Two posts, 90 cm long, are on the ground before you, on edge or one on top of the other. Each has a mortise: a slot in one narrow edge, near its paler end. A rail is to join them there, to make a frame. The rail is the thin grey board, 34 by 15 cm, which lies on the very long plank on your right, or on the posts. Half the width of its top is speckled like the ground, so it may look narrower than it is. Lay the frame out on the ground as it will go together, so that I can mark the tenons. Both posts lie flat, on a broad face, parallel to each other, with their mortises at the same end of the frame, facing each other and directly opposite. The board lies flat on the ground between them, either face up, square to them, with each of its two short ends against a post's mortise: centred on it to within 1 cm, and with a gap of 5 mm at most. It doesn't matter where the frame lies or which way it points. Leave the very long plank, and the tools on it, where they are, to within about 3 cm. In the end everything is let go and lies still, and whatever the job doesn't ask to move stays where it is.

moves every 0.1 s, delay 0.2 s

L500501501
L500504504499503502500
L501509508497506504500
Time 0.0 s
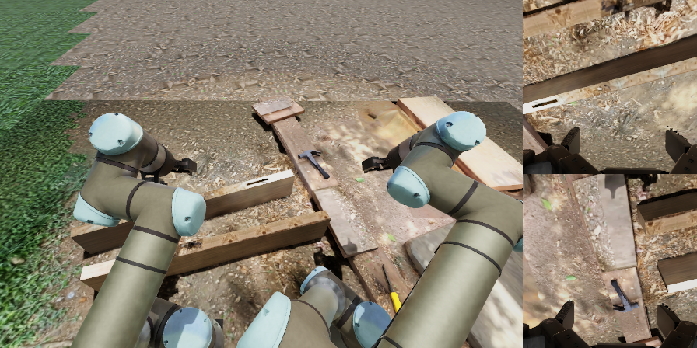C547 R595632377501587549400501500088 L439632373501586550400503497088

L501515512495510507500
L501519515494513508500
L500524518493516509500
L500528520492519510500
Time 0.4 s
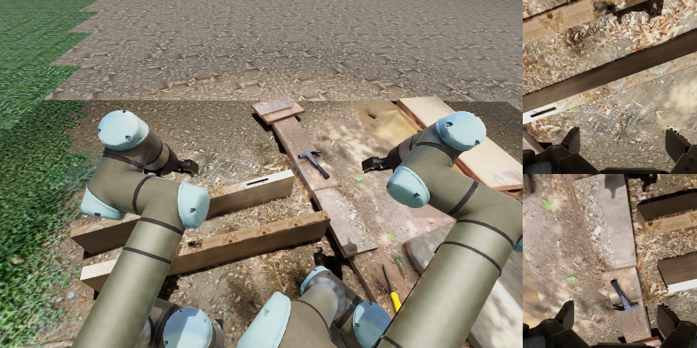C547 R595632377501587549400501500088 L439636377500589546400496507088

L500531522491521510500
L499535523490523510500
L498538523489524510500
L497541522489525509500
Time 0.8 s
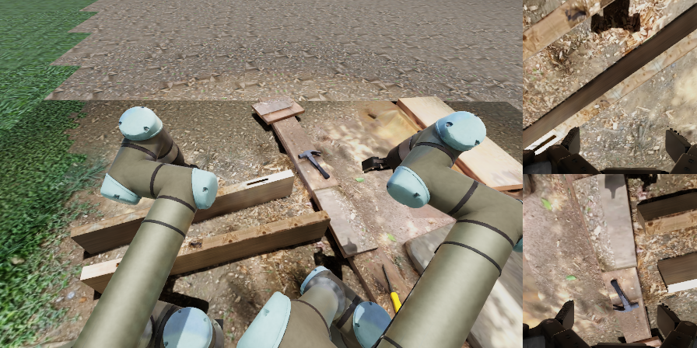C547 R595632377501587549400501500088 L439647384499594535407487533088

L496543521489526508500
L495544520489526506500
L494544518489525506500
L494543515489524504500
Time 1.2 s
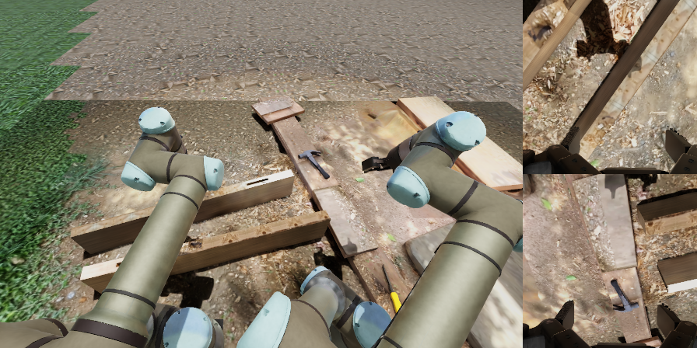C547 R595632377501587549400501500088 L438663391498598522424485563088

L494542513489523503500
L494539511490522501500
L494536509492520501500
L494531507493517500500
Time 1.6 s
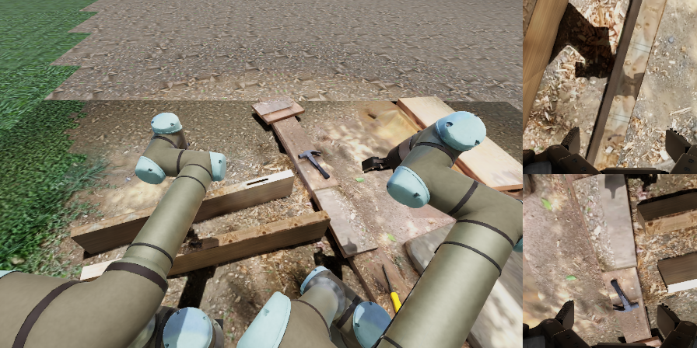C547 R595632377501587549400501500088 L435678396499600508446492584088

L496526505494514500500
L496520503495510499500
L498512502498506500500
L499504502
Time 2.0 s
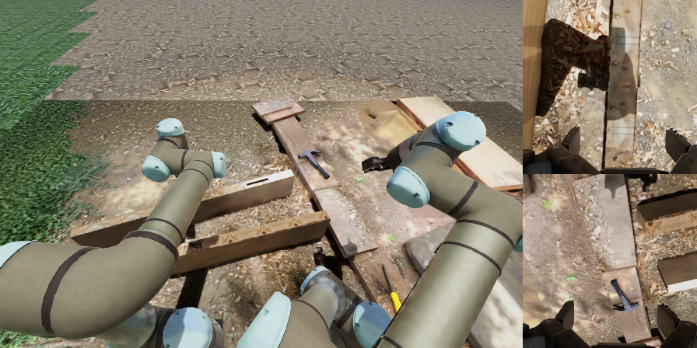C547 R595632377501587549400501500088 L434689398500600500463500593088

hold
hold
hold
hold
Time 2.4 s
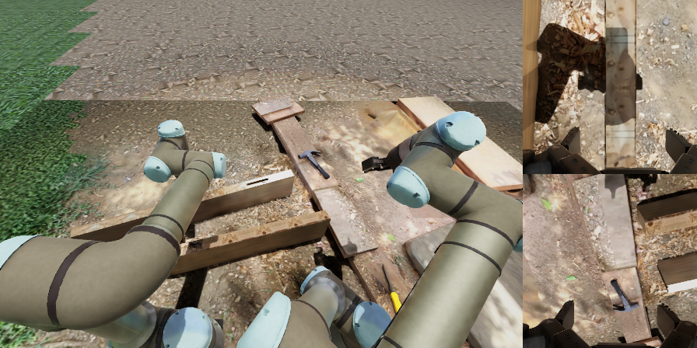C547 R595632377501587549400501500088 L433690398500600500465500594088

L500506500
L500512500
L500518500
L500517501
L500517501499500499492
L500517501499500499492
L500518500499500500493
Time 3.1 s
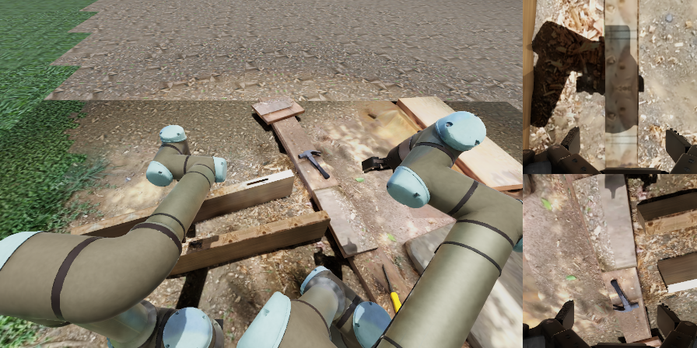C547 R595632377501587549400501500088 L433696399500600500465500594087

L500518500
L500517500
L500513500
L500512500500500500489
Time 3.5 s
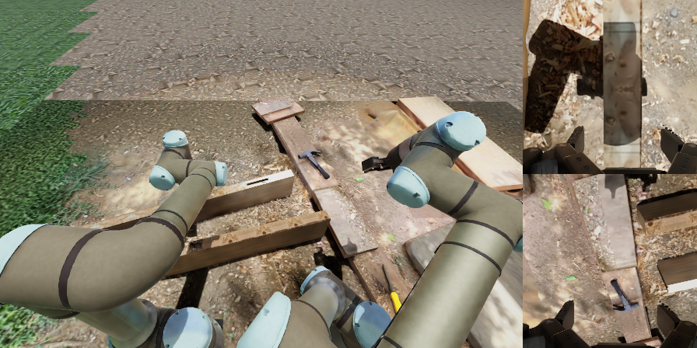C547 R595632377501587549400501500088 L433702399500600499465501594080

L500512500500500500489
L500513499500500500489
L500512499
L500510500
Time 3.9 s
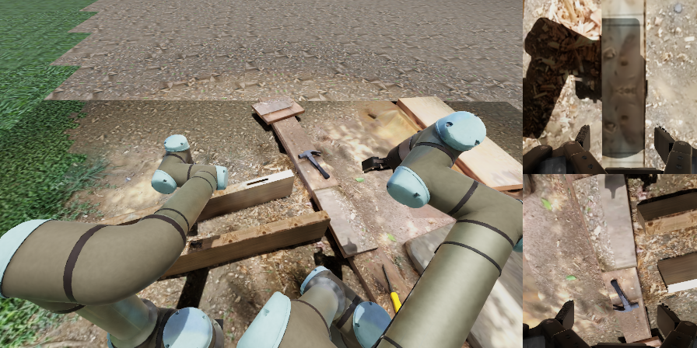C547 R595632377501587549400501500088 L433706399500600499465501594069

L500507500
L500506500500500500494
L500507499500500500494
L500508500500500500494
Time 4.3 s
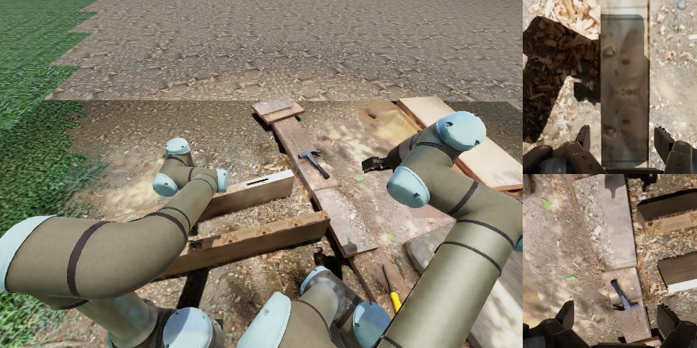C547 R595632377501587549400501500088 L433709399500600499465501594068

L500505500500500500490
L500502500500500500490
L500501500500500500490
hold
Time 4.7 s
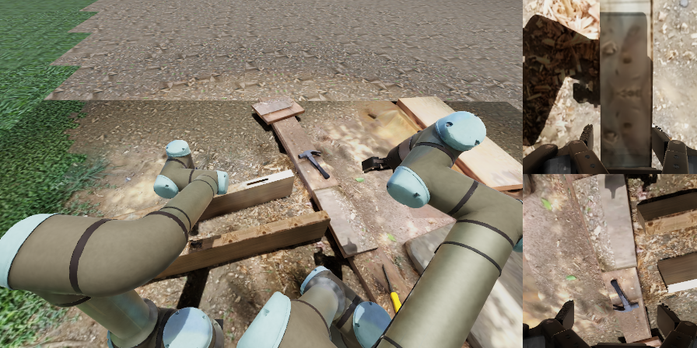C547 R595632377501587549400501500088 L433710399500600499465500594053

hold
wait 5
L500500500500500500460
L500500500500500500460
L500500500500500500460
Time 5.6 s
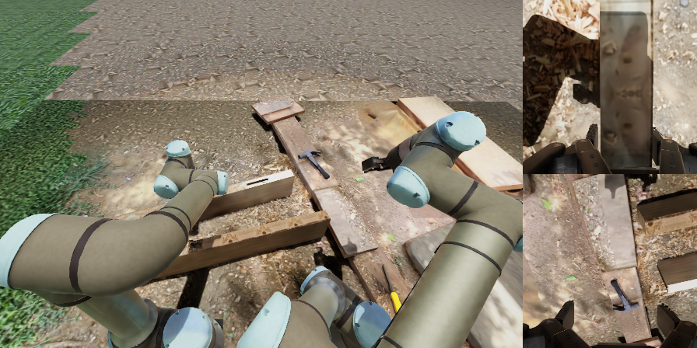C547 R595632377501587549400501500088 L433711399500600499465500594051

L500500500500500500460
L500500500500500500460
L500500500500500500460
hold
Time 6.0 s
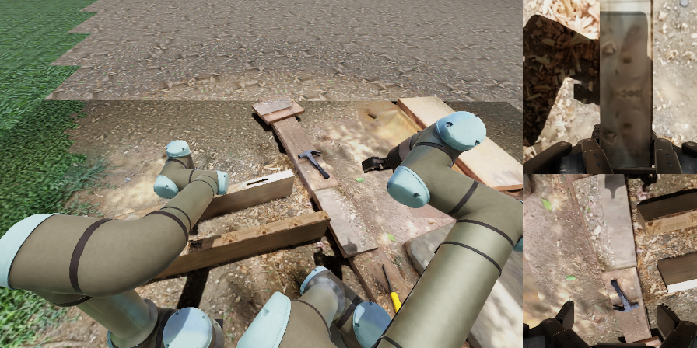C547 R595632377501587549400501500088 L433711399500600499465500594044

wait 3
L500499500
L500498500
L500494500
L500489499
L500484500
L501480504
L501484505
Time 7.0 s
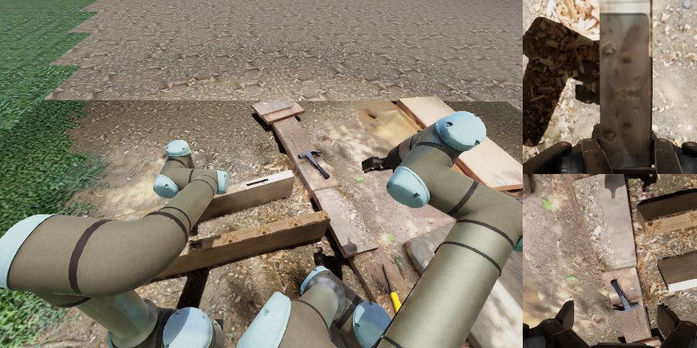C547 R595632377501587549400501500088 L433709398500600498465502594044

L501490504
L500494503
L500495503
L500495503
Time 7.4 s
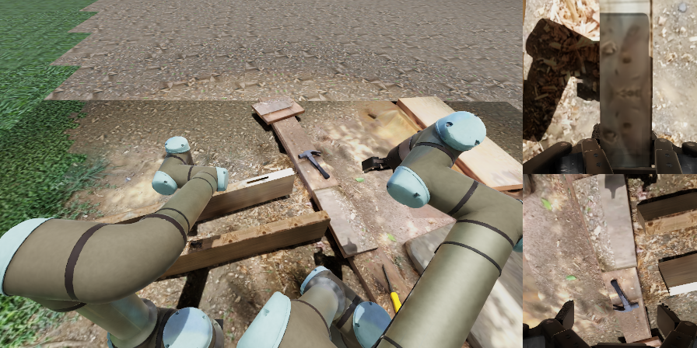C547 R595632377501587549400501500088 L433707398500600498465502594044

L500495503
L500495503
L500495503
L500495503
L500495503
L500495503
L500495503
L500495503
L499494509
L497494515
L497494516
L496494515502500500490
L496494516
L495493520503500500490
L496494521503500500490
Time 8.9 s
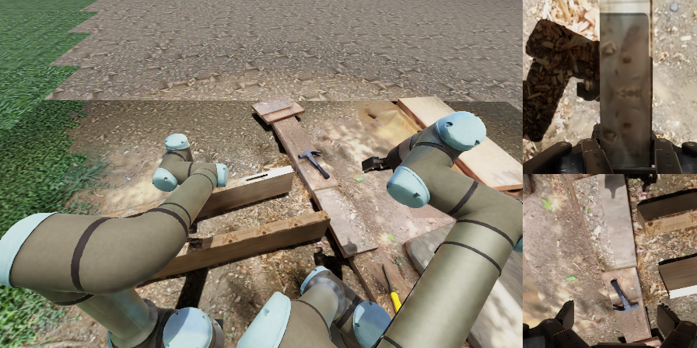C547 R595632377501587549400501500088 L432706403500600499465501594044

L497494517
L496494518
L496493517503500500490
L495493520
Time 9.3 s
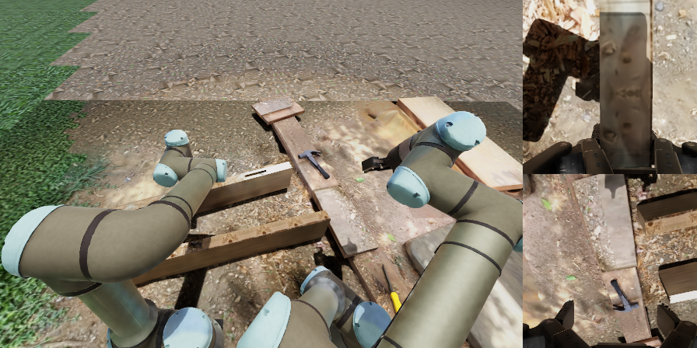C547 R595632377501587549400501500088 L431706408499600500465500594044

L496493519
L495493521502501501490
L495494519
L496494517502500501490
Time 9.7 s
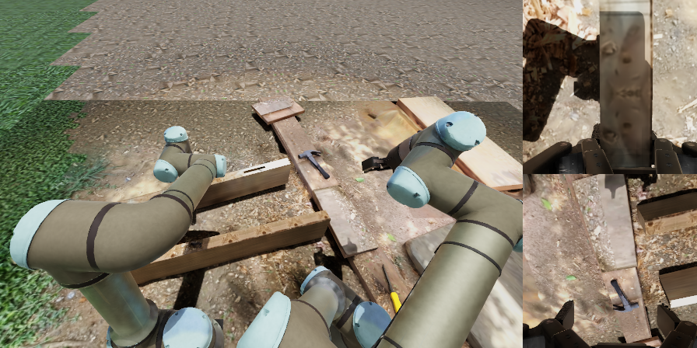C547 R595632377501587549400501500088 L429705414499600501465498594044

L496493517
L496493517503500500490
L495493520503500500490
L496494519
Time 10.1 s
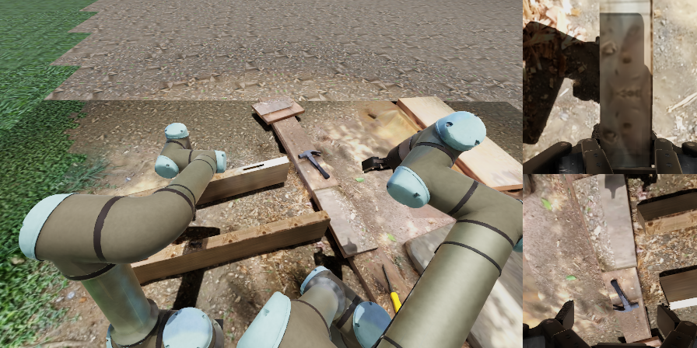C547 R595632377501587549400501500088 L428704419498600502466497594044

L495492521503500500490
L495492520
L495493519
L497493515
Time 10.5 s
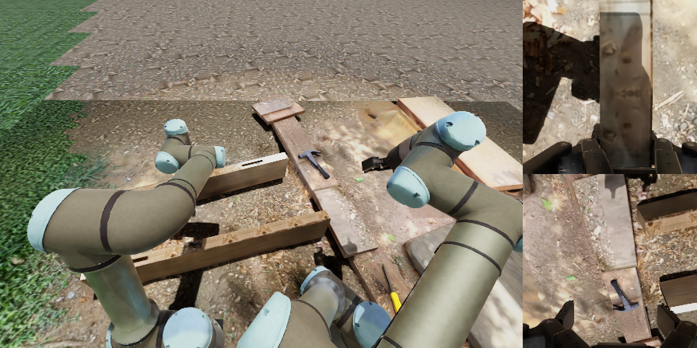C547 R595632377501587549400501500088 L426704424498600503466496594044

L497494514502500501490
L496493515
L495493520503500501490
L496493520
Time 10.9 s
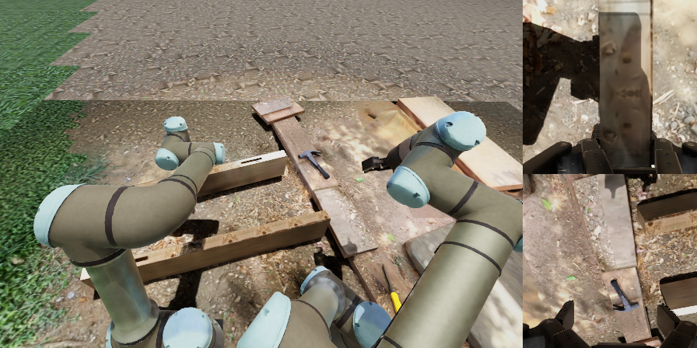C547 R595632377501587549400501500088 L425704429497600504466495594044

L495494519
L495492521503500500490
L495492519
L497493514
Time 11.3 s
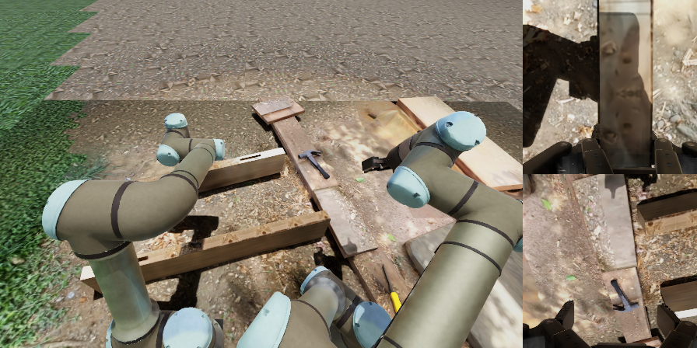C547 R595632377501587549400501500088 L423704435497600505466494594044

L497493515503500501490
L496494515
L495493520
L495492521
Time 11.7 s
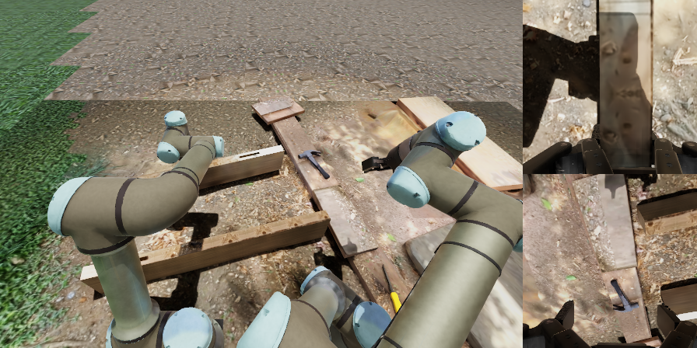C547 R595632377501587549400501500088 L422704438497600506466493594044

L495493519502501500490
L495493519
L496493519503501500490
L497493514
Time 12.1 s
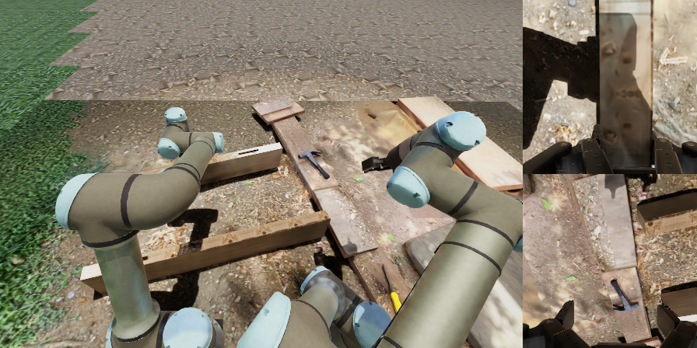C547 R595632377501587549400501500088 L421703445496600508467492594044

L496493514
L496493516503500501490
L495493520503500501490
L495493520
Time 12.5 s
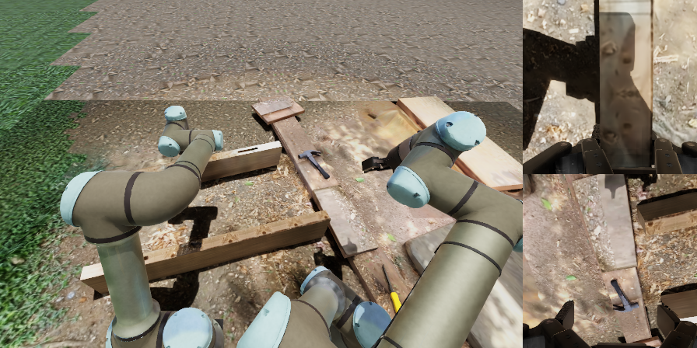C547 R595632377501587549400501500088 L419703450496600509467491594044

L496492521
L495493519
L495493519503500500490
L496493514
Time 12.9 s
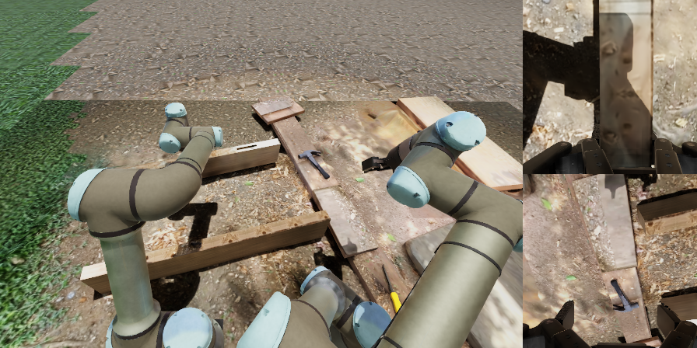C547 R595632377501587549400501500088 L418703455495599510468489594044

L496492514503500501490
L496492516
L495492520
L495493520503500500490
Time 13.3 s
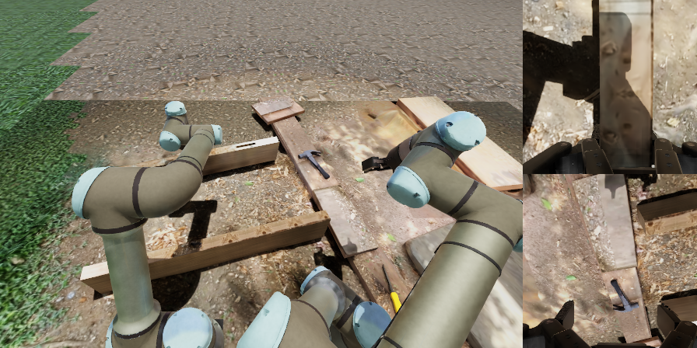C547 R595632377501587549400501500088 L417703459495599511468488594044

L495493519503500500490
L495493520503500500490
L495492520
L496493513
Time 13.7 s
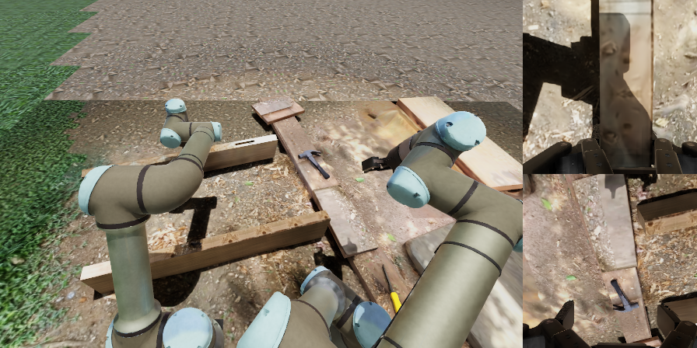C547 R595632377501587549400501500088 L415703465494599512468487594044

L496493513503500501490
L496493515503500501490
L495492521503501501490
L495491521
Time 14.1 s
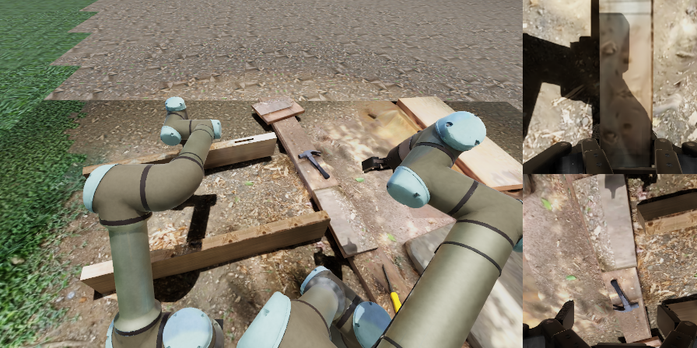C547 R595632377501587549400501500088 L414704470494599513468486594044

L495492519503500500490
L495492518503500500490
L496492517503500500490
L496491516
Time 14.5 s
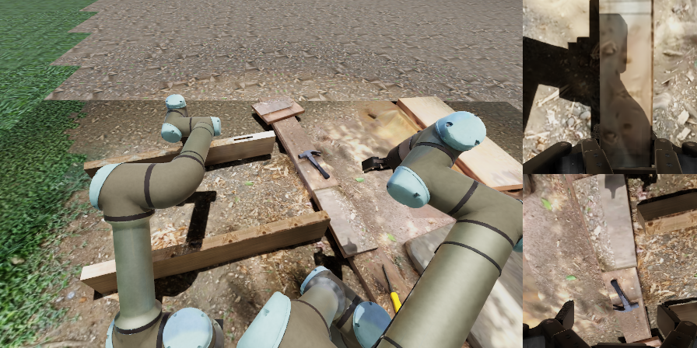C547 R595632377501587549400501500088 L413704475494599514469485594044

L496493513
L496492513
L496492512503500501490
L497491511
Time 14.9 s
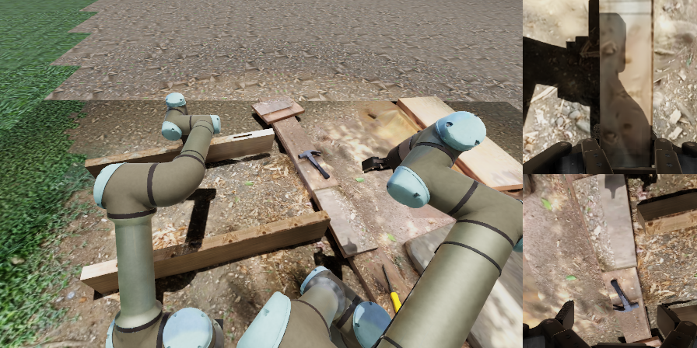C547 R595632377501587549400501500088 L411704480494599515469484594044

L497491510
L498492510
L498492509
L498491509
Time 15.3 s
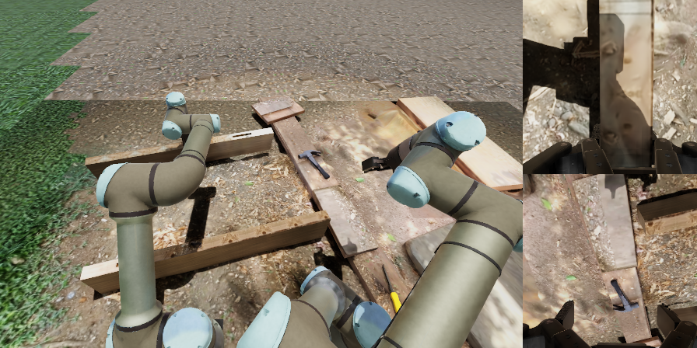C547 R595632377501587549400501500088 L411704482493599516469483593044

L498491508
L498491507
L498491506
L498492506
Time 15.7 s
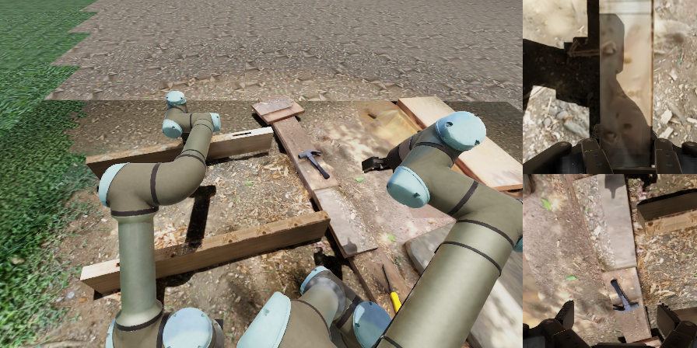C547 R595632377501587549400501500088 L410704484493599516469483594044

L498491506
L498491506
L498491506
L498491506
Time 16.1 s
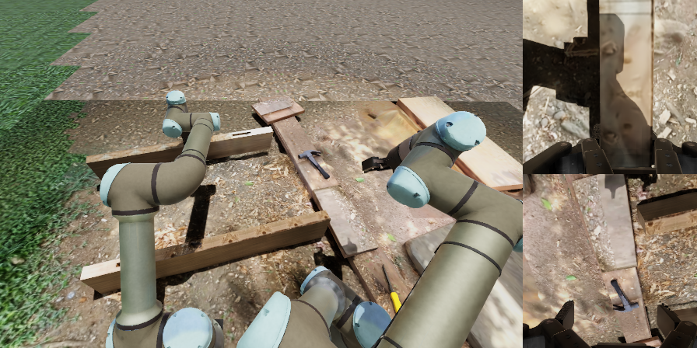C547 R595632377501587549400501500088 L410704485493599516469483594044

L498491505
L498491505
L499491506503500500490
L499491506
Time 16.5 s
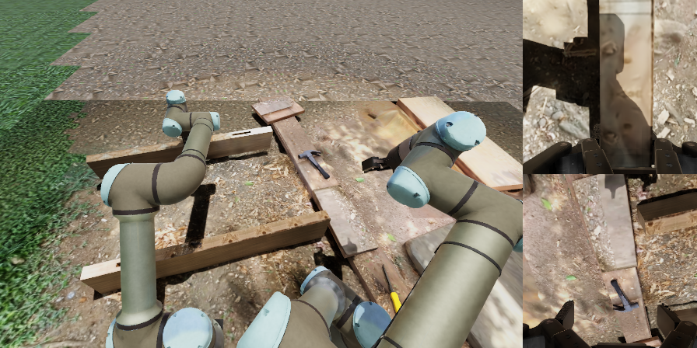C547 R595632377501587549400501500088 L410704486493599516469483594044

L498491507
L498490506
L498491506
L499491505
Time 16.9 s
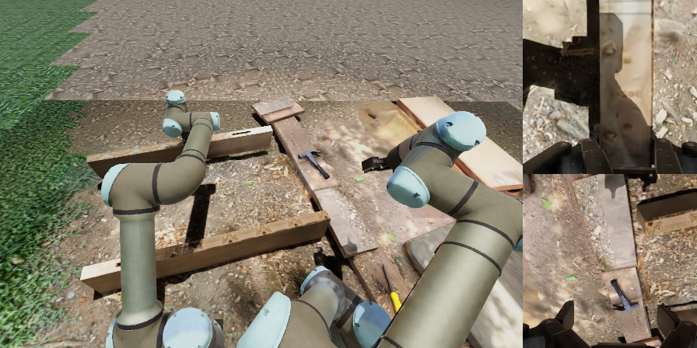C547 R595632377501587549400501500088 L409704487493598517469482593044

L499491504
L499491503
L499491503
L499491503
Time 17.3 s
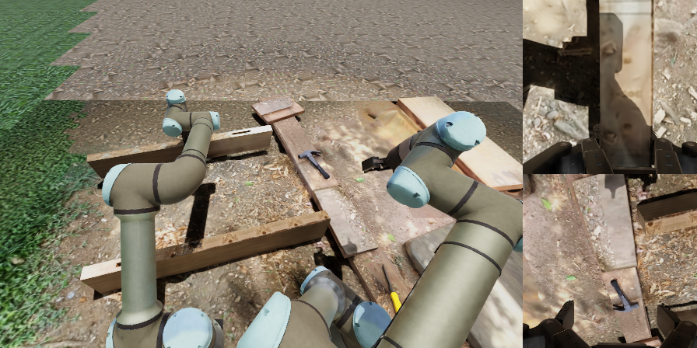C547 R595632377501587549400501500088 L409704488493598517469482593044

L499491503
L499491503
L499491503
L499491503
L499491503
L499490503
L499491503
L499491503
L499491503
L499495503
L499500503
L499505503503500499490
L499507503
L499506503503501499490
L499504503
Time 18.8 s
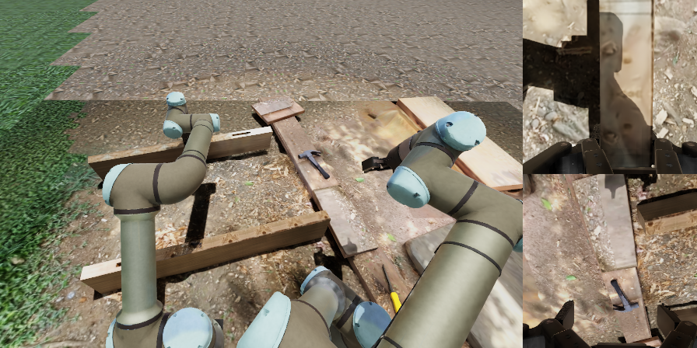C547 R595632377501587549400501500088 L409708488494598517469482593044

L499500503502500500514
L499497502501500500505
L499497501501500500505
L499498501
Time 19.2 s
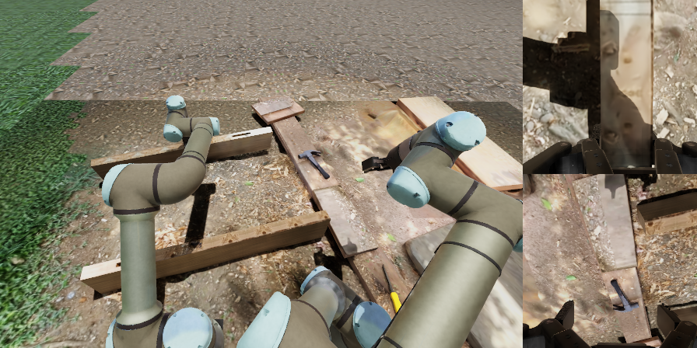C547 R595632377501587549400501500088 L409710488494598519469480593049

hold
hold
hold
hold
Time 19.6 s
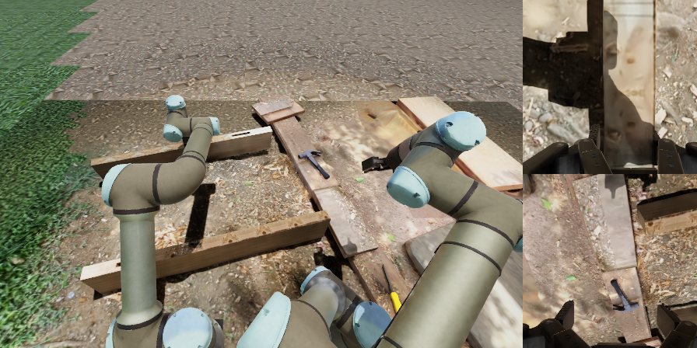C547 R595632377501587549400501500088 L409709489494598520470479593049

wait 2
L501500497504500501500
L502502494508500503500
L504503489513500505500
L505504487514500505500
L505504488511500504500
L505504489511500503500
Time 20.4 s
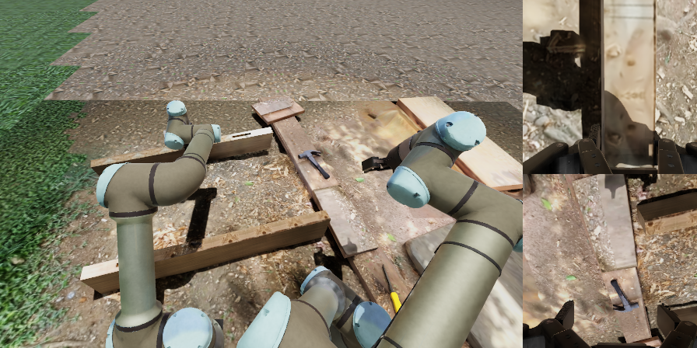C547 R595632377501587549400501500088 L410710486489594532471466589049

L505503489513500504500
L505503489511500503500
L505501489512500504507
L504500490514500504507
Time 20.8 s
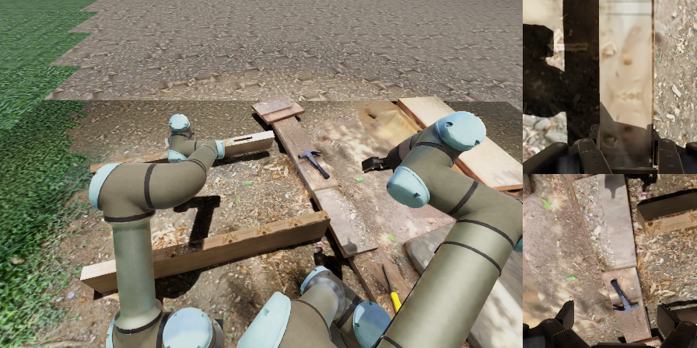C547 R595632377501587549400501500088 L411712481485588546473452583049

L506503487514500504519
L505505488510500503513
L505507488506500502513
L504505490504500502500
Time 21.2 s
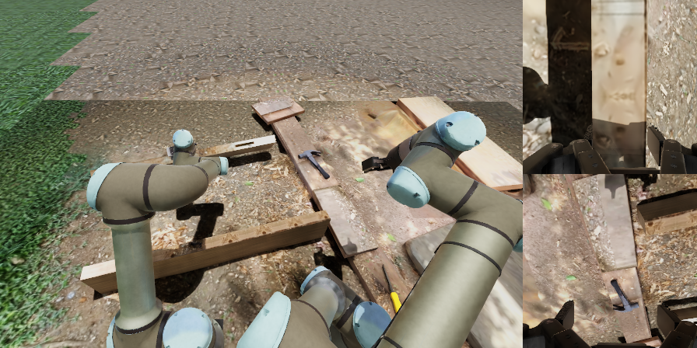C547 R595632377501587549400501500088 L412713478482580557475440576061

L503505492503500501517
L503508493501500500517
L504512492501500500516
L500500500
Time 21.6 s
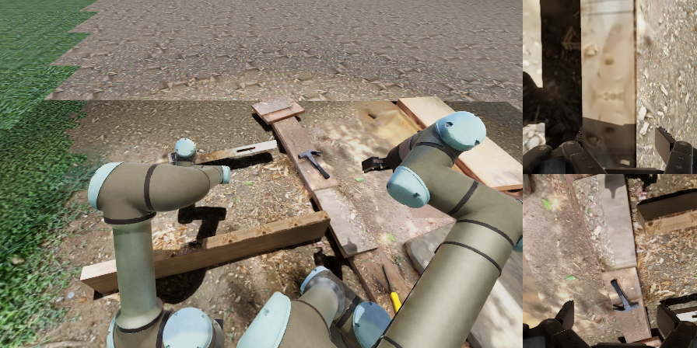C547 R595632377501587549400501500088 L413716474480577560476436573083

L500500500
L499495503
L499495502
L499495503
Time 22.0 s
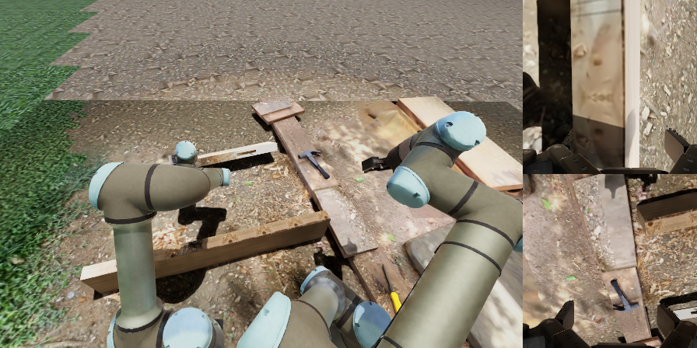C547 R595632377501587549400501500088 L413717473480577560476436573086

L499495503
L500497502
L500497501
L500497501
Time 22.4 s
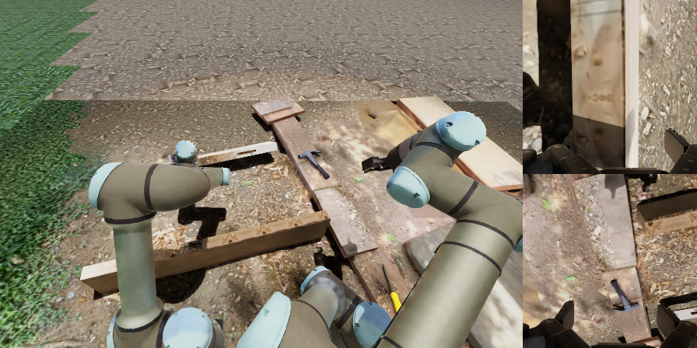C547 R595632377501587549400501500088 L413717474480577560476437574086

L500497501
L501501498
L502504494
L503509491
L504511490
L503507493
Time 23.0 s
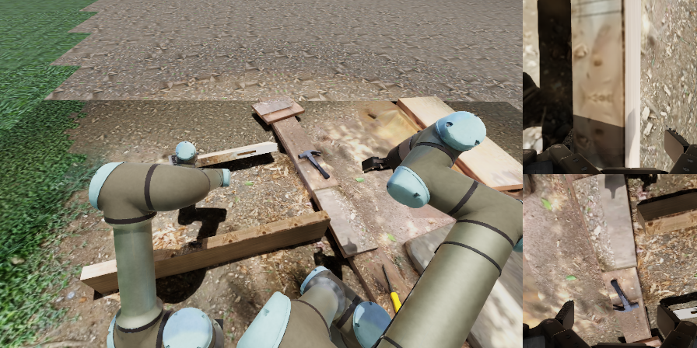C547 R595632377501587549400501500088 L414718472480577560476436573086

L503510493
L503510493
L503510494
L503509494
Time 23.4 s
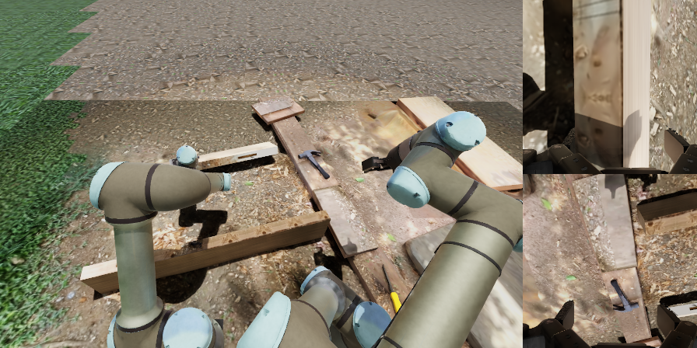C547 R595632377501587549400501500088 L414721470480577561476436573086

L502510495
L503511494
L502510496
L502509496
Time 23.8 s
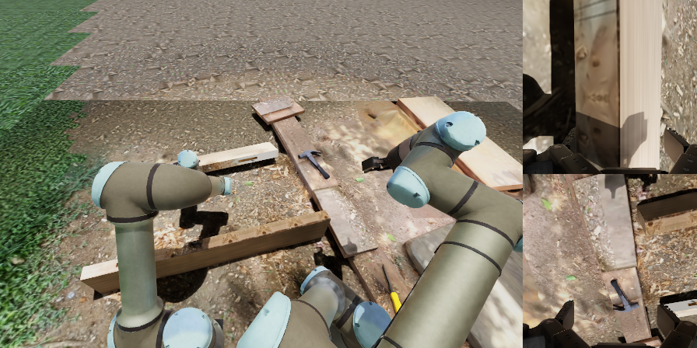C547 R595632377501587549400501500088 L415725467480577561476436573086

L502509496
L502507496
L502505496499500499500
L502504496497500499500
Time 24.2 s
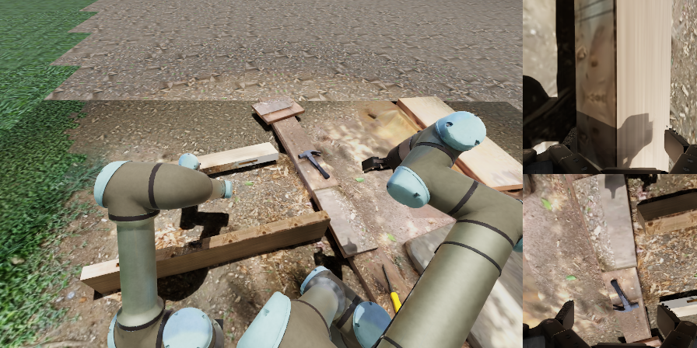C547 R595632377501587549400501500088 L416727466480577561476436573086

L503504495496500498500
L502500496496500499500
L502498497497500498500
L501498497496500499500
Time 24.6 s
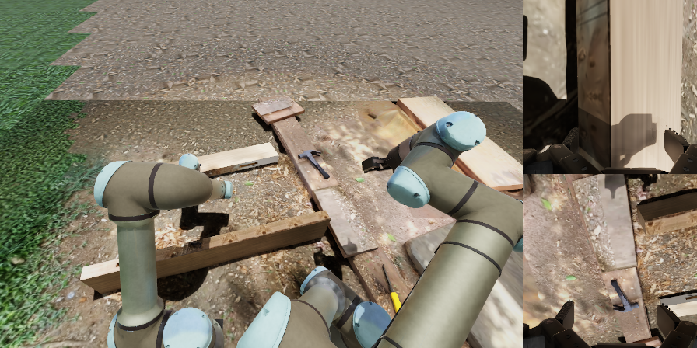C547 R595632377501587549400501500088 L416730464481580557475440576086

L501498498
L501497498
L500500500
hold
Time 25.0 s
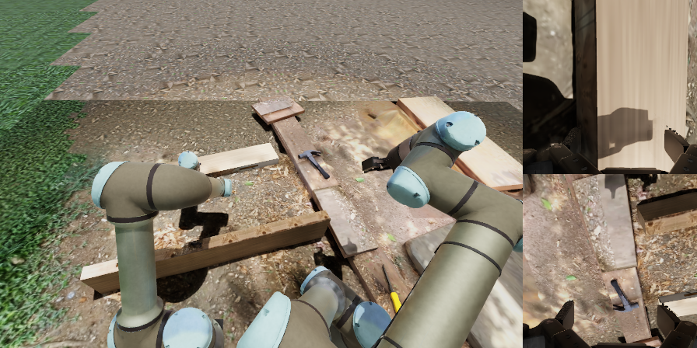C547 R595632377501587549400501500088 L417730463482582555475442578086

L500504501
L499504504
L499504504
L499504504
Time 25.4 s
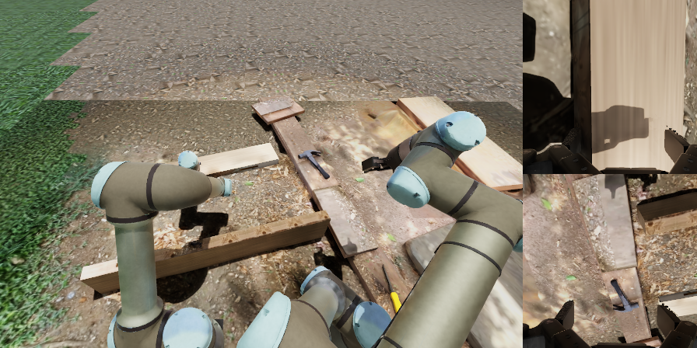C547 R595632377501587549400501500088 L417729463482582554475443578086

L500504504
L500506501
L500508503
L500509502
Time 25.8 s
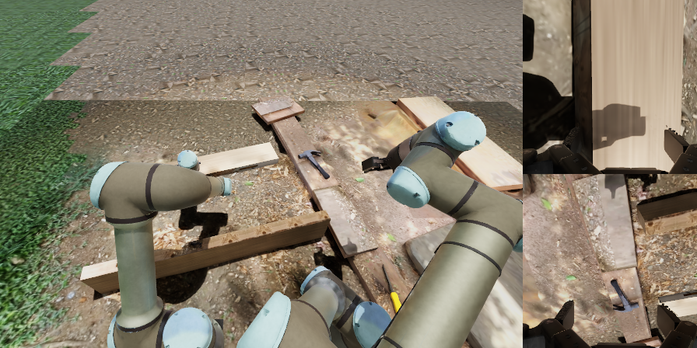C547 R595632377501587549400501500088 L416728464482582555475442578085

L500503499
L500505500
L501503499
L501503499
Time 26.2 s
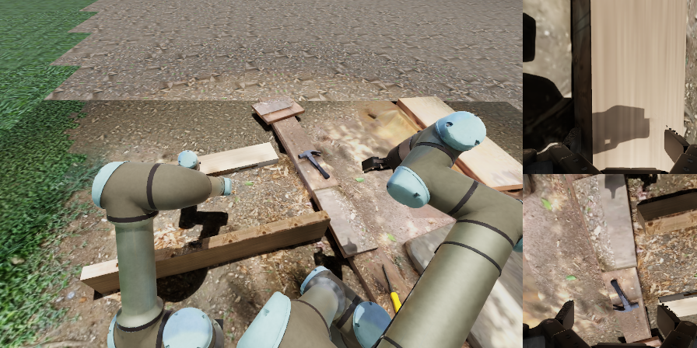C547 R595632377501587549400501500088 L416729464482582554475443578086

L502499495
L504495491
L505491487
L505491486
L504493488
L505492489
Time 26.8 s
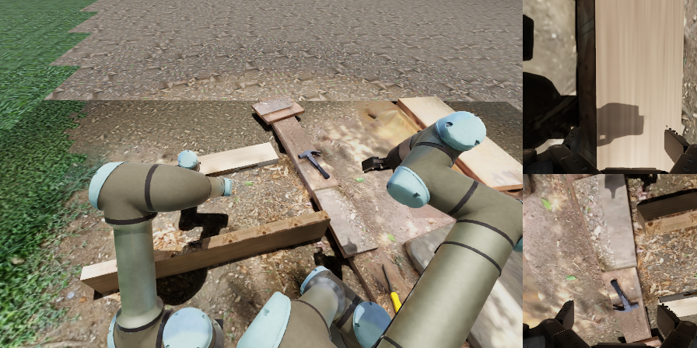C547 R595632377501587549400501500088 L417726461482582555475442578086

L505491489498500499500
L505489488
L505490488
L505490489498501500500
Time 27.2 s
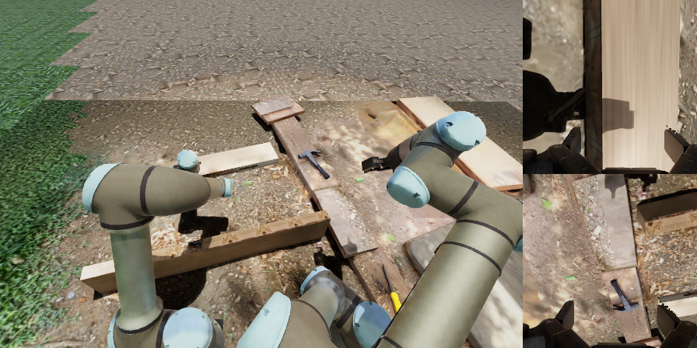C547 R595632377501587549400501500088 L419722458482583554474444578086

L505489489
L505489489497501499500
L505492490
L505492490
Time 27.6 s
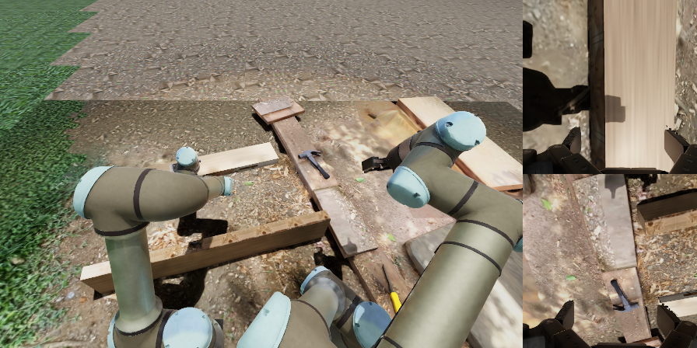C547 R595632377501587549400501500088 L420717454483583553475445579086

L504491489498500500500
L505489488
L505490489497500500500
L505490489
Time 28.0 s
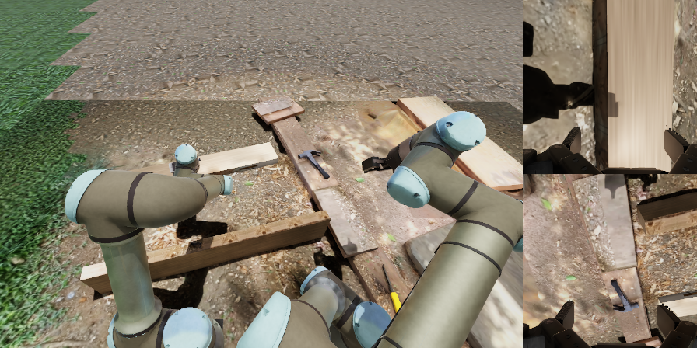C547 R595632377501587549400501500088 L421713451484584551474447581086

L505490489497500499500
L505488489
L505491490
L505491490498500499500
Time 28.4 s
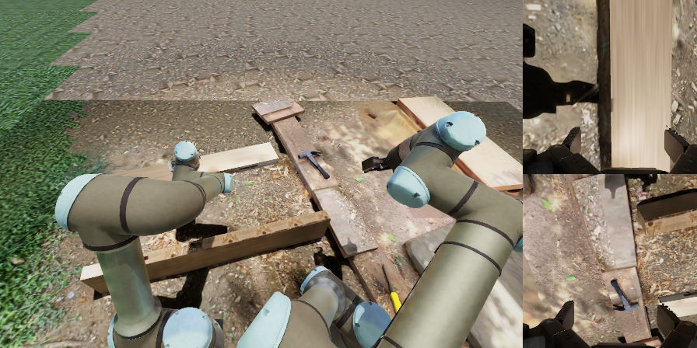C547 R595632377501587549400501500088 L423709448484586549474449582086

L505492489
L505491487497500499500
L505490488
L505491488497501500500
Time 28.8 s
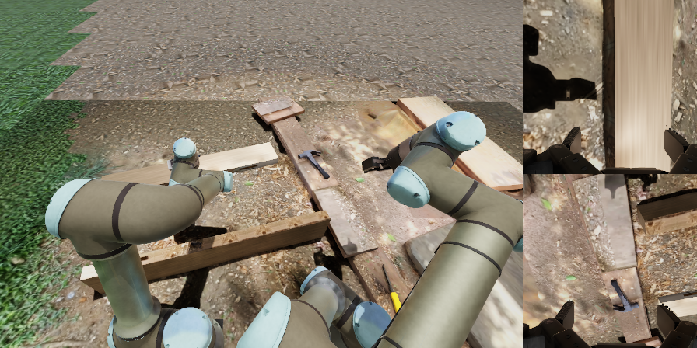C547 R595632377501587549400501500088 L424705444485587548473450583086

L506490488
L506490488497500499500
L505491490
L505494488
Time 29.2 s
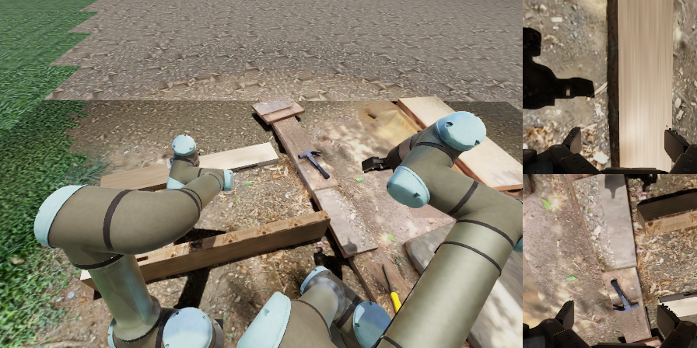C547 R595632377501587549400501500088 L426700441485588546474452584086

L506493488498501500500
L506493485
L506493486497501499500
L506492486
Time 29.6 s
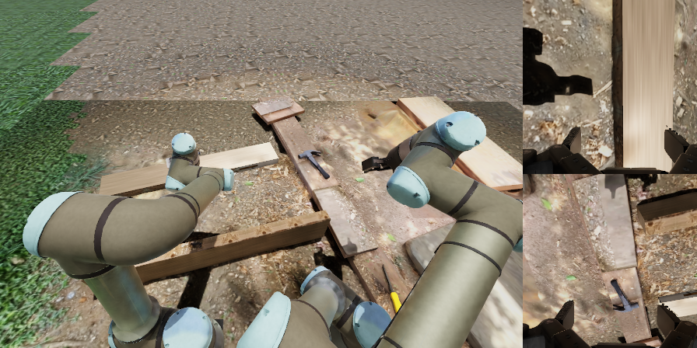C547 R595632377501587549400501500088 L428697437486589543474454585086

L506494485497500499500
L506493485497500500500
L506495488497500500500
L506495487497500499500
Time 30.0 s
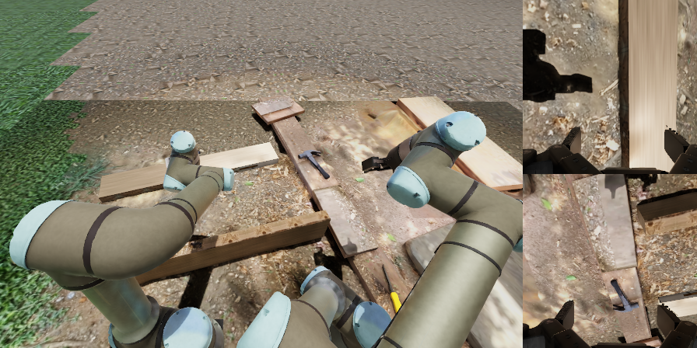C547 R595632377501587549400501500088 L429694432487590542473456586086

L506497486
L507497483497500499500
L507498484
L507497484497501500500
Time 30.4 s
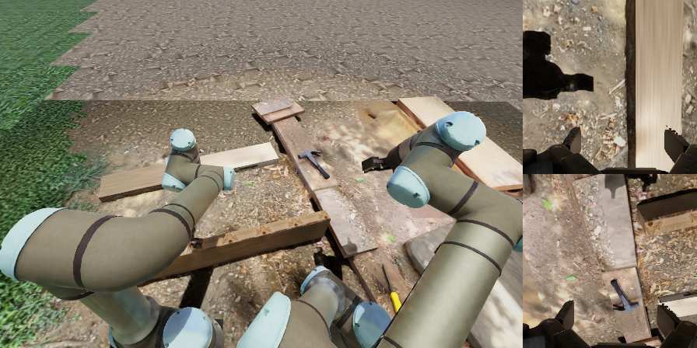C547 R595632377501587549400501500088 L432691427488591539473459587086

L506497484497501499500
L507497484496500499500
L506498486
L506499485497500500500
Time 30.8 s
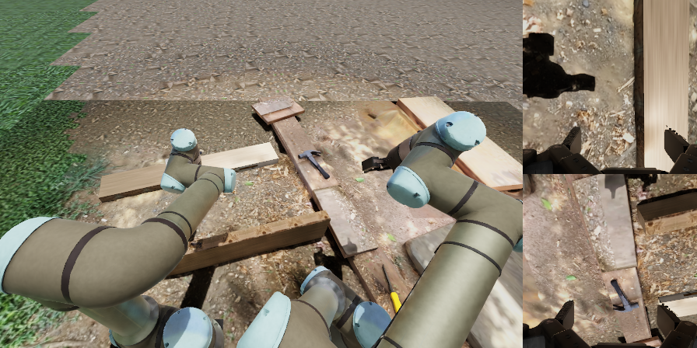C547 R595632377501587549400501500088 L433690423489592537473461588086

L506500484
L507501483497501499500
L507501483497500499500
L507501483497500499500
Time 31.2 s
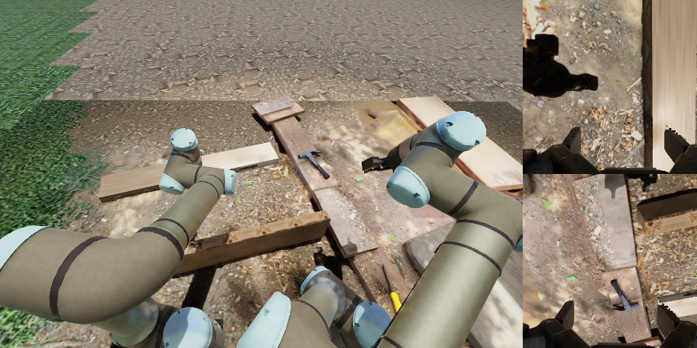C547 R595632377501587549400501500088 L436688417489593534473464589086

L507501483497500499500
L507501483497501499500
L506501485497500499500
L506502485
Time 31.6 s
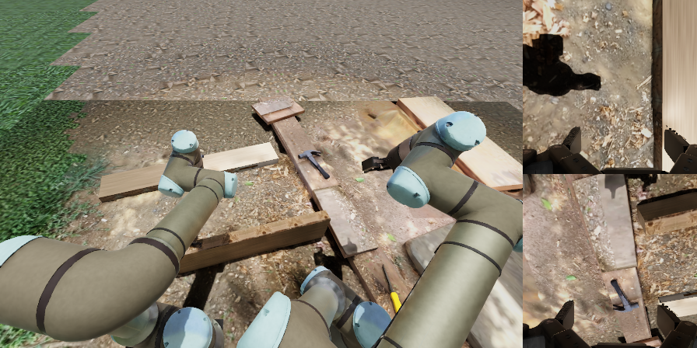C547 R595632377501587549400501500088 L438688412491594531473467590086

L506503485497500500500
L507503483497501500500
L507503482496501499500
L507503482497500499500
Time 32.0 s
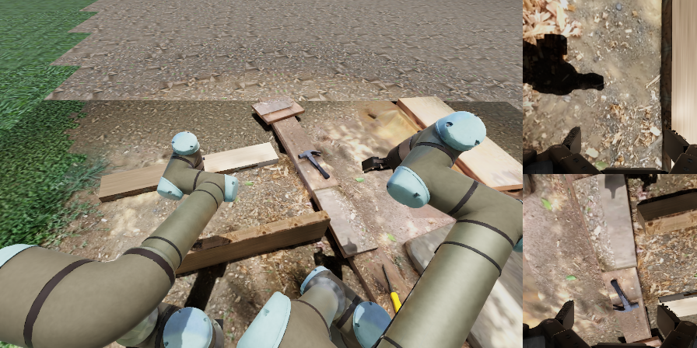C547 R595632377501587549400501500088 L440688408491595530473469591086

L507503482497500499500
L507503483
L506503485497500500500
L506504485497500500500
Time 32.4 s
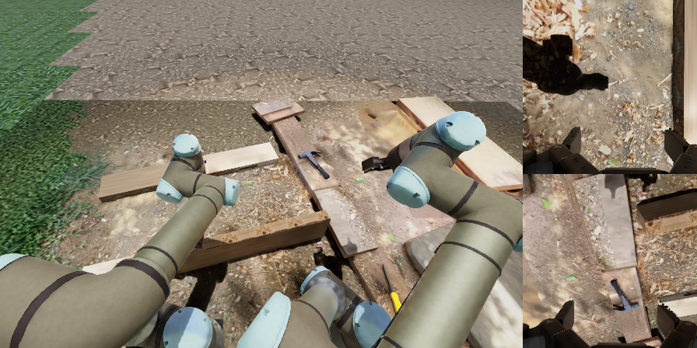C547 R595632377501587549400501500088 L443688401492596527473472592086

L506503485497500499500
L507502483498501499500
L507503483497500499500
L507504482497500500500
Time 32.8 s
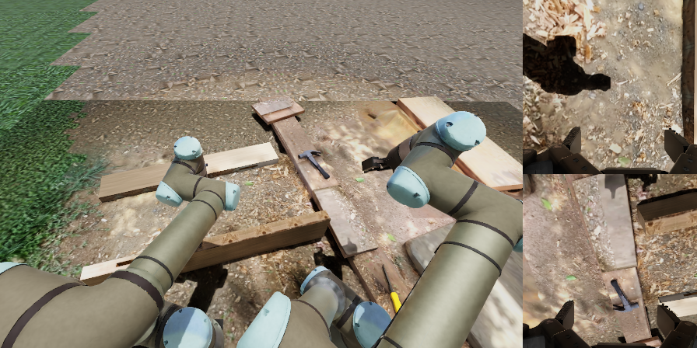C547 R595632377501587549400501500088 L445688396493597524473475593086

L507504483497500499500
L507503482497501499500
L506503485497501499500
L506503485497500500500
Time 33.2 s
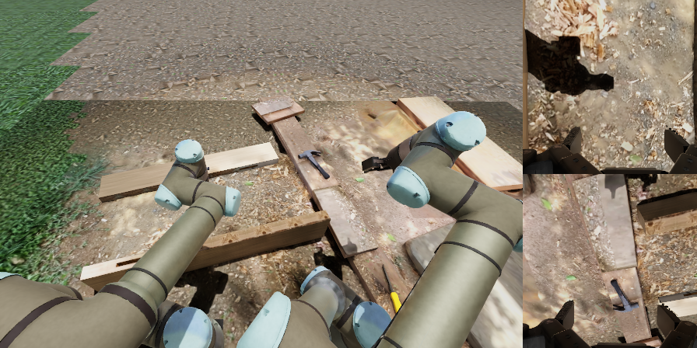C547 R595632377501587549400501500088 L447688391494598521473478594086

L506504485497500500500
L507503483497500500500
L506503483497500499500
L507503482497500499500
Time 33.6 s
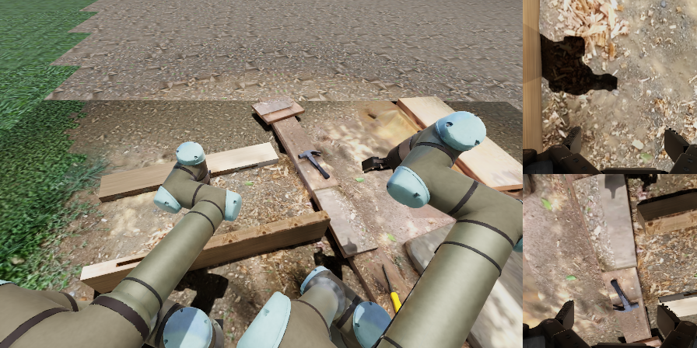C547 R595632377501587549400501500088 L449689386494598519473481594086

L506504482497500499500
L507504482497501500500
L505503485
L506503485497500500500
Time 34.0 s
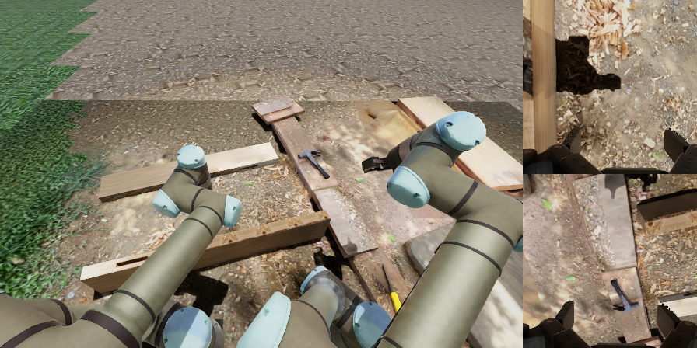C547 R595632377501587549400501500088 L451689381496599516473483595086

L506503485497500499500
L507504483496500499500
L506503483497500499500
L506503482497500500500
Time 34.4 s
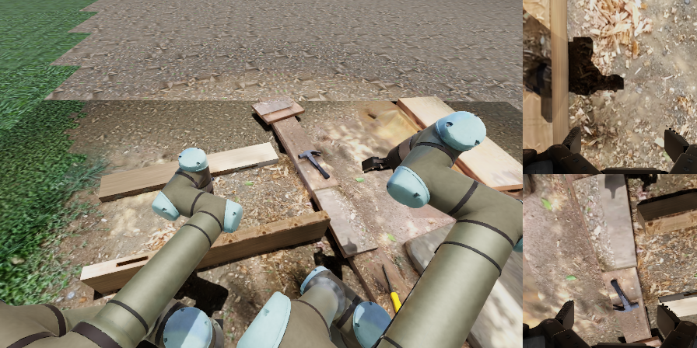C547 R595632377501587549400501500088 L454689375497599513473486595086

L507503482497500500500
L507504482497501500500
L506503485
L505503485497500499500
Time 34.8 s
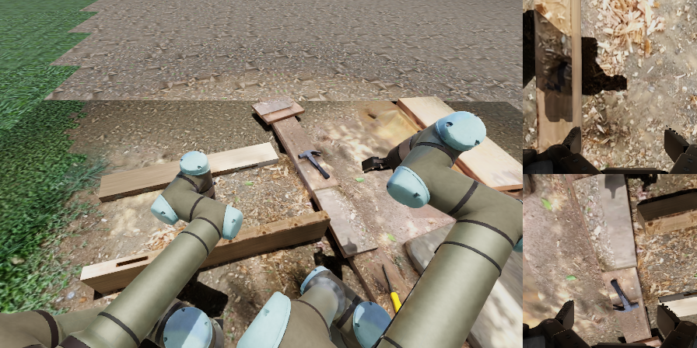C547 R595632377501587549400501500088 L456690369497599510473489596086

L506503485497500499500
L506503483497500499500
L506503484497501500500
L505503485
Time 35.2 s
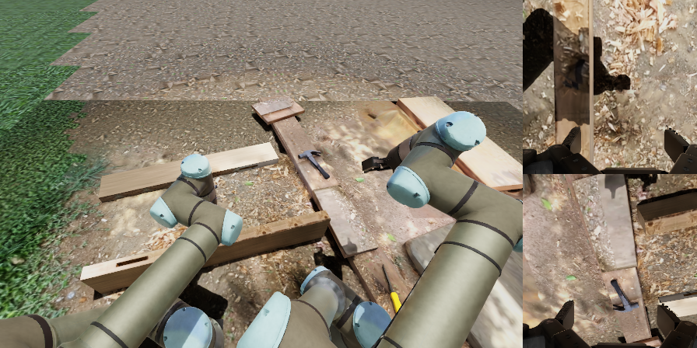C547 R595632377501587549400501500088 L458690364498600508473492596086

L505503487497500500500
L504503488
L504503489
L503503489498500500500
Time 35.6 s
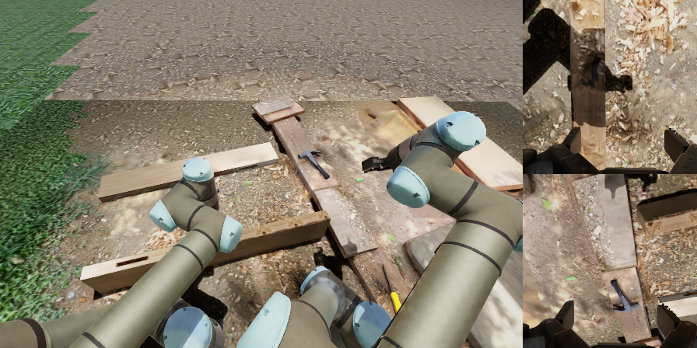C547 R595632377501587549400501500088 L460690360499600505473495596086

L503502490
L502502491
L503502493498500499500
L502503493
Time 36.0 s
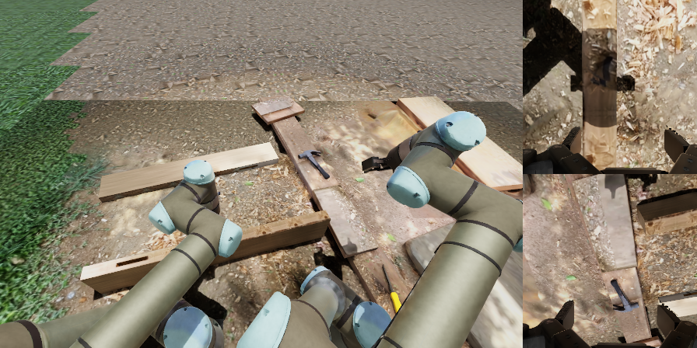C547 R595632377501587549400501500088 L461690357499600504473496596086

L502503493
L502502494
L501502494
L501502495
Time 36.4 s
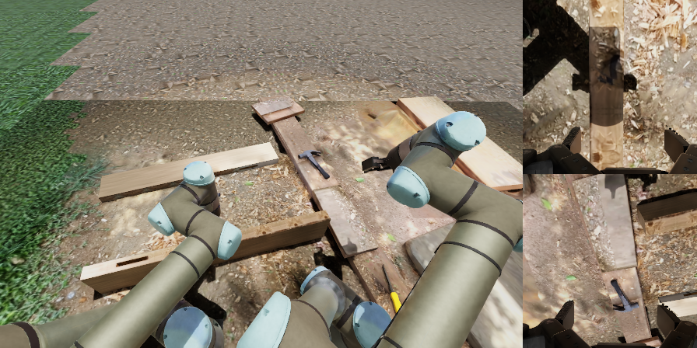C547 R595632377501587549400501500088 L462690355500600503473497596086

L501503495
L501503496498501500500
L501503496
L501502496
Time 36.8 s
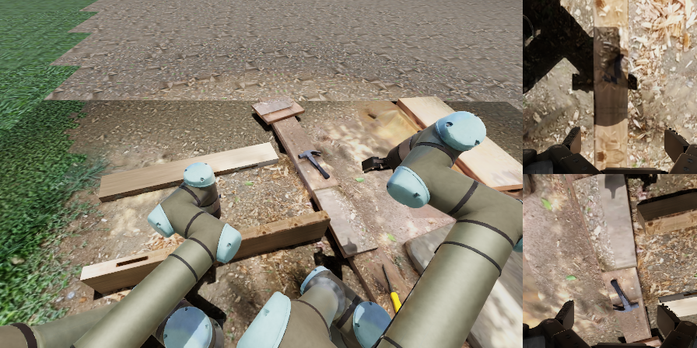C547 R595632377501587549400501500088 L463690354500600503473497596086

L501501496
L501502496
L500502495
L501503496
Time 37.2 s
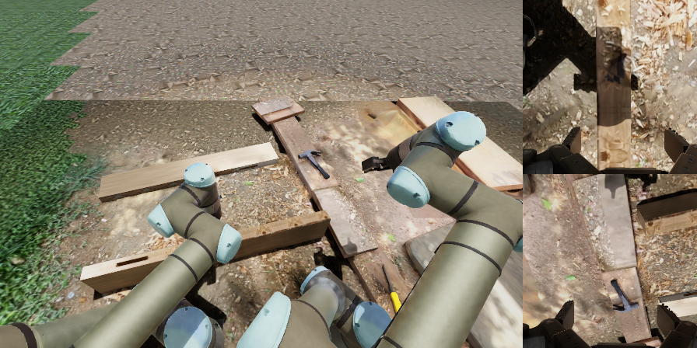C547 R595632377501587549400501500088 L463690353500600502474498597086

L500502495
L501503496
L501502496498500500500
L501503497
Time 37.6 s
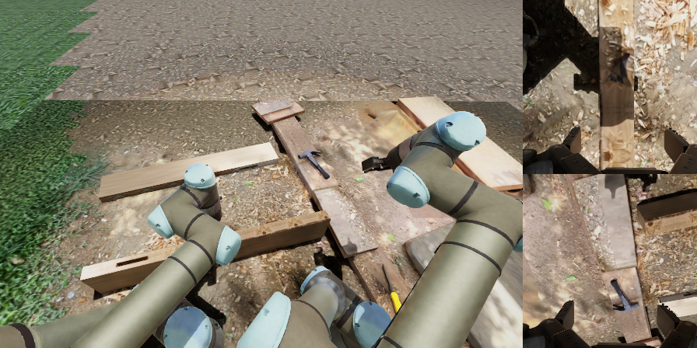C547 R595632377501587549400501500088 L464690352500600502474498597086

L500502497
L500501498
L500501498
L500502499
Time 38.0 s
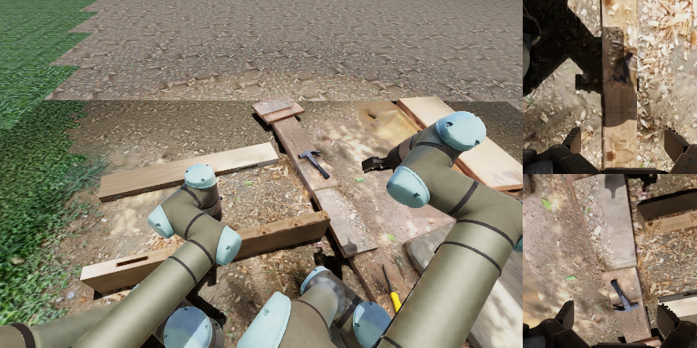C547 R595632377501587549400501500088 L464691351501600501474500597086

hold
hold
hold
hold
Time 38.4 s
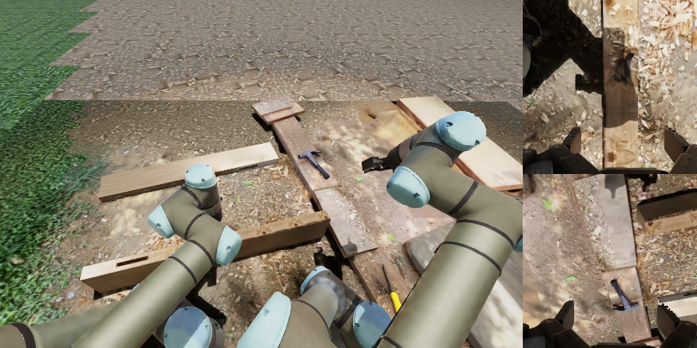C547 R595632377501587549400501500088 L464691351500600500474500597086

L500506500
L500512501
L500517501
L500515501
L500515500
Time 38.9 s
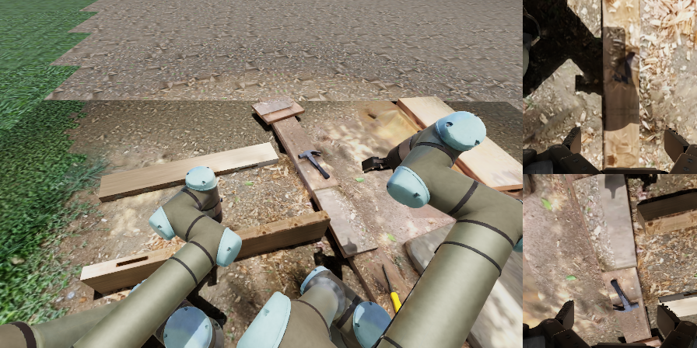C547 R595632377501587549400501500088 L464694351500600500474500597086

L500515500
L499517500
L500517501
L500516501
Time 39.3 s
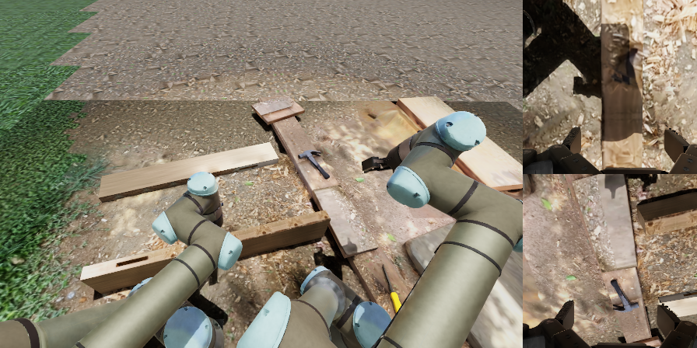C547 R595632377501587549400501500088 L464699351500600500474500597086

L500514501500499501488
L500513500500499501488
L500512500500500501488
L500511500
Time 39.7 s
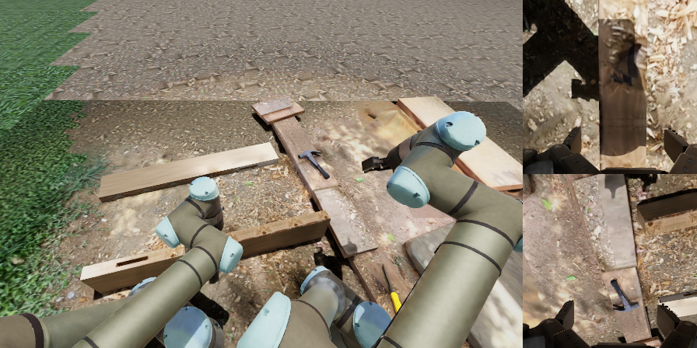C547 R595632377501587549400501500088 L464705352500600500474500596079

L500509500
L500508500500500500494
L500508500500500500494
L500507500500500500495
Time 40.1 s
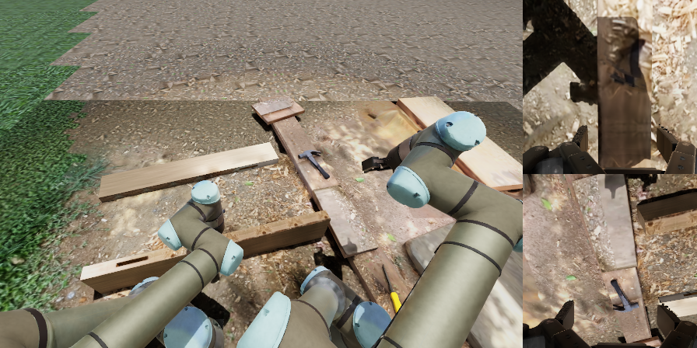C547 R595632377501587549400501500088 L464709352499600500474500597073

L500504500500500500490
L500502500500500500490
L500500500500500500490
hold
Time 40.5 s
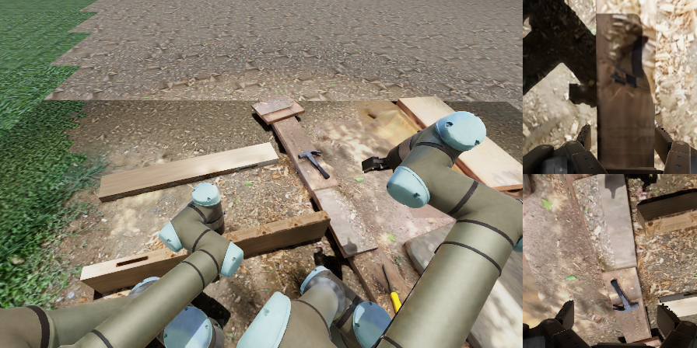C547 R595632377501587549400501500088 L464710352499600500474500597057

hold
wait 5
L500500500500500500460
L500500500500500500460
L500500500500500500460
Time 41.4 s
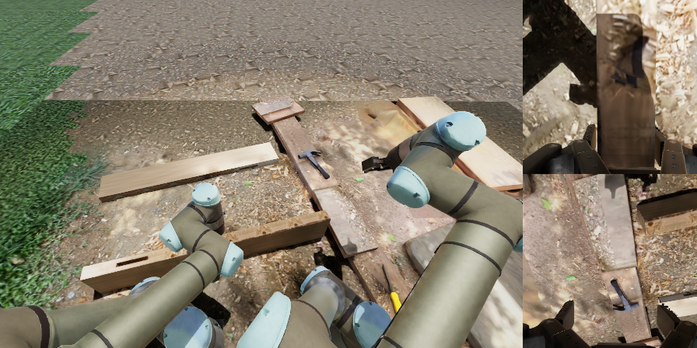C547 R595632377501587549400501500088 L464711351499600500474500597056

L500500500500500500460
L500500500500500500460
L500500500500500500460
hold
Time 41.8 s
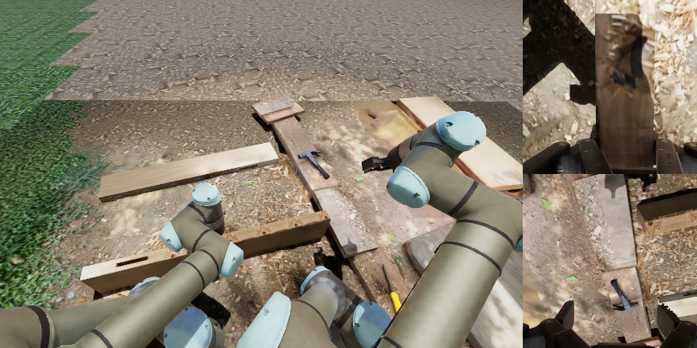C547 R595632377501587549400501500088 L464710352499600500474500597046

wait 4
L500499500
L500494500
L500490500
L501485501
L502483503
L502487503
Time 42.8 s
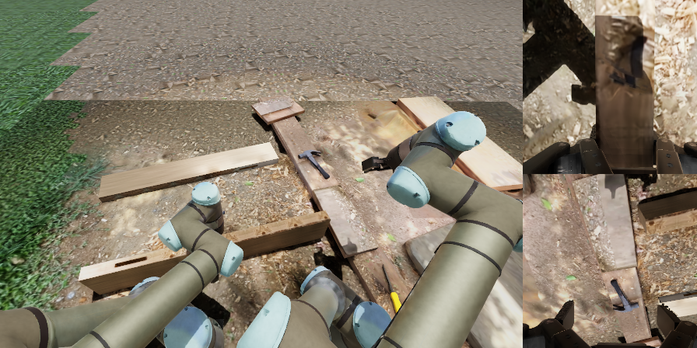C547 R595632377501587549400501500088 L463708351499600499474501597046

L502492503
L502497502
L502497502
L502497503
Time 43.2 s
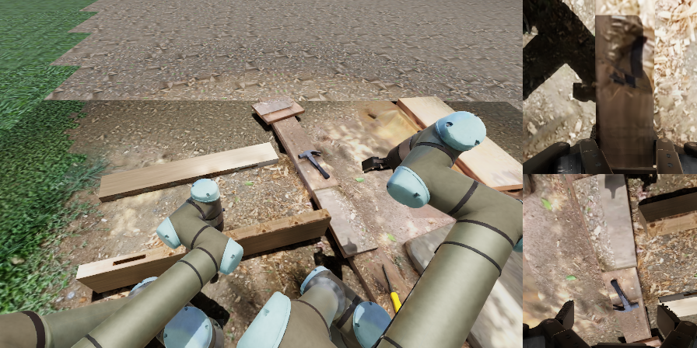C547 R595632377501587549400501500088 L463706351499600499474501597046

L501498503
L501498503
L501498503
L502497503
L502497503
L502497502
L502498502
L501498502
L501498502
L501498502
L500495507
L498492512
L497490514
L497490514
L497490514
L497488516
L497488516501499499490
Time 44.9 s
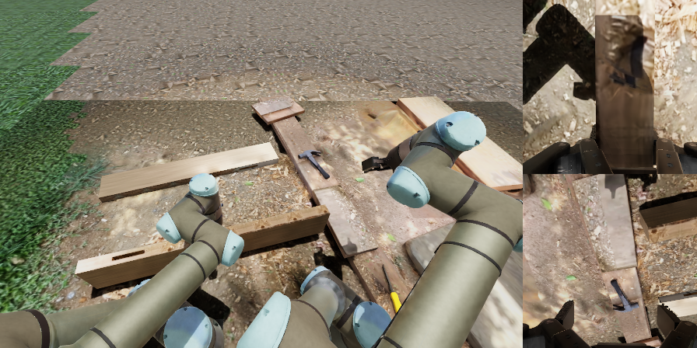C547 R595632377501587549400501500088 L462703355499600499474501597046

L497489515
L497490515
L497490515501499500490
L497490516501498500490
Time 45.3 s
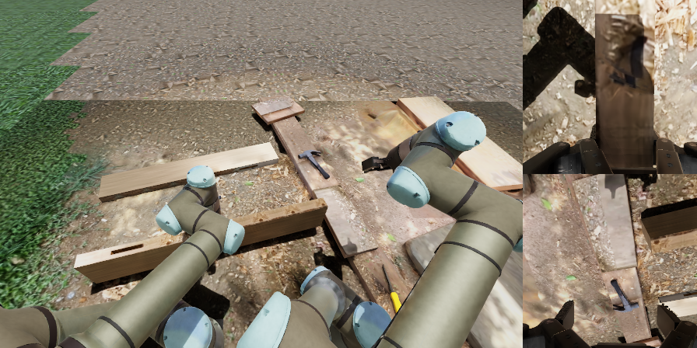C547 R595632377501587549400501500088 L460700359499600499473501596046

L496490516
L496489517501498499490
L496489517501498500490
L497489517
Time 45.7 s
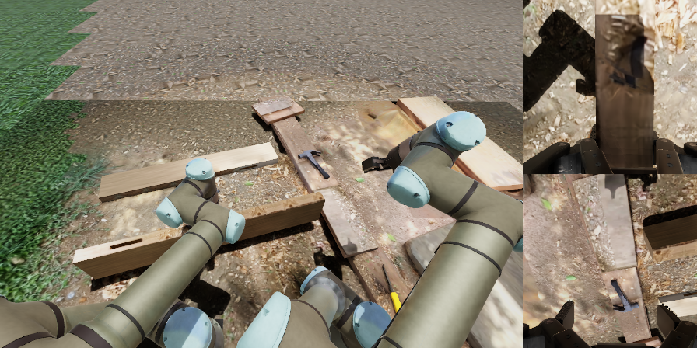C547 R595632377501587549400501500088 L458697365499600499471501596046

L498493511
L497493512501498499490
L497493513501496499490
L496491518501495499490
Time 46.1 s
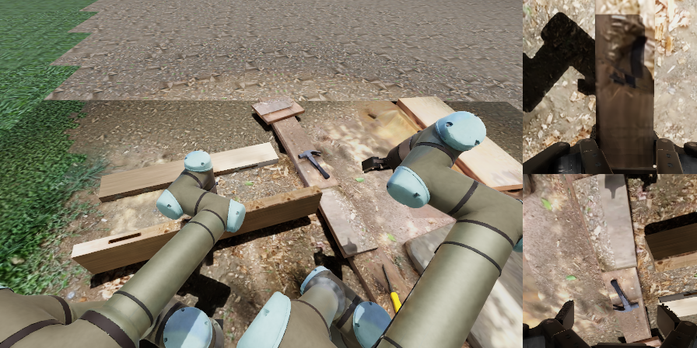C547 R595632377501587549400501500088 L457695368499600499469501595046

L497491517501495500490
L496491517501496500490
L495491517501495500490
L495490518501496500490
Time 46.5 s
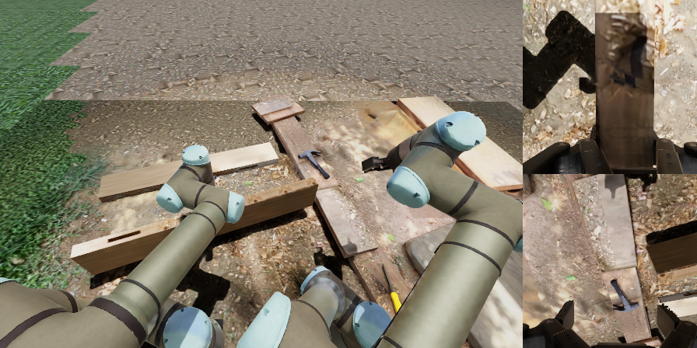C547 R595632377501587549400501500088 L456693374499600499464501593046

L496491517501496500490
L496492517501495500490
L495493517501494499490
L495493518501493499490
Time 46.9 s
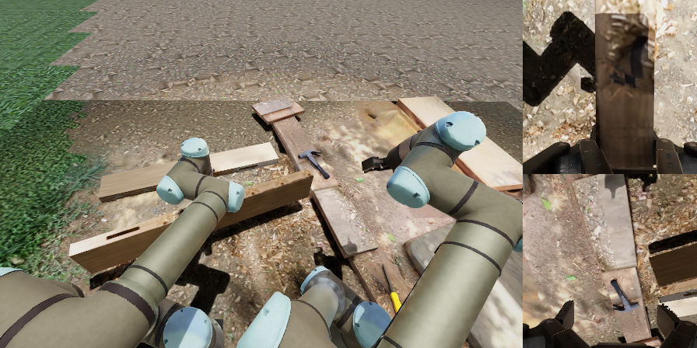C547 R595632377501587549400501500088 L454691378499600499460501592046

L496492518501493499490
L496493518502493500490
L495493517502493500490
L495493517501494500490
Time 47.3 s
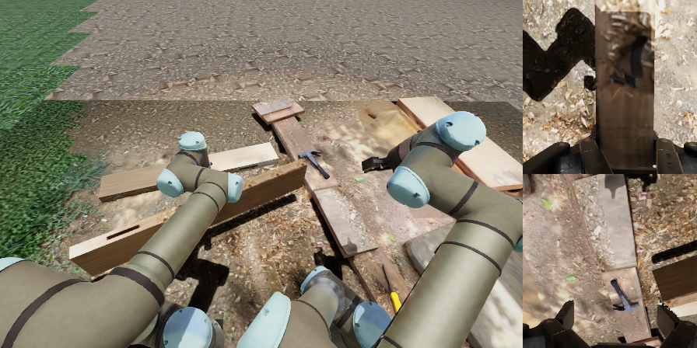C547 R595632377501587549400501500088 L452689384500600499451501587046

L495492518501493500490
L496493518501493500490
L495495518501492500490
L495494519501492500490
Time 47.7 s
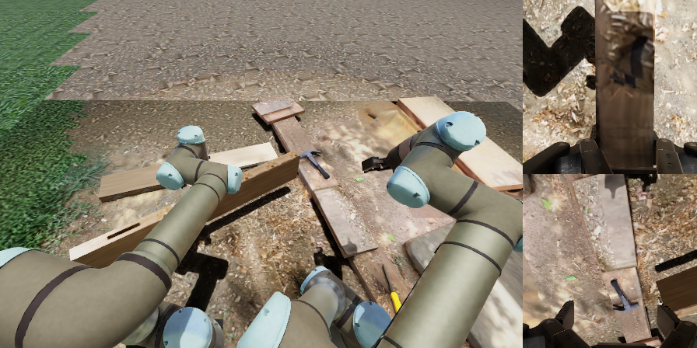C547 R595632377501587549400501500088 L450688389499600499444501583046

L495494518501492500490
L495494517502493500490
L495494518502492500490
L495495519501492500490
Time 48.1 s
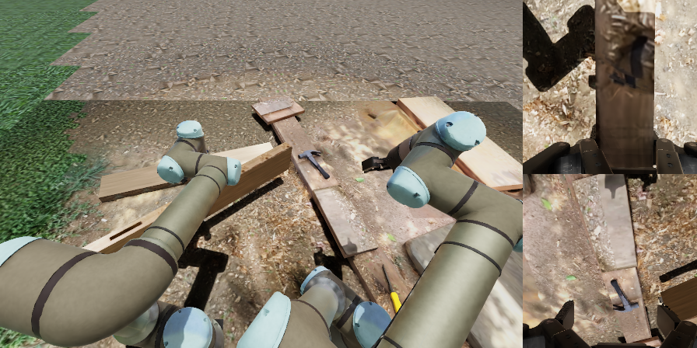C547 R595632377501587549400501500088 L448687395499600499436500577046

L495494520501491500490
L494495518501492500490
L494495518502491500490
L496495515501493499490
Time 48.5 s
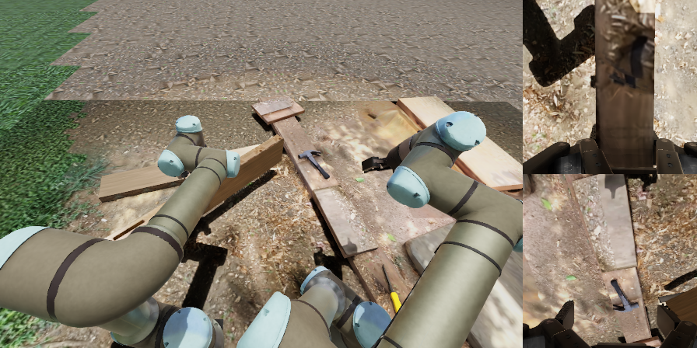C547 R595632377501587549400501500088 L446686401499600499429500570046

L496495516501493499490
L496495516501493499490
L494496518502490500490
L494495518502490500490
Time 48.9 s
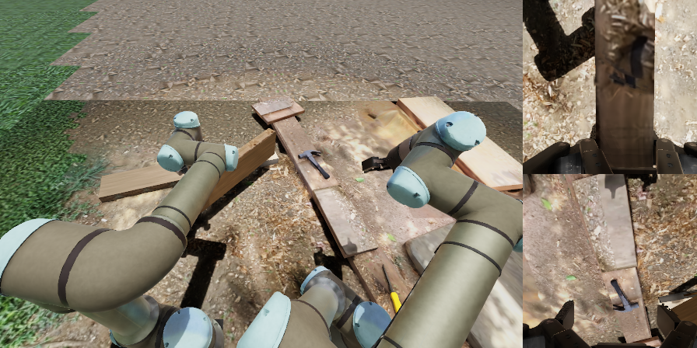C547 R595632377501587549400501500088 L444686406500600499423501563046

L495495518502491500490
L495494519501491500490
L495496518501490500490
L494495519501489500490
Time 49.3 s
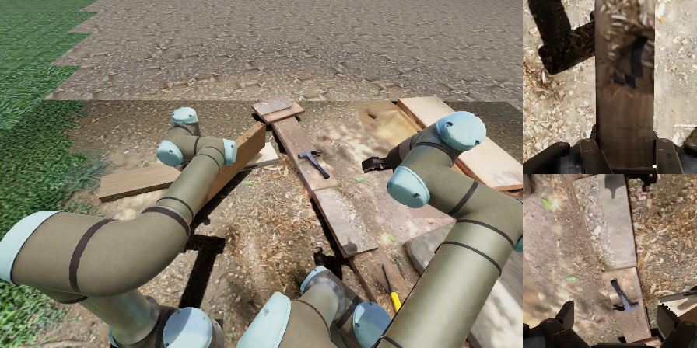C547 R595632377501587549400501500088 L442685411500600499416500554046

L494496518501489500490
L496495514501492500490
L495496513501491500490
L495496514501490500490
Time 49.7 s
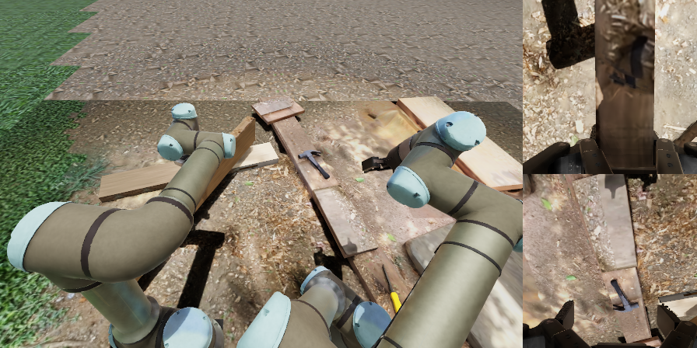C547 R595632377501587549400501500088 L440685416500600499409500542046

L494495519502487500490
L495495515501489500490
L495495515502488500490
L494495516501486500490
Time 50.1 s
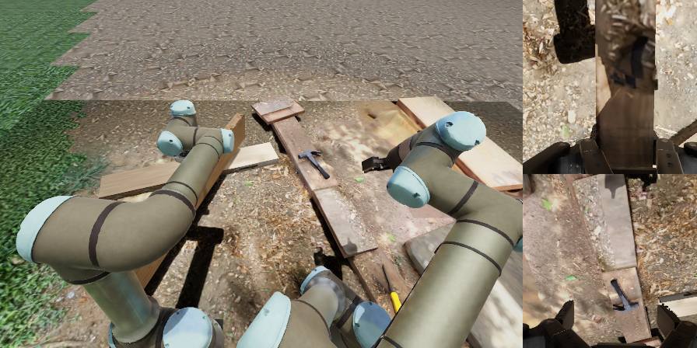C547 R595632377501587549400501500088 L439685420500600499405500532046

L495496516501485500490
L494495517501483500490
L494496515501480500490
L494495515502477500490
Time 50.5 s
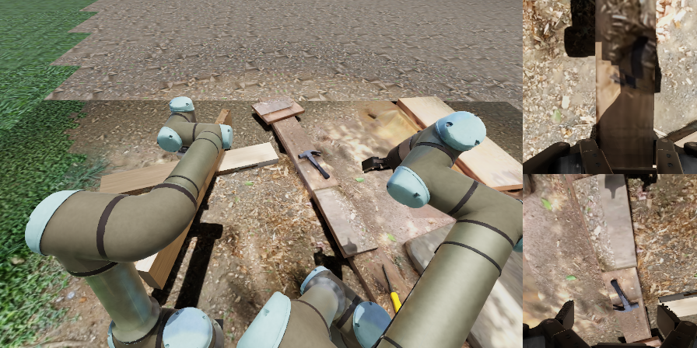C547 R595632377501587549400501500088 L437684425500600499401500516046

L495495512502477501490
L496495507502477501490
L496495506502477500490
L498495501501477500490
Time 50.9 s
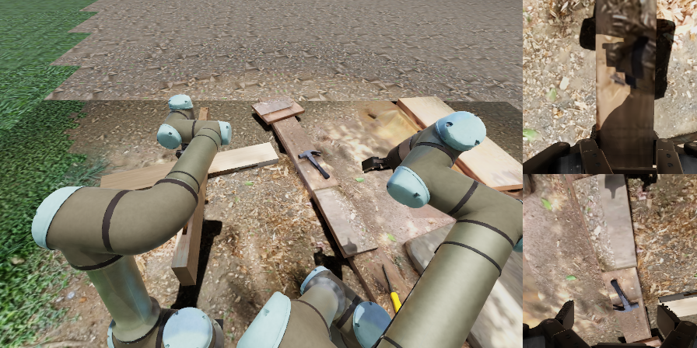C547 R595632377501587549400501500088 L435684429499600499401499485046

L499495499501477500490
L501495494501477500490
L502494490502478500490
L503495487502479500490
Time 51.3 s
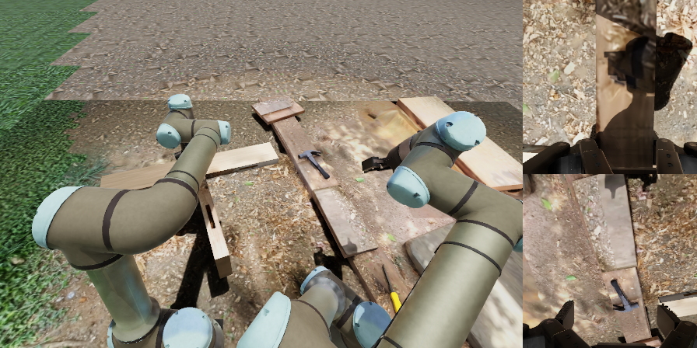C547 R595632377501587549400501500088 L434684428499600498410499457046

L503495486502481500490
L503495489502485500490
L503495489502487500490
L504495489502488500490
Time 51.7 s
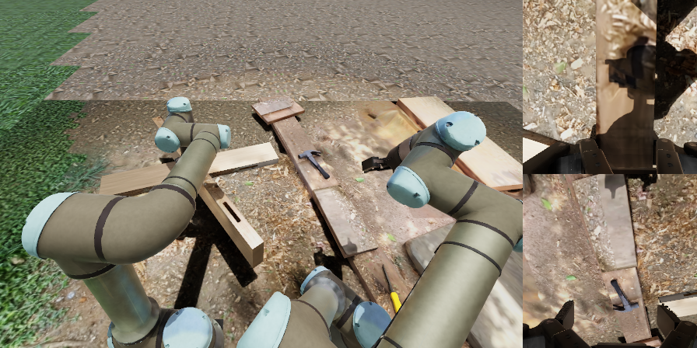C547 R595632377501587549400501500088 L435684422500600499423499437046

L503496486501486500490
L503496490501490500490
L503496490501490500490
L504496488501491500490
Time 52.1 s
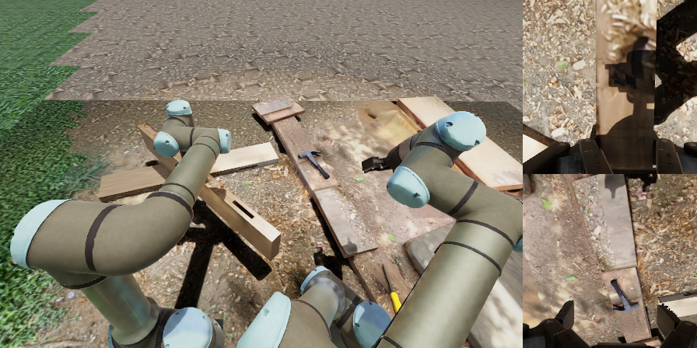C547 R595632377501587549400501500088 L436684417500600499434499425046

L505496485502489500490
L504496486502489500490
L503496491502493500490
L503496491501493500490
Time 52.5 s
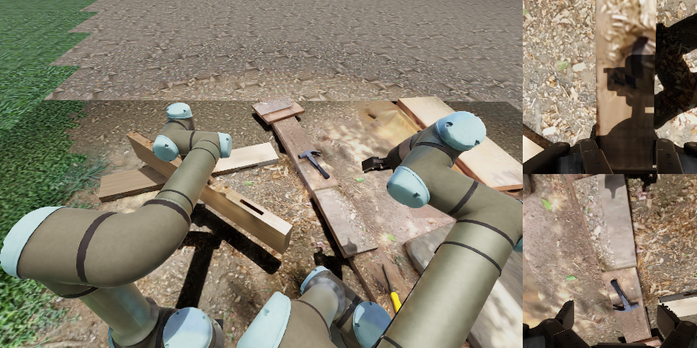C547 R595632377501587549400501500088 L437684412500600499443499418046

L504497490501493500490
L500500500500500500490
L500500500500500500490
L500496499
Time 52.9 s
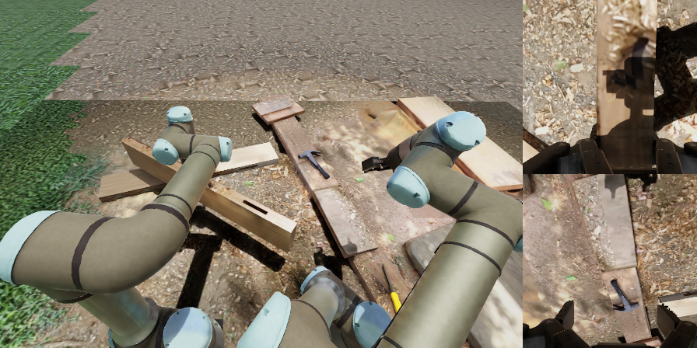C547 R595632377501587549400501500088 L437686410500600497445497417046

L499497504
L499489510503498500490
L498488515503498500490
L497494517
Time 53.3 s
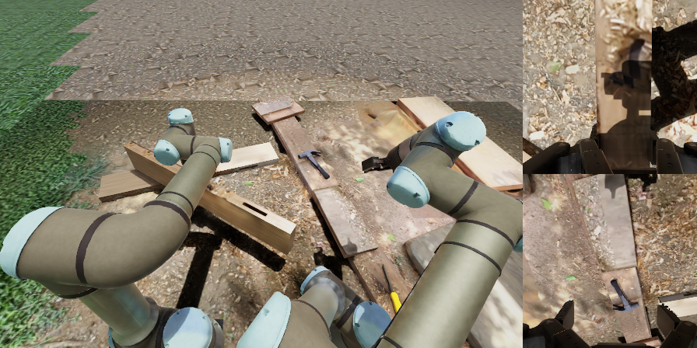C547 R595632377501587549400501500088 L437686411500600497446497416046

L497497515
L496496516
L496496516
L496496517
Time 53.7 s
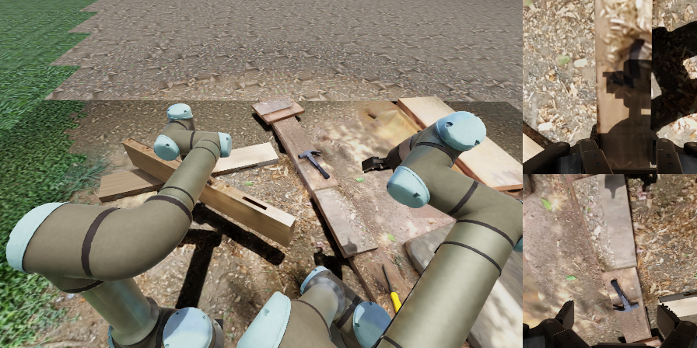C547 R595632377501587549400501500088 L436686415499600497446497416046

L497496516
L497496516
L497496516
L498497511
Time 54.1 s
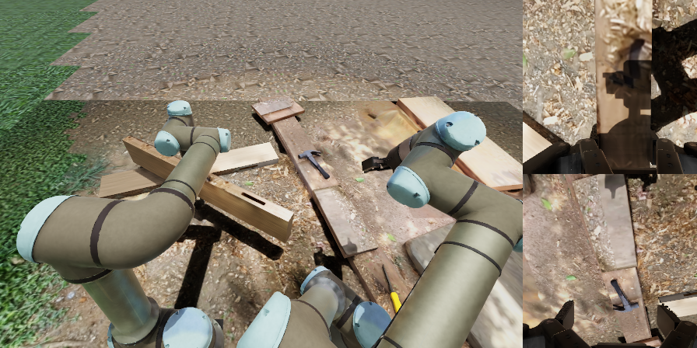C547 R595632377501587549400501500088 L435686420499600497446497416046

L499497506
L500496502
L500496502
L500496502
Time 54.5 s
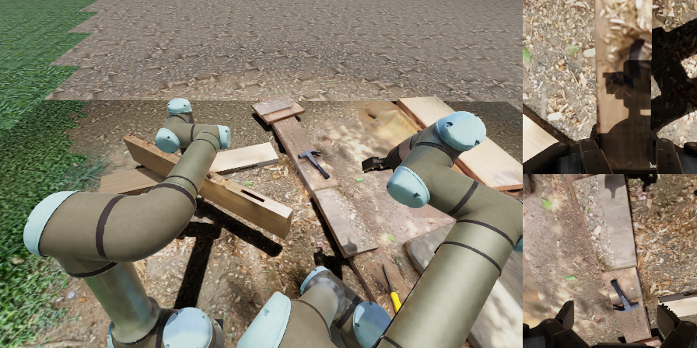C547 R595632377501587549400501500088 L434686423499600497446497416046

L500496502
L500496499
L501496497501499500490
L503496492501497500490
L504496490501496500490
L505496486502496500490
L504496487502496500490
L504496488502496500490
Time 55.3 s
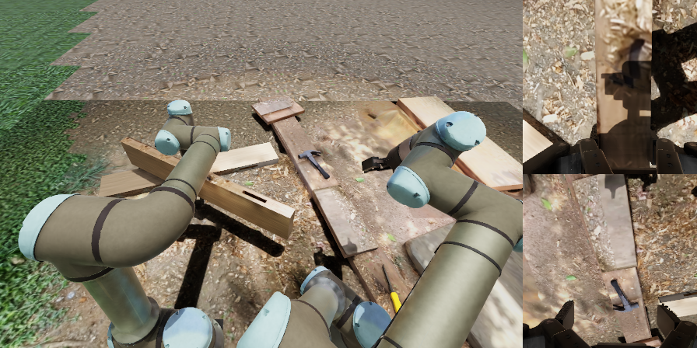C547 R595632377501587549400501500088 L435686419500600496449497414046

L504496489501496500490
L505496487501496500490
L505496486501495500490
L504496488501495500490
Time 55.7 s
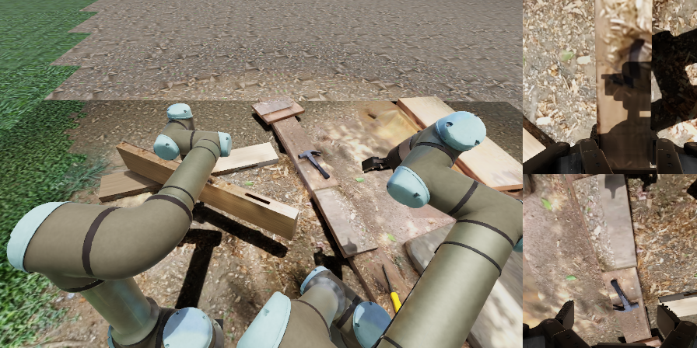C547 R595632377501587549400501500088 L436686414500600497454497411046

L504496489502495500490
L504496489502495500490
L505496486502495500490
L505496486501494500490
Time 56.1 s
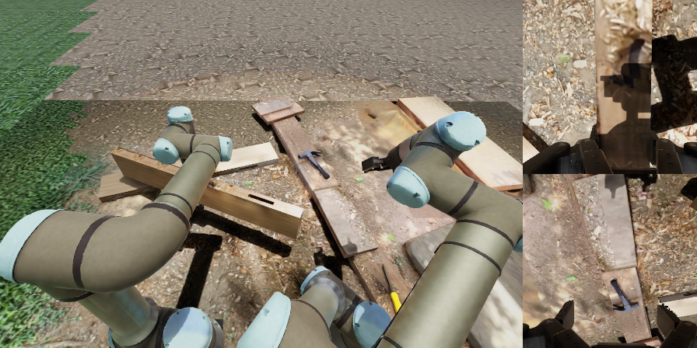C547 R595632377501587549400501500088 L438686408500600497460497409046

L504496491501496500490
L503497492501496500490
L503497490501496500490
L504497485501494500490
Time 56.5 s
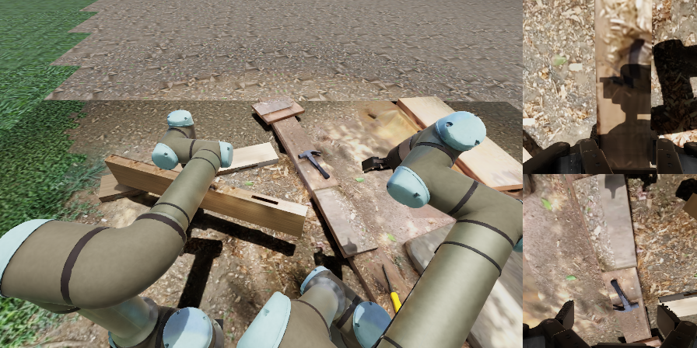C547 R595632377501587549400501500088 L439685404500600497465497407046

L505496486502494500490
L505498486502494500490
L505498487502494500490
L504499487501494500490
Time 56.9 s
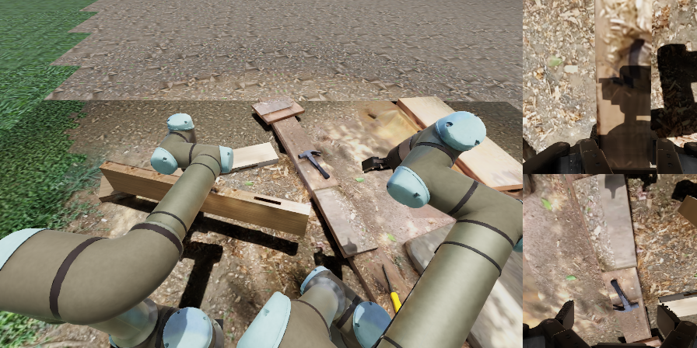C547 R595632377501587549400501500088 L440685399500600497471497404046

L504498488501494500490
L504499487501494500490
L505500486501494500490
L505501486501494500490
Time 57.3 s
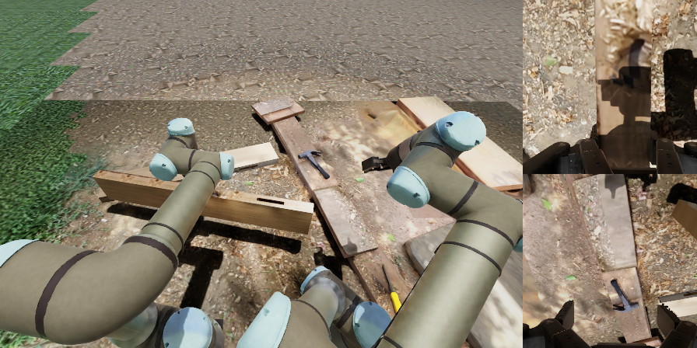C547 R595632377501587549400501500088 L442686394500600497478497402046

L505501488501494500490
L504501488502494500490
L504501487501494500490
L504502487501494500490
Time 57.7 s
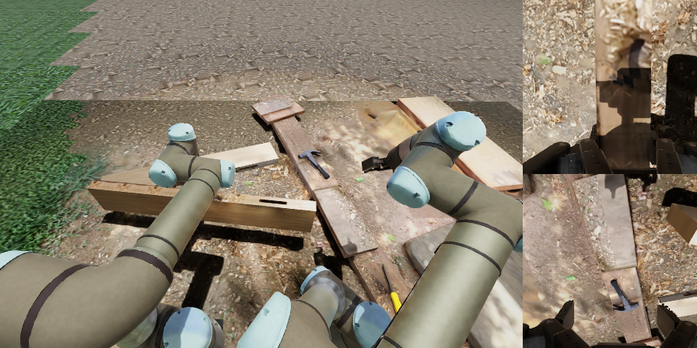C547 R595632377501587549400501500088 L443687388500600497487497401046

L505502488501494500490
L505503487501495500490
L505502488502495499490
L504503487502495499490
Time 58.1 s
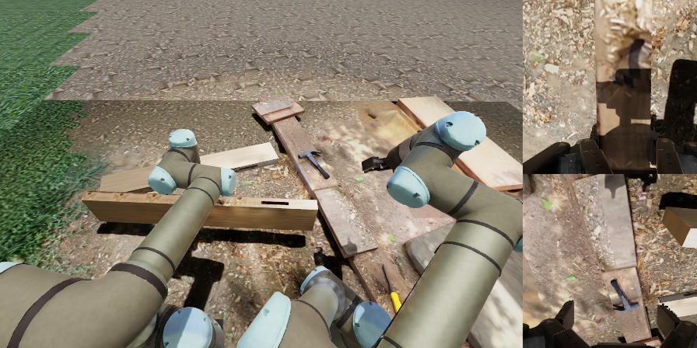C547 R595632377501587549400501500088 L445689383500600497493497400046

L505504487502494499490
L504502492501496500490
L503502492501496500490
L503502491501496500490
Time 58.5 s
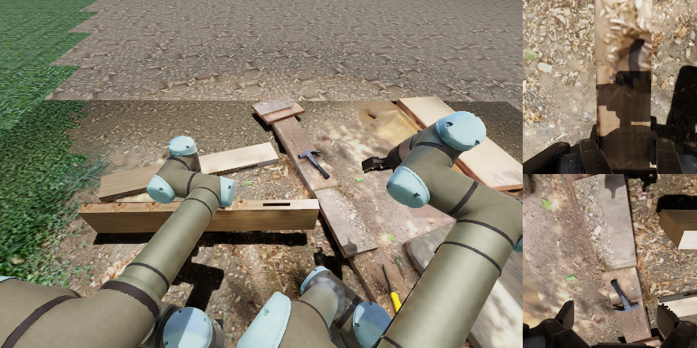C547 R595632377501587549400501500088 L446691377500600497501497400046

L504504487501494500490
L505503488501495500490
L504502492501496500490
L504502492501497500490
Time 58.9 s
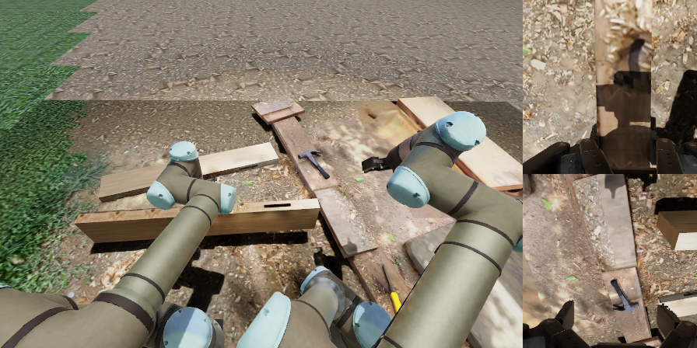C547 R595632377501587549400501500088 L447692374500600497505497400046

L504503491500496500490
L504505487499495499490
L504505487499494499490
L503503491499496499490
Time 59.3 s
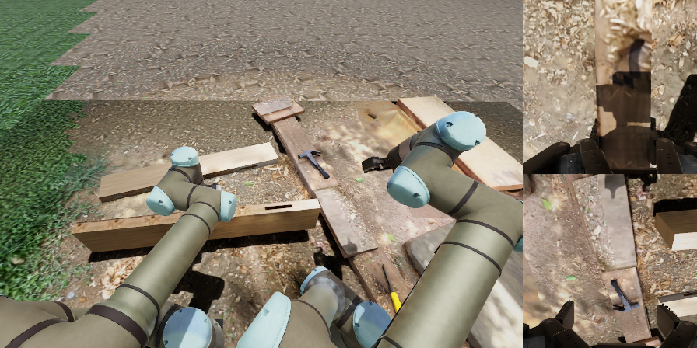C547 R595632377501587549400501500088 L449694369500600496511496401046

L503503491499497500490
L504503490498497499490
L505505486497495499490
L504504488497496499490
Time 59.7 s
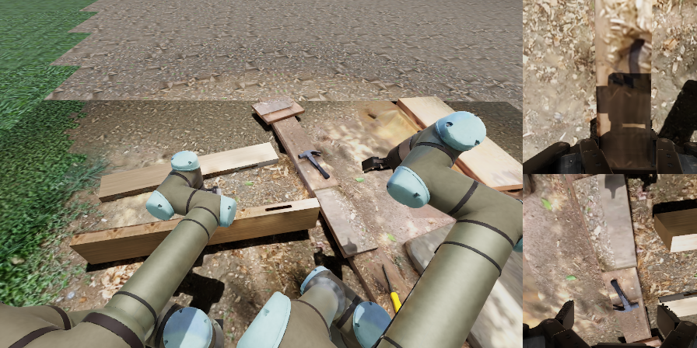C547 R595632377501587549400501500088 L450696365501600494516493401046

L504505488496496499490
L504505488495497499490
L505506486494495498490
L503504491496497499490
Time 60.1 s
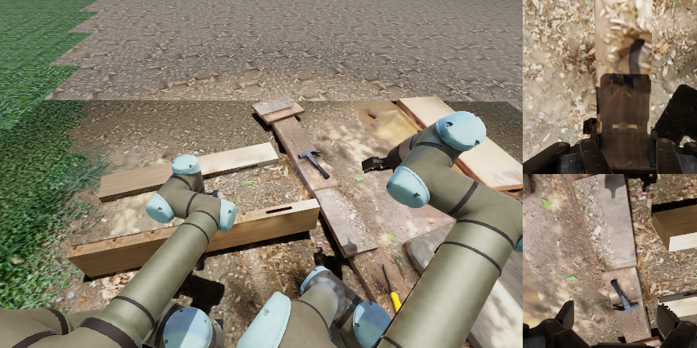C547 R595632377501587549400501500088 L451698361503599489520489403046

L504503491496497499490
L503503490495498499490
L505505485493497498490
L505505485494497498490
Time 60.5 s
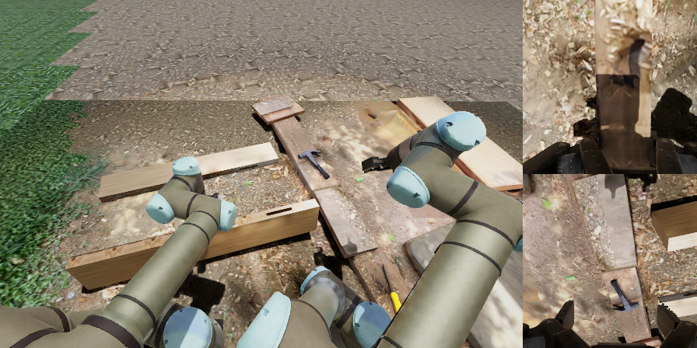C547 R595632377501587549400501500088 L452700356505598483524482405046

L505504485494497499490
L504504485493497499490
L503502490495498499490
L504501490496499499490
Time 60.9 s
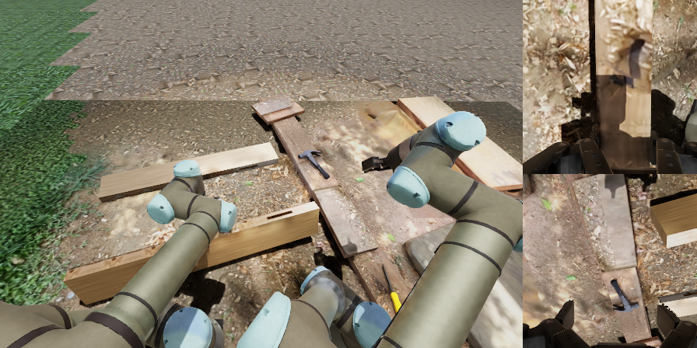C547 R595632377501587549400501500088 L453702351507596475527474407046

L504500491497499499490
L505501487496499499490
L504501488496499499490
L502500491
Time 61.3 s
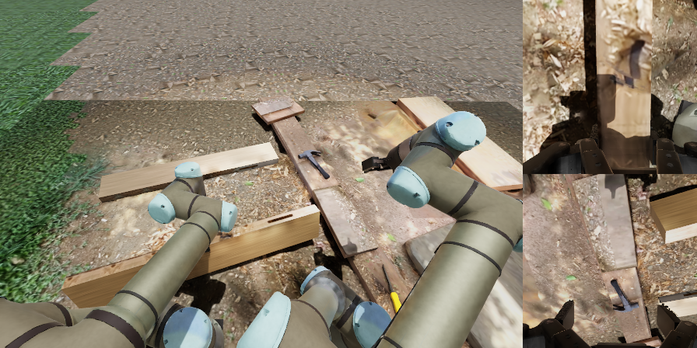C547 R595632377501587549400501500088 L455703346509594469528467410046

L503500493498500499490
L503500493
L503500492498500499490
L502499492
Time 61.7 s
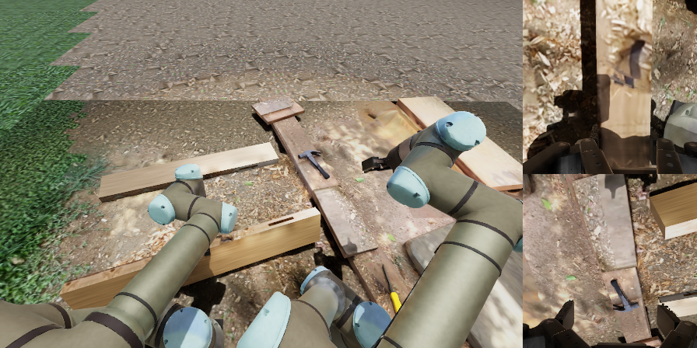C547 R595632377501587549400501500088 L455703343509594466529465411046

L502499493498500499490
L503499494
L502500496
L502500497
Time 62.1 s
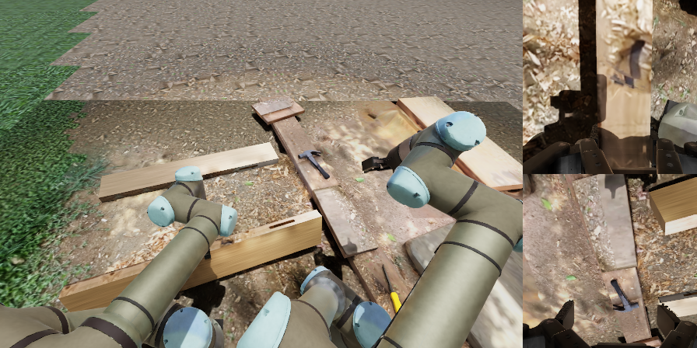C547 R595632377501587549400501500088 L456703340510593464528462412046

L502499497
L502499496499500499490
L502499496
L502500496
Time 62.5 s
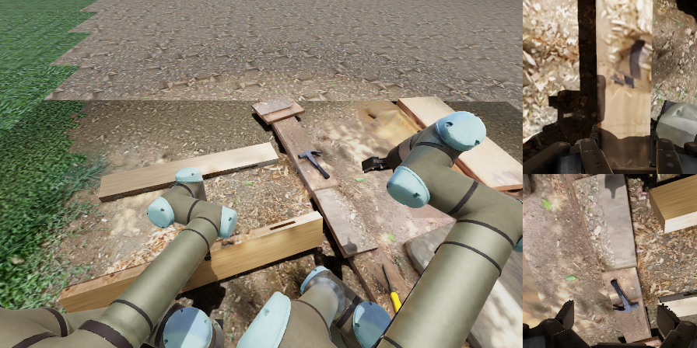C547 R595632377501587549400501500088 L457703339510592463528462412046

L502500497
L502500497
L501499498
L501499498
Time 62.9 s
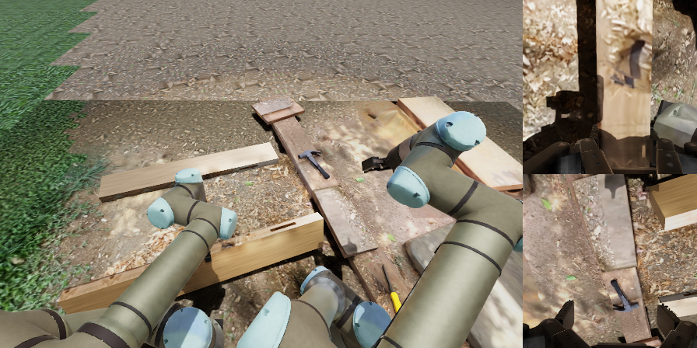C547 R595632377501587549400501500088 L457703338511592462528461412046

L501499498
L501500498
L502499498
L502500497
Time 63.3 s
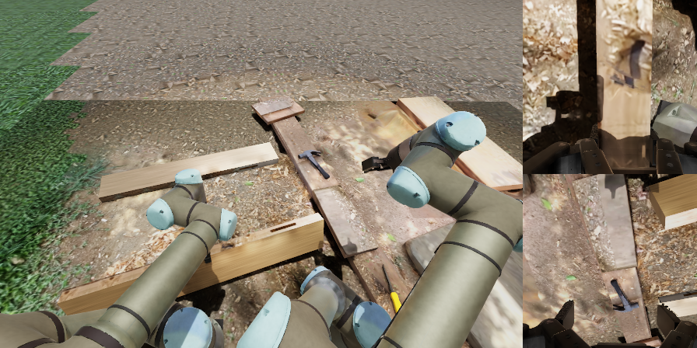C547 R595632377501587549400501500088 L457703337511592463528461412046

L502499497
L501500497
L501499498
L502500498
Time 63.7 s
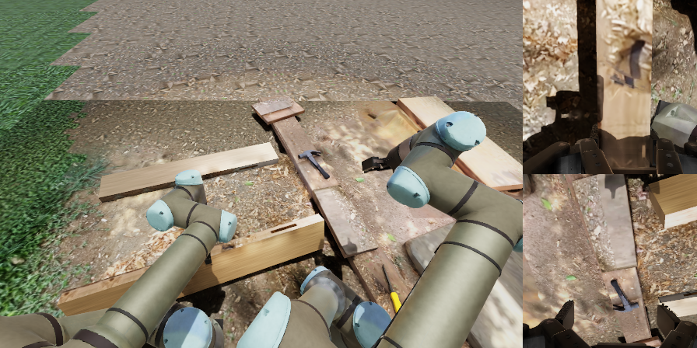C547 R595632377501587549400501500088 L457703336511592463528461412046

L502499499
hold
hold
hold
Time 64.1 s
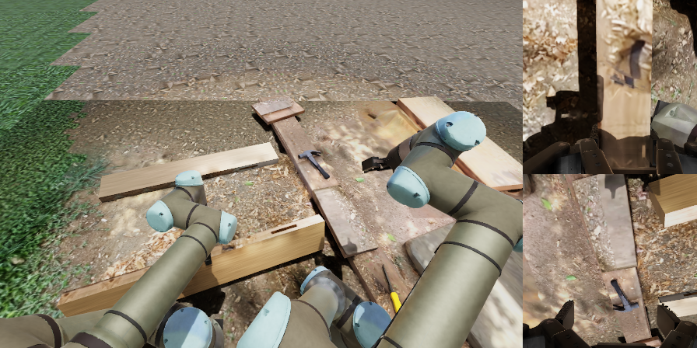C547 R595632377501587549400501500088 L458703335511592462528461412046

L501502501499500500490
L501505501
L502508501499500501490
L502509502
L502509501500500502490
L502508502
L501505501500500501514
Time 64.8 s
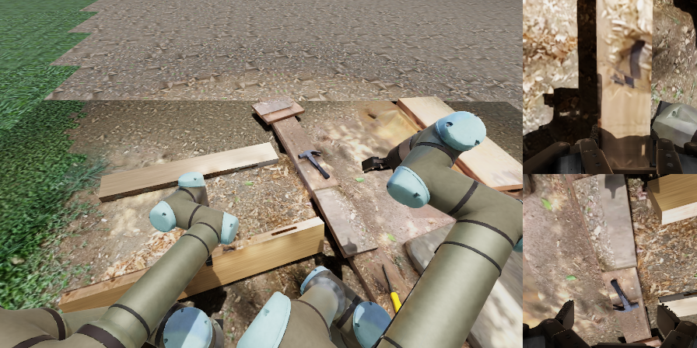C547 R595632377501587549400501500088 L458706336510592461528460413046

L501502501500500500507
L500500500500500500507
hold
hold
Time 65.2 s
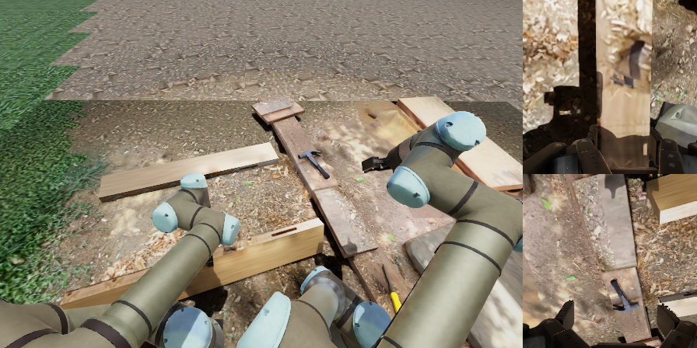C547 R595632377501587549400501500088 L458707336509592461529460413053

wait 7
L501501500498499498500
L501502500497498495500
L500503503494498495500
L498503506493499496500
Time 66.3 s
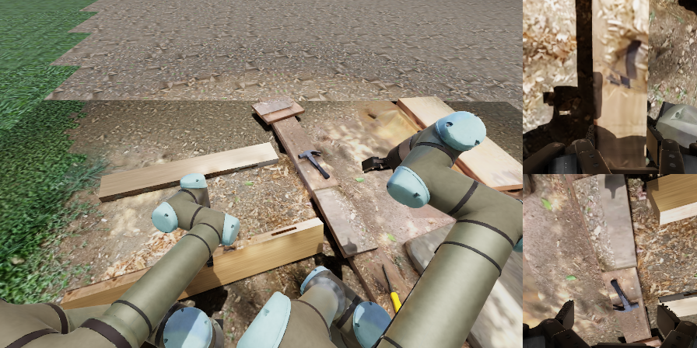C547 R595632377501587549400501500088 L458708336511591460529458414053

L498503508491500497505
L497503507490500497505
L498503508490499497508
L497504509490499497500
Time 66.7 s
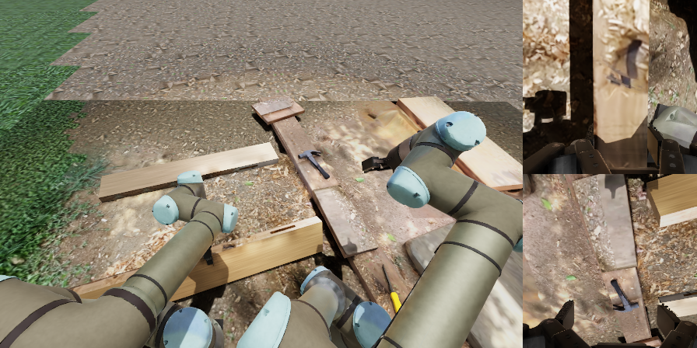C547 R595632377501587549400501500088 L458709338516586451527449418058

L497505510491500497508
L496507511491500497505
L497509510494500498512
L497511511496500498507
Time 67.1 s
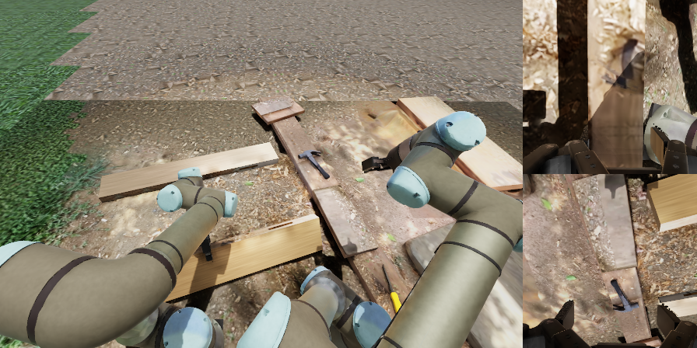C547 R595632377501587549400501500088 L457711342518579442525439425067

L497509508498500499506
L497510509499500499506
L498511508499500500506
L498511507499500500506
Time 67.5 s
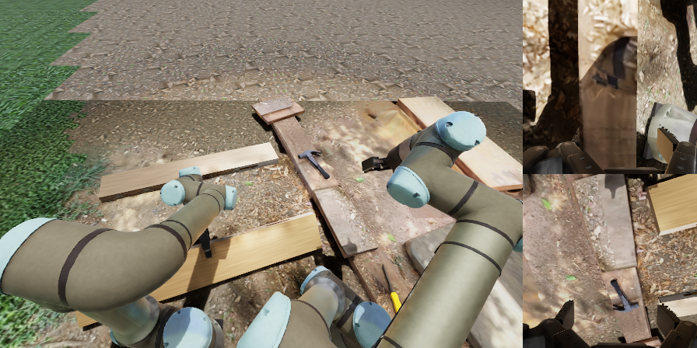C547 R595632377501587549400501500088 L455714345520576439524436428074

L498511507500500500506
L498513506500500500506
L498513505500500500506
L498513505
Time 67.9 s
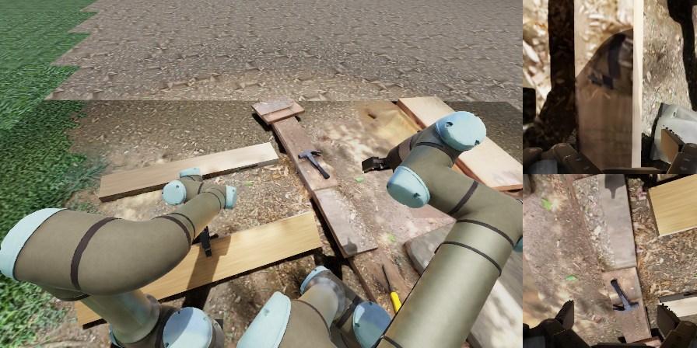C547 R595632377501587549400501500088 L455718348520576439524435428086

L498512505
L498512504
L498512504
L498513505
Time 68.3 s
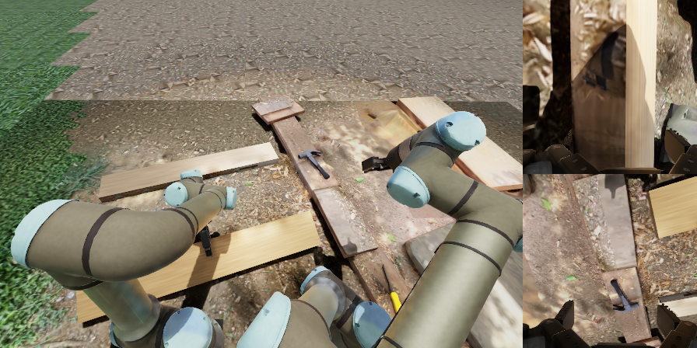C547 R595632377501587549400501500088 L454723350520576438524435428087

L498513505
L498512505
L498512505501500500500
L498511507504500501500
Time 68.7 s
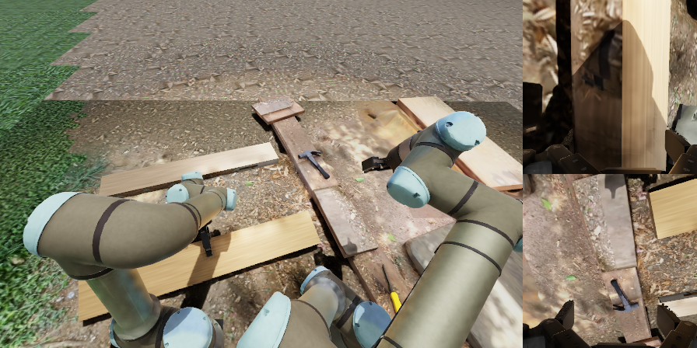C547 R595632377501587549400501500088 L453727351520576438524435428087

L498507507507500502500
L497501509506500502500
L497497511504500501500
L497496511
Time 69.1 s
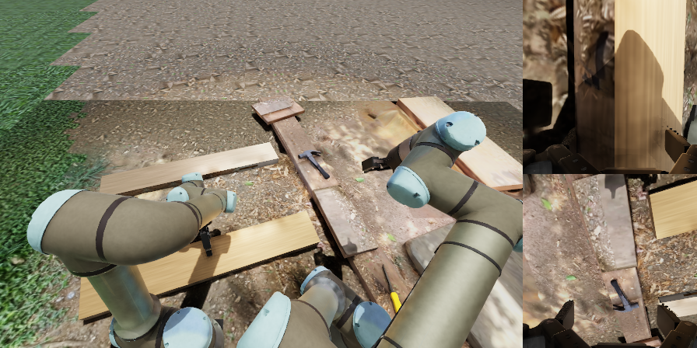C547 R595632377501587549400501500088 L452730353519580442525439425087

L500500500
L500500500
L502501495
L501504495
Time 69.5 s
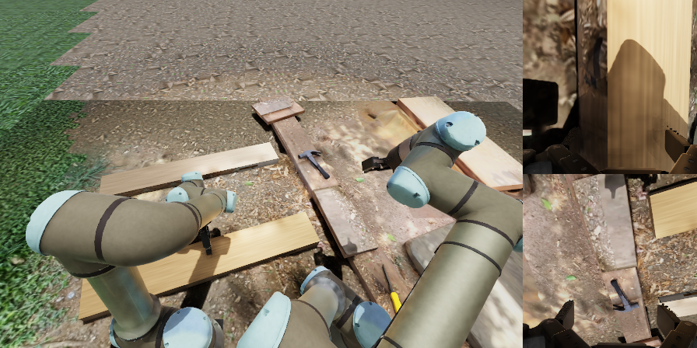C547 R595632377501587549400501500088 L452730355518581444526441423087

L501502496
L501501496
L501501496
L501501496
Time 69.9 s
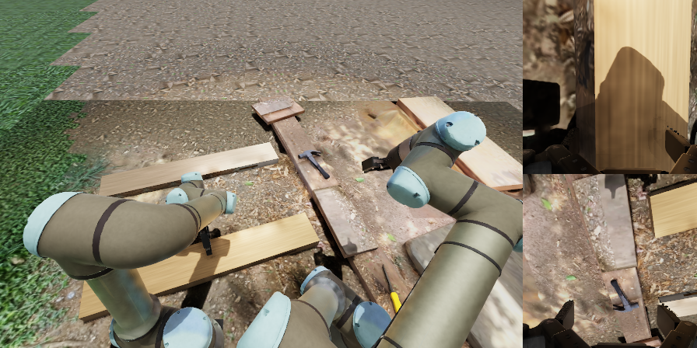C547 R595632377501587549400501500088 L452730355518582445526442423087

L501501496
L501501496
R499504501499500500495 L498496498499501500500
R497508501498499500495 L495491501499502500500
R497511502498499500495 L492487503500503499500
R497511501498499499500 L492486506
R498508501 L494490504501502499500
R497508501498499500492 L493491499501503500492
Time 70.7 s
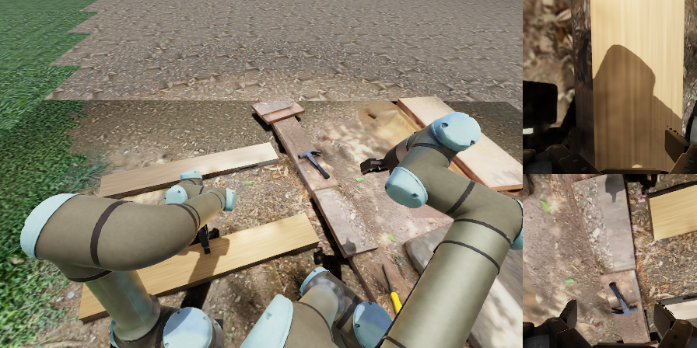C547 R594635377501588548400501499083 L450727355517581444523442422087

R498509502498499500492 L492492494502505499492
R497511502498499500492 L490489492502505499492
R497511501 L490490491502505499500
R497511501498499500500 L490490491502505499500
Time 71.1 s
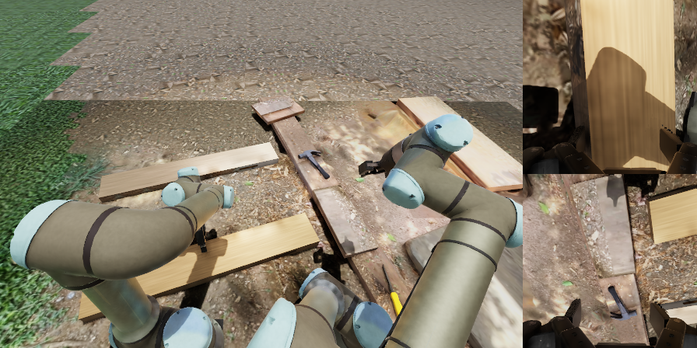C547 R593638378501589546400502498075 L447723355515582445519443420078

R497511501 L490490489502506499500
R497511502497499499500 L490489490502506499500
R497509502 L491491491502505499500
R497509502498499499492 L491492492502504499492
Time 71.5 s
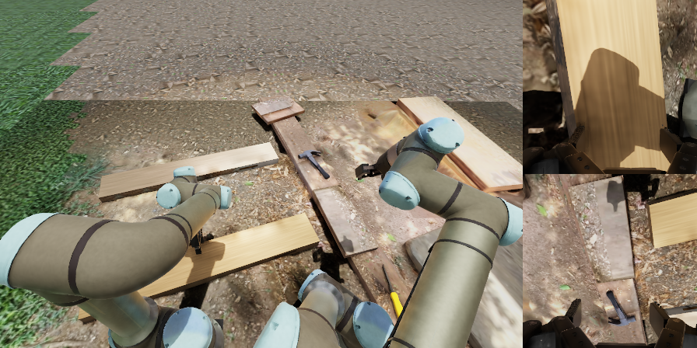C547 R592642378500590544400502497075 L444720351512584447513445417078

R497509501498499500492 L491492491502504499492
R497511501498499500492 L490490491502505499493
R497511501 L490490490502506499500
R497511502498499500500 L490490491502506499500
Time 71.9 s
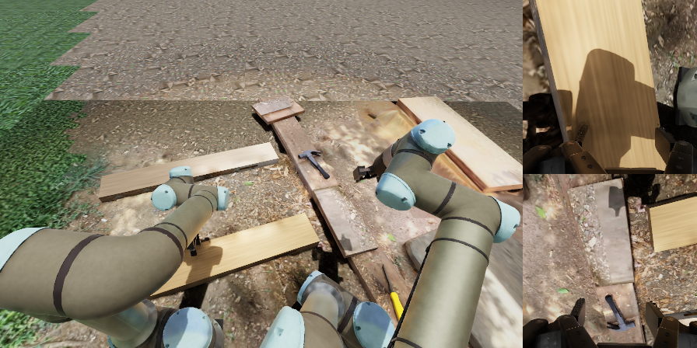C547 R591645379501591541400503496066 L441716348510585448507448415070

R497510502 L490490490502505499500
R497510502497499499500 L490490490502505499500
R497509501 L491492491501504499500
R497509501498499499492 L491493492501505499493
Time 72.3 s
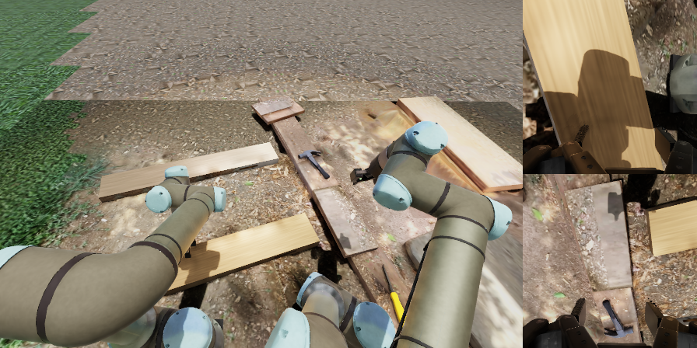C547 R590648379500592539400503495066 L437713345508586450501450413070

R497510501498499500492 L490493491502505498493
R497511502498499500492 L489492490503506498493
R496512502498499500500 L489492489503506499500
R497512502498499500500 L489492490502506499500
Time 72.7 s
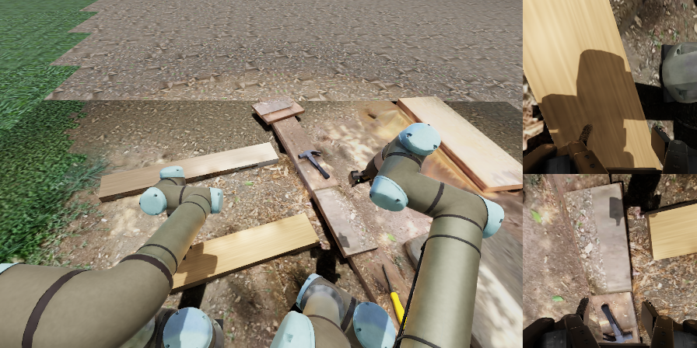C547 R589651380501593537400503494059 L434710343506587451495452413063

R496511501 L489492490502506499500
R497510501498500499500 L489493491502506499500
R497510501498499499493 L489494490502506499493
R497511502497499499493 L488495490502506499493
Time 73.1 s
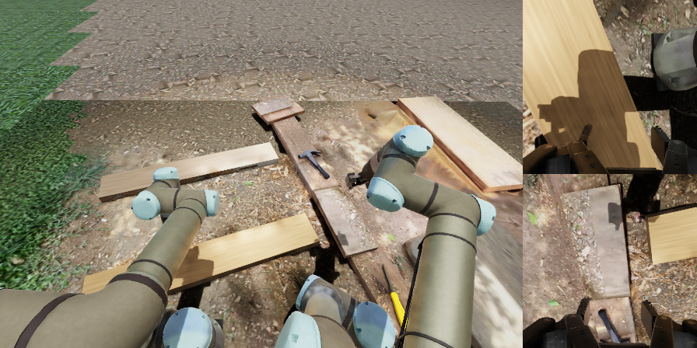C547 R587656380501594535400503493058 L430707339504589454487455412063

R497512502497499500493 L487496489502507498493
R496512502 L487496489503507498500
R497512501498499500500 L487496489503507498500
R496512501 L488495489503506499500
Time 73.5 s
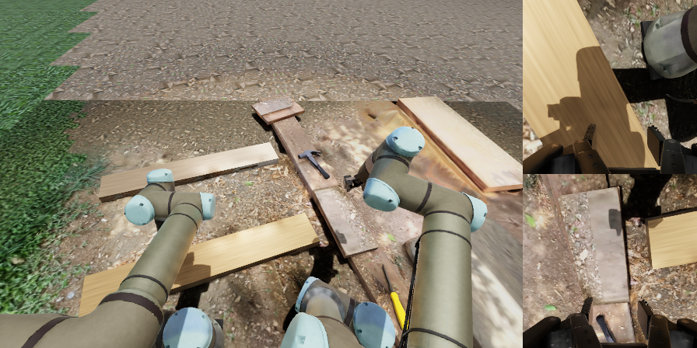C547 R586659381501595532400504492051 L426705335502590457479458412056

R498508501498499499500 L492497493501505499500
R497508501498499499493 L491498493501505499492
R497509502498499499493 L489500492502505499493
R496511502498499500493 L486499489503507499493
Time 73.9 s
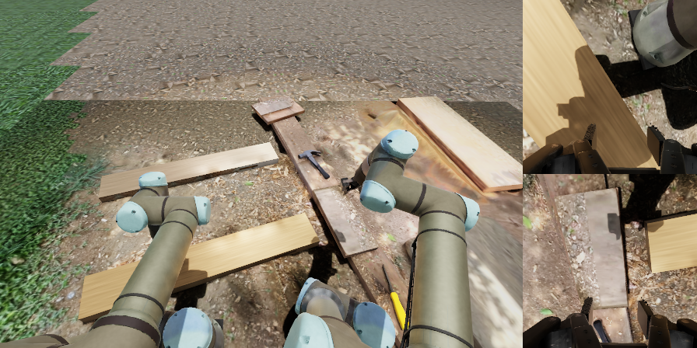C547 R585662381501595530401504490051 L423704333500591459473461412055

R497512502 L487500489503507499500
R497512501497499500500 L487499490503507498500
R497511501 L488500491503506498500
R497510501497499499494 L487500491503507498493
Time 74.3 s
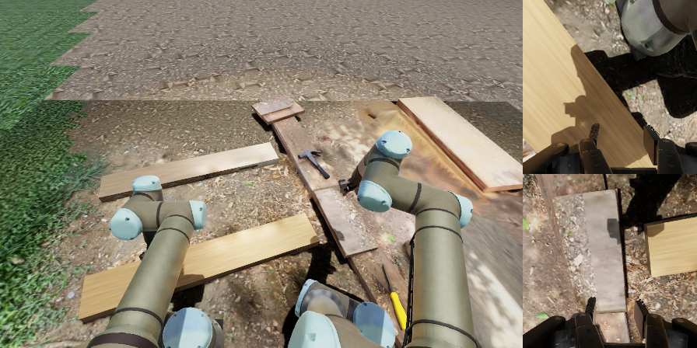C547 R584666381501596528401504489044 L418703329498592462465464413048

R497510502498499499494 L487501490502507499493
R496512502498499500494 L486502490503507499493
R496512502498499500500 L487502490503507499500
R496511501 L487502490503507499500
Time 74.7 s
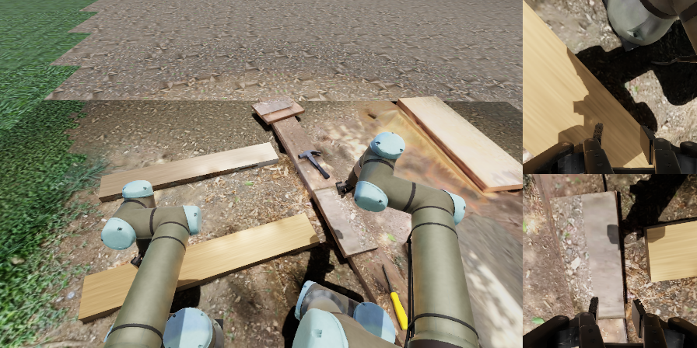C547 R582670382502597525401505488038 L413703325497594466457468416041

R497510501498499499500 L488501491502507499500
R497510501498499500493 L488502491502506498493
R497511502497499500493 L487502491503507498493
R497511502498499500493 L486502490503507498493
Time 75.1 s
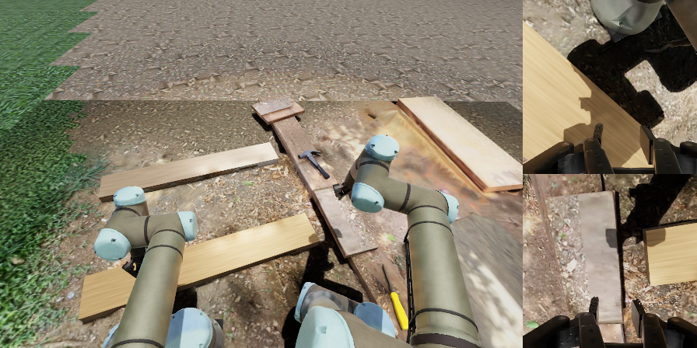C547 R581673382502597523401505487038 L409704323495595469450471418041

R497512501498499499500 L486502490503507499500
R496511501 L487502490503507499500
R496511501498499499500 L488502490503506499500
R497510502498500500493 L488501491503507498493
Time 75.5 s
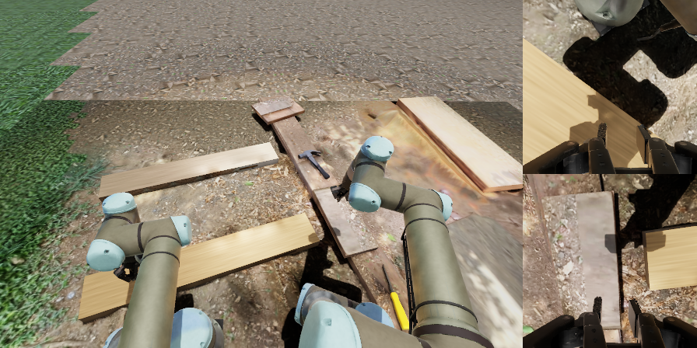C547 R580677383502598521401505485032 L404704319495596473443475422034

R497511502497499500493 L487501490502507498493
R497511502498499500494 L487502490503507498493
R496511501498499499500 L487502490503507499500
R497511501498499499500 L487502490503507499500
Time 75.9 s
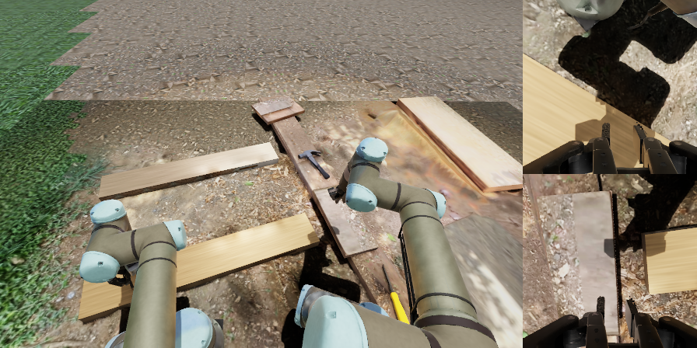C547 R579681384502598518401505484025 L400705316495597477435479427027

R497510501 L488502491502507499500
R497511501498499500493 L487503491502506499492
R496511501498499500493 L487503491503506499492
R496512501497499500493 L487504490503507498493
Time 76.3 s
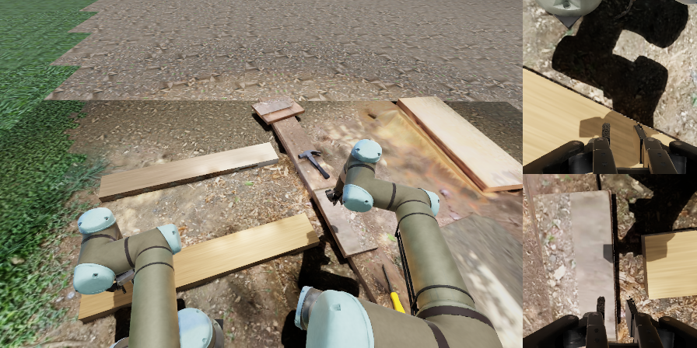C547 R578685384503599516402505483025 L395705312494598481428483432026

R497511502 L487504490503507498500
R497511502498499499500 L487504490503507498500
R497511502498499499500 L488504490503507499500
R496511501497499499493 L489505490502507499493
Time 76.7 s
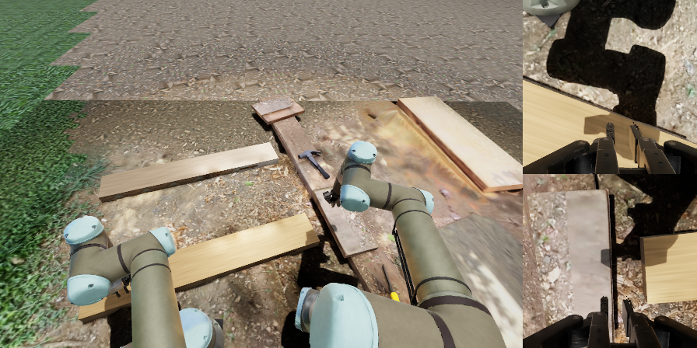C547 R577689385503599513402505482018 L390706309494599485423486438019

R497511501497499500493 L489507491502507499493
R496511501498499500493 L488507491502506498493
R497511502498499500500 L488508491503506498500
R496511501 L488507491503506498500
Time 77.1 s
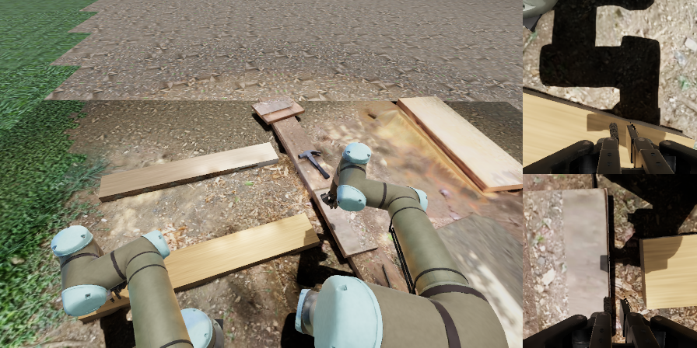C547 R575693385503599510402505480011 L386708305495599489417489445011

R497512501498499499500 L488507491503507499500
R498508501 L491505493502505499500
R498508501498499499493 L492506493501505499493
R497508501498500500493 L492507493502505499493
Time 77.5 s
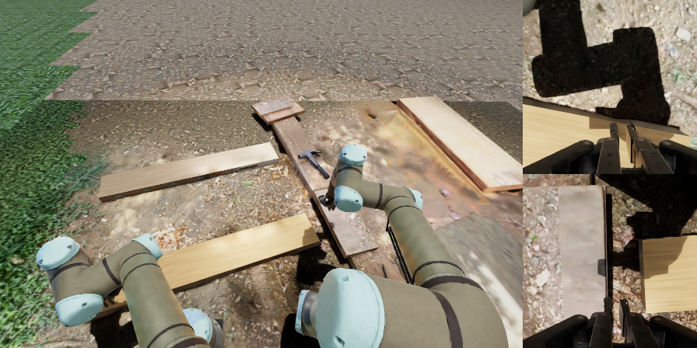C547 R574696385504600508402505479011 L382710302496600493413493451011

R496510502498499500493 L490508492502506499493
R497509502498499500500 L491508493502505499500
R498508502 L492508494501504498500
R498507501 L492507494502504499500
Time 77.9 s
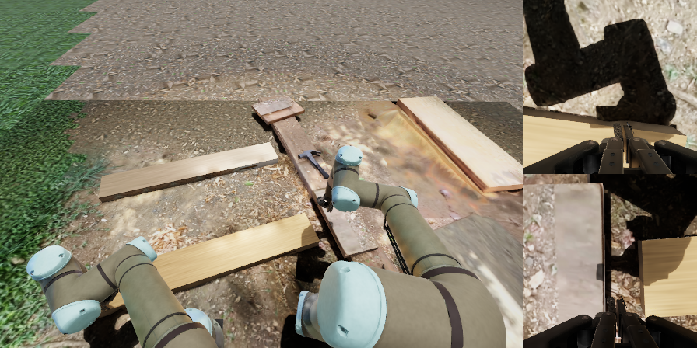C547 R573699386504600506403505478004 L379712300496600495411494456004

R498506501499500499496 L493506495502503499496
R498506500499500499514 L493504496502503500514
R498506500 L495505496501503499500
R499504501499499500500 L495503496501503499500
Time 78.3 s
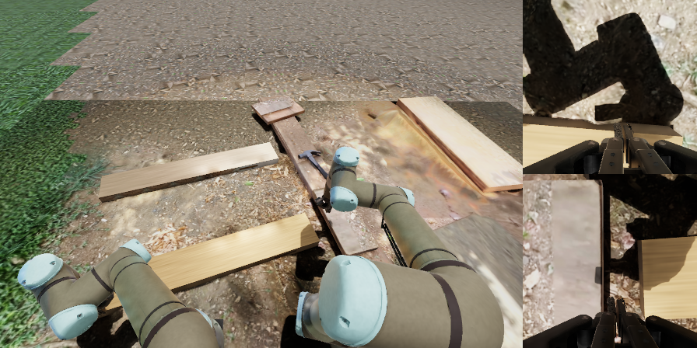C547 R572701386504600504403505478003 L376715298497600497409496460002

R499504501499499500487 L496503497501502499486
R499504501499499500482 L496502498501502500482
R499503501499500500482 L496503498501502500483
R499504500 L497503497
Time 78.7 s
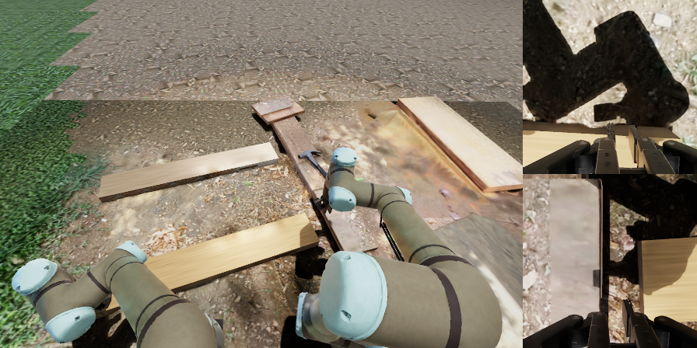C547 R572703386505600503403505477010 L375716297498600498407498462009

R499503500 L497504497500502499500
R499503500 L497502498
R499503500 L497502498
R499503500 L498501499501501500500
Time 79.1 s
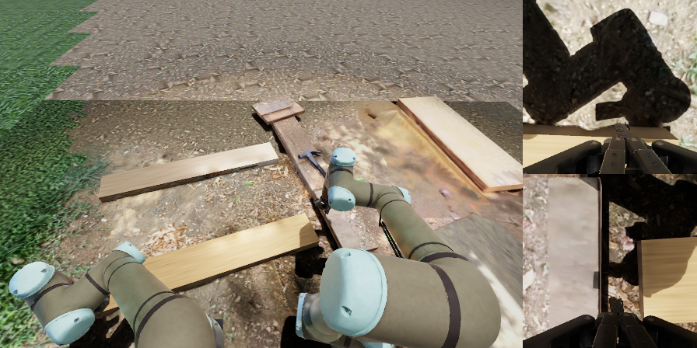C547 R572704386505600503403505477000 L373717296499600499406498465000

R499502500 L498502499
R499502500 L498502499
R500502500499500500500 L498502498501501500500
R500503500 L498502498
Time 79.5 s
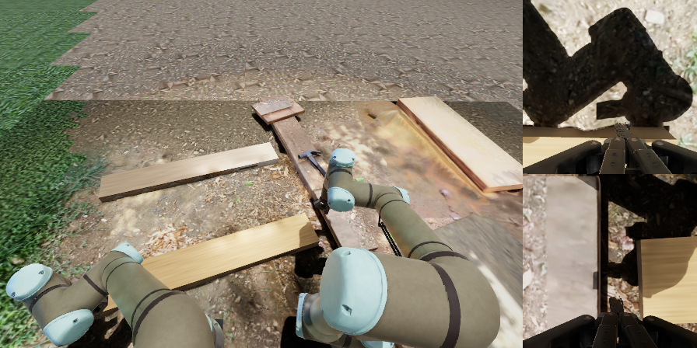C547 R571705387505600503403505477000 L373717295499600500406499466000

R500502500 L498502498
R499502500 L499503499500501499500
R499502500499499499500 L499502499
R499503500 L498502499
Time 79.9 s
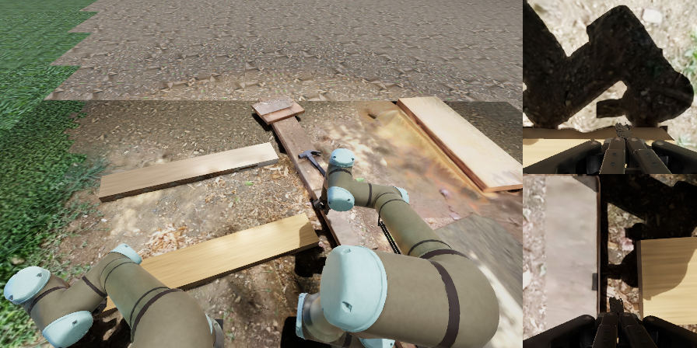C547 R571705386504600502403505477000 L372718295499600500406499467000

R500502501 L498501498501501500500
L498501499
hold
hold
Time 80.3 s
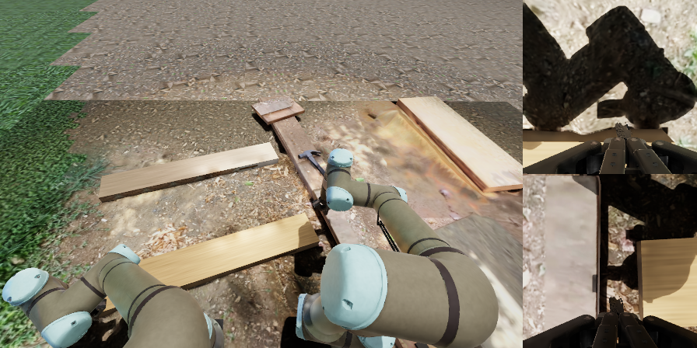C547 R571706386505600501403505476000 L371718294499600501405499468000

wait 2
R500506500
R500512500
R499518499
R500518500
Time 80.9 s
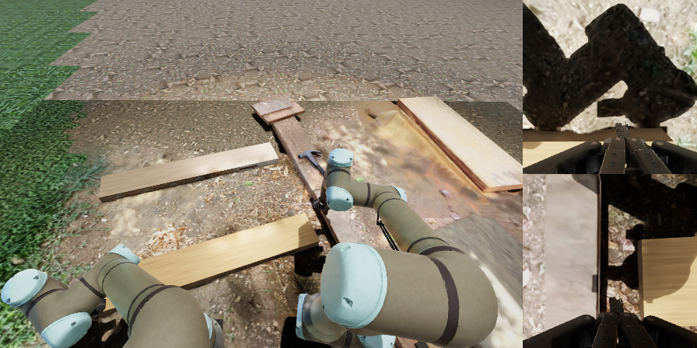C547 R571707387505600501403505476000 L371718294499600501405500468000

R500514499
R500514500
R500515499
R500518500
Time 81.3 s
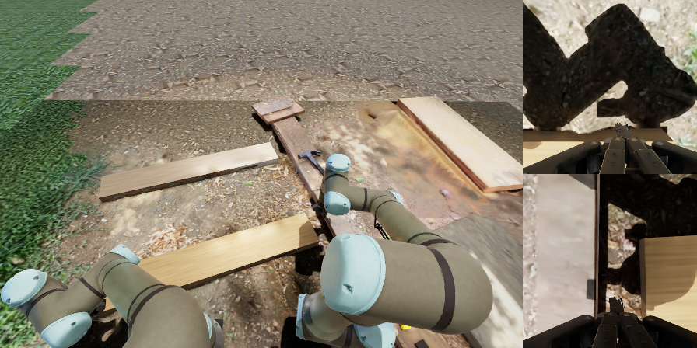C547 R571713387505600501403506476000 L371718294499600501405500468000

R500517499
R500517499
R500517499
R503517500
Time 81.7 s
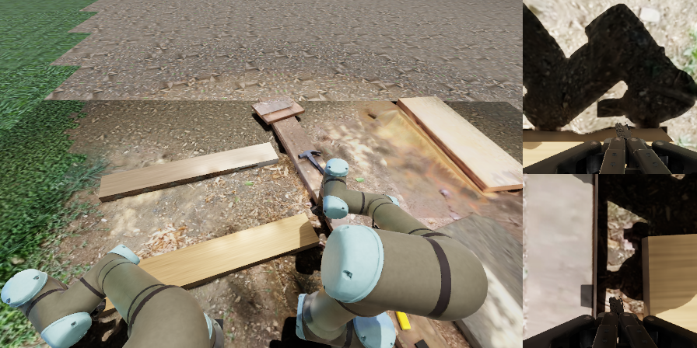C547 R571719387505600501403505476000 L371719294499600501405500468000

R505516501
R505512500
R506507500
R508502501
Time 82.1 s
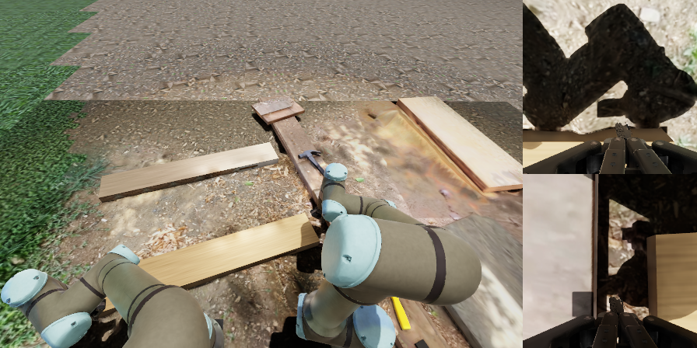C547 R572724388505600501403506476000 L371719294499600501405500468000

R512500502
R512499503
R514499503
R516499503
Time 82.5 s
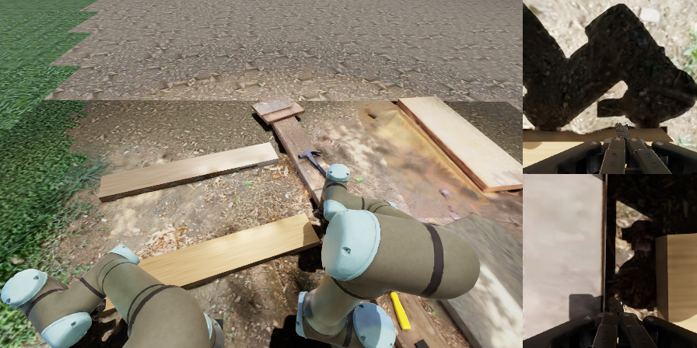C547 R575724388505600501403505476000 L371719294499600501405500468000

R514499503
R514499503
R514499503
R514499503
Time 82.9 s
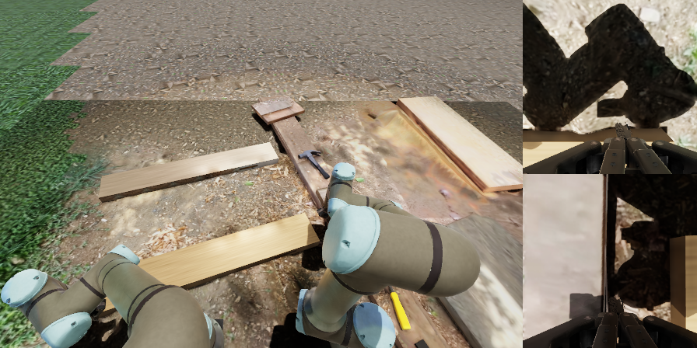C547 R580724389505600501403505476000 L371719294499600501405500468000

R514499503
R515499503
R515499503
R514499503
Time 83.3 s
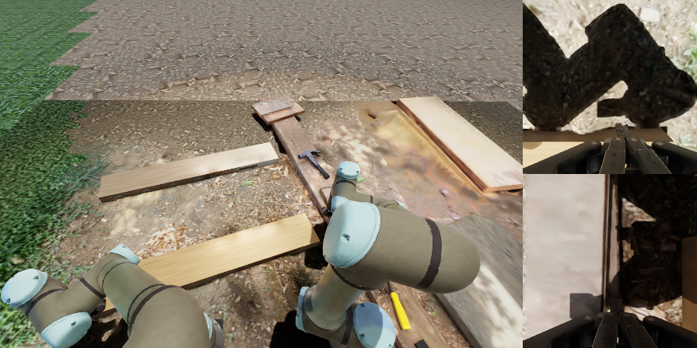C547 R584724391505600501403505476000 L371719294499600501405500468000

R515499503
R500500500
R500500500
R489500498
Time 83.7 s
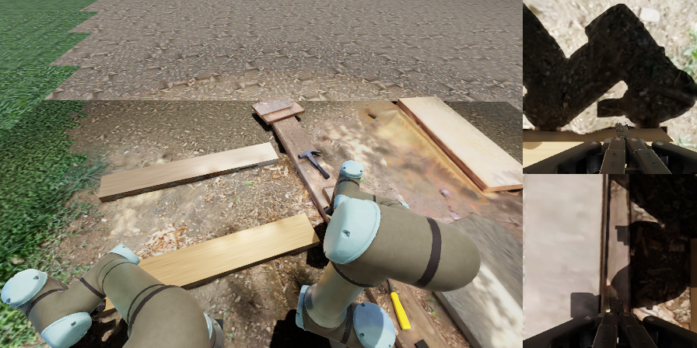C547 R590723392505600501403505476000 L371719294499600501405500468000

R498499499
hold
hold
hold
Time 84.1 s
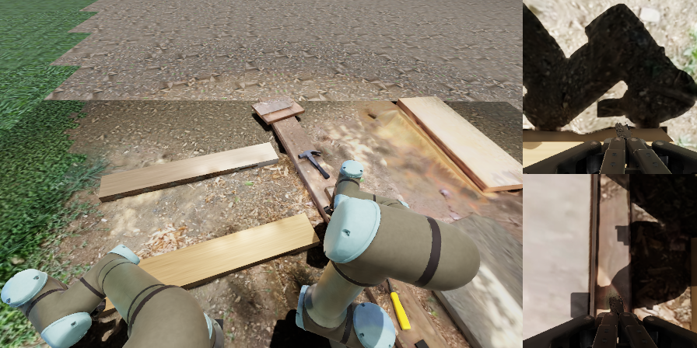C547 R587723391505600501403505476000 L371719294499600501405500468000

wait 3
R500495499
R500489500
R500483500
R501482501
R501482501
R504484502500500502514
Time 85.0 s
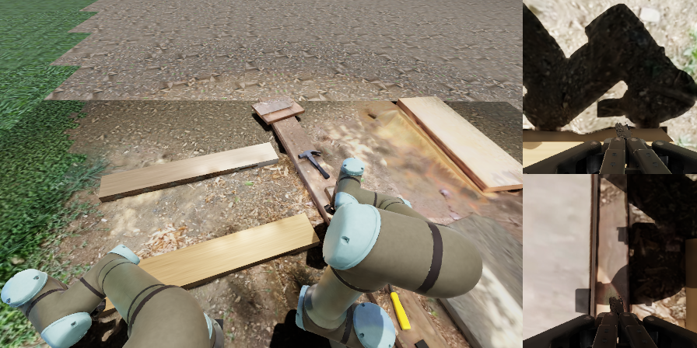C547 R586719391505600501403505476000 L371719294499600501405500468000

R506485502500500503511
R508485502499500504511
R508485503499500504500
R509485503499500505500
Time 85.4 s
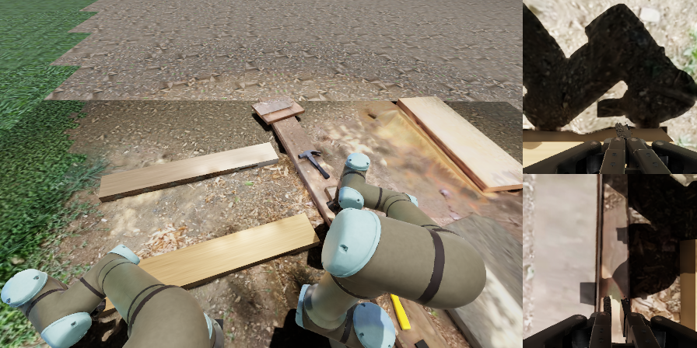C547 R588713391502600500403502476012 L371719294499600501405500468000

R509485503500500505500
R507487502500500504500
R509492503499500505517
R512496504498500506517
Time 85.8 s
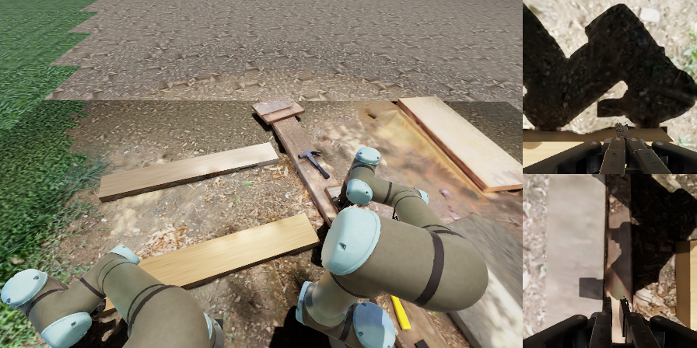C547 R591708392497600499403497476011 L371719294499600501405500468000

R516497505498500508517
R516497504498500508500
R516497504499500509500
R512498503499500507500
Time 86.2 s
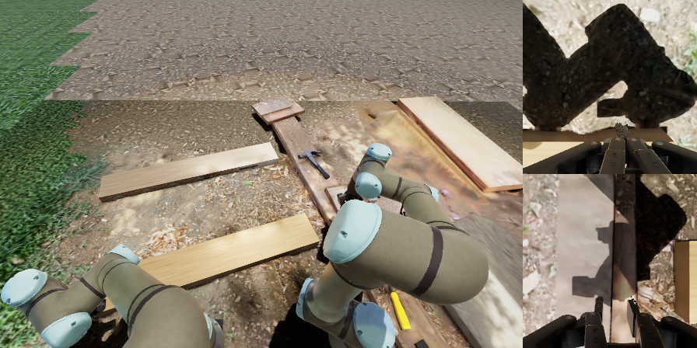C547 R596707393488599497404488476029 L371719294499600501405500468000

R512498504499500507517
R513498504498500507517
R516498505498500508517
R516498504498500508500
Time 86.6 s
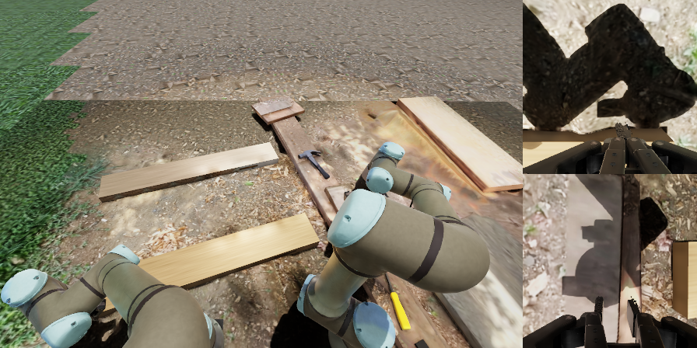C547 R600706394479598495405479477041 L371719294499600501405500468000

R516498504498500508500
R512498503499500507500
R512498503499500507517
R513498503499500507517
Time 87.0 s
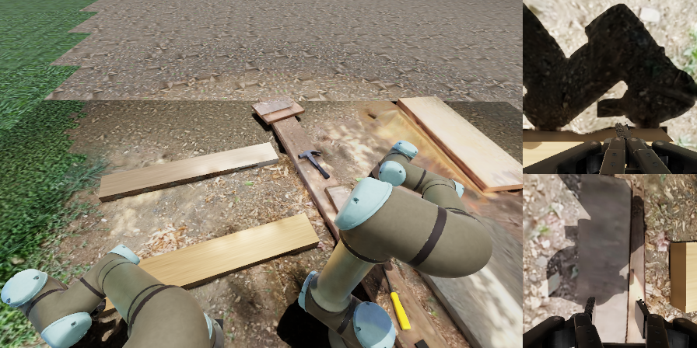C547 R606705395470595492408469477046 L371719294499600501405500468000

R517497504498500508517
R516497504498500508500
R516497504498500509500
R512499504499501507500
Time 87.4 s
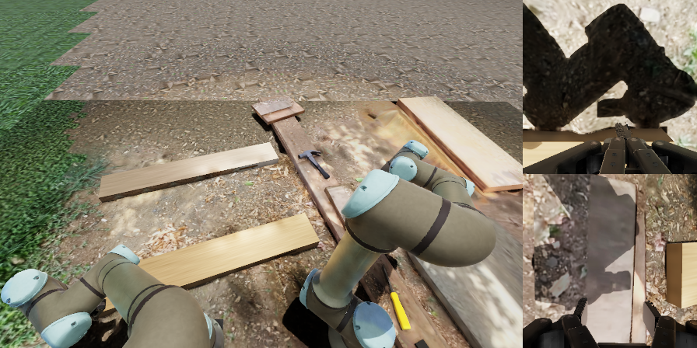C547 R610704396461592490411460478063 L371719294499600501405500468000

R512499504499501507515
R513499504498500507515
R517499504498500509514
R516499504498500510500
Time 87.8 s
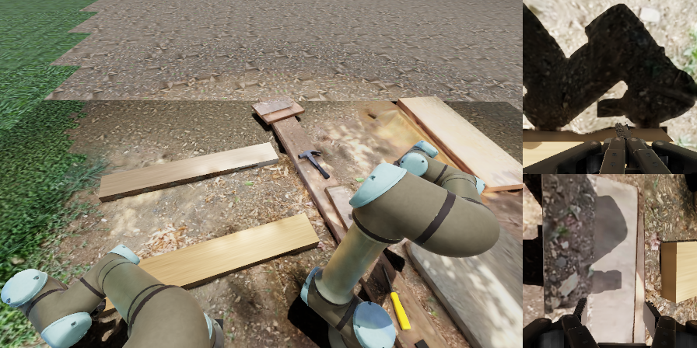C547 R615703397453588489415452480075 L371719294499600501405500468000

R514499503498500509500
R514500504498500510508
R515502504498500511508
R516503504498501512508
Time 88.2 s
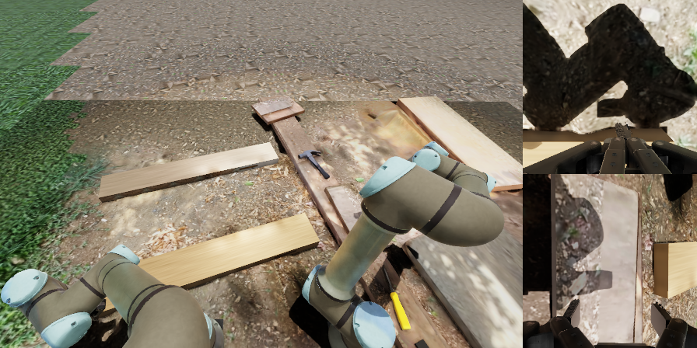C547 R619703398444582486420443481077 L371719294499600501405500468000

R515503504498500511500
R512504503497500510500
R511505503498500510500
R509506502498501510500
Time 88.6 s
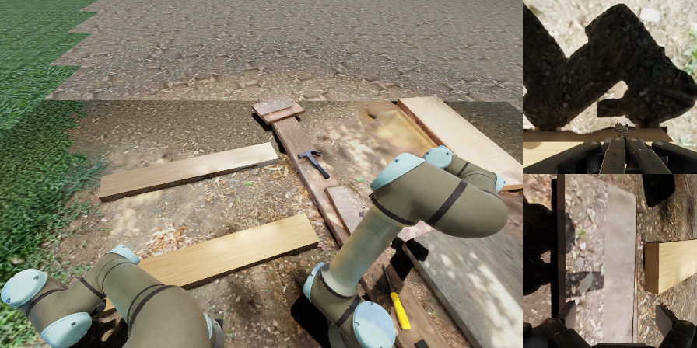C547 R625703400434573484429432483085 L371719294499600501405500468000

R509506502498501509500
R508505503498500508500
R507505502498500507500
R506505502499500507500
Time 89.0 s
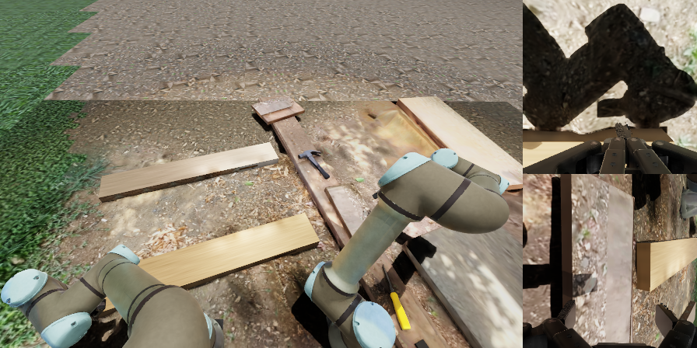C547 R628705400425563482438423486085 L371719294499600501405500468000

R505505501499500506500
R505505502499500506500
R504504502499500505500
R504504502499501505500
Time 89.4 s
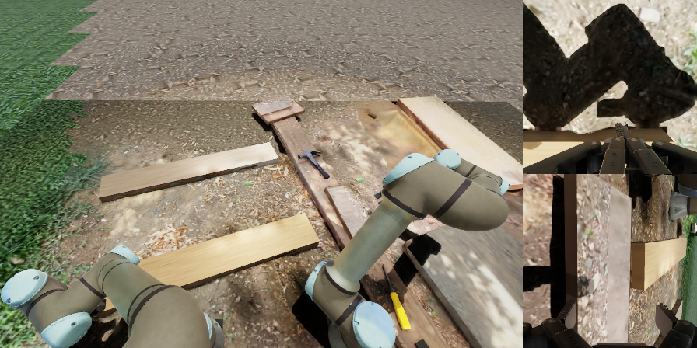C547 R630707401420557481444418487085 L371719294499600501405500468000

R504503501499500504500
R504503501499500504500
R503503501499500503500
R503503501
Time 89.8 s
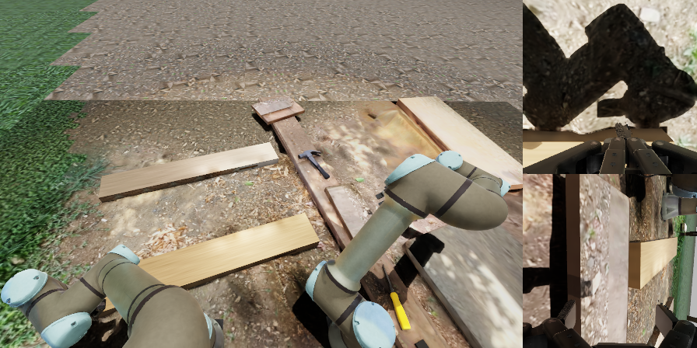C547 R631707401417552480449415488085 L371719294499600501405500468000

R503503501500501502500
R503503501500500503500
R503503501500500503500
R502503501499500503500
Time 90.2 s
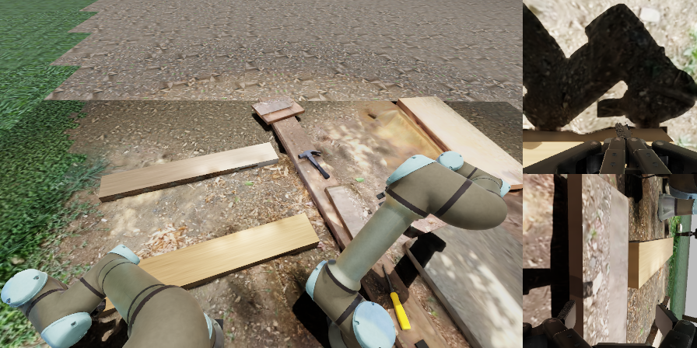C547 R632708401416550480451413489085 L371719294499600501405500468000

R502502501
R502502501499500503500
R503502501
R503503501500500503500
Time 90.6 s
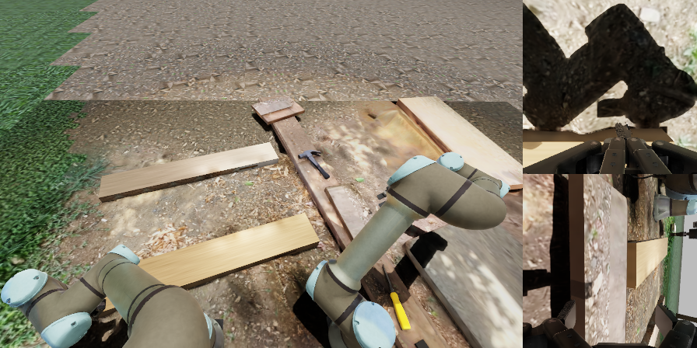C547 R632709402414547480454412490085 L371719294499600501405500468000

R503503501500501503500
R503503501500501503500
R502502500
hold
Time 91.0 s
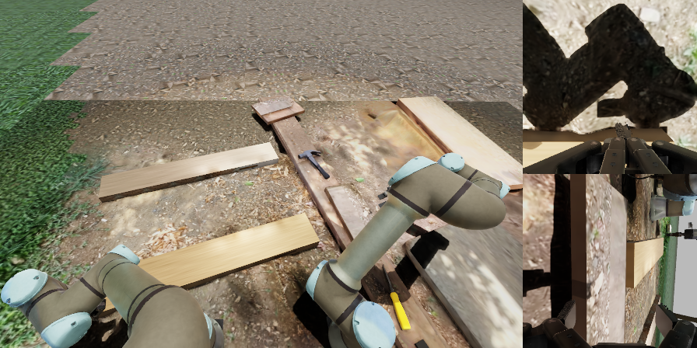C547 R633709402412544480457410490085 L371719294499600501405500468000

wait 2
R498506500
R495512500
R493516500500499500500
R494513501
R494512500
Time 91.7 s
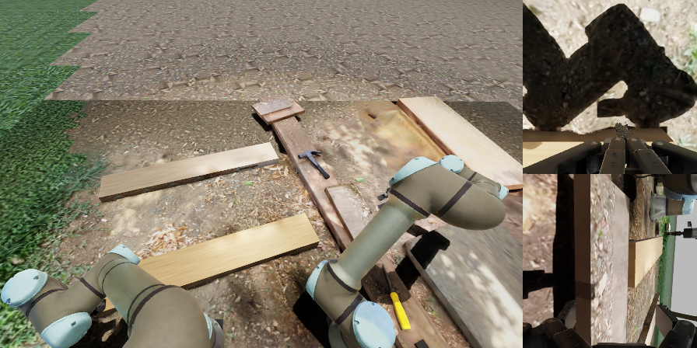C547 R632713401412544480457410490085 L371719294499600501405500468000

R493513500
R491516499
R491516500
R491516500500499500500
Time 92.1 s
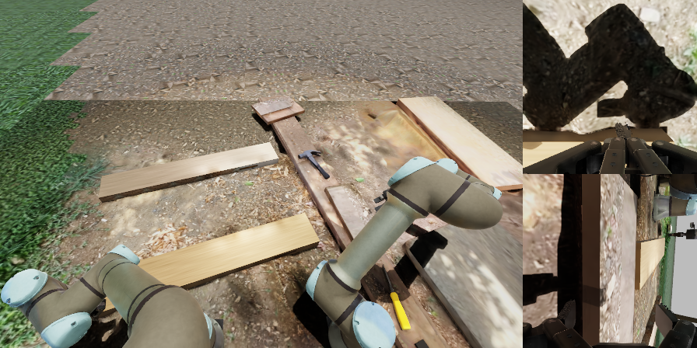C547 R630717401412544479457410490085 L371719294499600501405500468000

R492514500
R490510499
R487507497
R484504497
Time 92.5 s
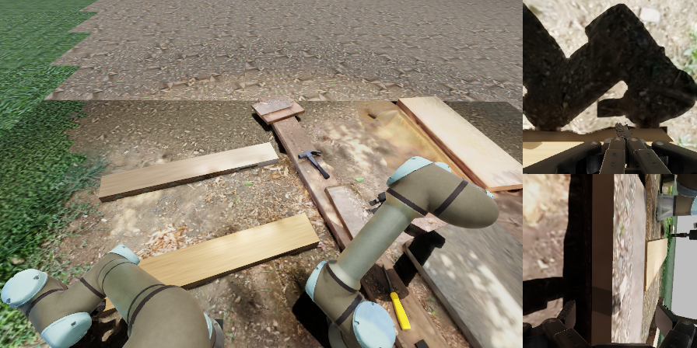C547 R627722401413544479458410490085 L371719294499600501405500468000

R484503497
R484503497
R487503498
R487502498
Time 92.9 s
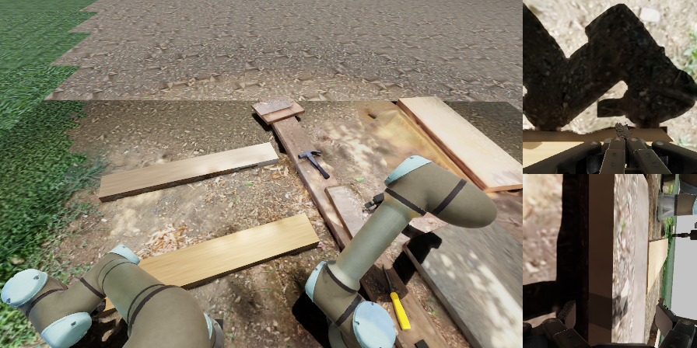C547 R621724400413543478458410490085 L371719294499600501405500468000

R487502498
R484501497
R491497498
R498492500
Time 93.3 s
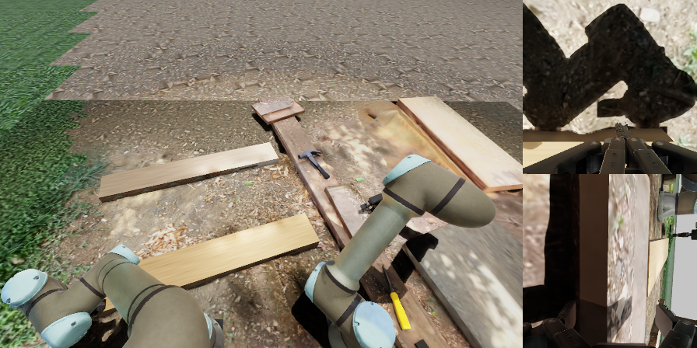C547 R616725399413543478458410490085 L371719294499600501405500468000

R504488501500500500492
R505486502500500500492
R505484501500500500477
R505483502500500500484
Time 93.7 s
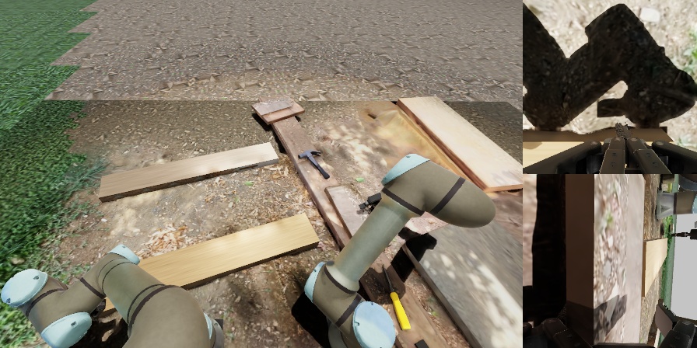C547 R616721398412543478458410490078 L371719294499600501405500468000

R505486501500500500485
R503486501500500500484
R502485501500500499485
R502488501501500499485
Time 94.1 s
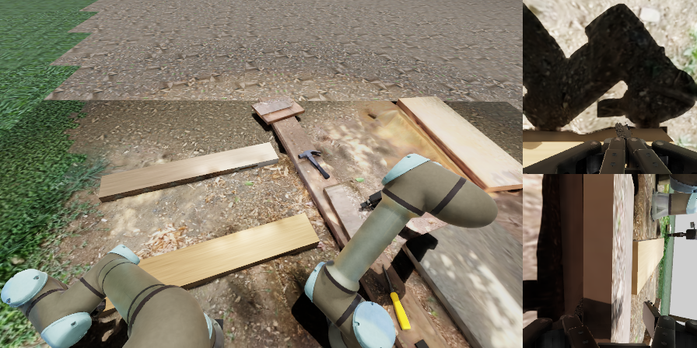C547 R617717399412543478458410490062 L371719294499600501405500468000

R500488500500500500484
R499488500500500500485
R500489500500500500460
R501496501500500499466
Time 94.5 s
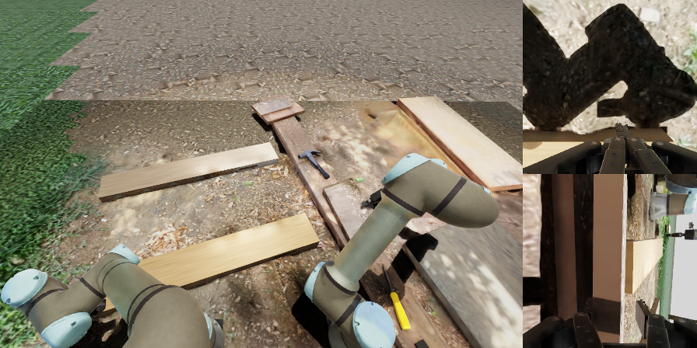C547 R618713399412543478458410490041 L371719294499600501405500468000

R501499501500500500468
R501498501500500500473
R501492500500500500473
R500487500500500500473
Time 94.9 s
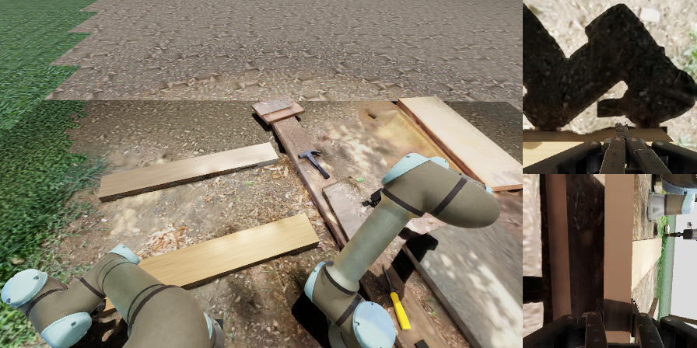C547 R618711399413543478458410490027 L371719294499600501405500468000

R500482500
R500482501
R500484501
R500485500
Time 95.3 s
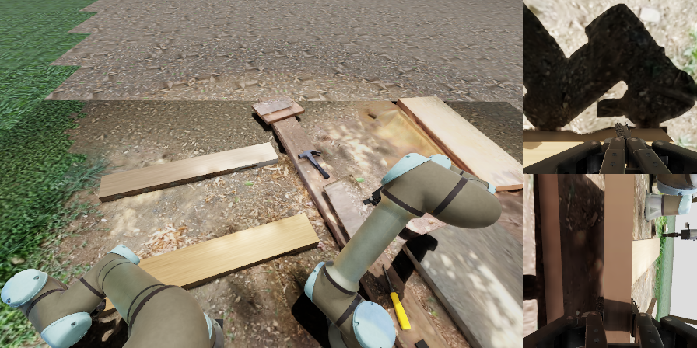C547 R618707399412543478458410490027 L371719294499600501405500468000

R500483500
R500481500
R500481501
R500488501
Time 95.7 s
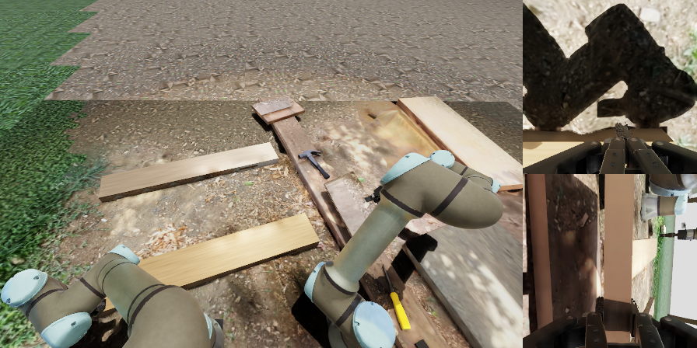C547 R618701399412543478458410490027 L371719294499600501405500468000

R500494501
hold
hold
R494498502
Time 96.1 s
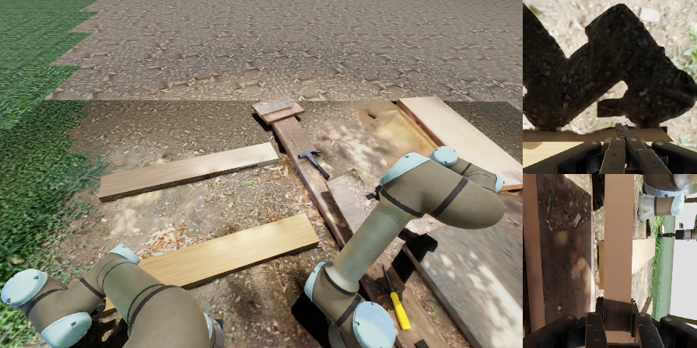C547 R618698399413543478458410490027 L371719294499600501405500468000

R489498504
R484499505
R484500505501499499490
R486500504
R486499504
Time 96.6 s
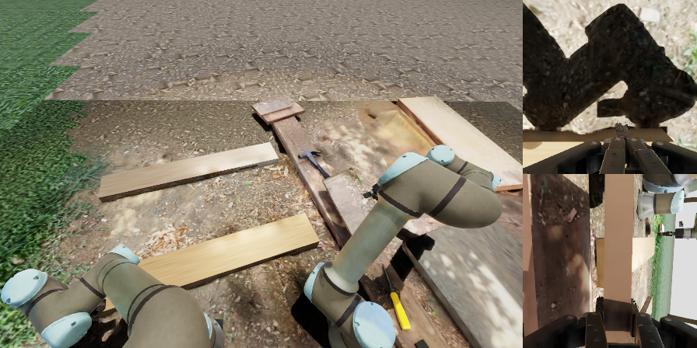C547 R613698401413544478458410490027 L371719294499600501405500468000

R486499505
R484499505
R484500505
R484500505
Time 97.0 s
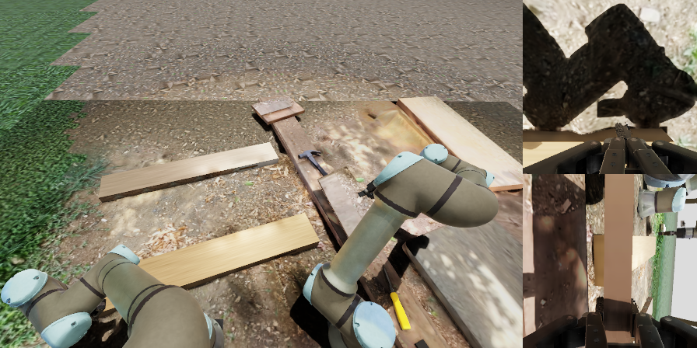C547 R608698402413544478457410489027 L371719294499600501405500468000

R484500506
R484499506500499500490
R487499504
R487499504
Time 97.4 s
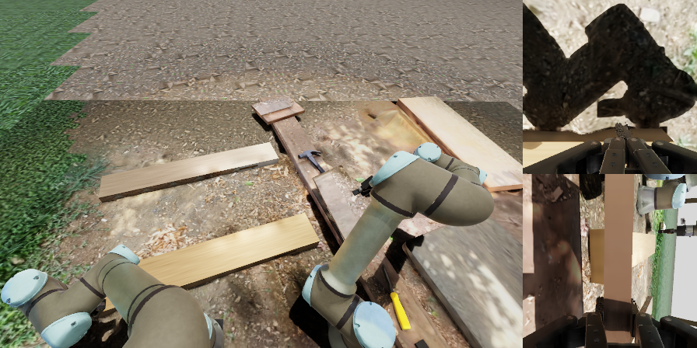C547 R603697404413544478457410489027 L371719294499600501405500468000

R486499504
R483500505
R484500505500499499490
R484500505
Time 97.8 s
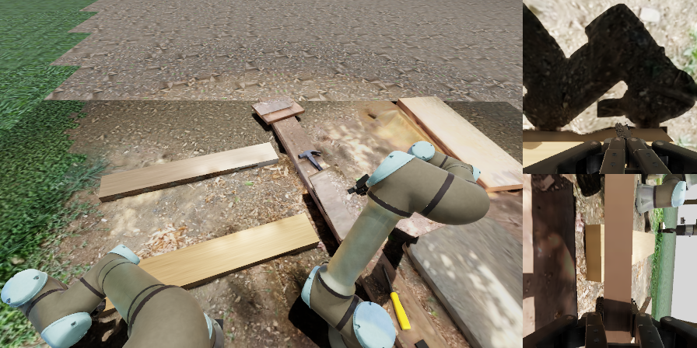C547 R597697406413544477457410489027 L371719294499600501405500468000

R484499505
R484499505
R487500505
R486500505
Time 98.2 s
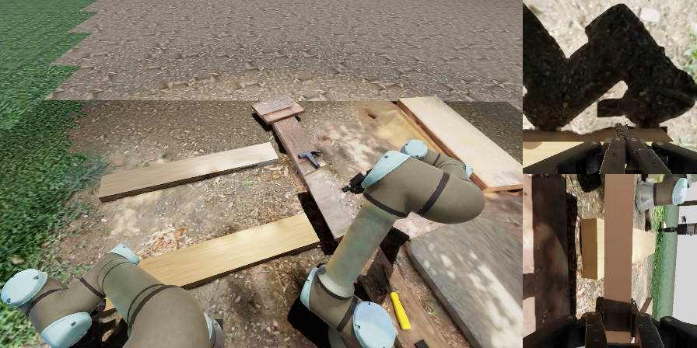C547 R592697407414545476457411488027 L371719294499600501405500468000

R486500505
R484500505
R484500505500500499490
R484500505
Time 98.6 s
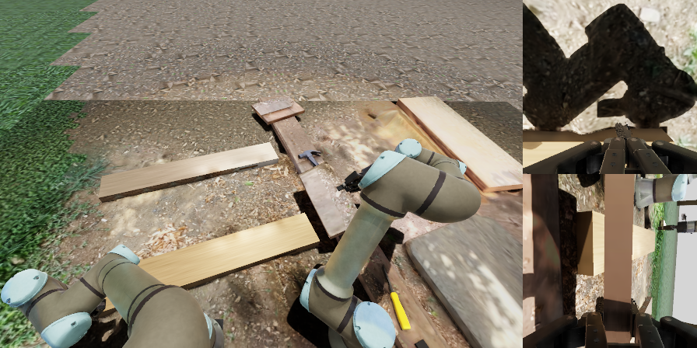C547 R587697409414545476457411488027 L371719294499600501405500468000

R484499505
R484500505501499500490
R486500504
R486500504
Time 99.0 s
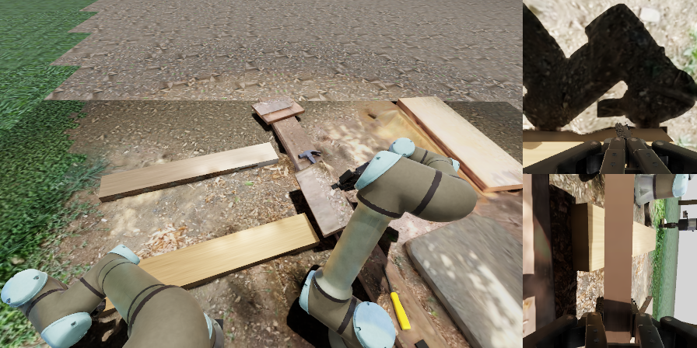C547 R581696411414546476456411488027 L371719294499600501405500468000

R486500505
R484500506
R484501506
R484501505500499499490
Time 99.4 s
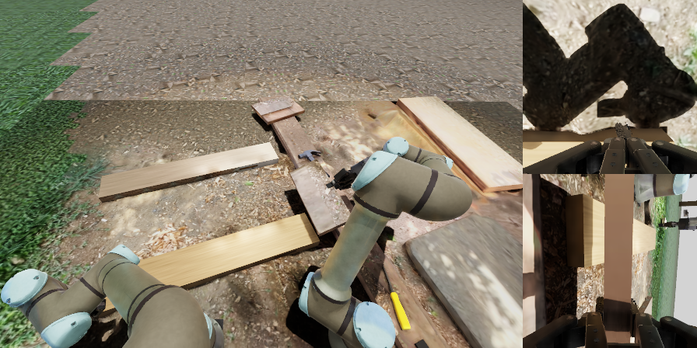C547 R576696413414546476456411487027 L371719294499600501405500468000

R484501505
R484500505
R487500505
R486500505
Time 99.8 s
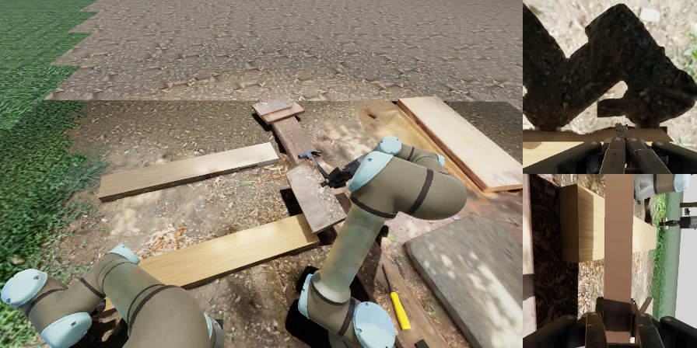C547 R570697414415546475455411487027 L371719294499600501405500468000

R486501505
R484501505
R484501505
R484501505
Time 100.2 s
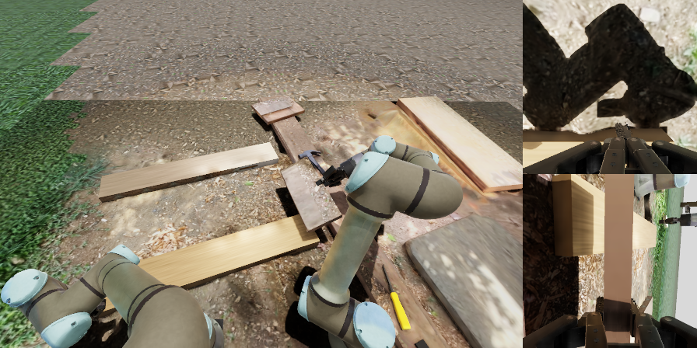C547 R565697416415547475455411487027 L371719294499600501405500468000

R484501505500499499490
R484501505
R486501505
R487501506
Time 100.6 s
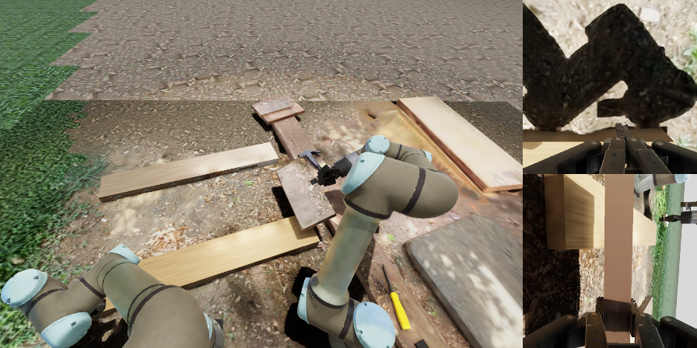C547 R560697418415547474455412487027 L371719294499600501405500468000

R486502505
R484503506
R484503506
R484503506
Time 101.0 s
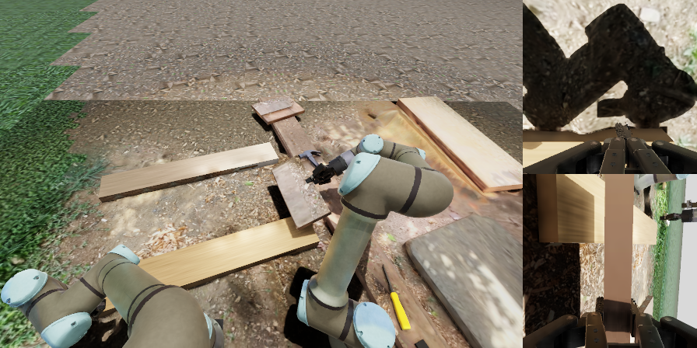C547 R554697419416547474455412486027 L371719294499600501405500468000

R485503506500499499490
R484503506
R487502505
R487502504
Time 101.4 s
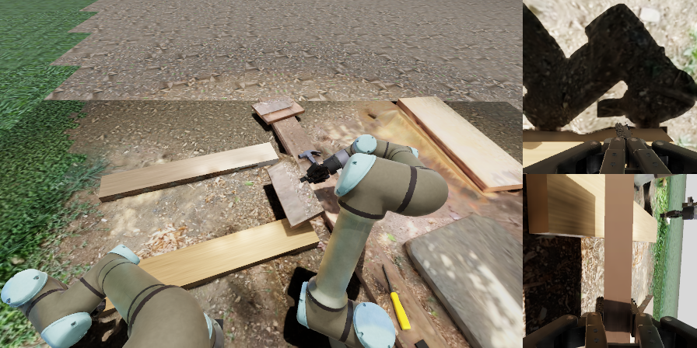C547 R549697421416548474454412486027 L371719294499600501405500468000

R487503505
R484504506
R484504506
R484503506
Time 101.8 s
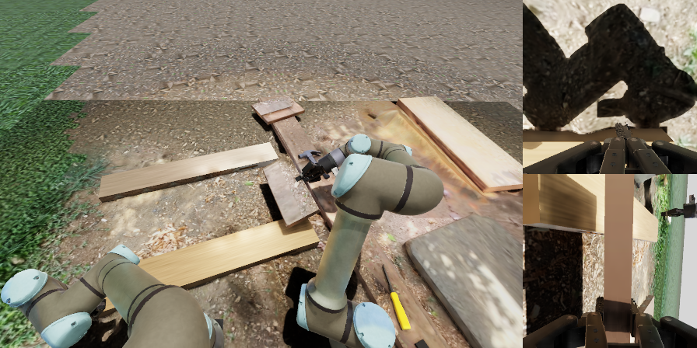C547 R544698423416548473454412486027 L371719294499600501405500468000

R484503506501499500490
R484503506
R487503505
R487503505
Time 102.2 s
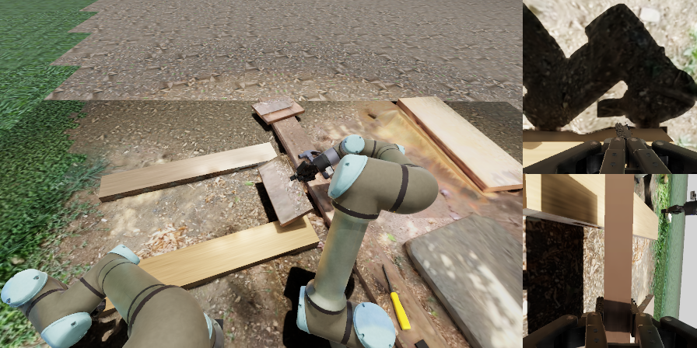C547 R538699425417548473454412485027 L371719294499600501405500468000

R486503506
R484504507
R485504506500500499490
R485504506
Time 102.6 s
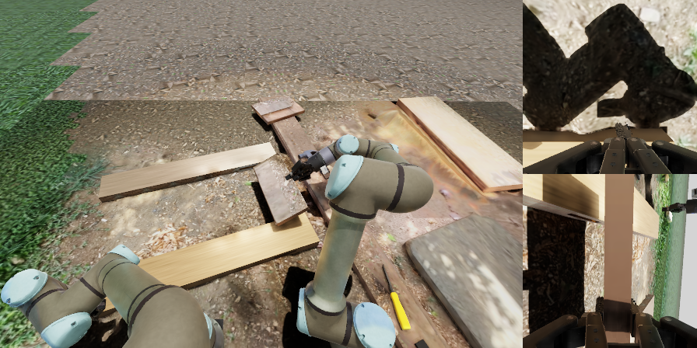C547 R533699426417548473454412485027 L371719294499600501405500468000

R484503506
R484503506
R486503505
R487504505
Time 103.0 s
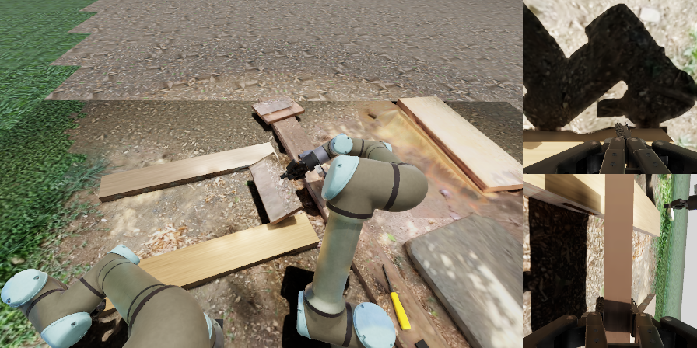C547 R527700428417549473453413485027 L371719294499600501405500468000

R486504506500499500490
R485504506
R485503506
R487503505
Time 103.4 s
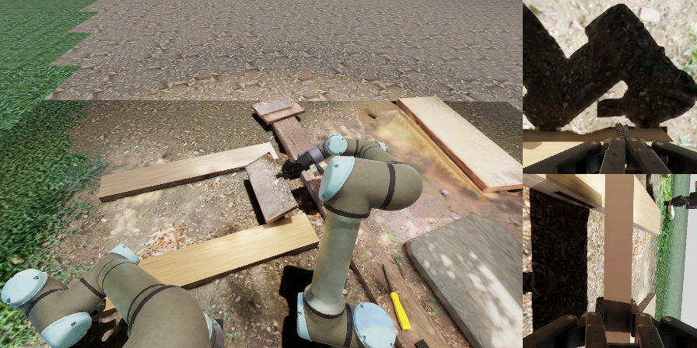C547 R522701430418549472453413485027 L371719294499600501405500468000

R488503505
R490504504500500499490
R490503504
R491503504
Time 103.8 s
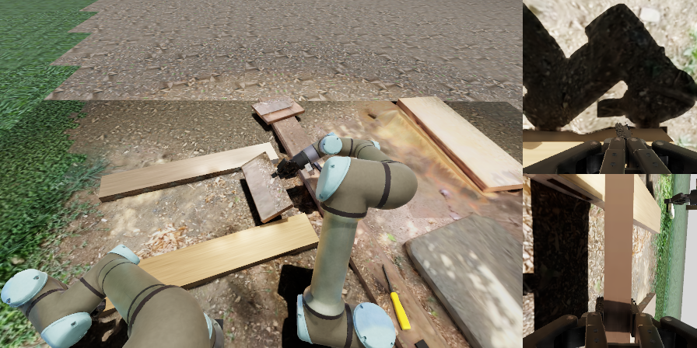C547 R518702431418549472453413485027 L371719294499600501405500468000

R492503504
R493503503
R494502503
R495502503
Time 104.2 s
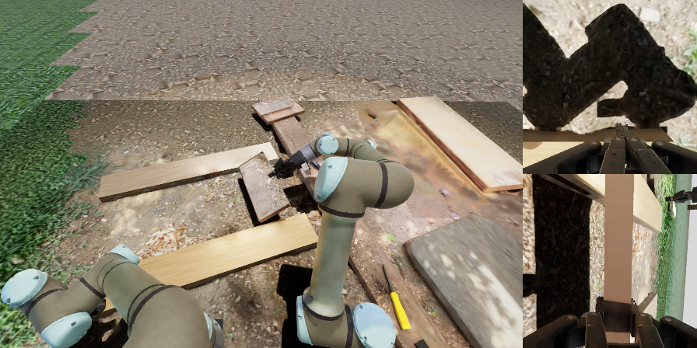C547 R515703432418550472452413485027 L371719294499600501405500468000

R495502503
R495502502
R495502502
R496502502
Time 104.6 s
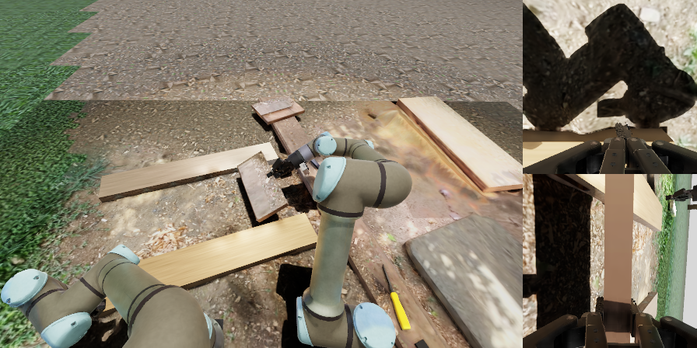C547 R513703433418550472452413485027 L371719294499600501405500468000

R497502502
R497501502
R497501502501499500490
R497501502
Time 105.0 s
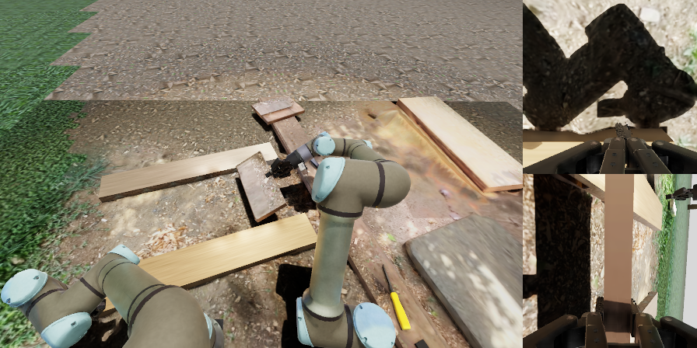C547 R512703433418550472452413485027 L371719294499600501405500468000

R497502502
R497502501
R497502501
R497501502
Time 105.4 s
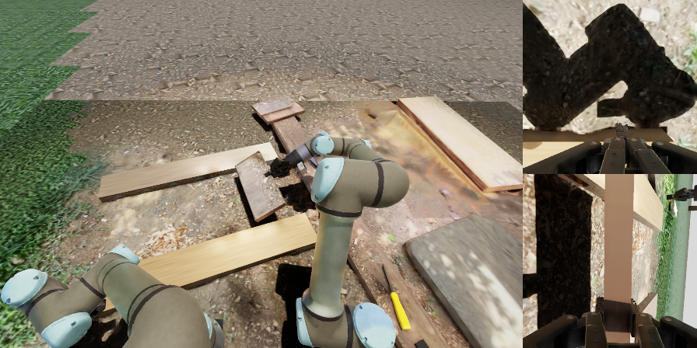C547 R511703433418550471452414484027 L371719294499600501405500468000

R497502502
R497502502
R497502502
R498501501
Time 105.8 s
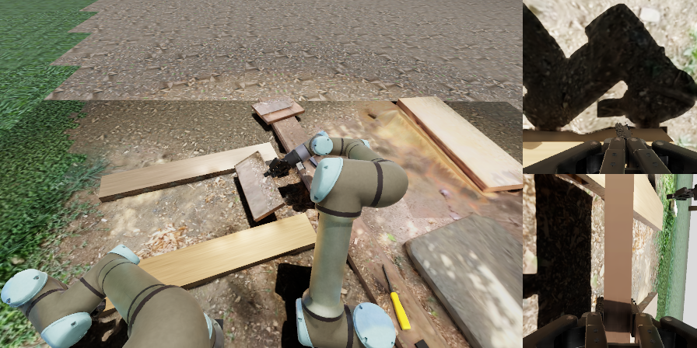C547 R510704434418550471452414484027 L371719294499600501405500468000

R499501501
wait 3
R500507501
R500513501
R500518502
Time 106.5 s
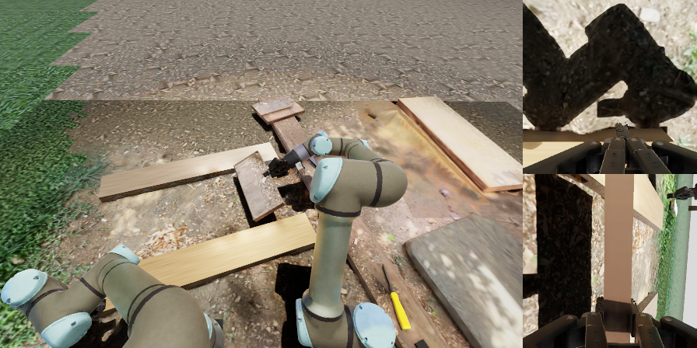C547 R509704434418550472452414483027 L371719294499600501405500468000

R500513501
R500513501499501500490
R501514501
R501517501
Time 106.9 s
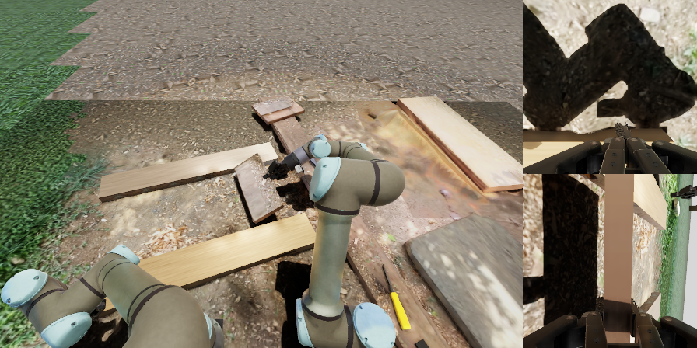C547 R509709435418550472452414484027 L371719294499600501405500468000

R501514501
R500514501
R501516502
R501514501
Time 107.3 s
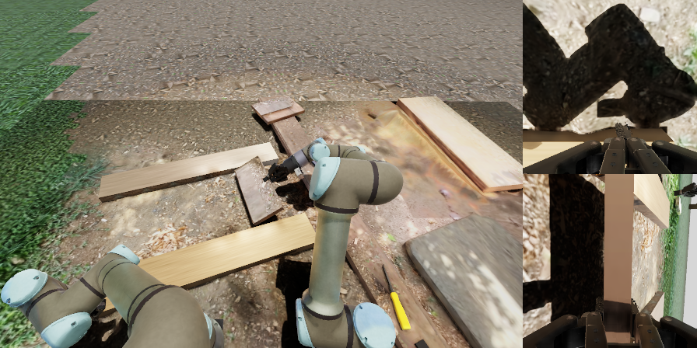C547 R509714435418550472452413485027 L371719294499600501405500468000

R500508500499500500514
R500502500499500500505
R500501500500500500505
hold
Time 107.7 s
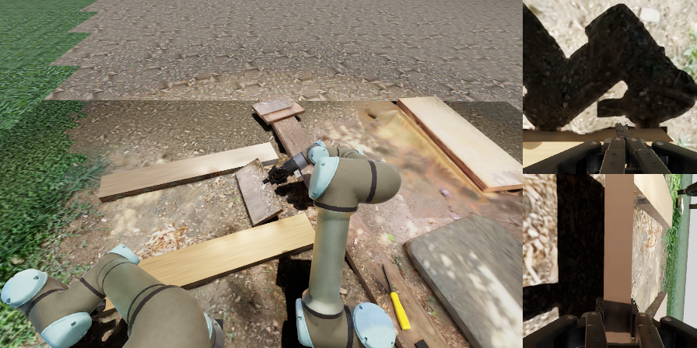C547 R510718435418550472452413485029 L371719294499600501405500468000

hold
hold
hold
hold
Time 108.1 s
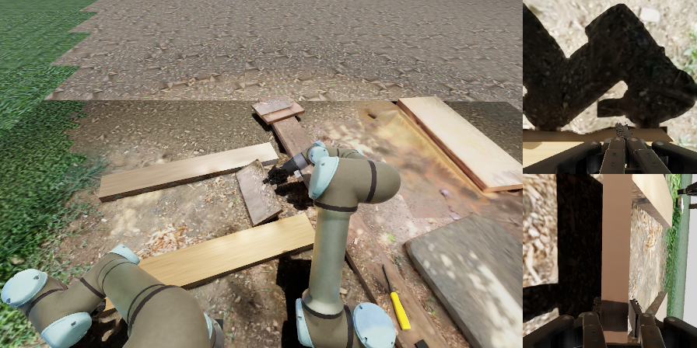C547 R510718435418550472452413485032 L371719294499600501405500468000

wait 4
R500502500501501497512
R499503500502501493512
R498506499504501489528
R497509499504500487518
R496512498505500486533
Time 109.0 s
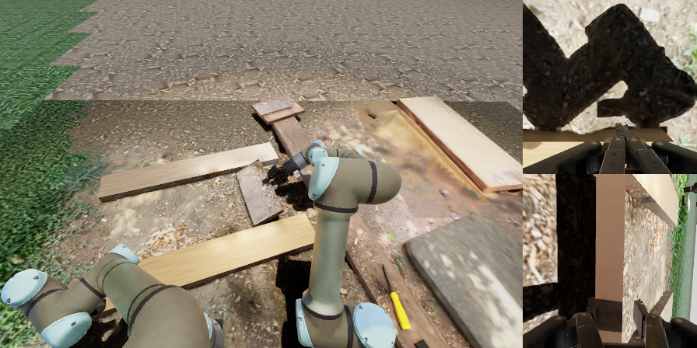C547 R510719435421555474448416484044 L371719294499600501405500468000

R495512499504500486520
R495513498504500487527
R496513499503500488514
R497512499503500491510
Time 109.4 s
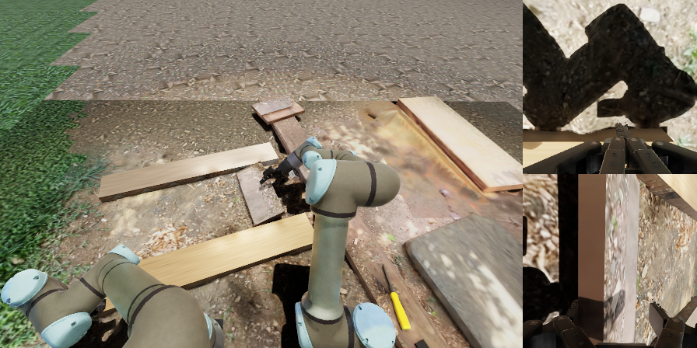C547 R508723435433570478433429479077 L371719294499600501405500468000

R499510500503500492500
R501510500502500493500
R502510500502500492500
R502509500502500493500
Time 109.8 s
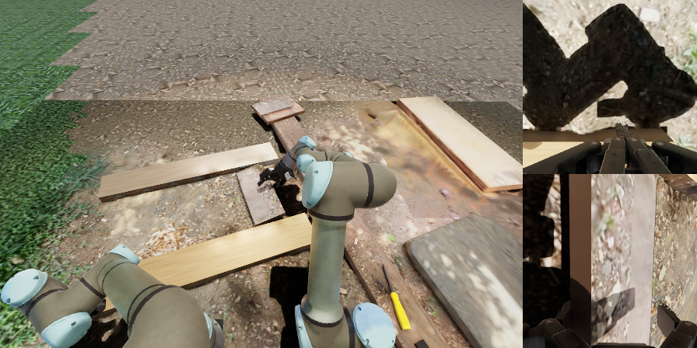C547 R508727435440577480426437476088 L371719294499600501405500468000

R501506500501500495500
R501505501501500496500
R502505501501500496500
R502507501502500496500
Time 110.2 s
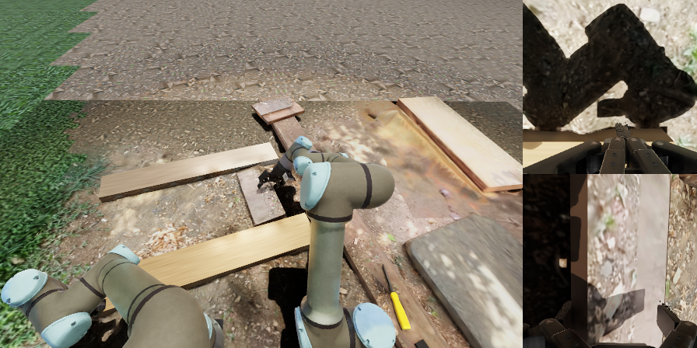C547 R509729435446582482422443475088 L371719294499600501405500468000

R501505500
R502502501
R503500501
R504500501
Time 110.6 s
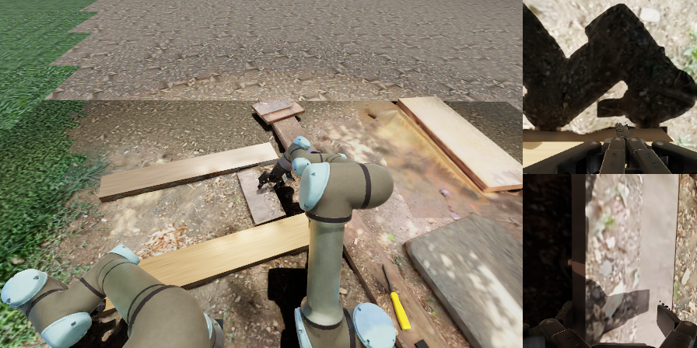C547 R509731435450585483419447474088 L371719294499600501405500468000

R504500501
R504500502
R504500502
R503500502
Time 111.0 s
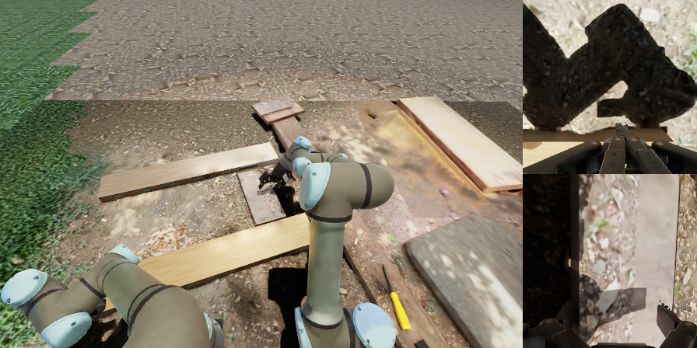C547 R511731435450585483419447474088 L371719294499600501405500468000

R502501501
R503500501
R503500501
R503500501
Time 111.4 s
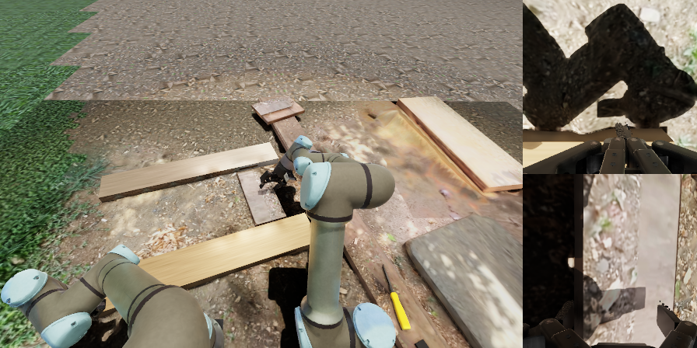C547 R511731436450585483419447474088 L371719294499600501405500468000

R503500501
R503500501
R503500501
R503499501
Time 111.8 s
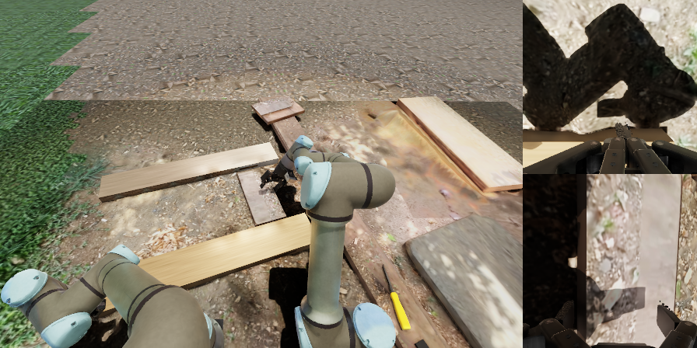C547 R512731436450585483419447474088 L371719294499600501405500468000

R503499501
R502499501
hold
hold
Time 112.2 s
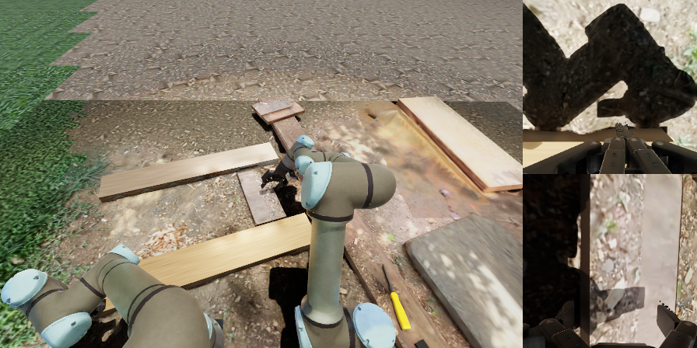C547 R513730436450585483419447474088 L371719294499600501405500468000

hold
R502495500
R504489499
R505484499
R504483499500500499500
R503485499
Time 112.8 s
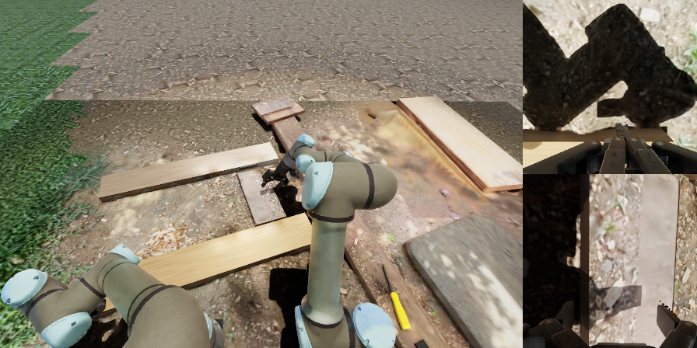C547 R514728436450585483419447474088 L371719294499600501405500468000

R503486496
R503487493501500499500
R504487490501500498500
R504488490
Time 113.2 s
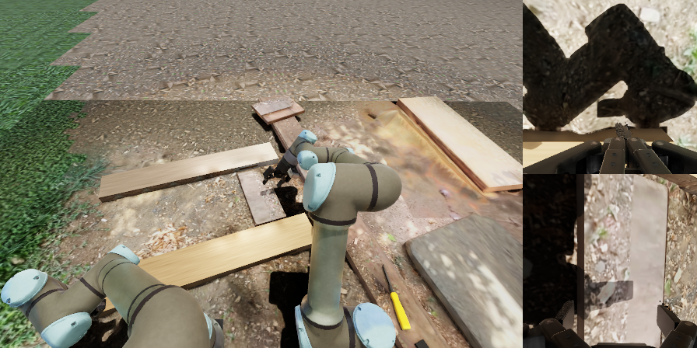C547 R515722435450585483419448474088 L371719294499600501405500468000

R504488490500500498500
R504488490500500498500
R504487489
R503489490501500498500
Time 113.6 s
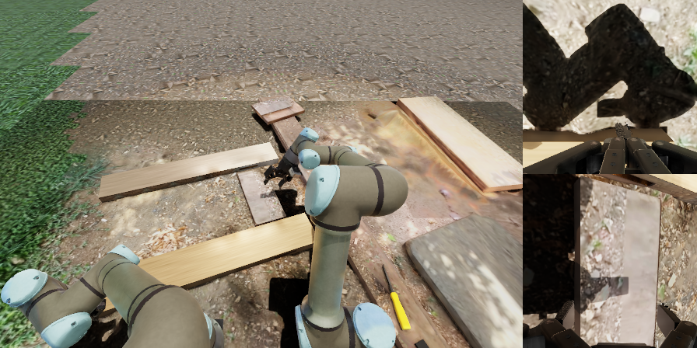C547 R517717432453587484418450473088 L371719294499600501405500468000

R504490489
R505491489501500498500
R504490488500500498500
R504490487501500497500
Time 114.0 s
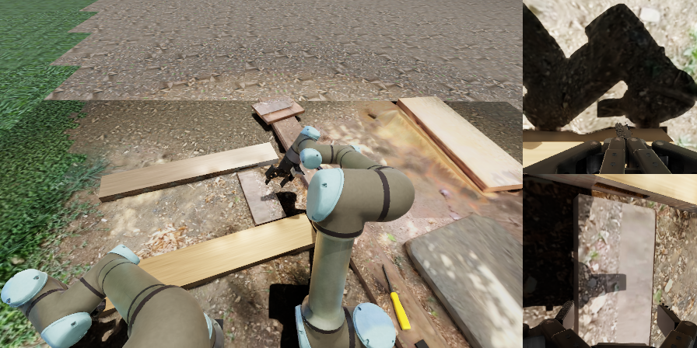C547 R518714428454588485417452473088 L371719294499600501405500468000

R504490487
R504490487501500498500
R504491488500500498500
R504492488500500497500
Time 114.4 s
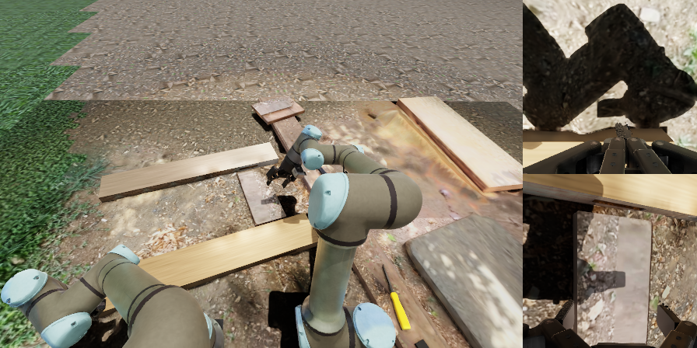C547 R520709424457589486415455472088 L371719294499600501405500468000

R505493487501500497488
R505495486501500498488
R506496485501500498488
R506496485501500498500
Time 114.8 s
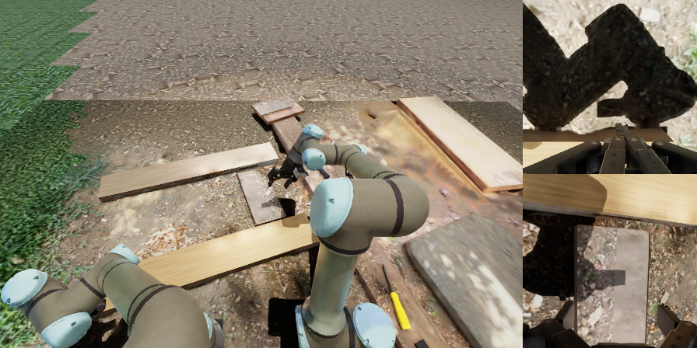C547 R522706419460591487414458472076 L371719294499600501405500468000

R506496485501500497500
R506496485501500497500
R507496485501500497500
R506496486
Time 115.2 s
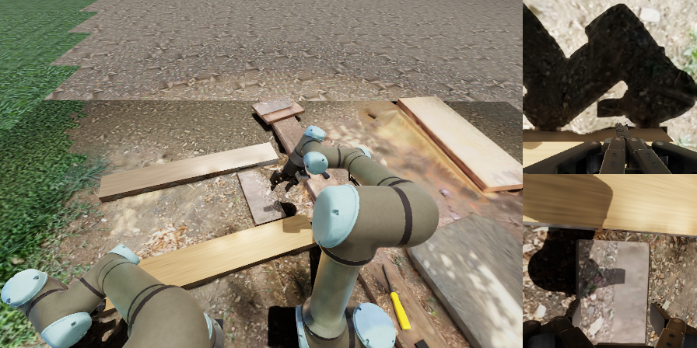C547 R524705414463592488413461471076 L371719294499600501405500468000

R506498486501500497484
R506500486501500497484
R507501485501500497485
R506501485501500498500
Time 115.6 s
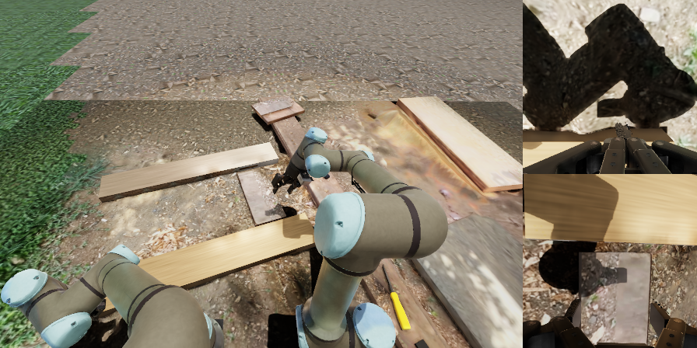C547 R527704409466594489411465470061 L371719294499600501405500468000

R507502485501500497500
R507502485501500497500
R507501485501501497500
R506501485501501498500
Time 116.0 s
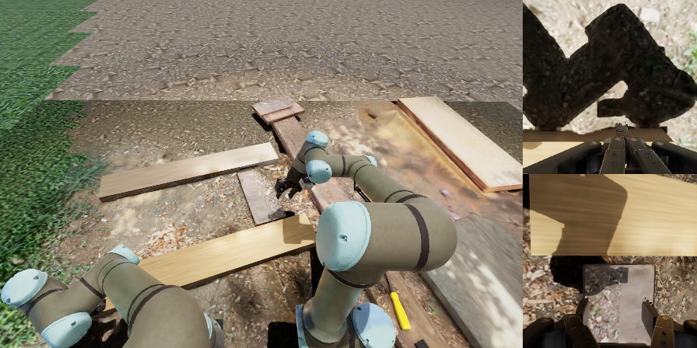C547 R529704403469595490410468470060 L371719294499600501405500468000

R506501485501500497484
R507502485501500497484
R507501485501500497485
R507502485501500497500
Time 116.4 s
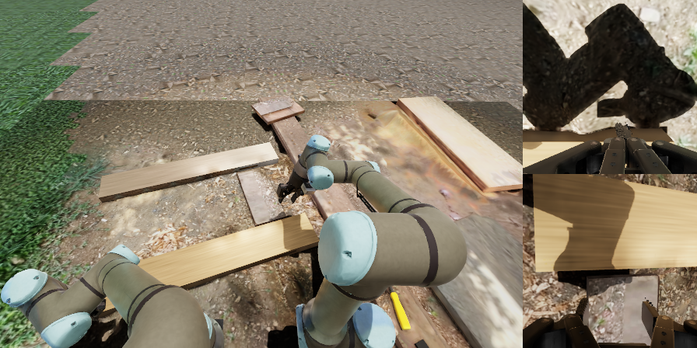C547 R531704399472596492409471470053 L371719294499600501405500468000

R507502485
R507502485501500497500
R507501485
R506501486501500497500
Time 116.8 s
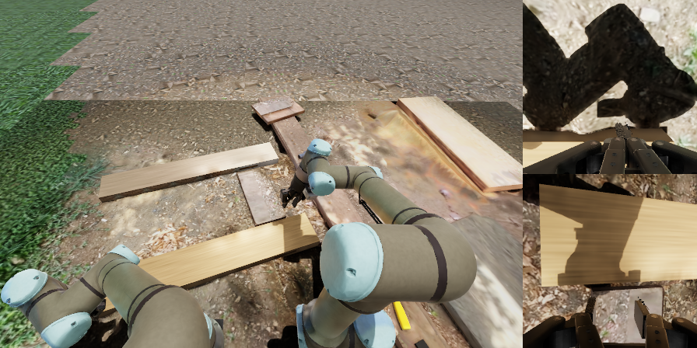C547 R534705392475597493408474470045 L371719294499600501405500468000

R506502485501500497484
R506502485501500497484
R507502485501500497485
R507501485
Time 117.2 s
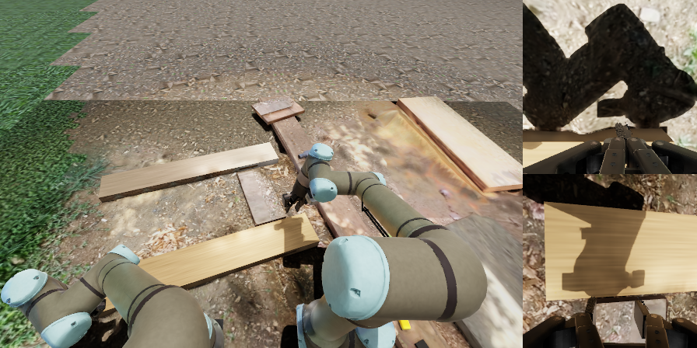C547 R536705387479598494407478469030 L371719294499600501405500468000

R507502485501500497500
R507501485501500497500
R507502485501500497500
R506501485501500497500
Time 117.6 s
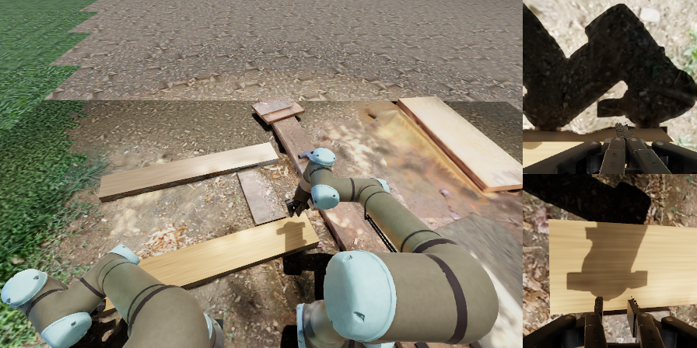C547 R539705383482598495407481469029 L371719294499600501405500468000

R506503485501500497486
R506503486501500497486
R507505485501500498486
R507504485501500498500
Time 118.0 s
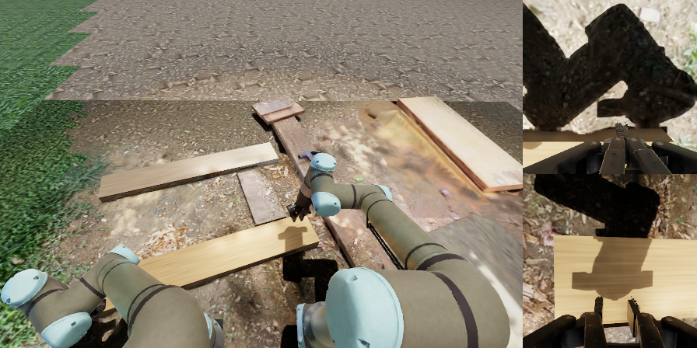C547 R541706377486599497406486469017 L371719294499600501405500468000

R507505485501500497500
R507504485501500497500
R507505485501500497500
R506504486
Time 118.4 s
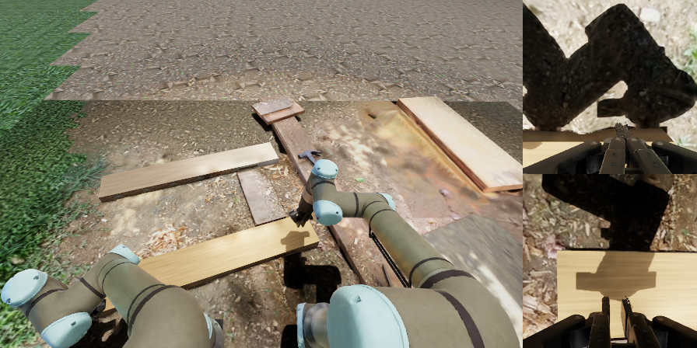C547 R544707372489599498406489469015 L371719294499600501405500468000

R506506487501500498490
R506507487501500498490
R506509487501500497490
R506509488
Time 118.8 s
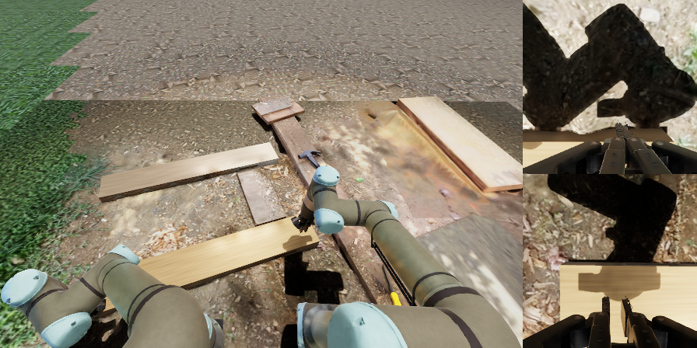C547 R546709367491600499405492468011 L371719294499600501405500468000

R505509489501500498500
R505508490501500498500
R504507491
R503506491500500498495
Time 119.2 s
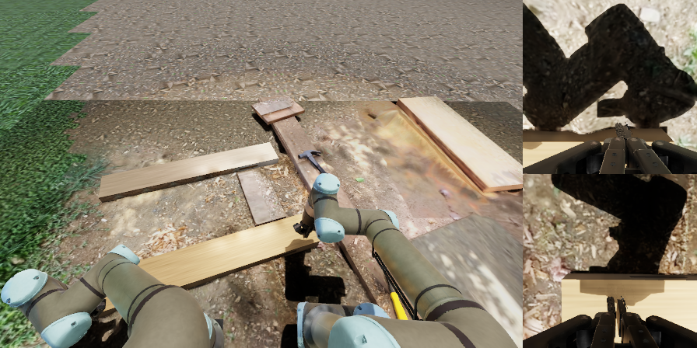C547 R548712363495600500405495468005 L371719294499600501405500468000

R503505492500500499514
R503505493501500498500
R503505494
R502505495500500499487
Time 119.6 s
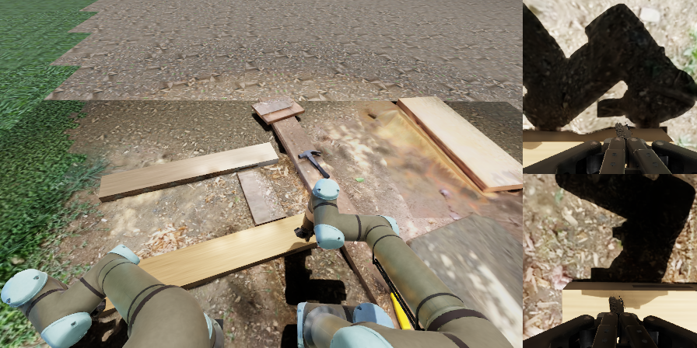C547 R549714360496600501405497468013 L371719294499600501405500468000

R502505495500500499481
R502505496500500499481
R502505496
R501503497
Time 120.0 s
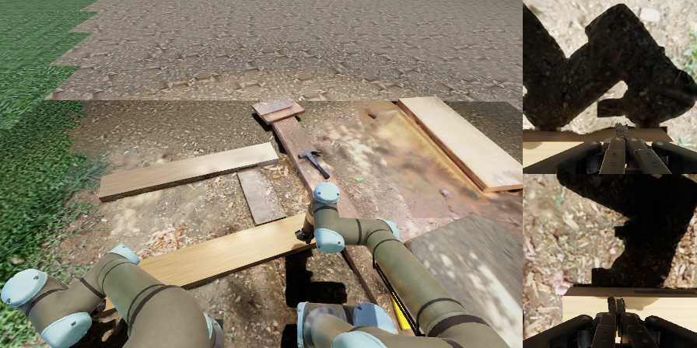C547 R550716358498600502405499468000 L371719294499600501405500468000

R501503497
R501503497
R501503497
R501503498
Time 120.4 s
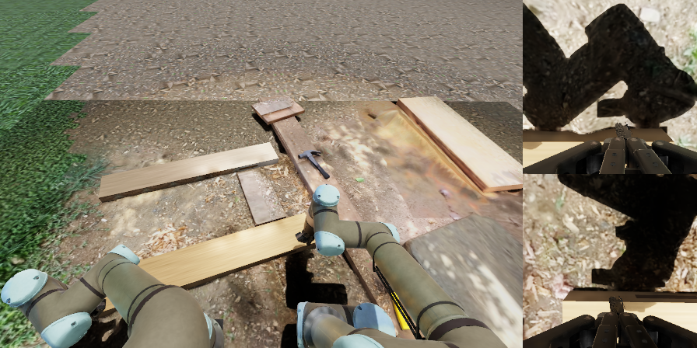C547 R551716357498600501405499468000 L371719294499600501405500468000

R501503498
R501503498500500499500
R501503497
R501502498
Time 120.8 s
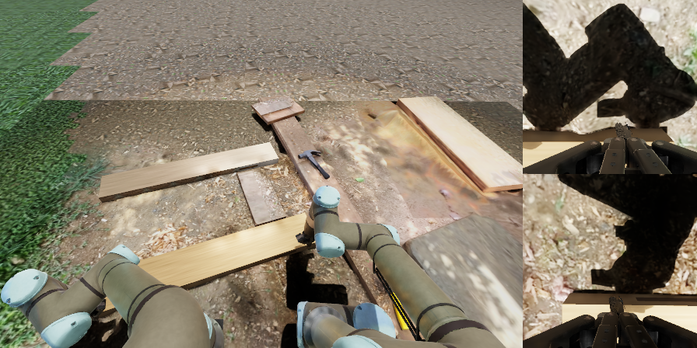C547 R551717356498600502405499468000 L371719294499600501405500468000

R501502498
R501502498
R500503498
R500503498
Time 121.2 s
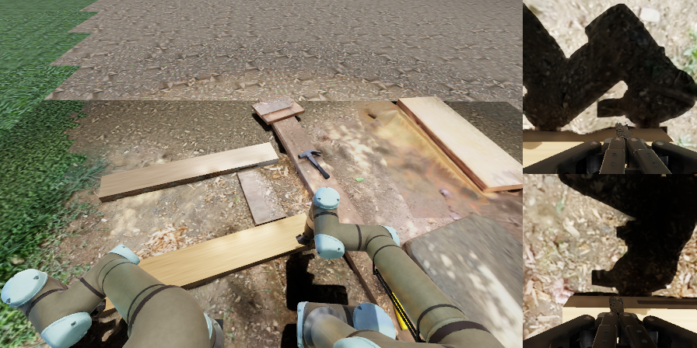C547 R552718356499600502405500468000 L371719294499600501405500468000

R501503498
R501502498
hold
hold
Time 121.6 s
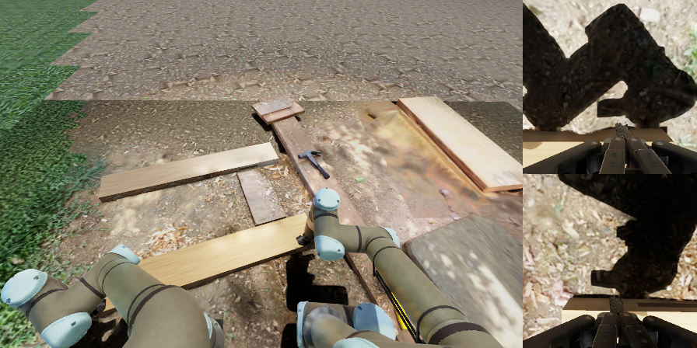C547 R552719355499600502405500468000 L371719294499600501405500468000

hold
R499507500501500499500 L500506500
R499513500 L500512501
R499517500 L500517501
R500513500 L500513501
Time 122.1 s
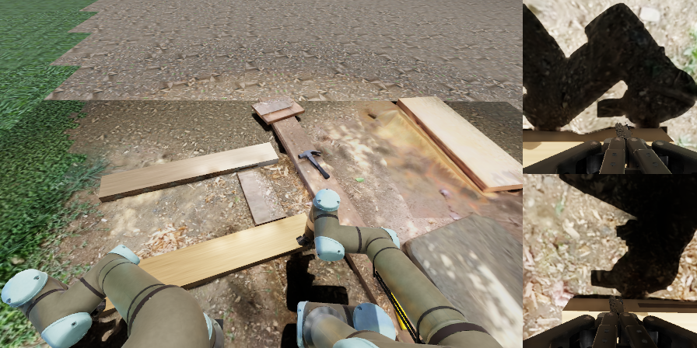C547 R552720355500600502405500468000 L371719294499600501405500468000

R500513501 L500513501
R499514501 L500514502
R499517501 L500517502
R499517500 L500517502
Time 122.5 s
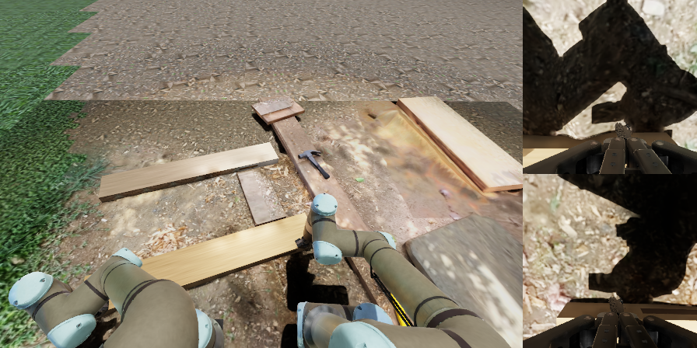C547 R552725356500600503405501468000 L371725295499600501405500468000

R499518500 L501517501
R499517500 L501517501
R499517501 L501517501
R499516501 L500516502
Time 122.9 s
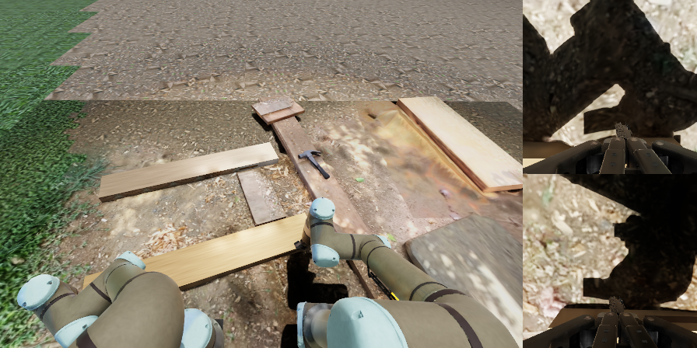C547 R551731356500600503405501468000 L371731295499600501405500468000

R499510502 L500509503
R498502503 L499501505
R498497505 L498496506
R498496506 L497495507
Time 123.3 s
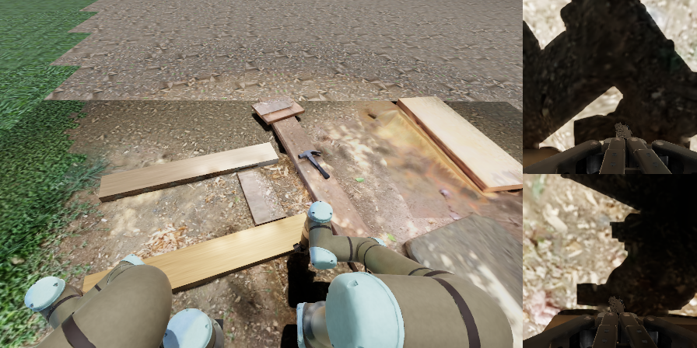C547 R551735357500600503405501468000 L371735296499600501405500468000

R497495508 L497495507
R497494508 L496494509
R496493510 L495492512501501500500
R495491512 L494491514
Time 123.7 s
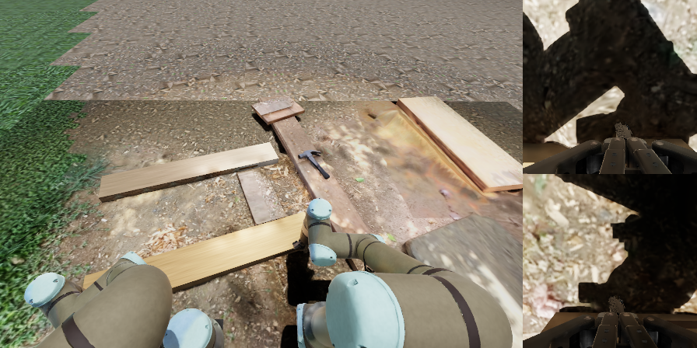C547 R550733358500600502405501468000 L370733298499600501405500468000

R494490513 L494489515
R494490513 L494489515
R496494509 L496493510
R496493510 L496493511
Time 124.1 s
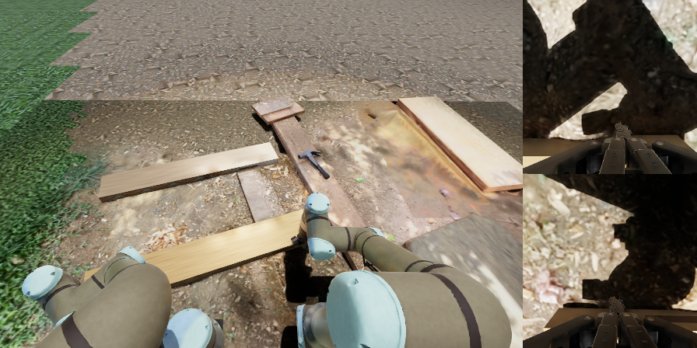C547 R549730362500600502405501468000 L369730302500600501405500469000

R496493510 L495493511
R495490513 L494490514
R497493509 L496492509
R498494505 L498494505
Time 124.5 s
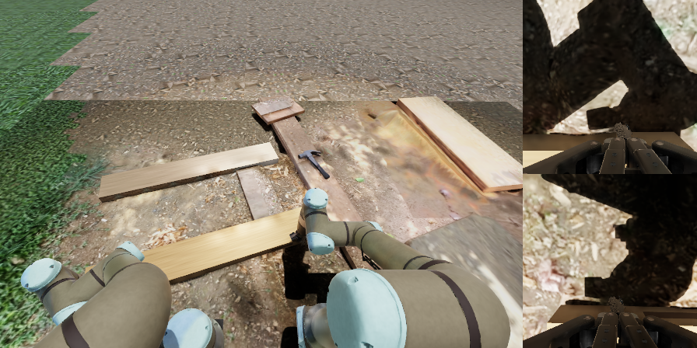C547 R547728365500600502405501468000 L367728306500600502405500469000

R500491501501501500514 L500491500501500500514
R501486498501501500508 L501487497501500500508
R501485497501501500508 L501486495501500501508
R501489496500500500512 L501489496500500501511
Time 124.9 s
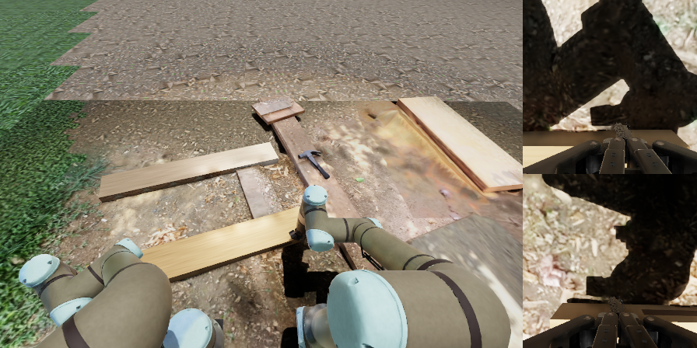C547 R547725365500600502405501469012 L367725306500600502405501469013

R501492498500500500516 L500491498500500500516
R501493499500500500532 L501493498500500499532
R501493499500500500519 L500493499500500500521
R500493499500500500531 L500493499500500500532
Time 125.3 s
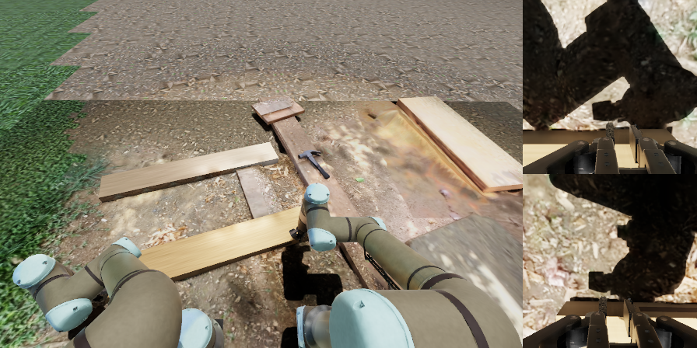C547 R548722364500600502405501469024 L367722305500600502405500469024

R500493499500500500519 L500492499500500500520
R500493500500500500532 L500492500500500500531
R500493499501500500519 L500493499500500501518
R500493499501500500532 L500493499500500501531
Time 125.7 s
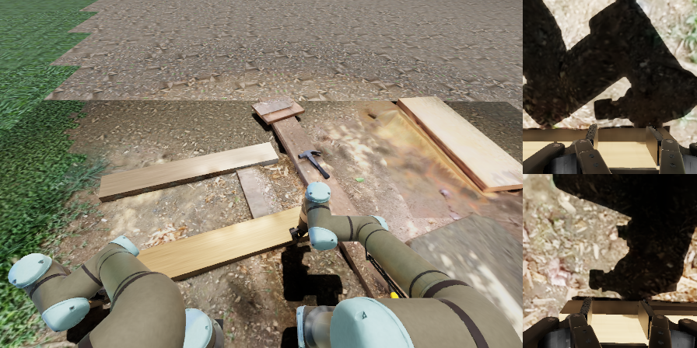C547 R548720364500600502405501469056 L368719305500600502405501469056

R500493499500500500519 L500493499500500500518
R500496499499500500515 L500495500500500500515
R500498500 L499497500
hold
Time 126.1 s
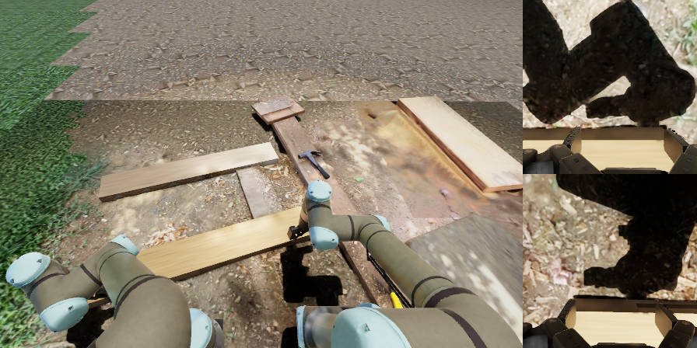C547 R548717363500600503405501469086 L368717304499600502405500469086

hold
hold
hold
hold
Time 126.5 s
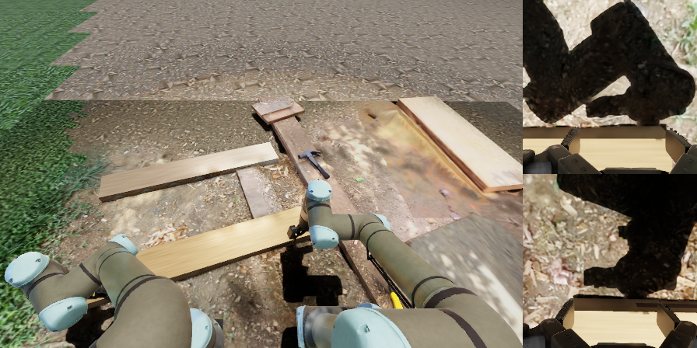C547 R548717363500600502405501469088 L368717304499600502405500469087

hold
hold
hold
hold
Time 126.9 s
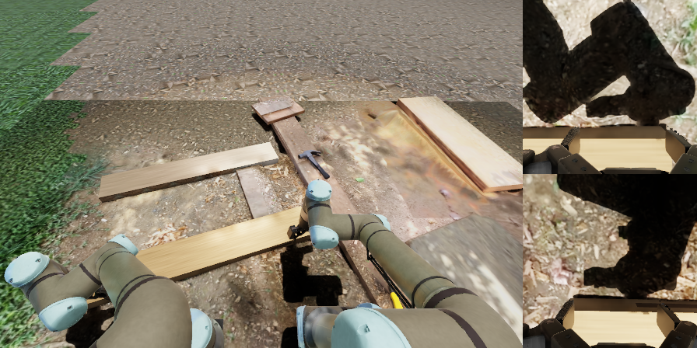C547 R548717363500600502405501469088 L367717304499600502405500469087

hold
hold
hold
hold
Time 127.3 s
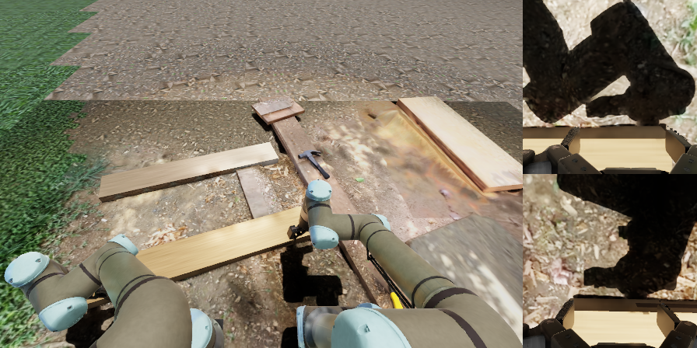C547 R548717363500600502405501469088 L367717304499600502405500469087

done
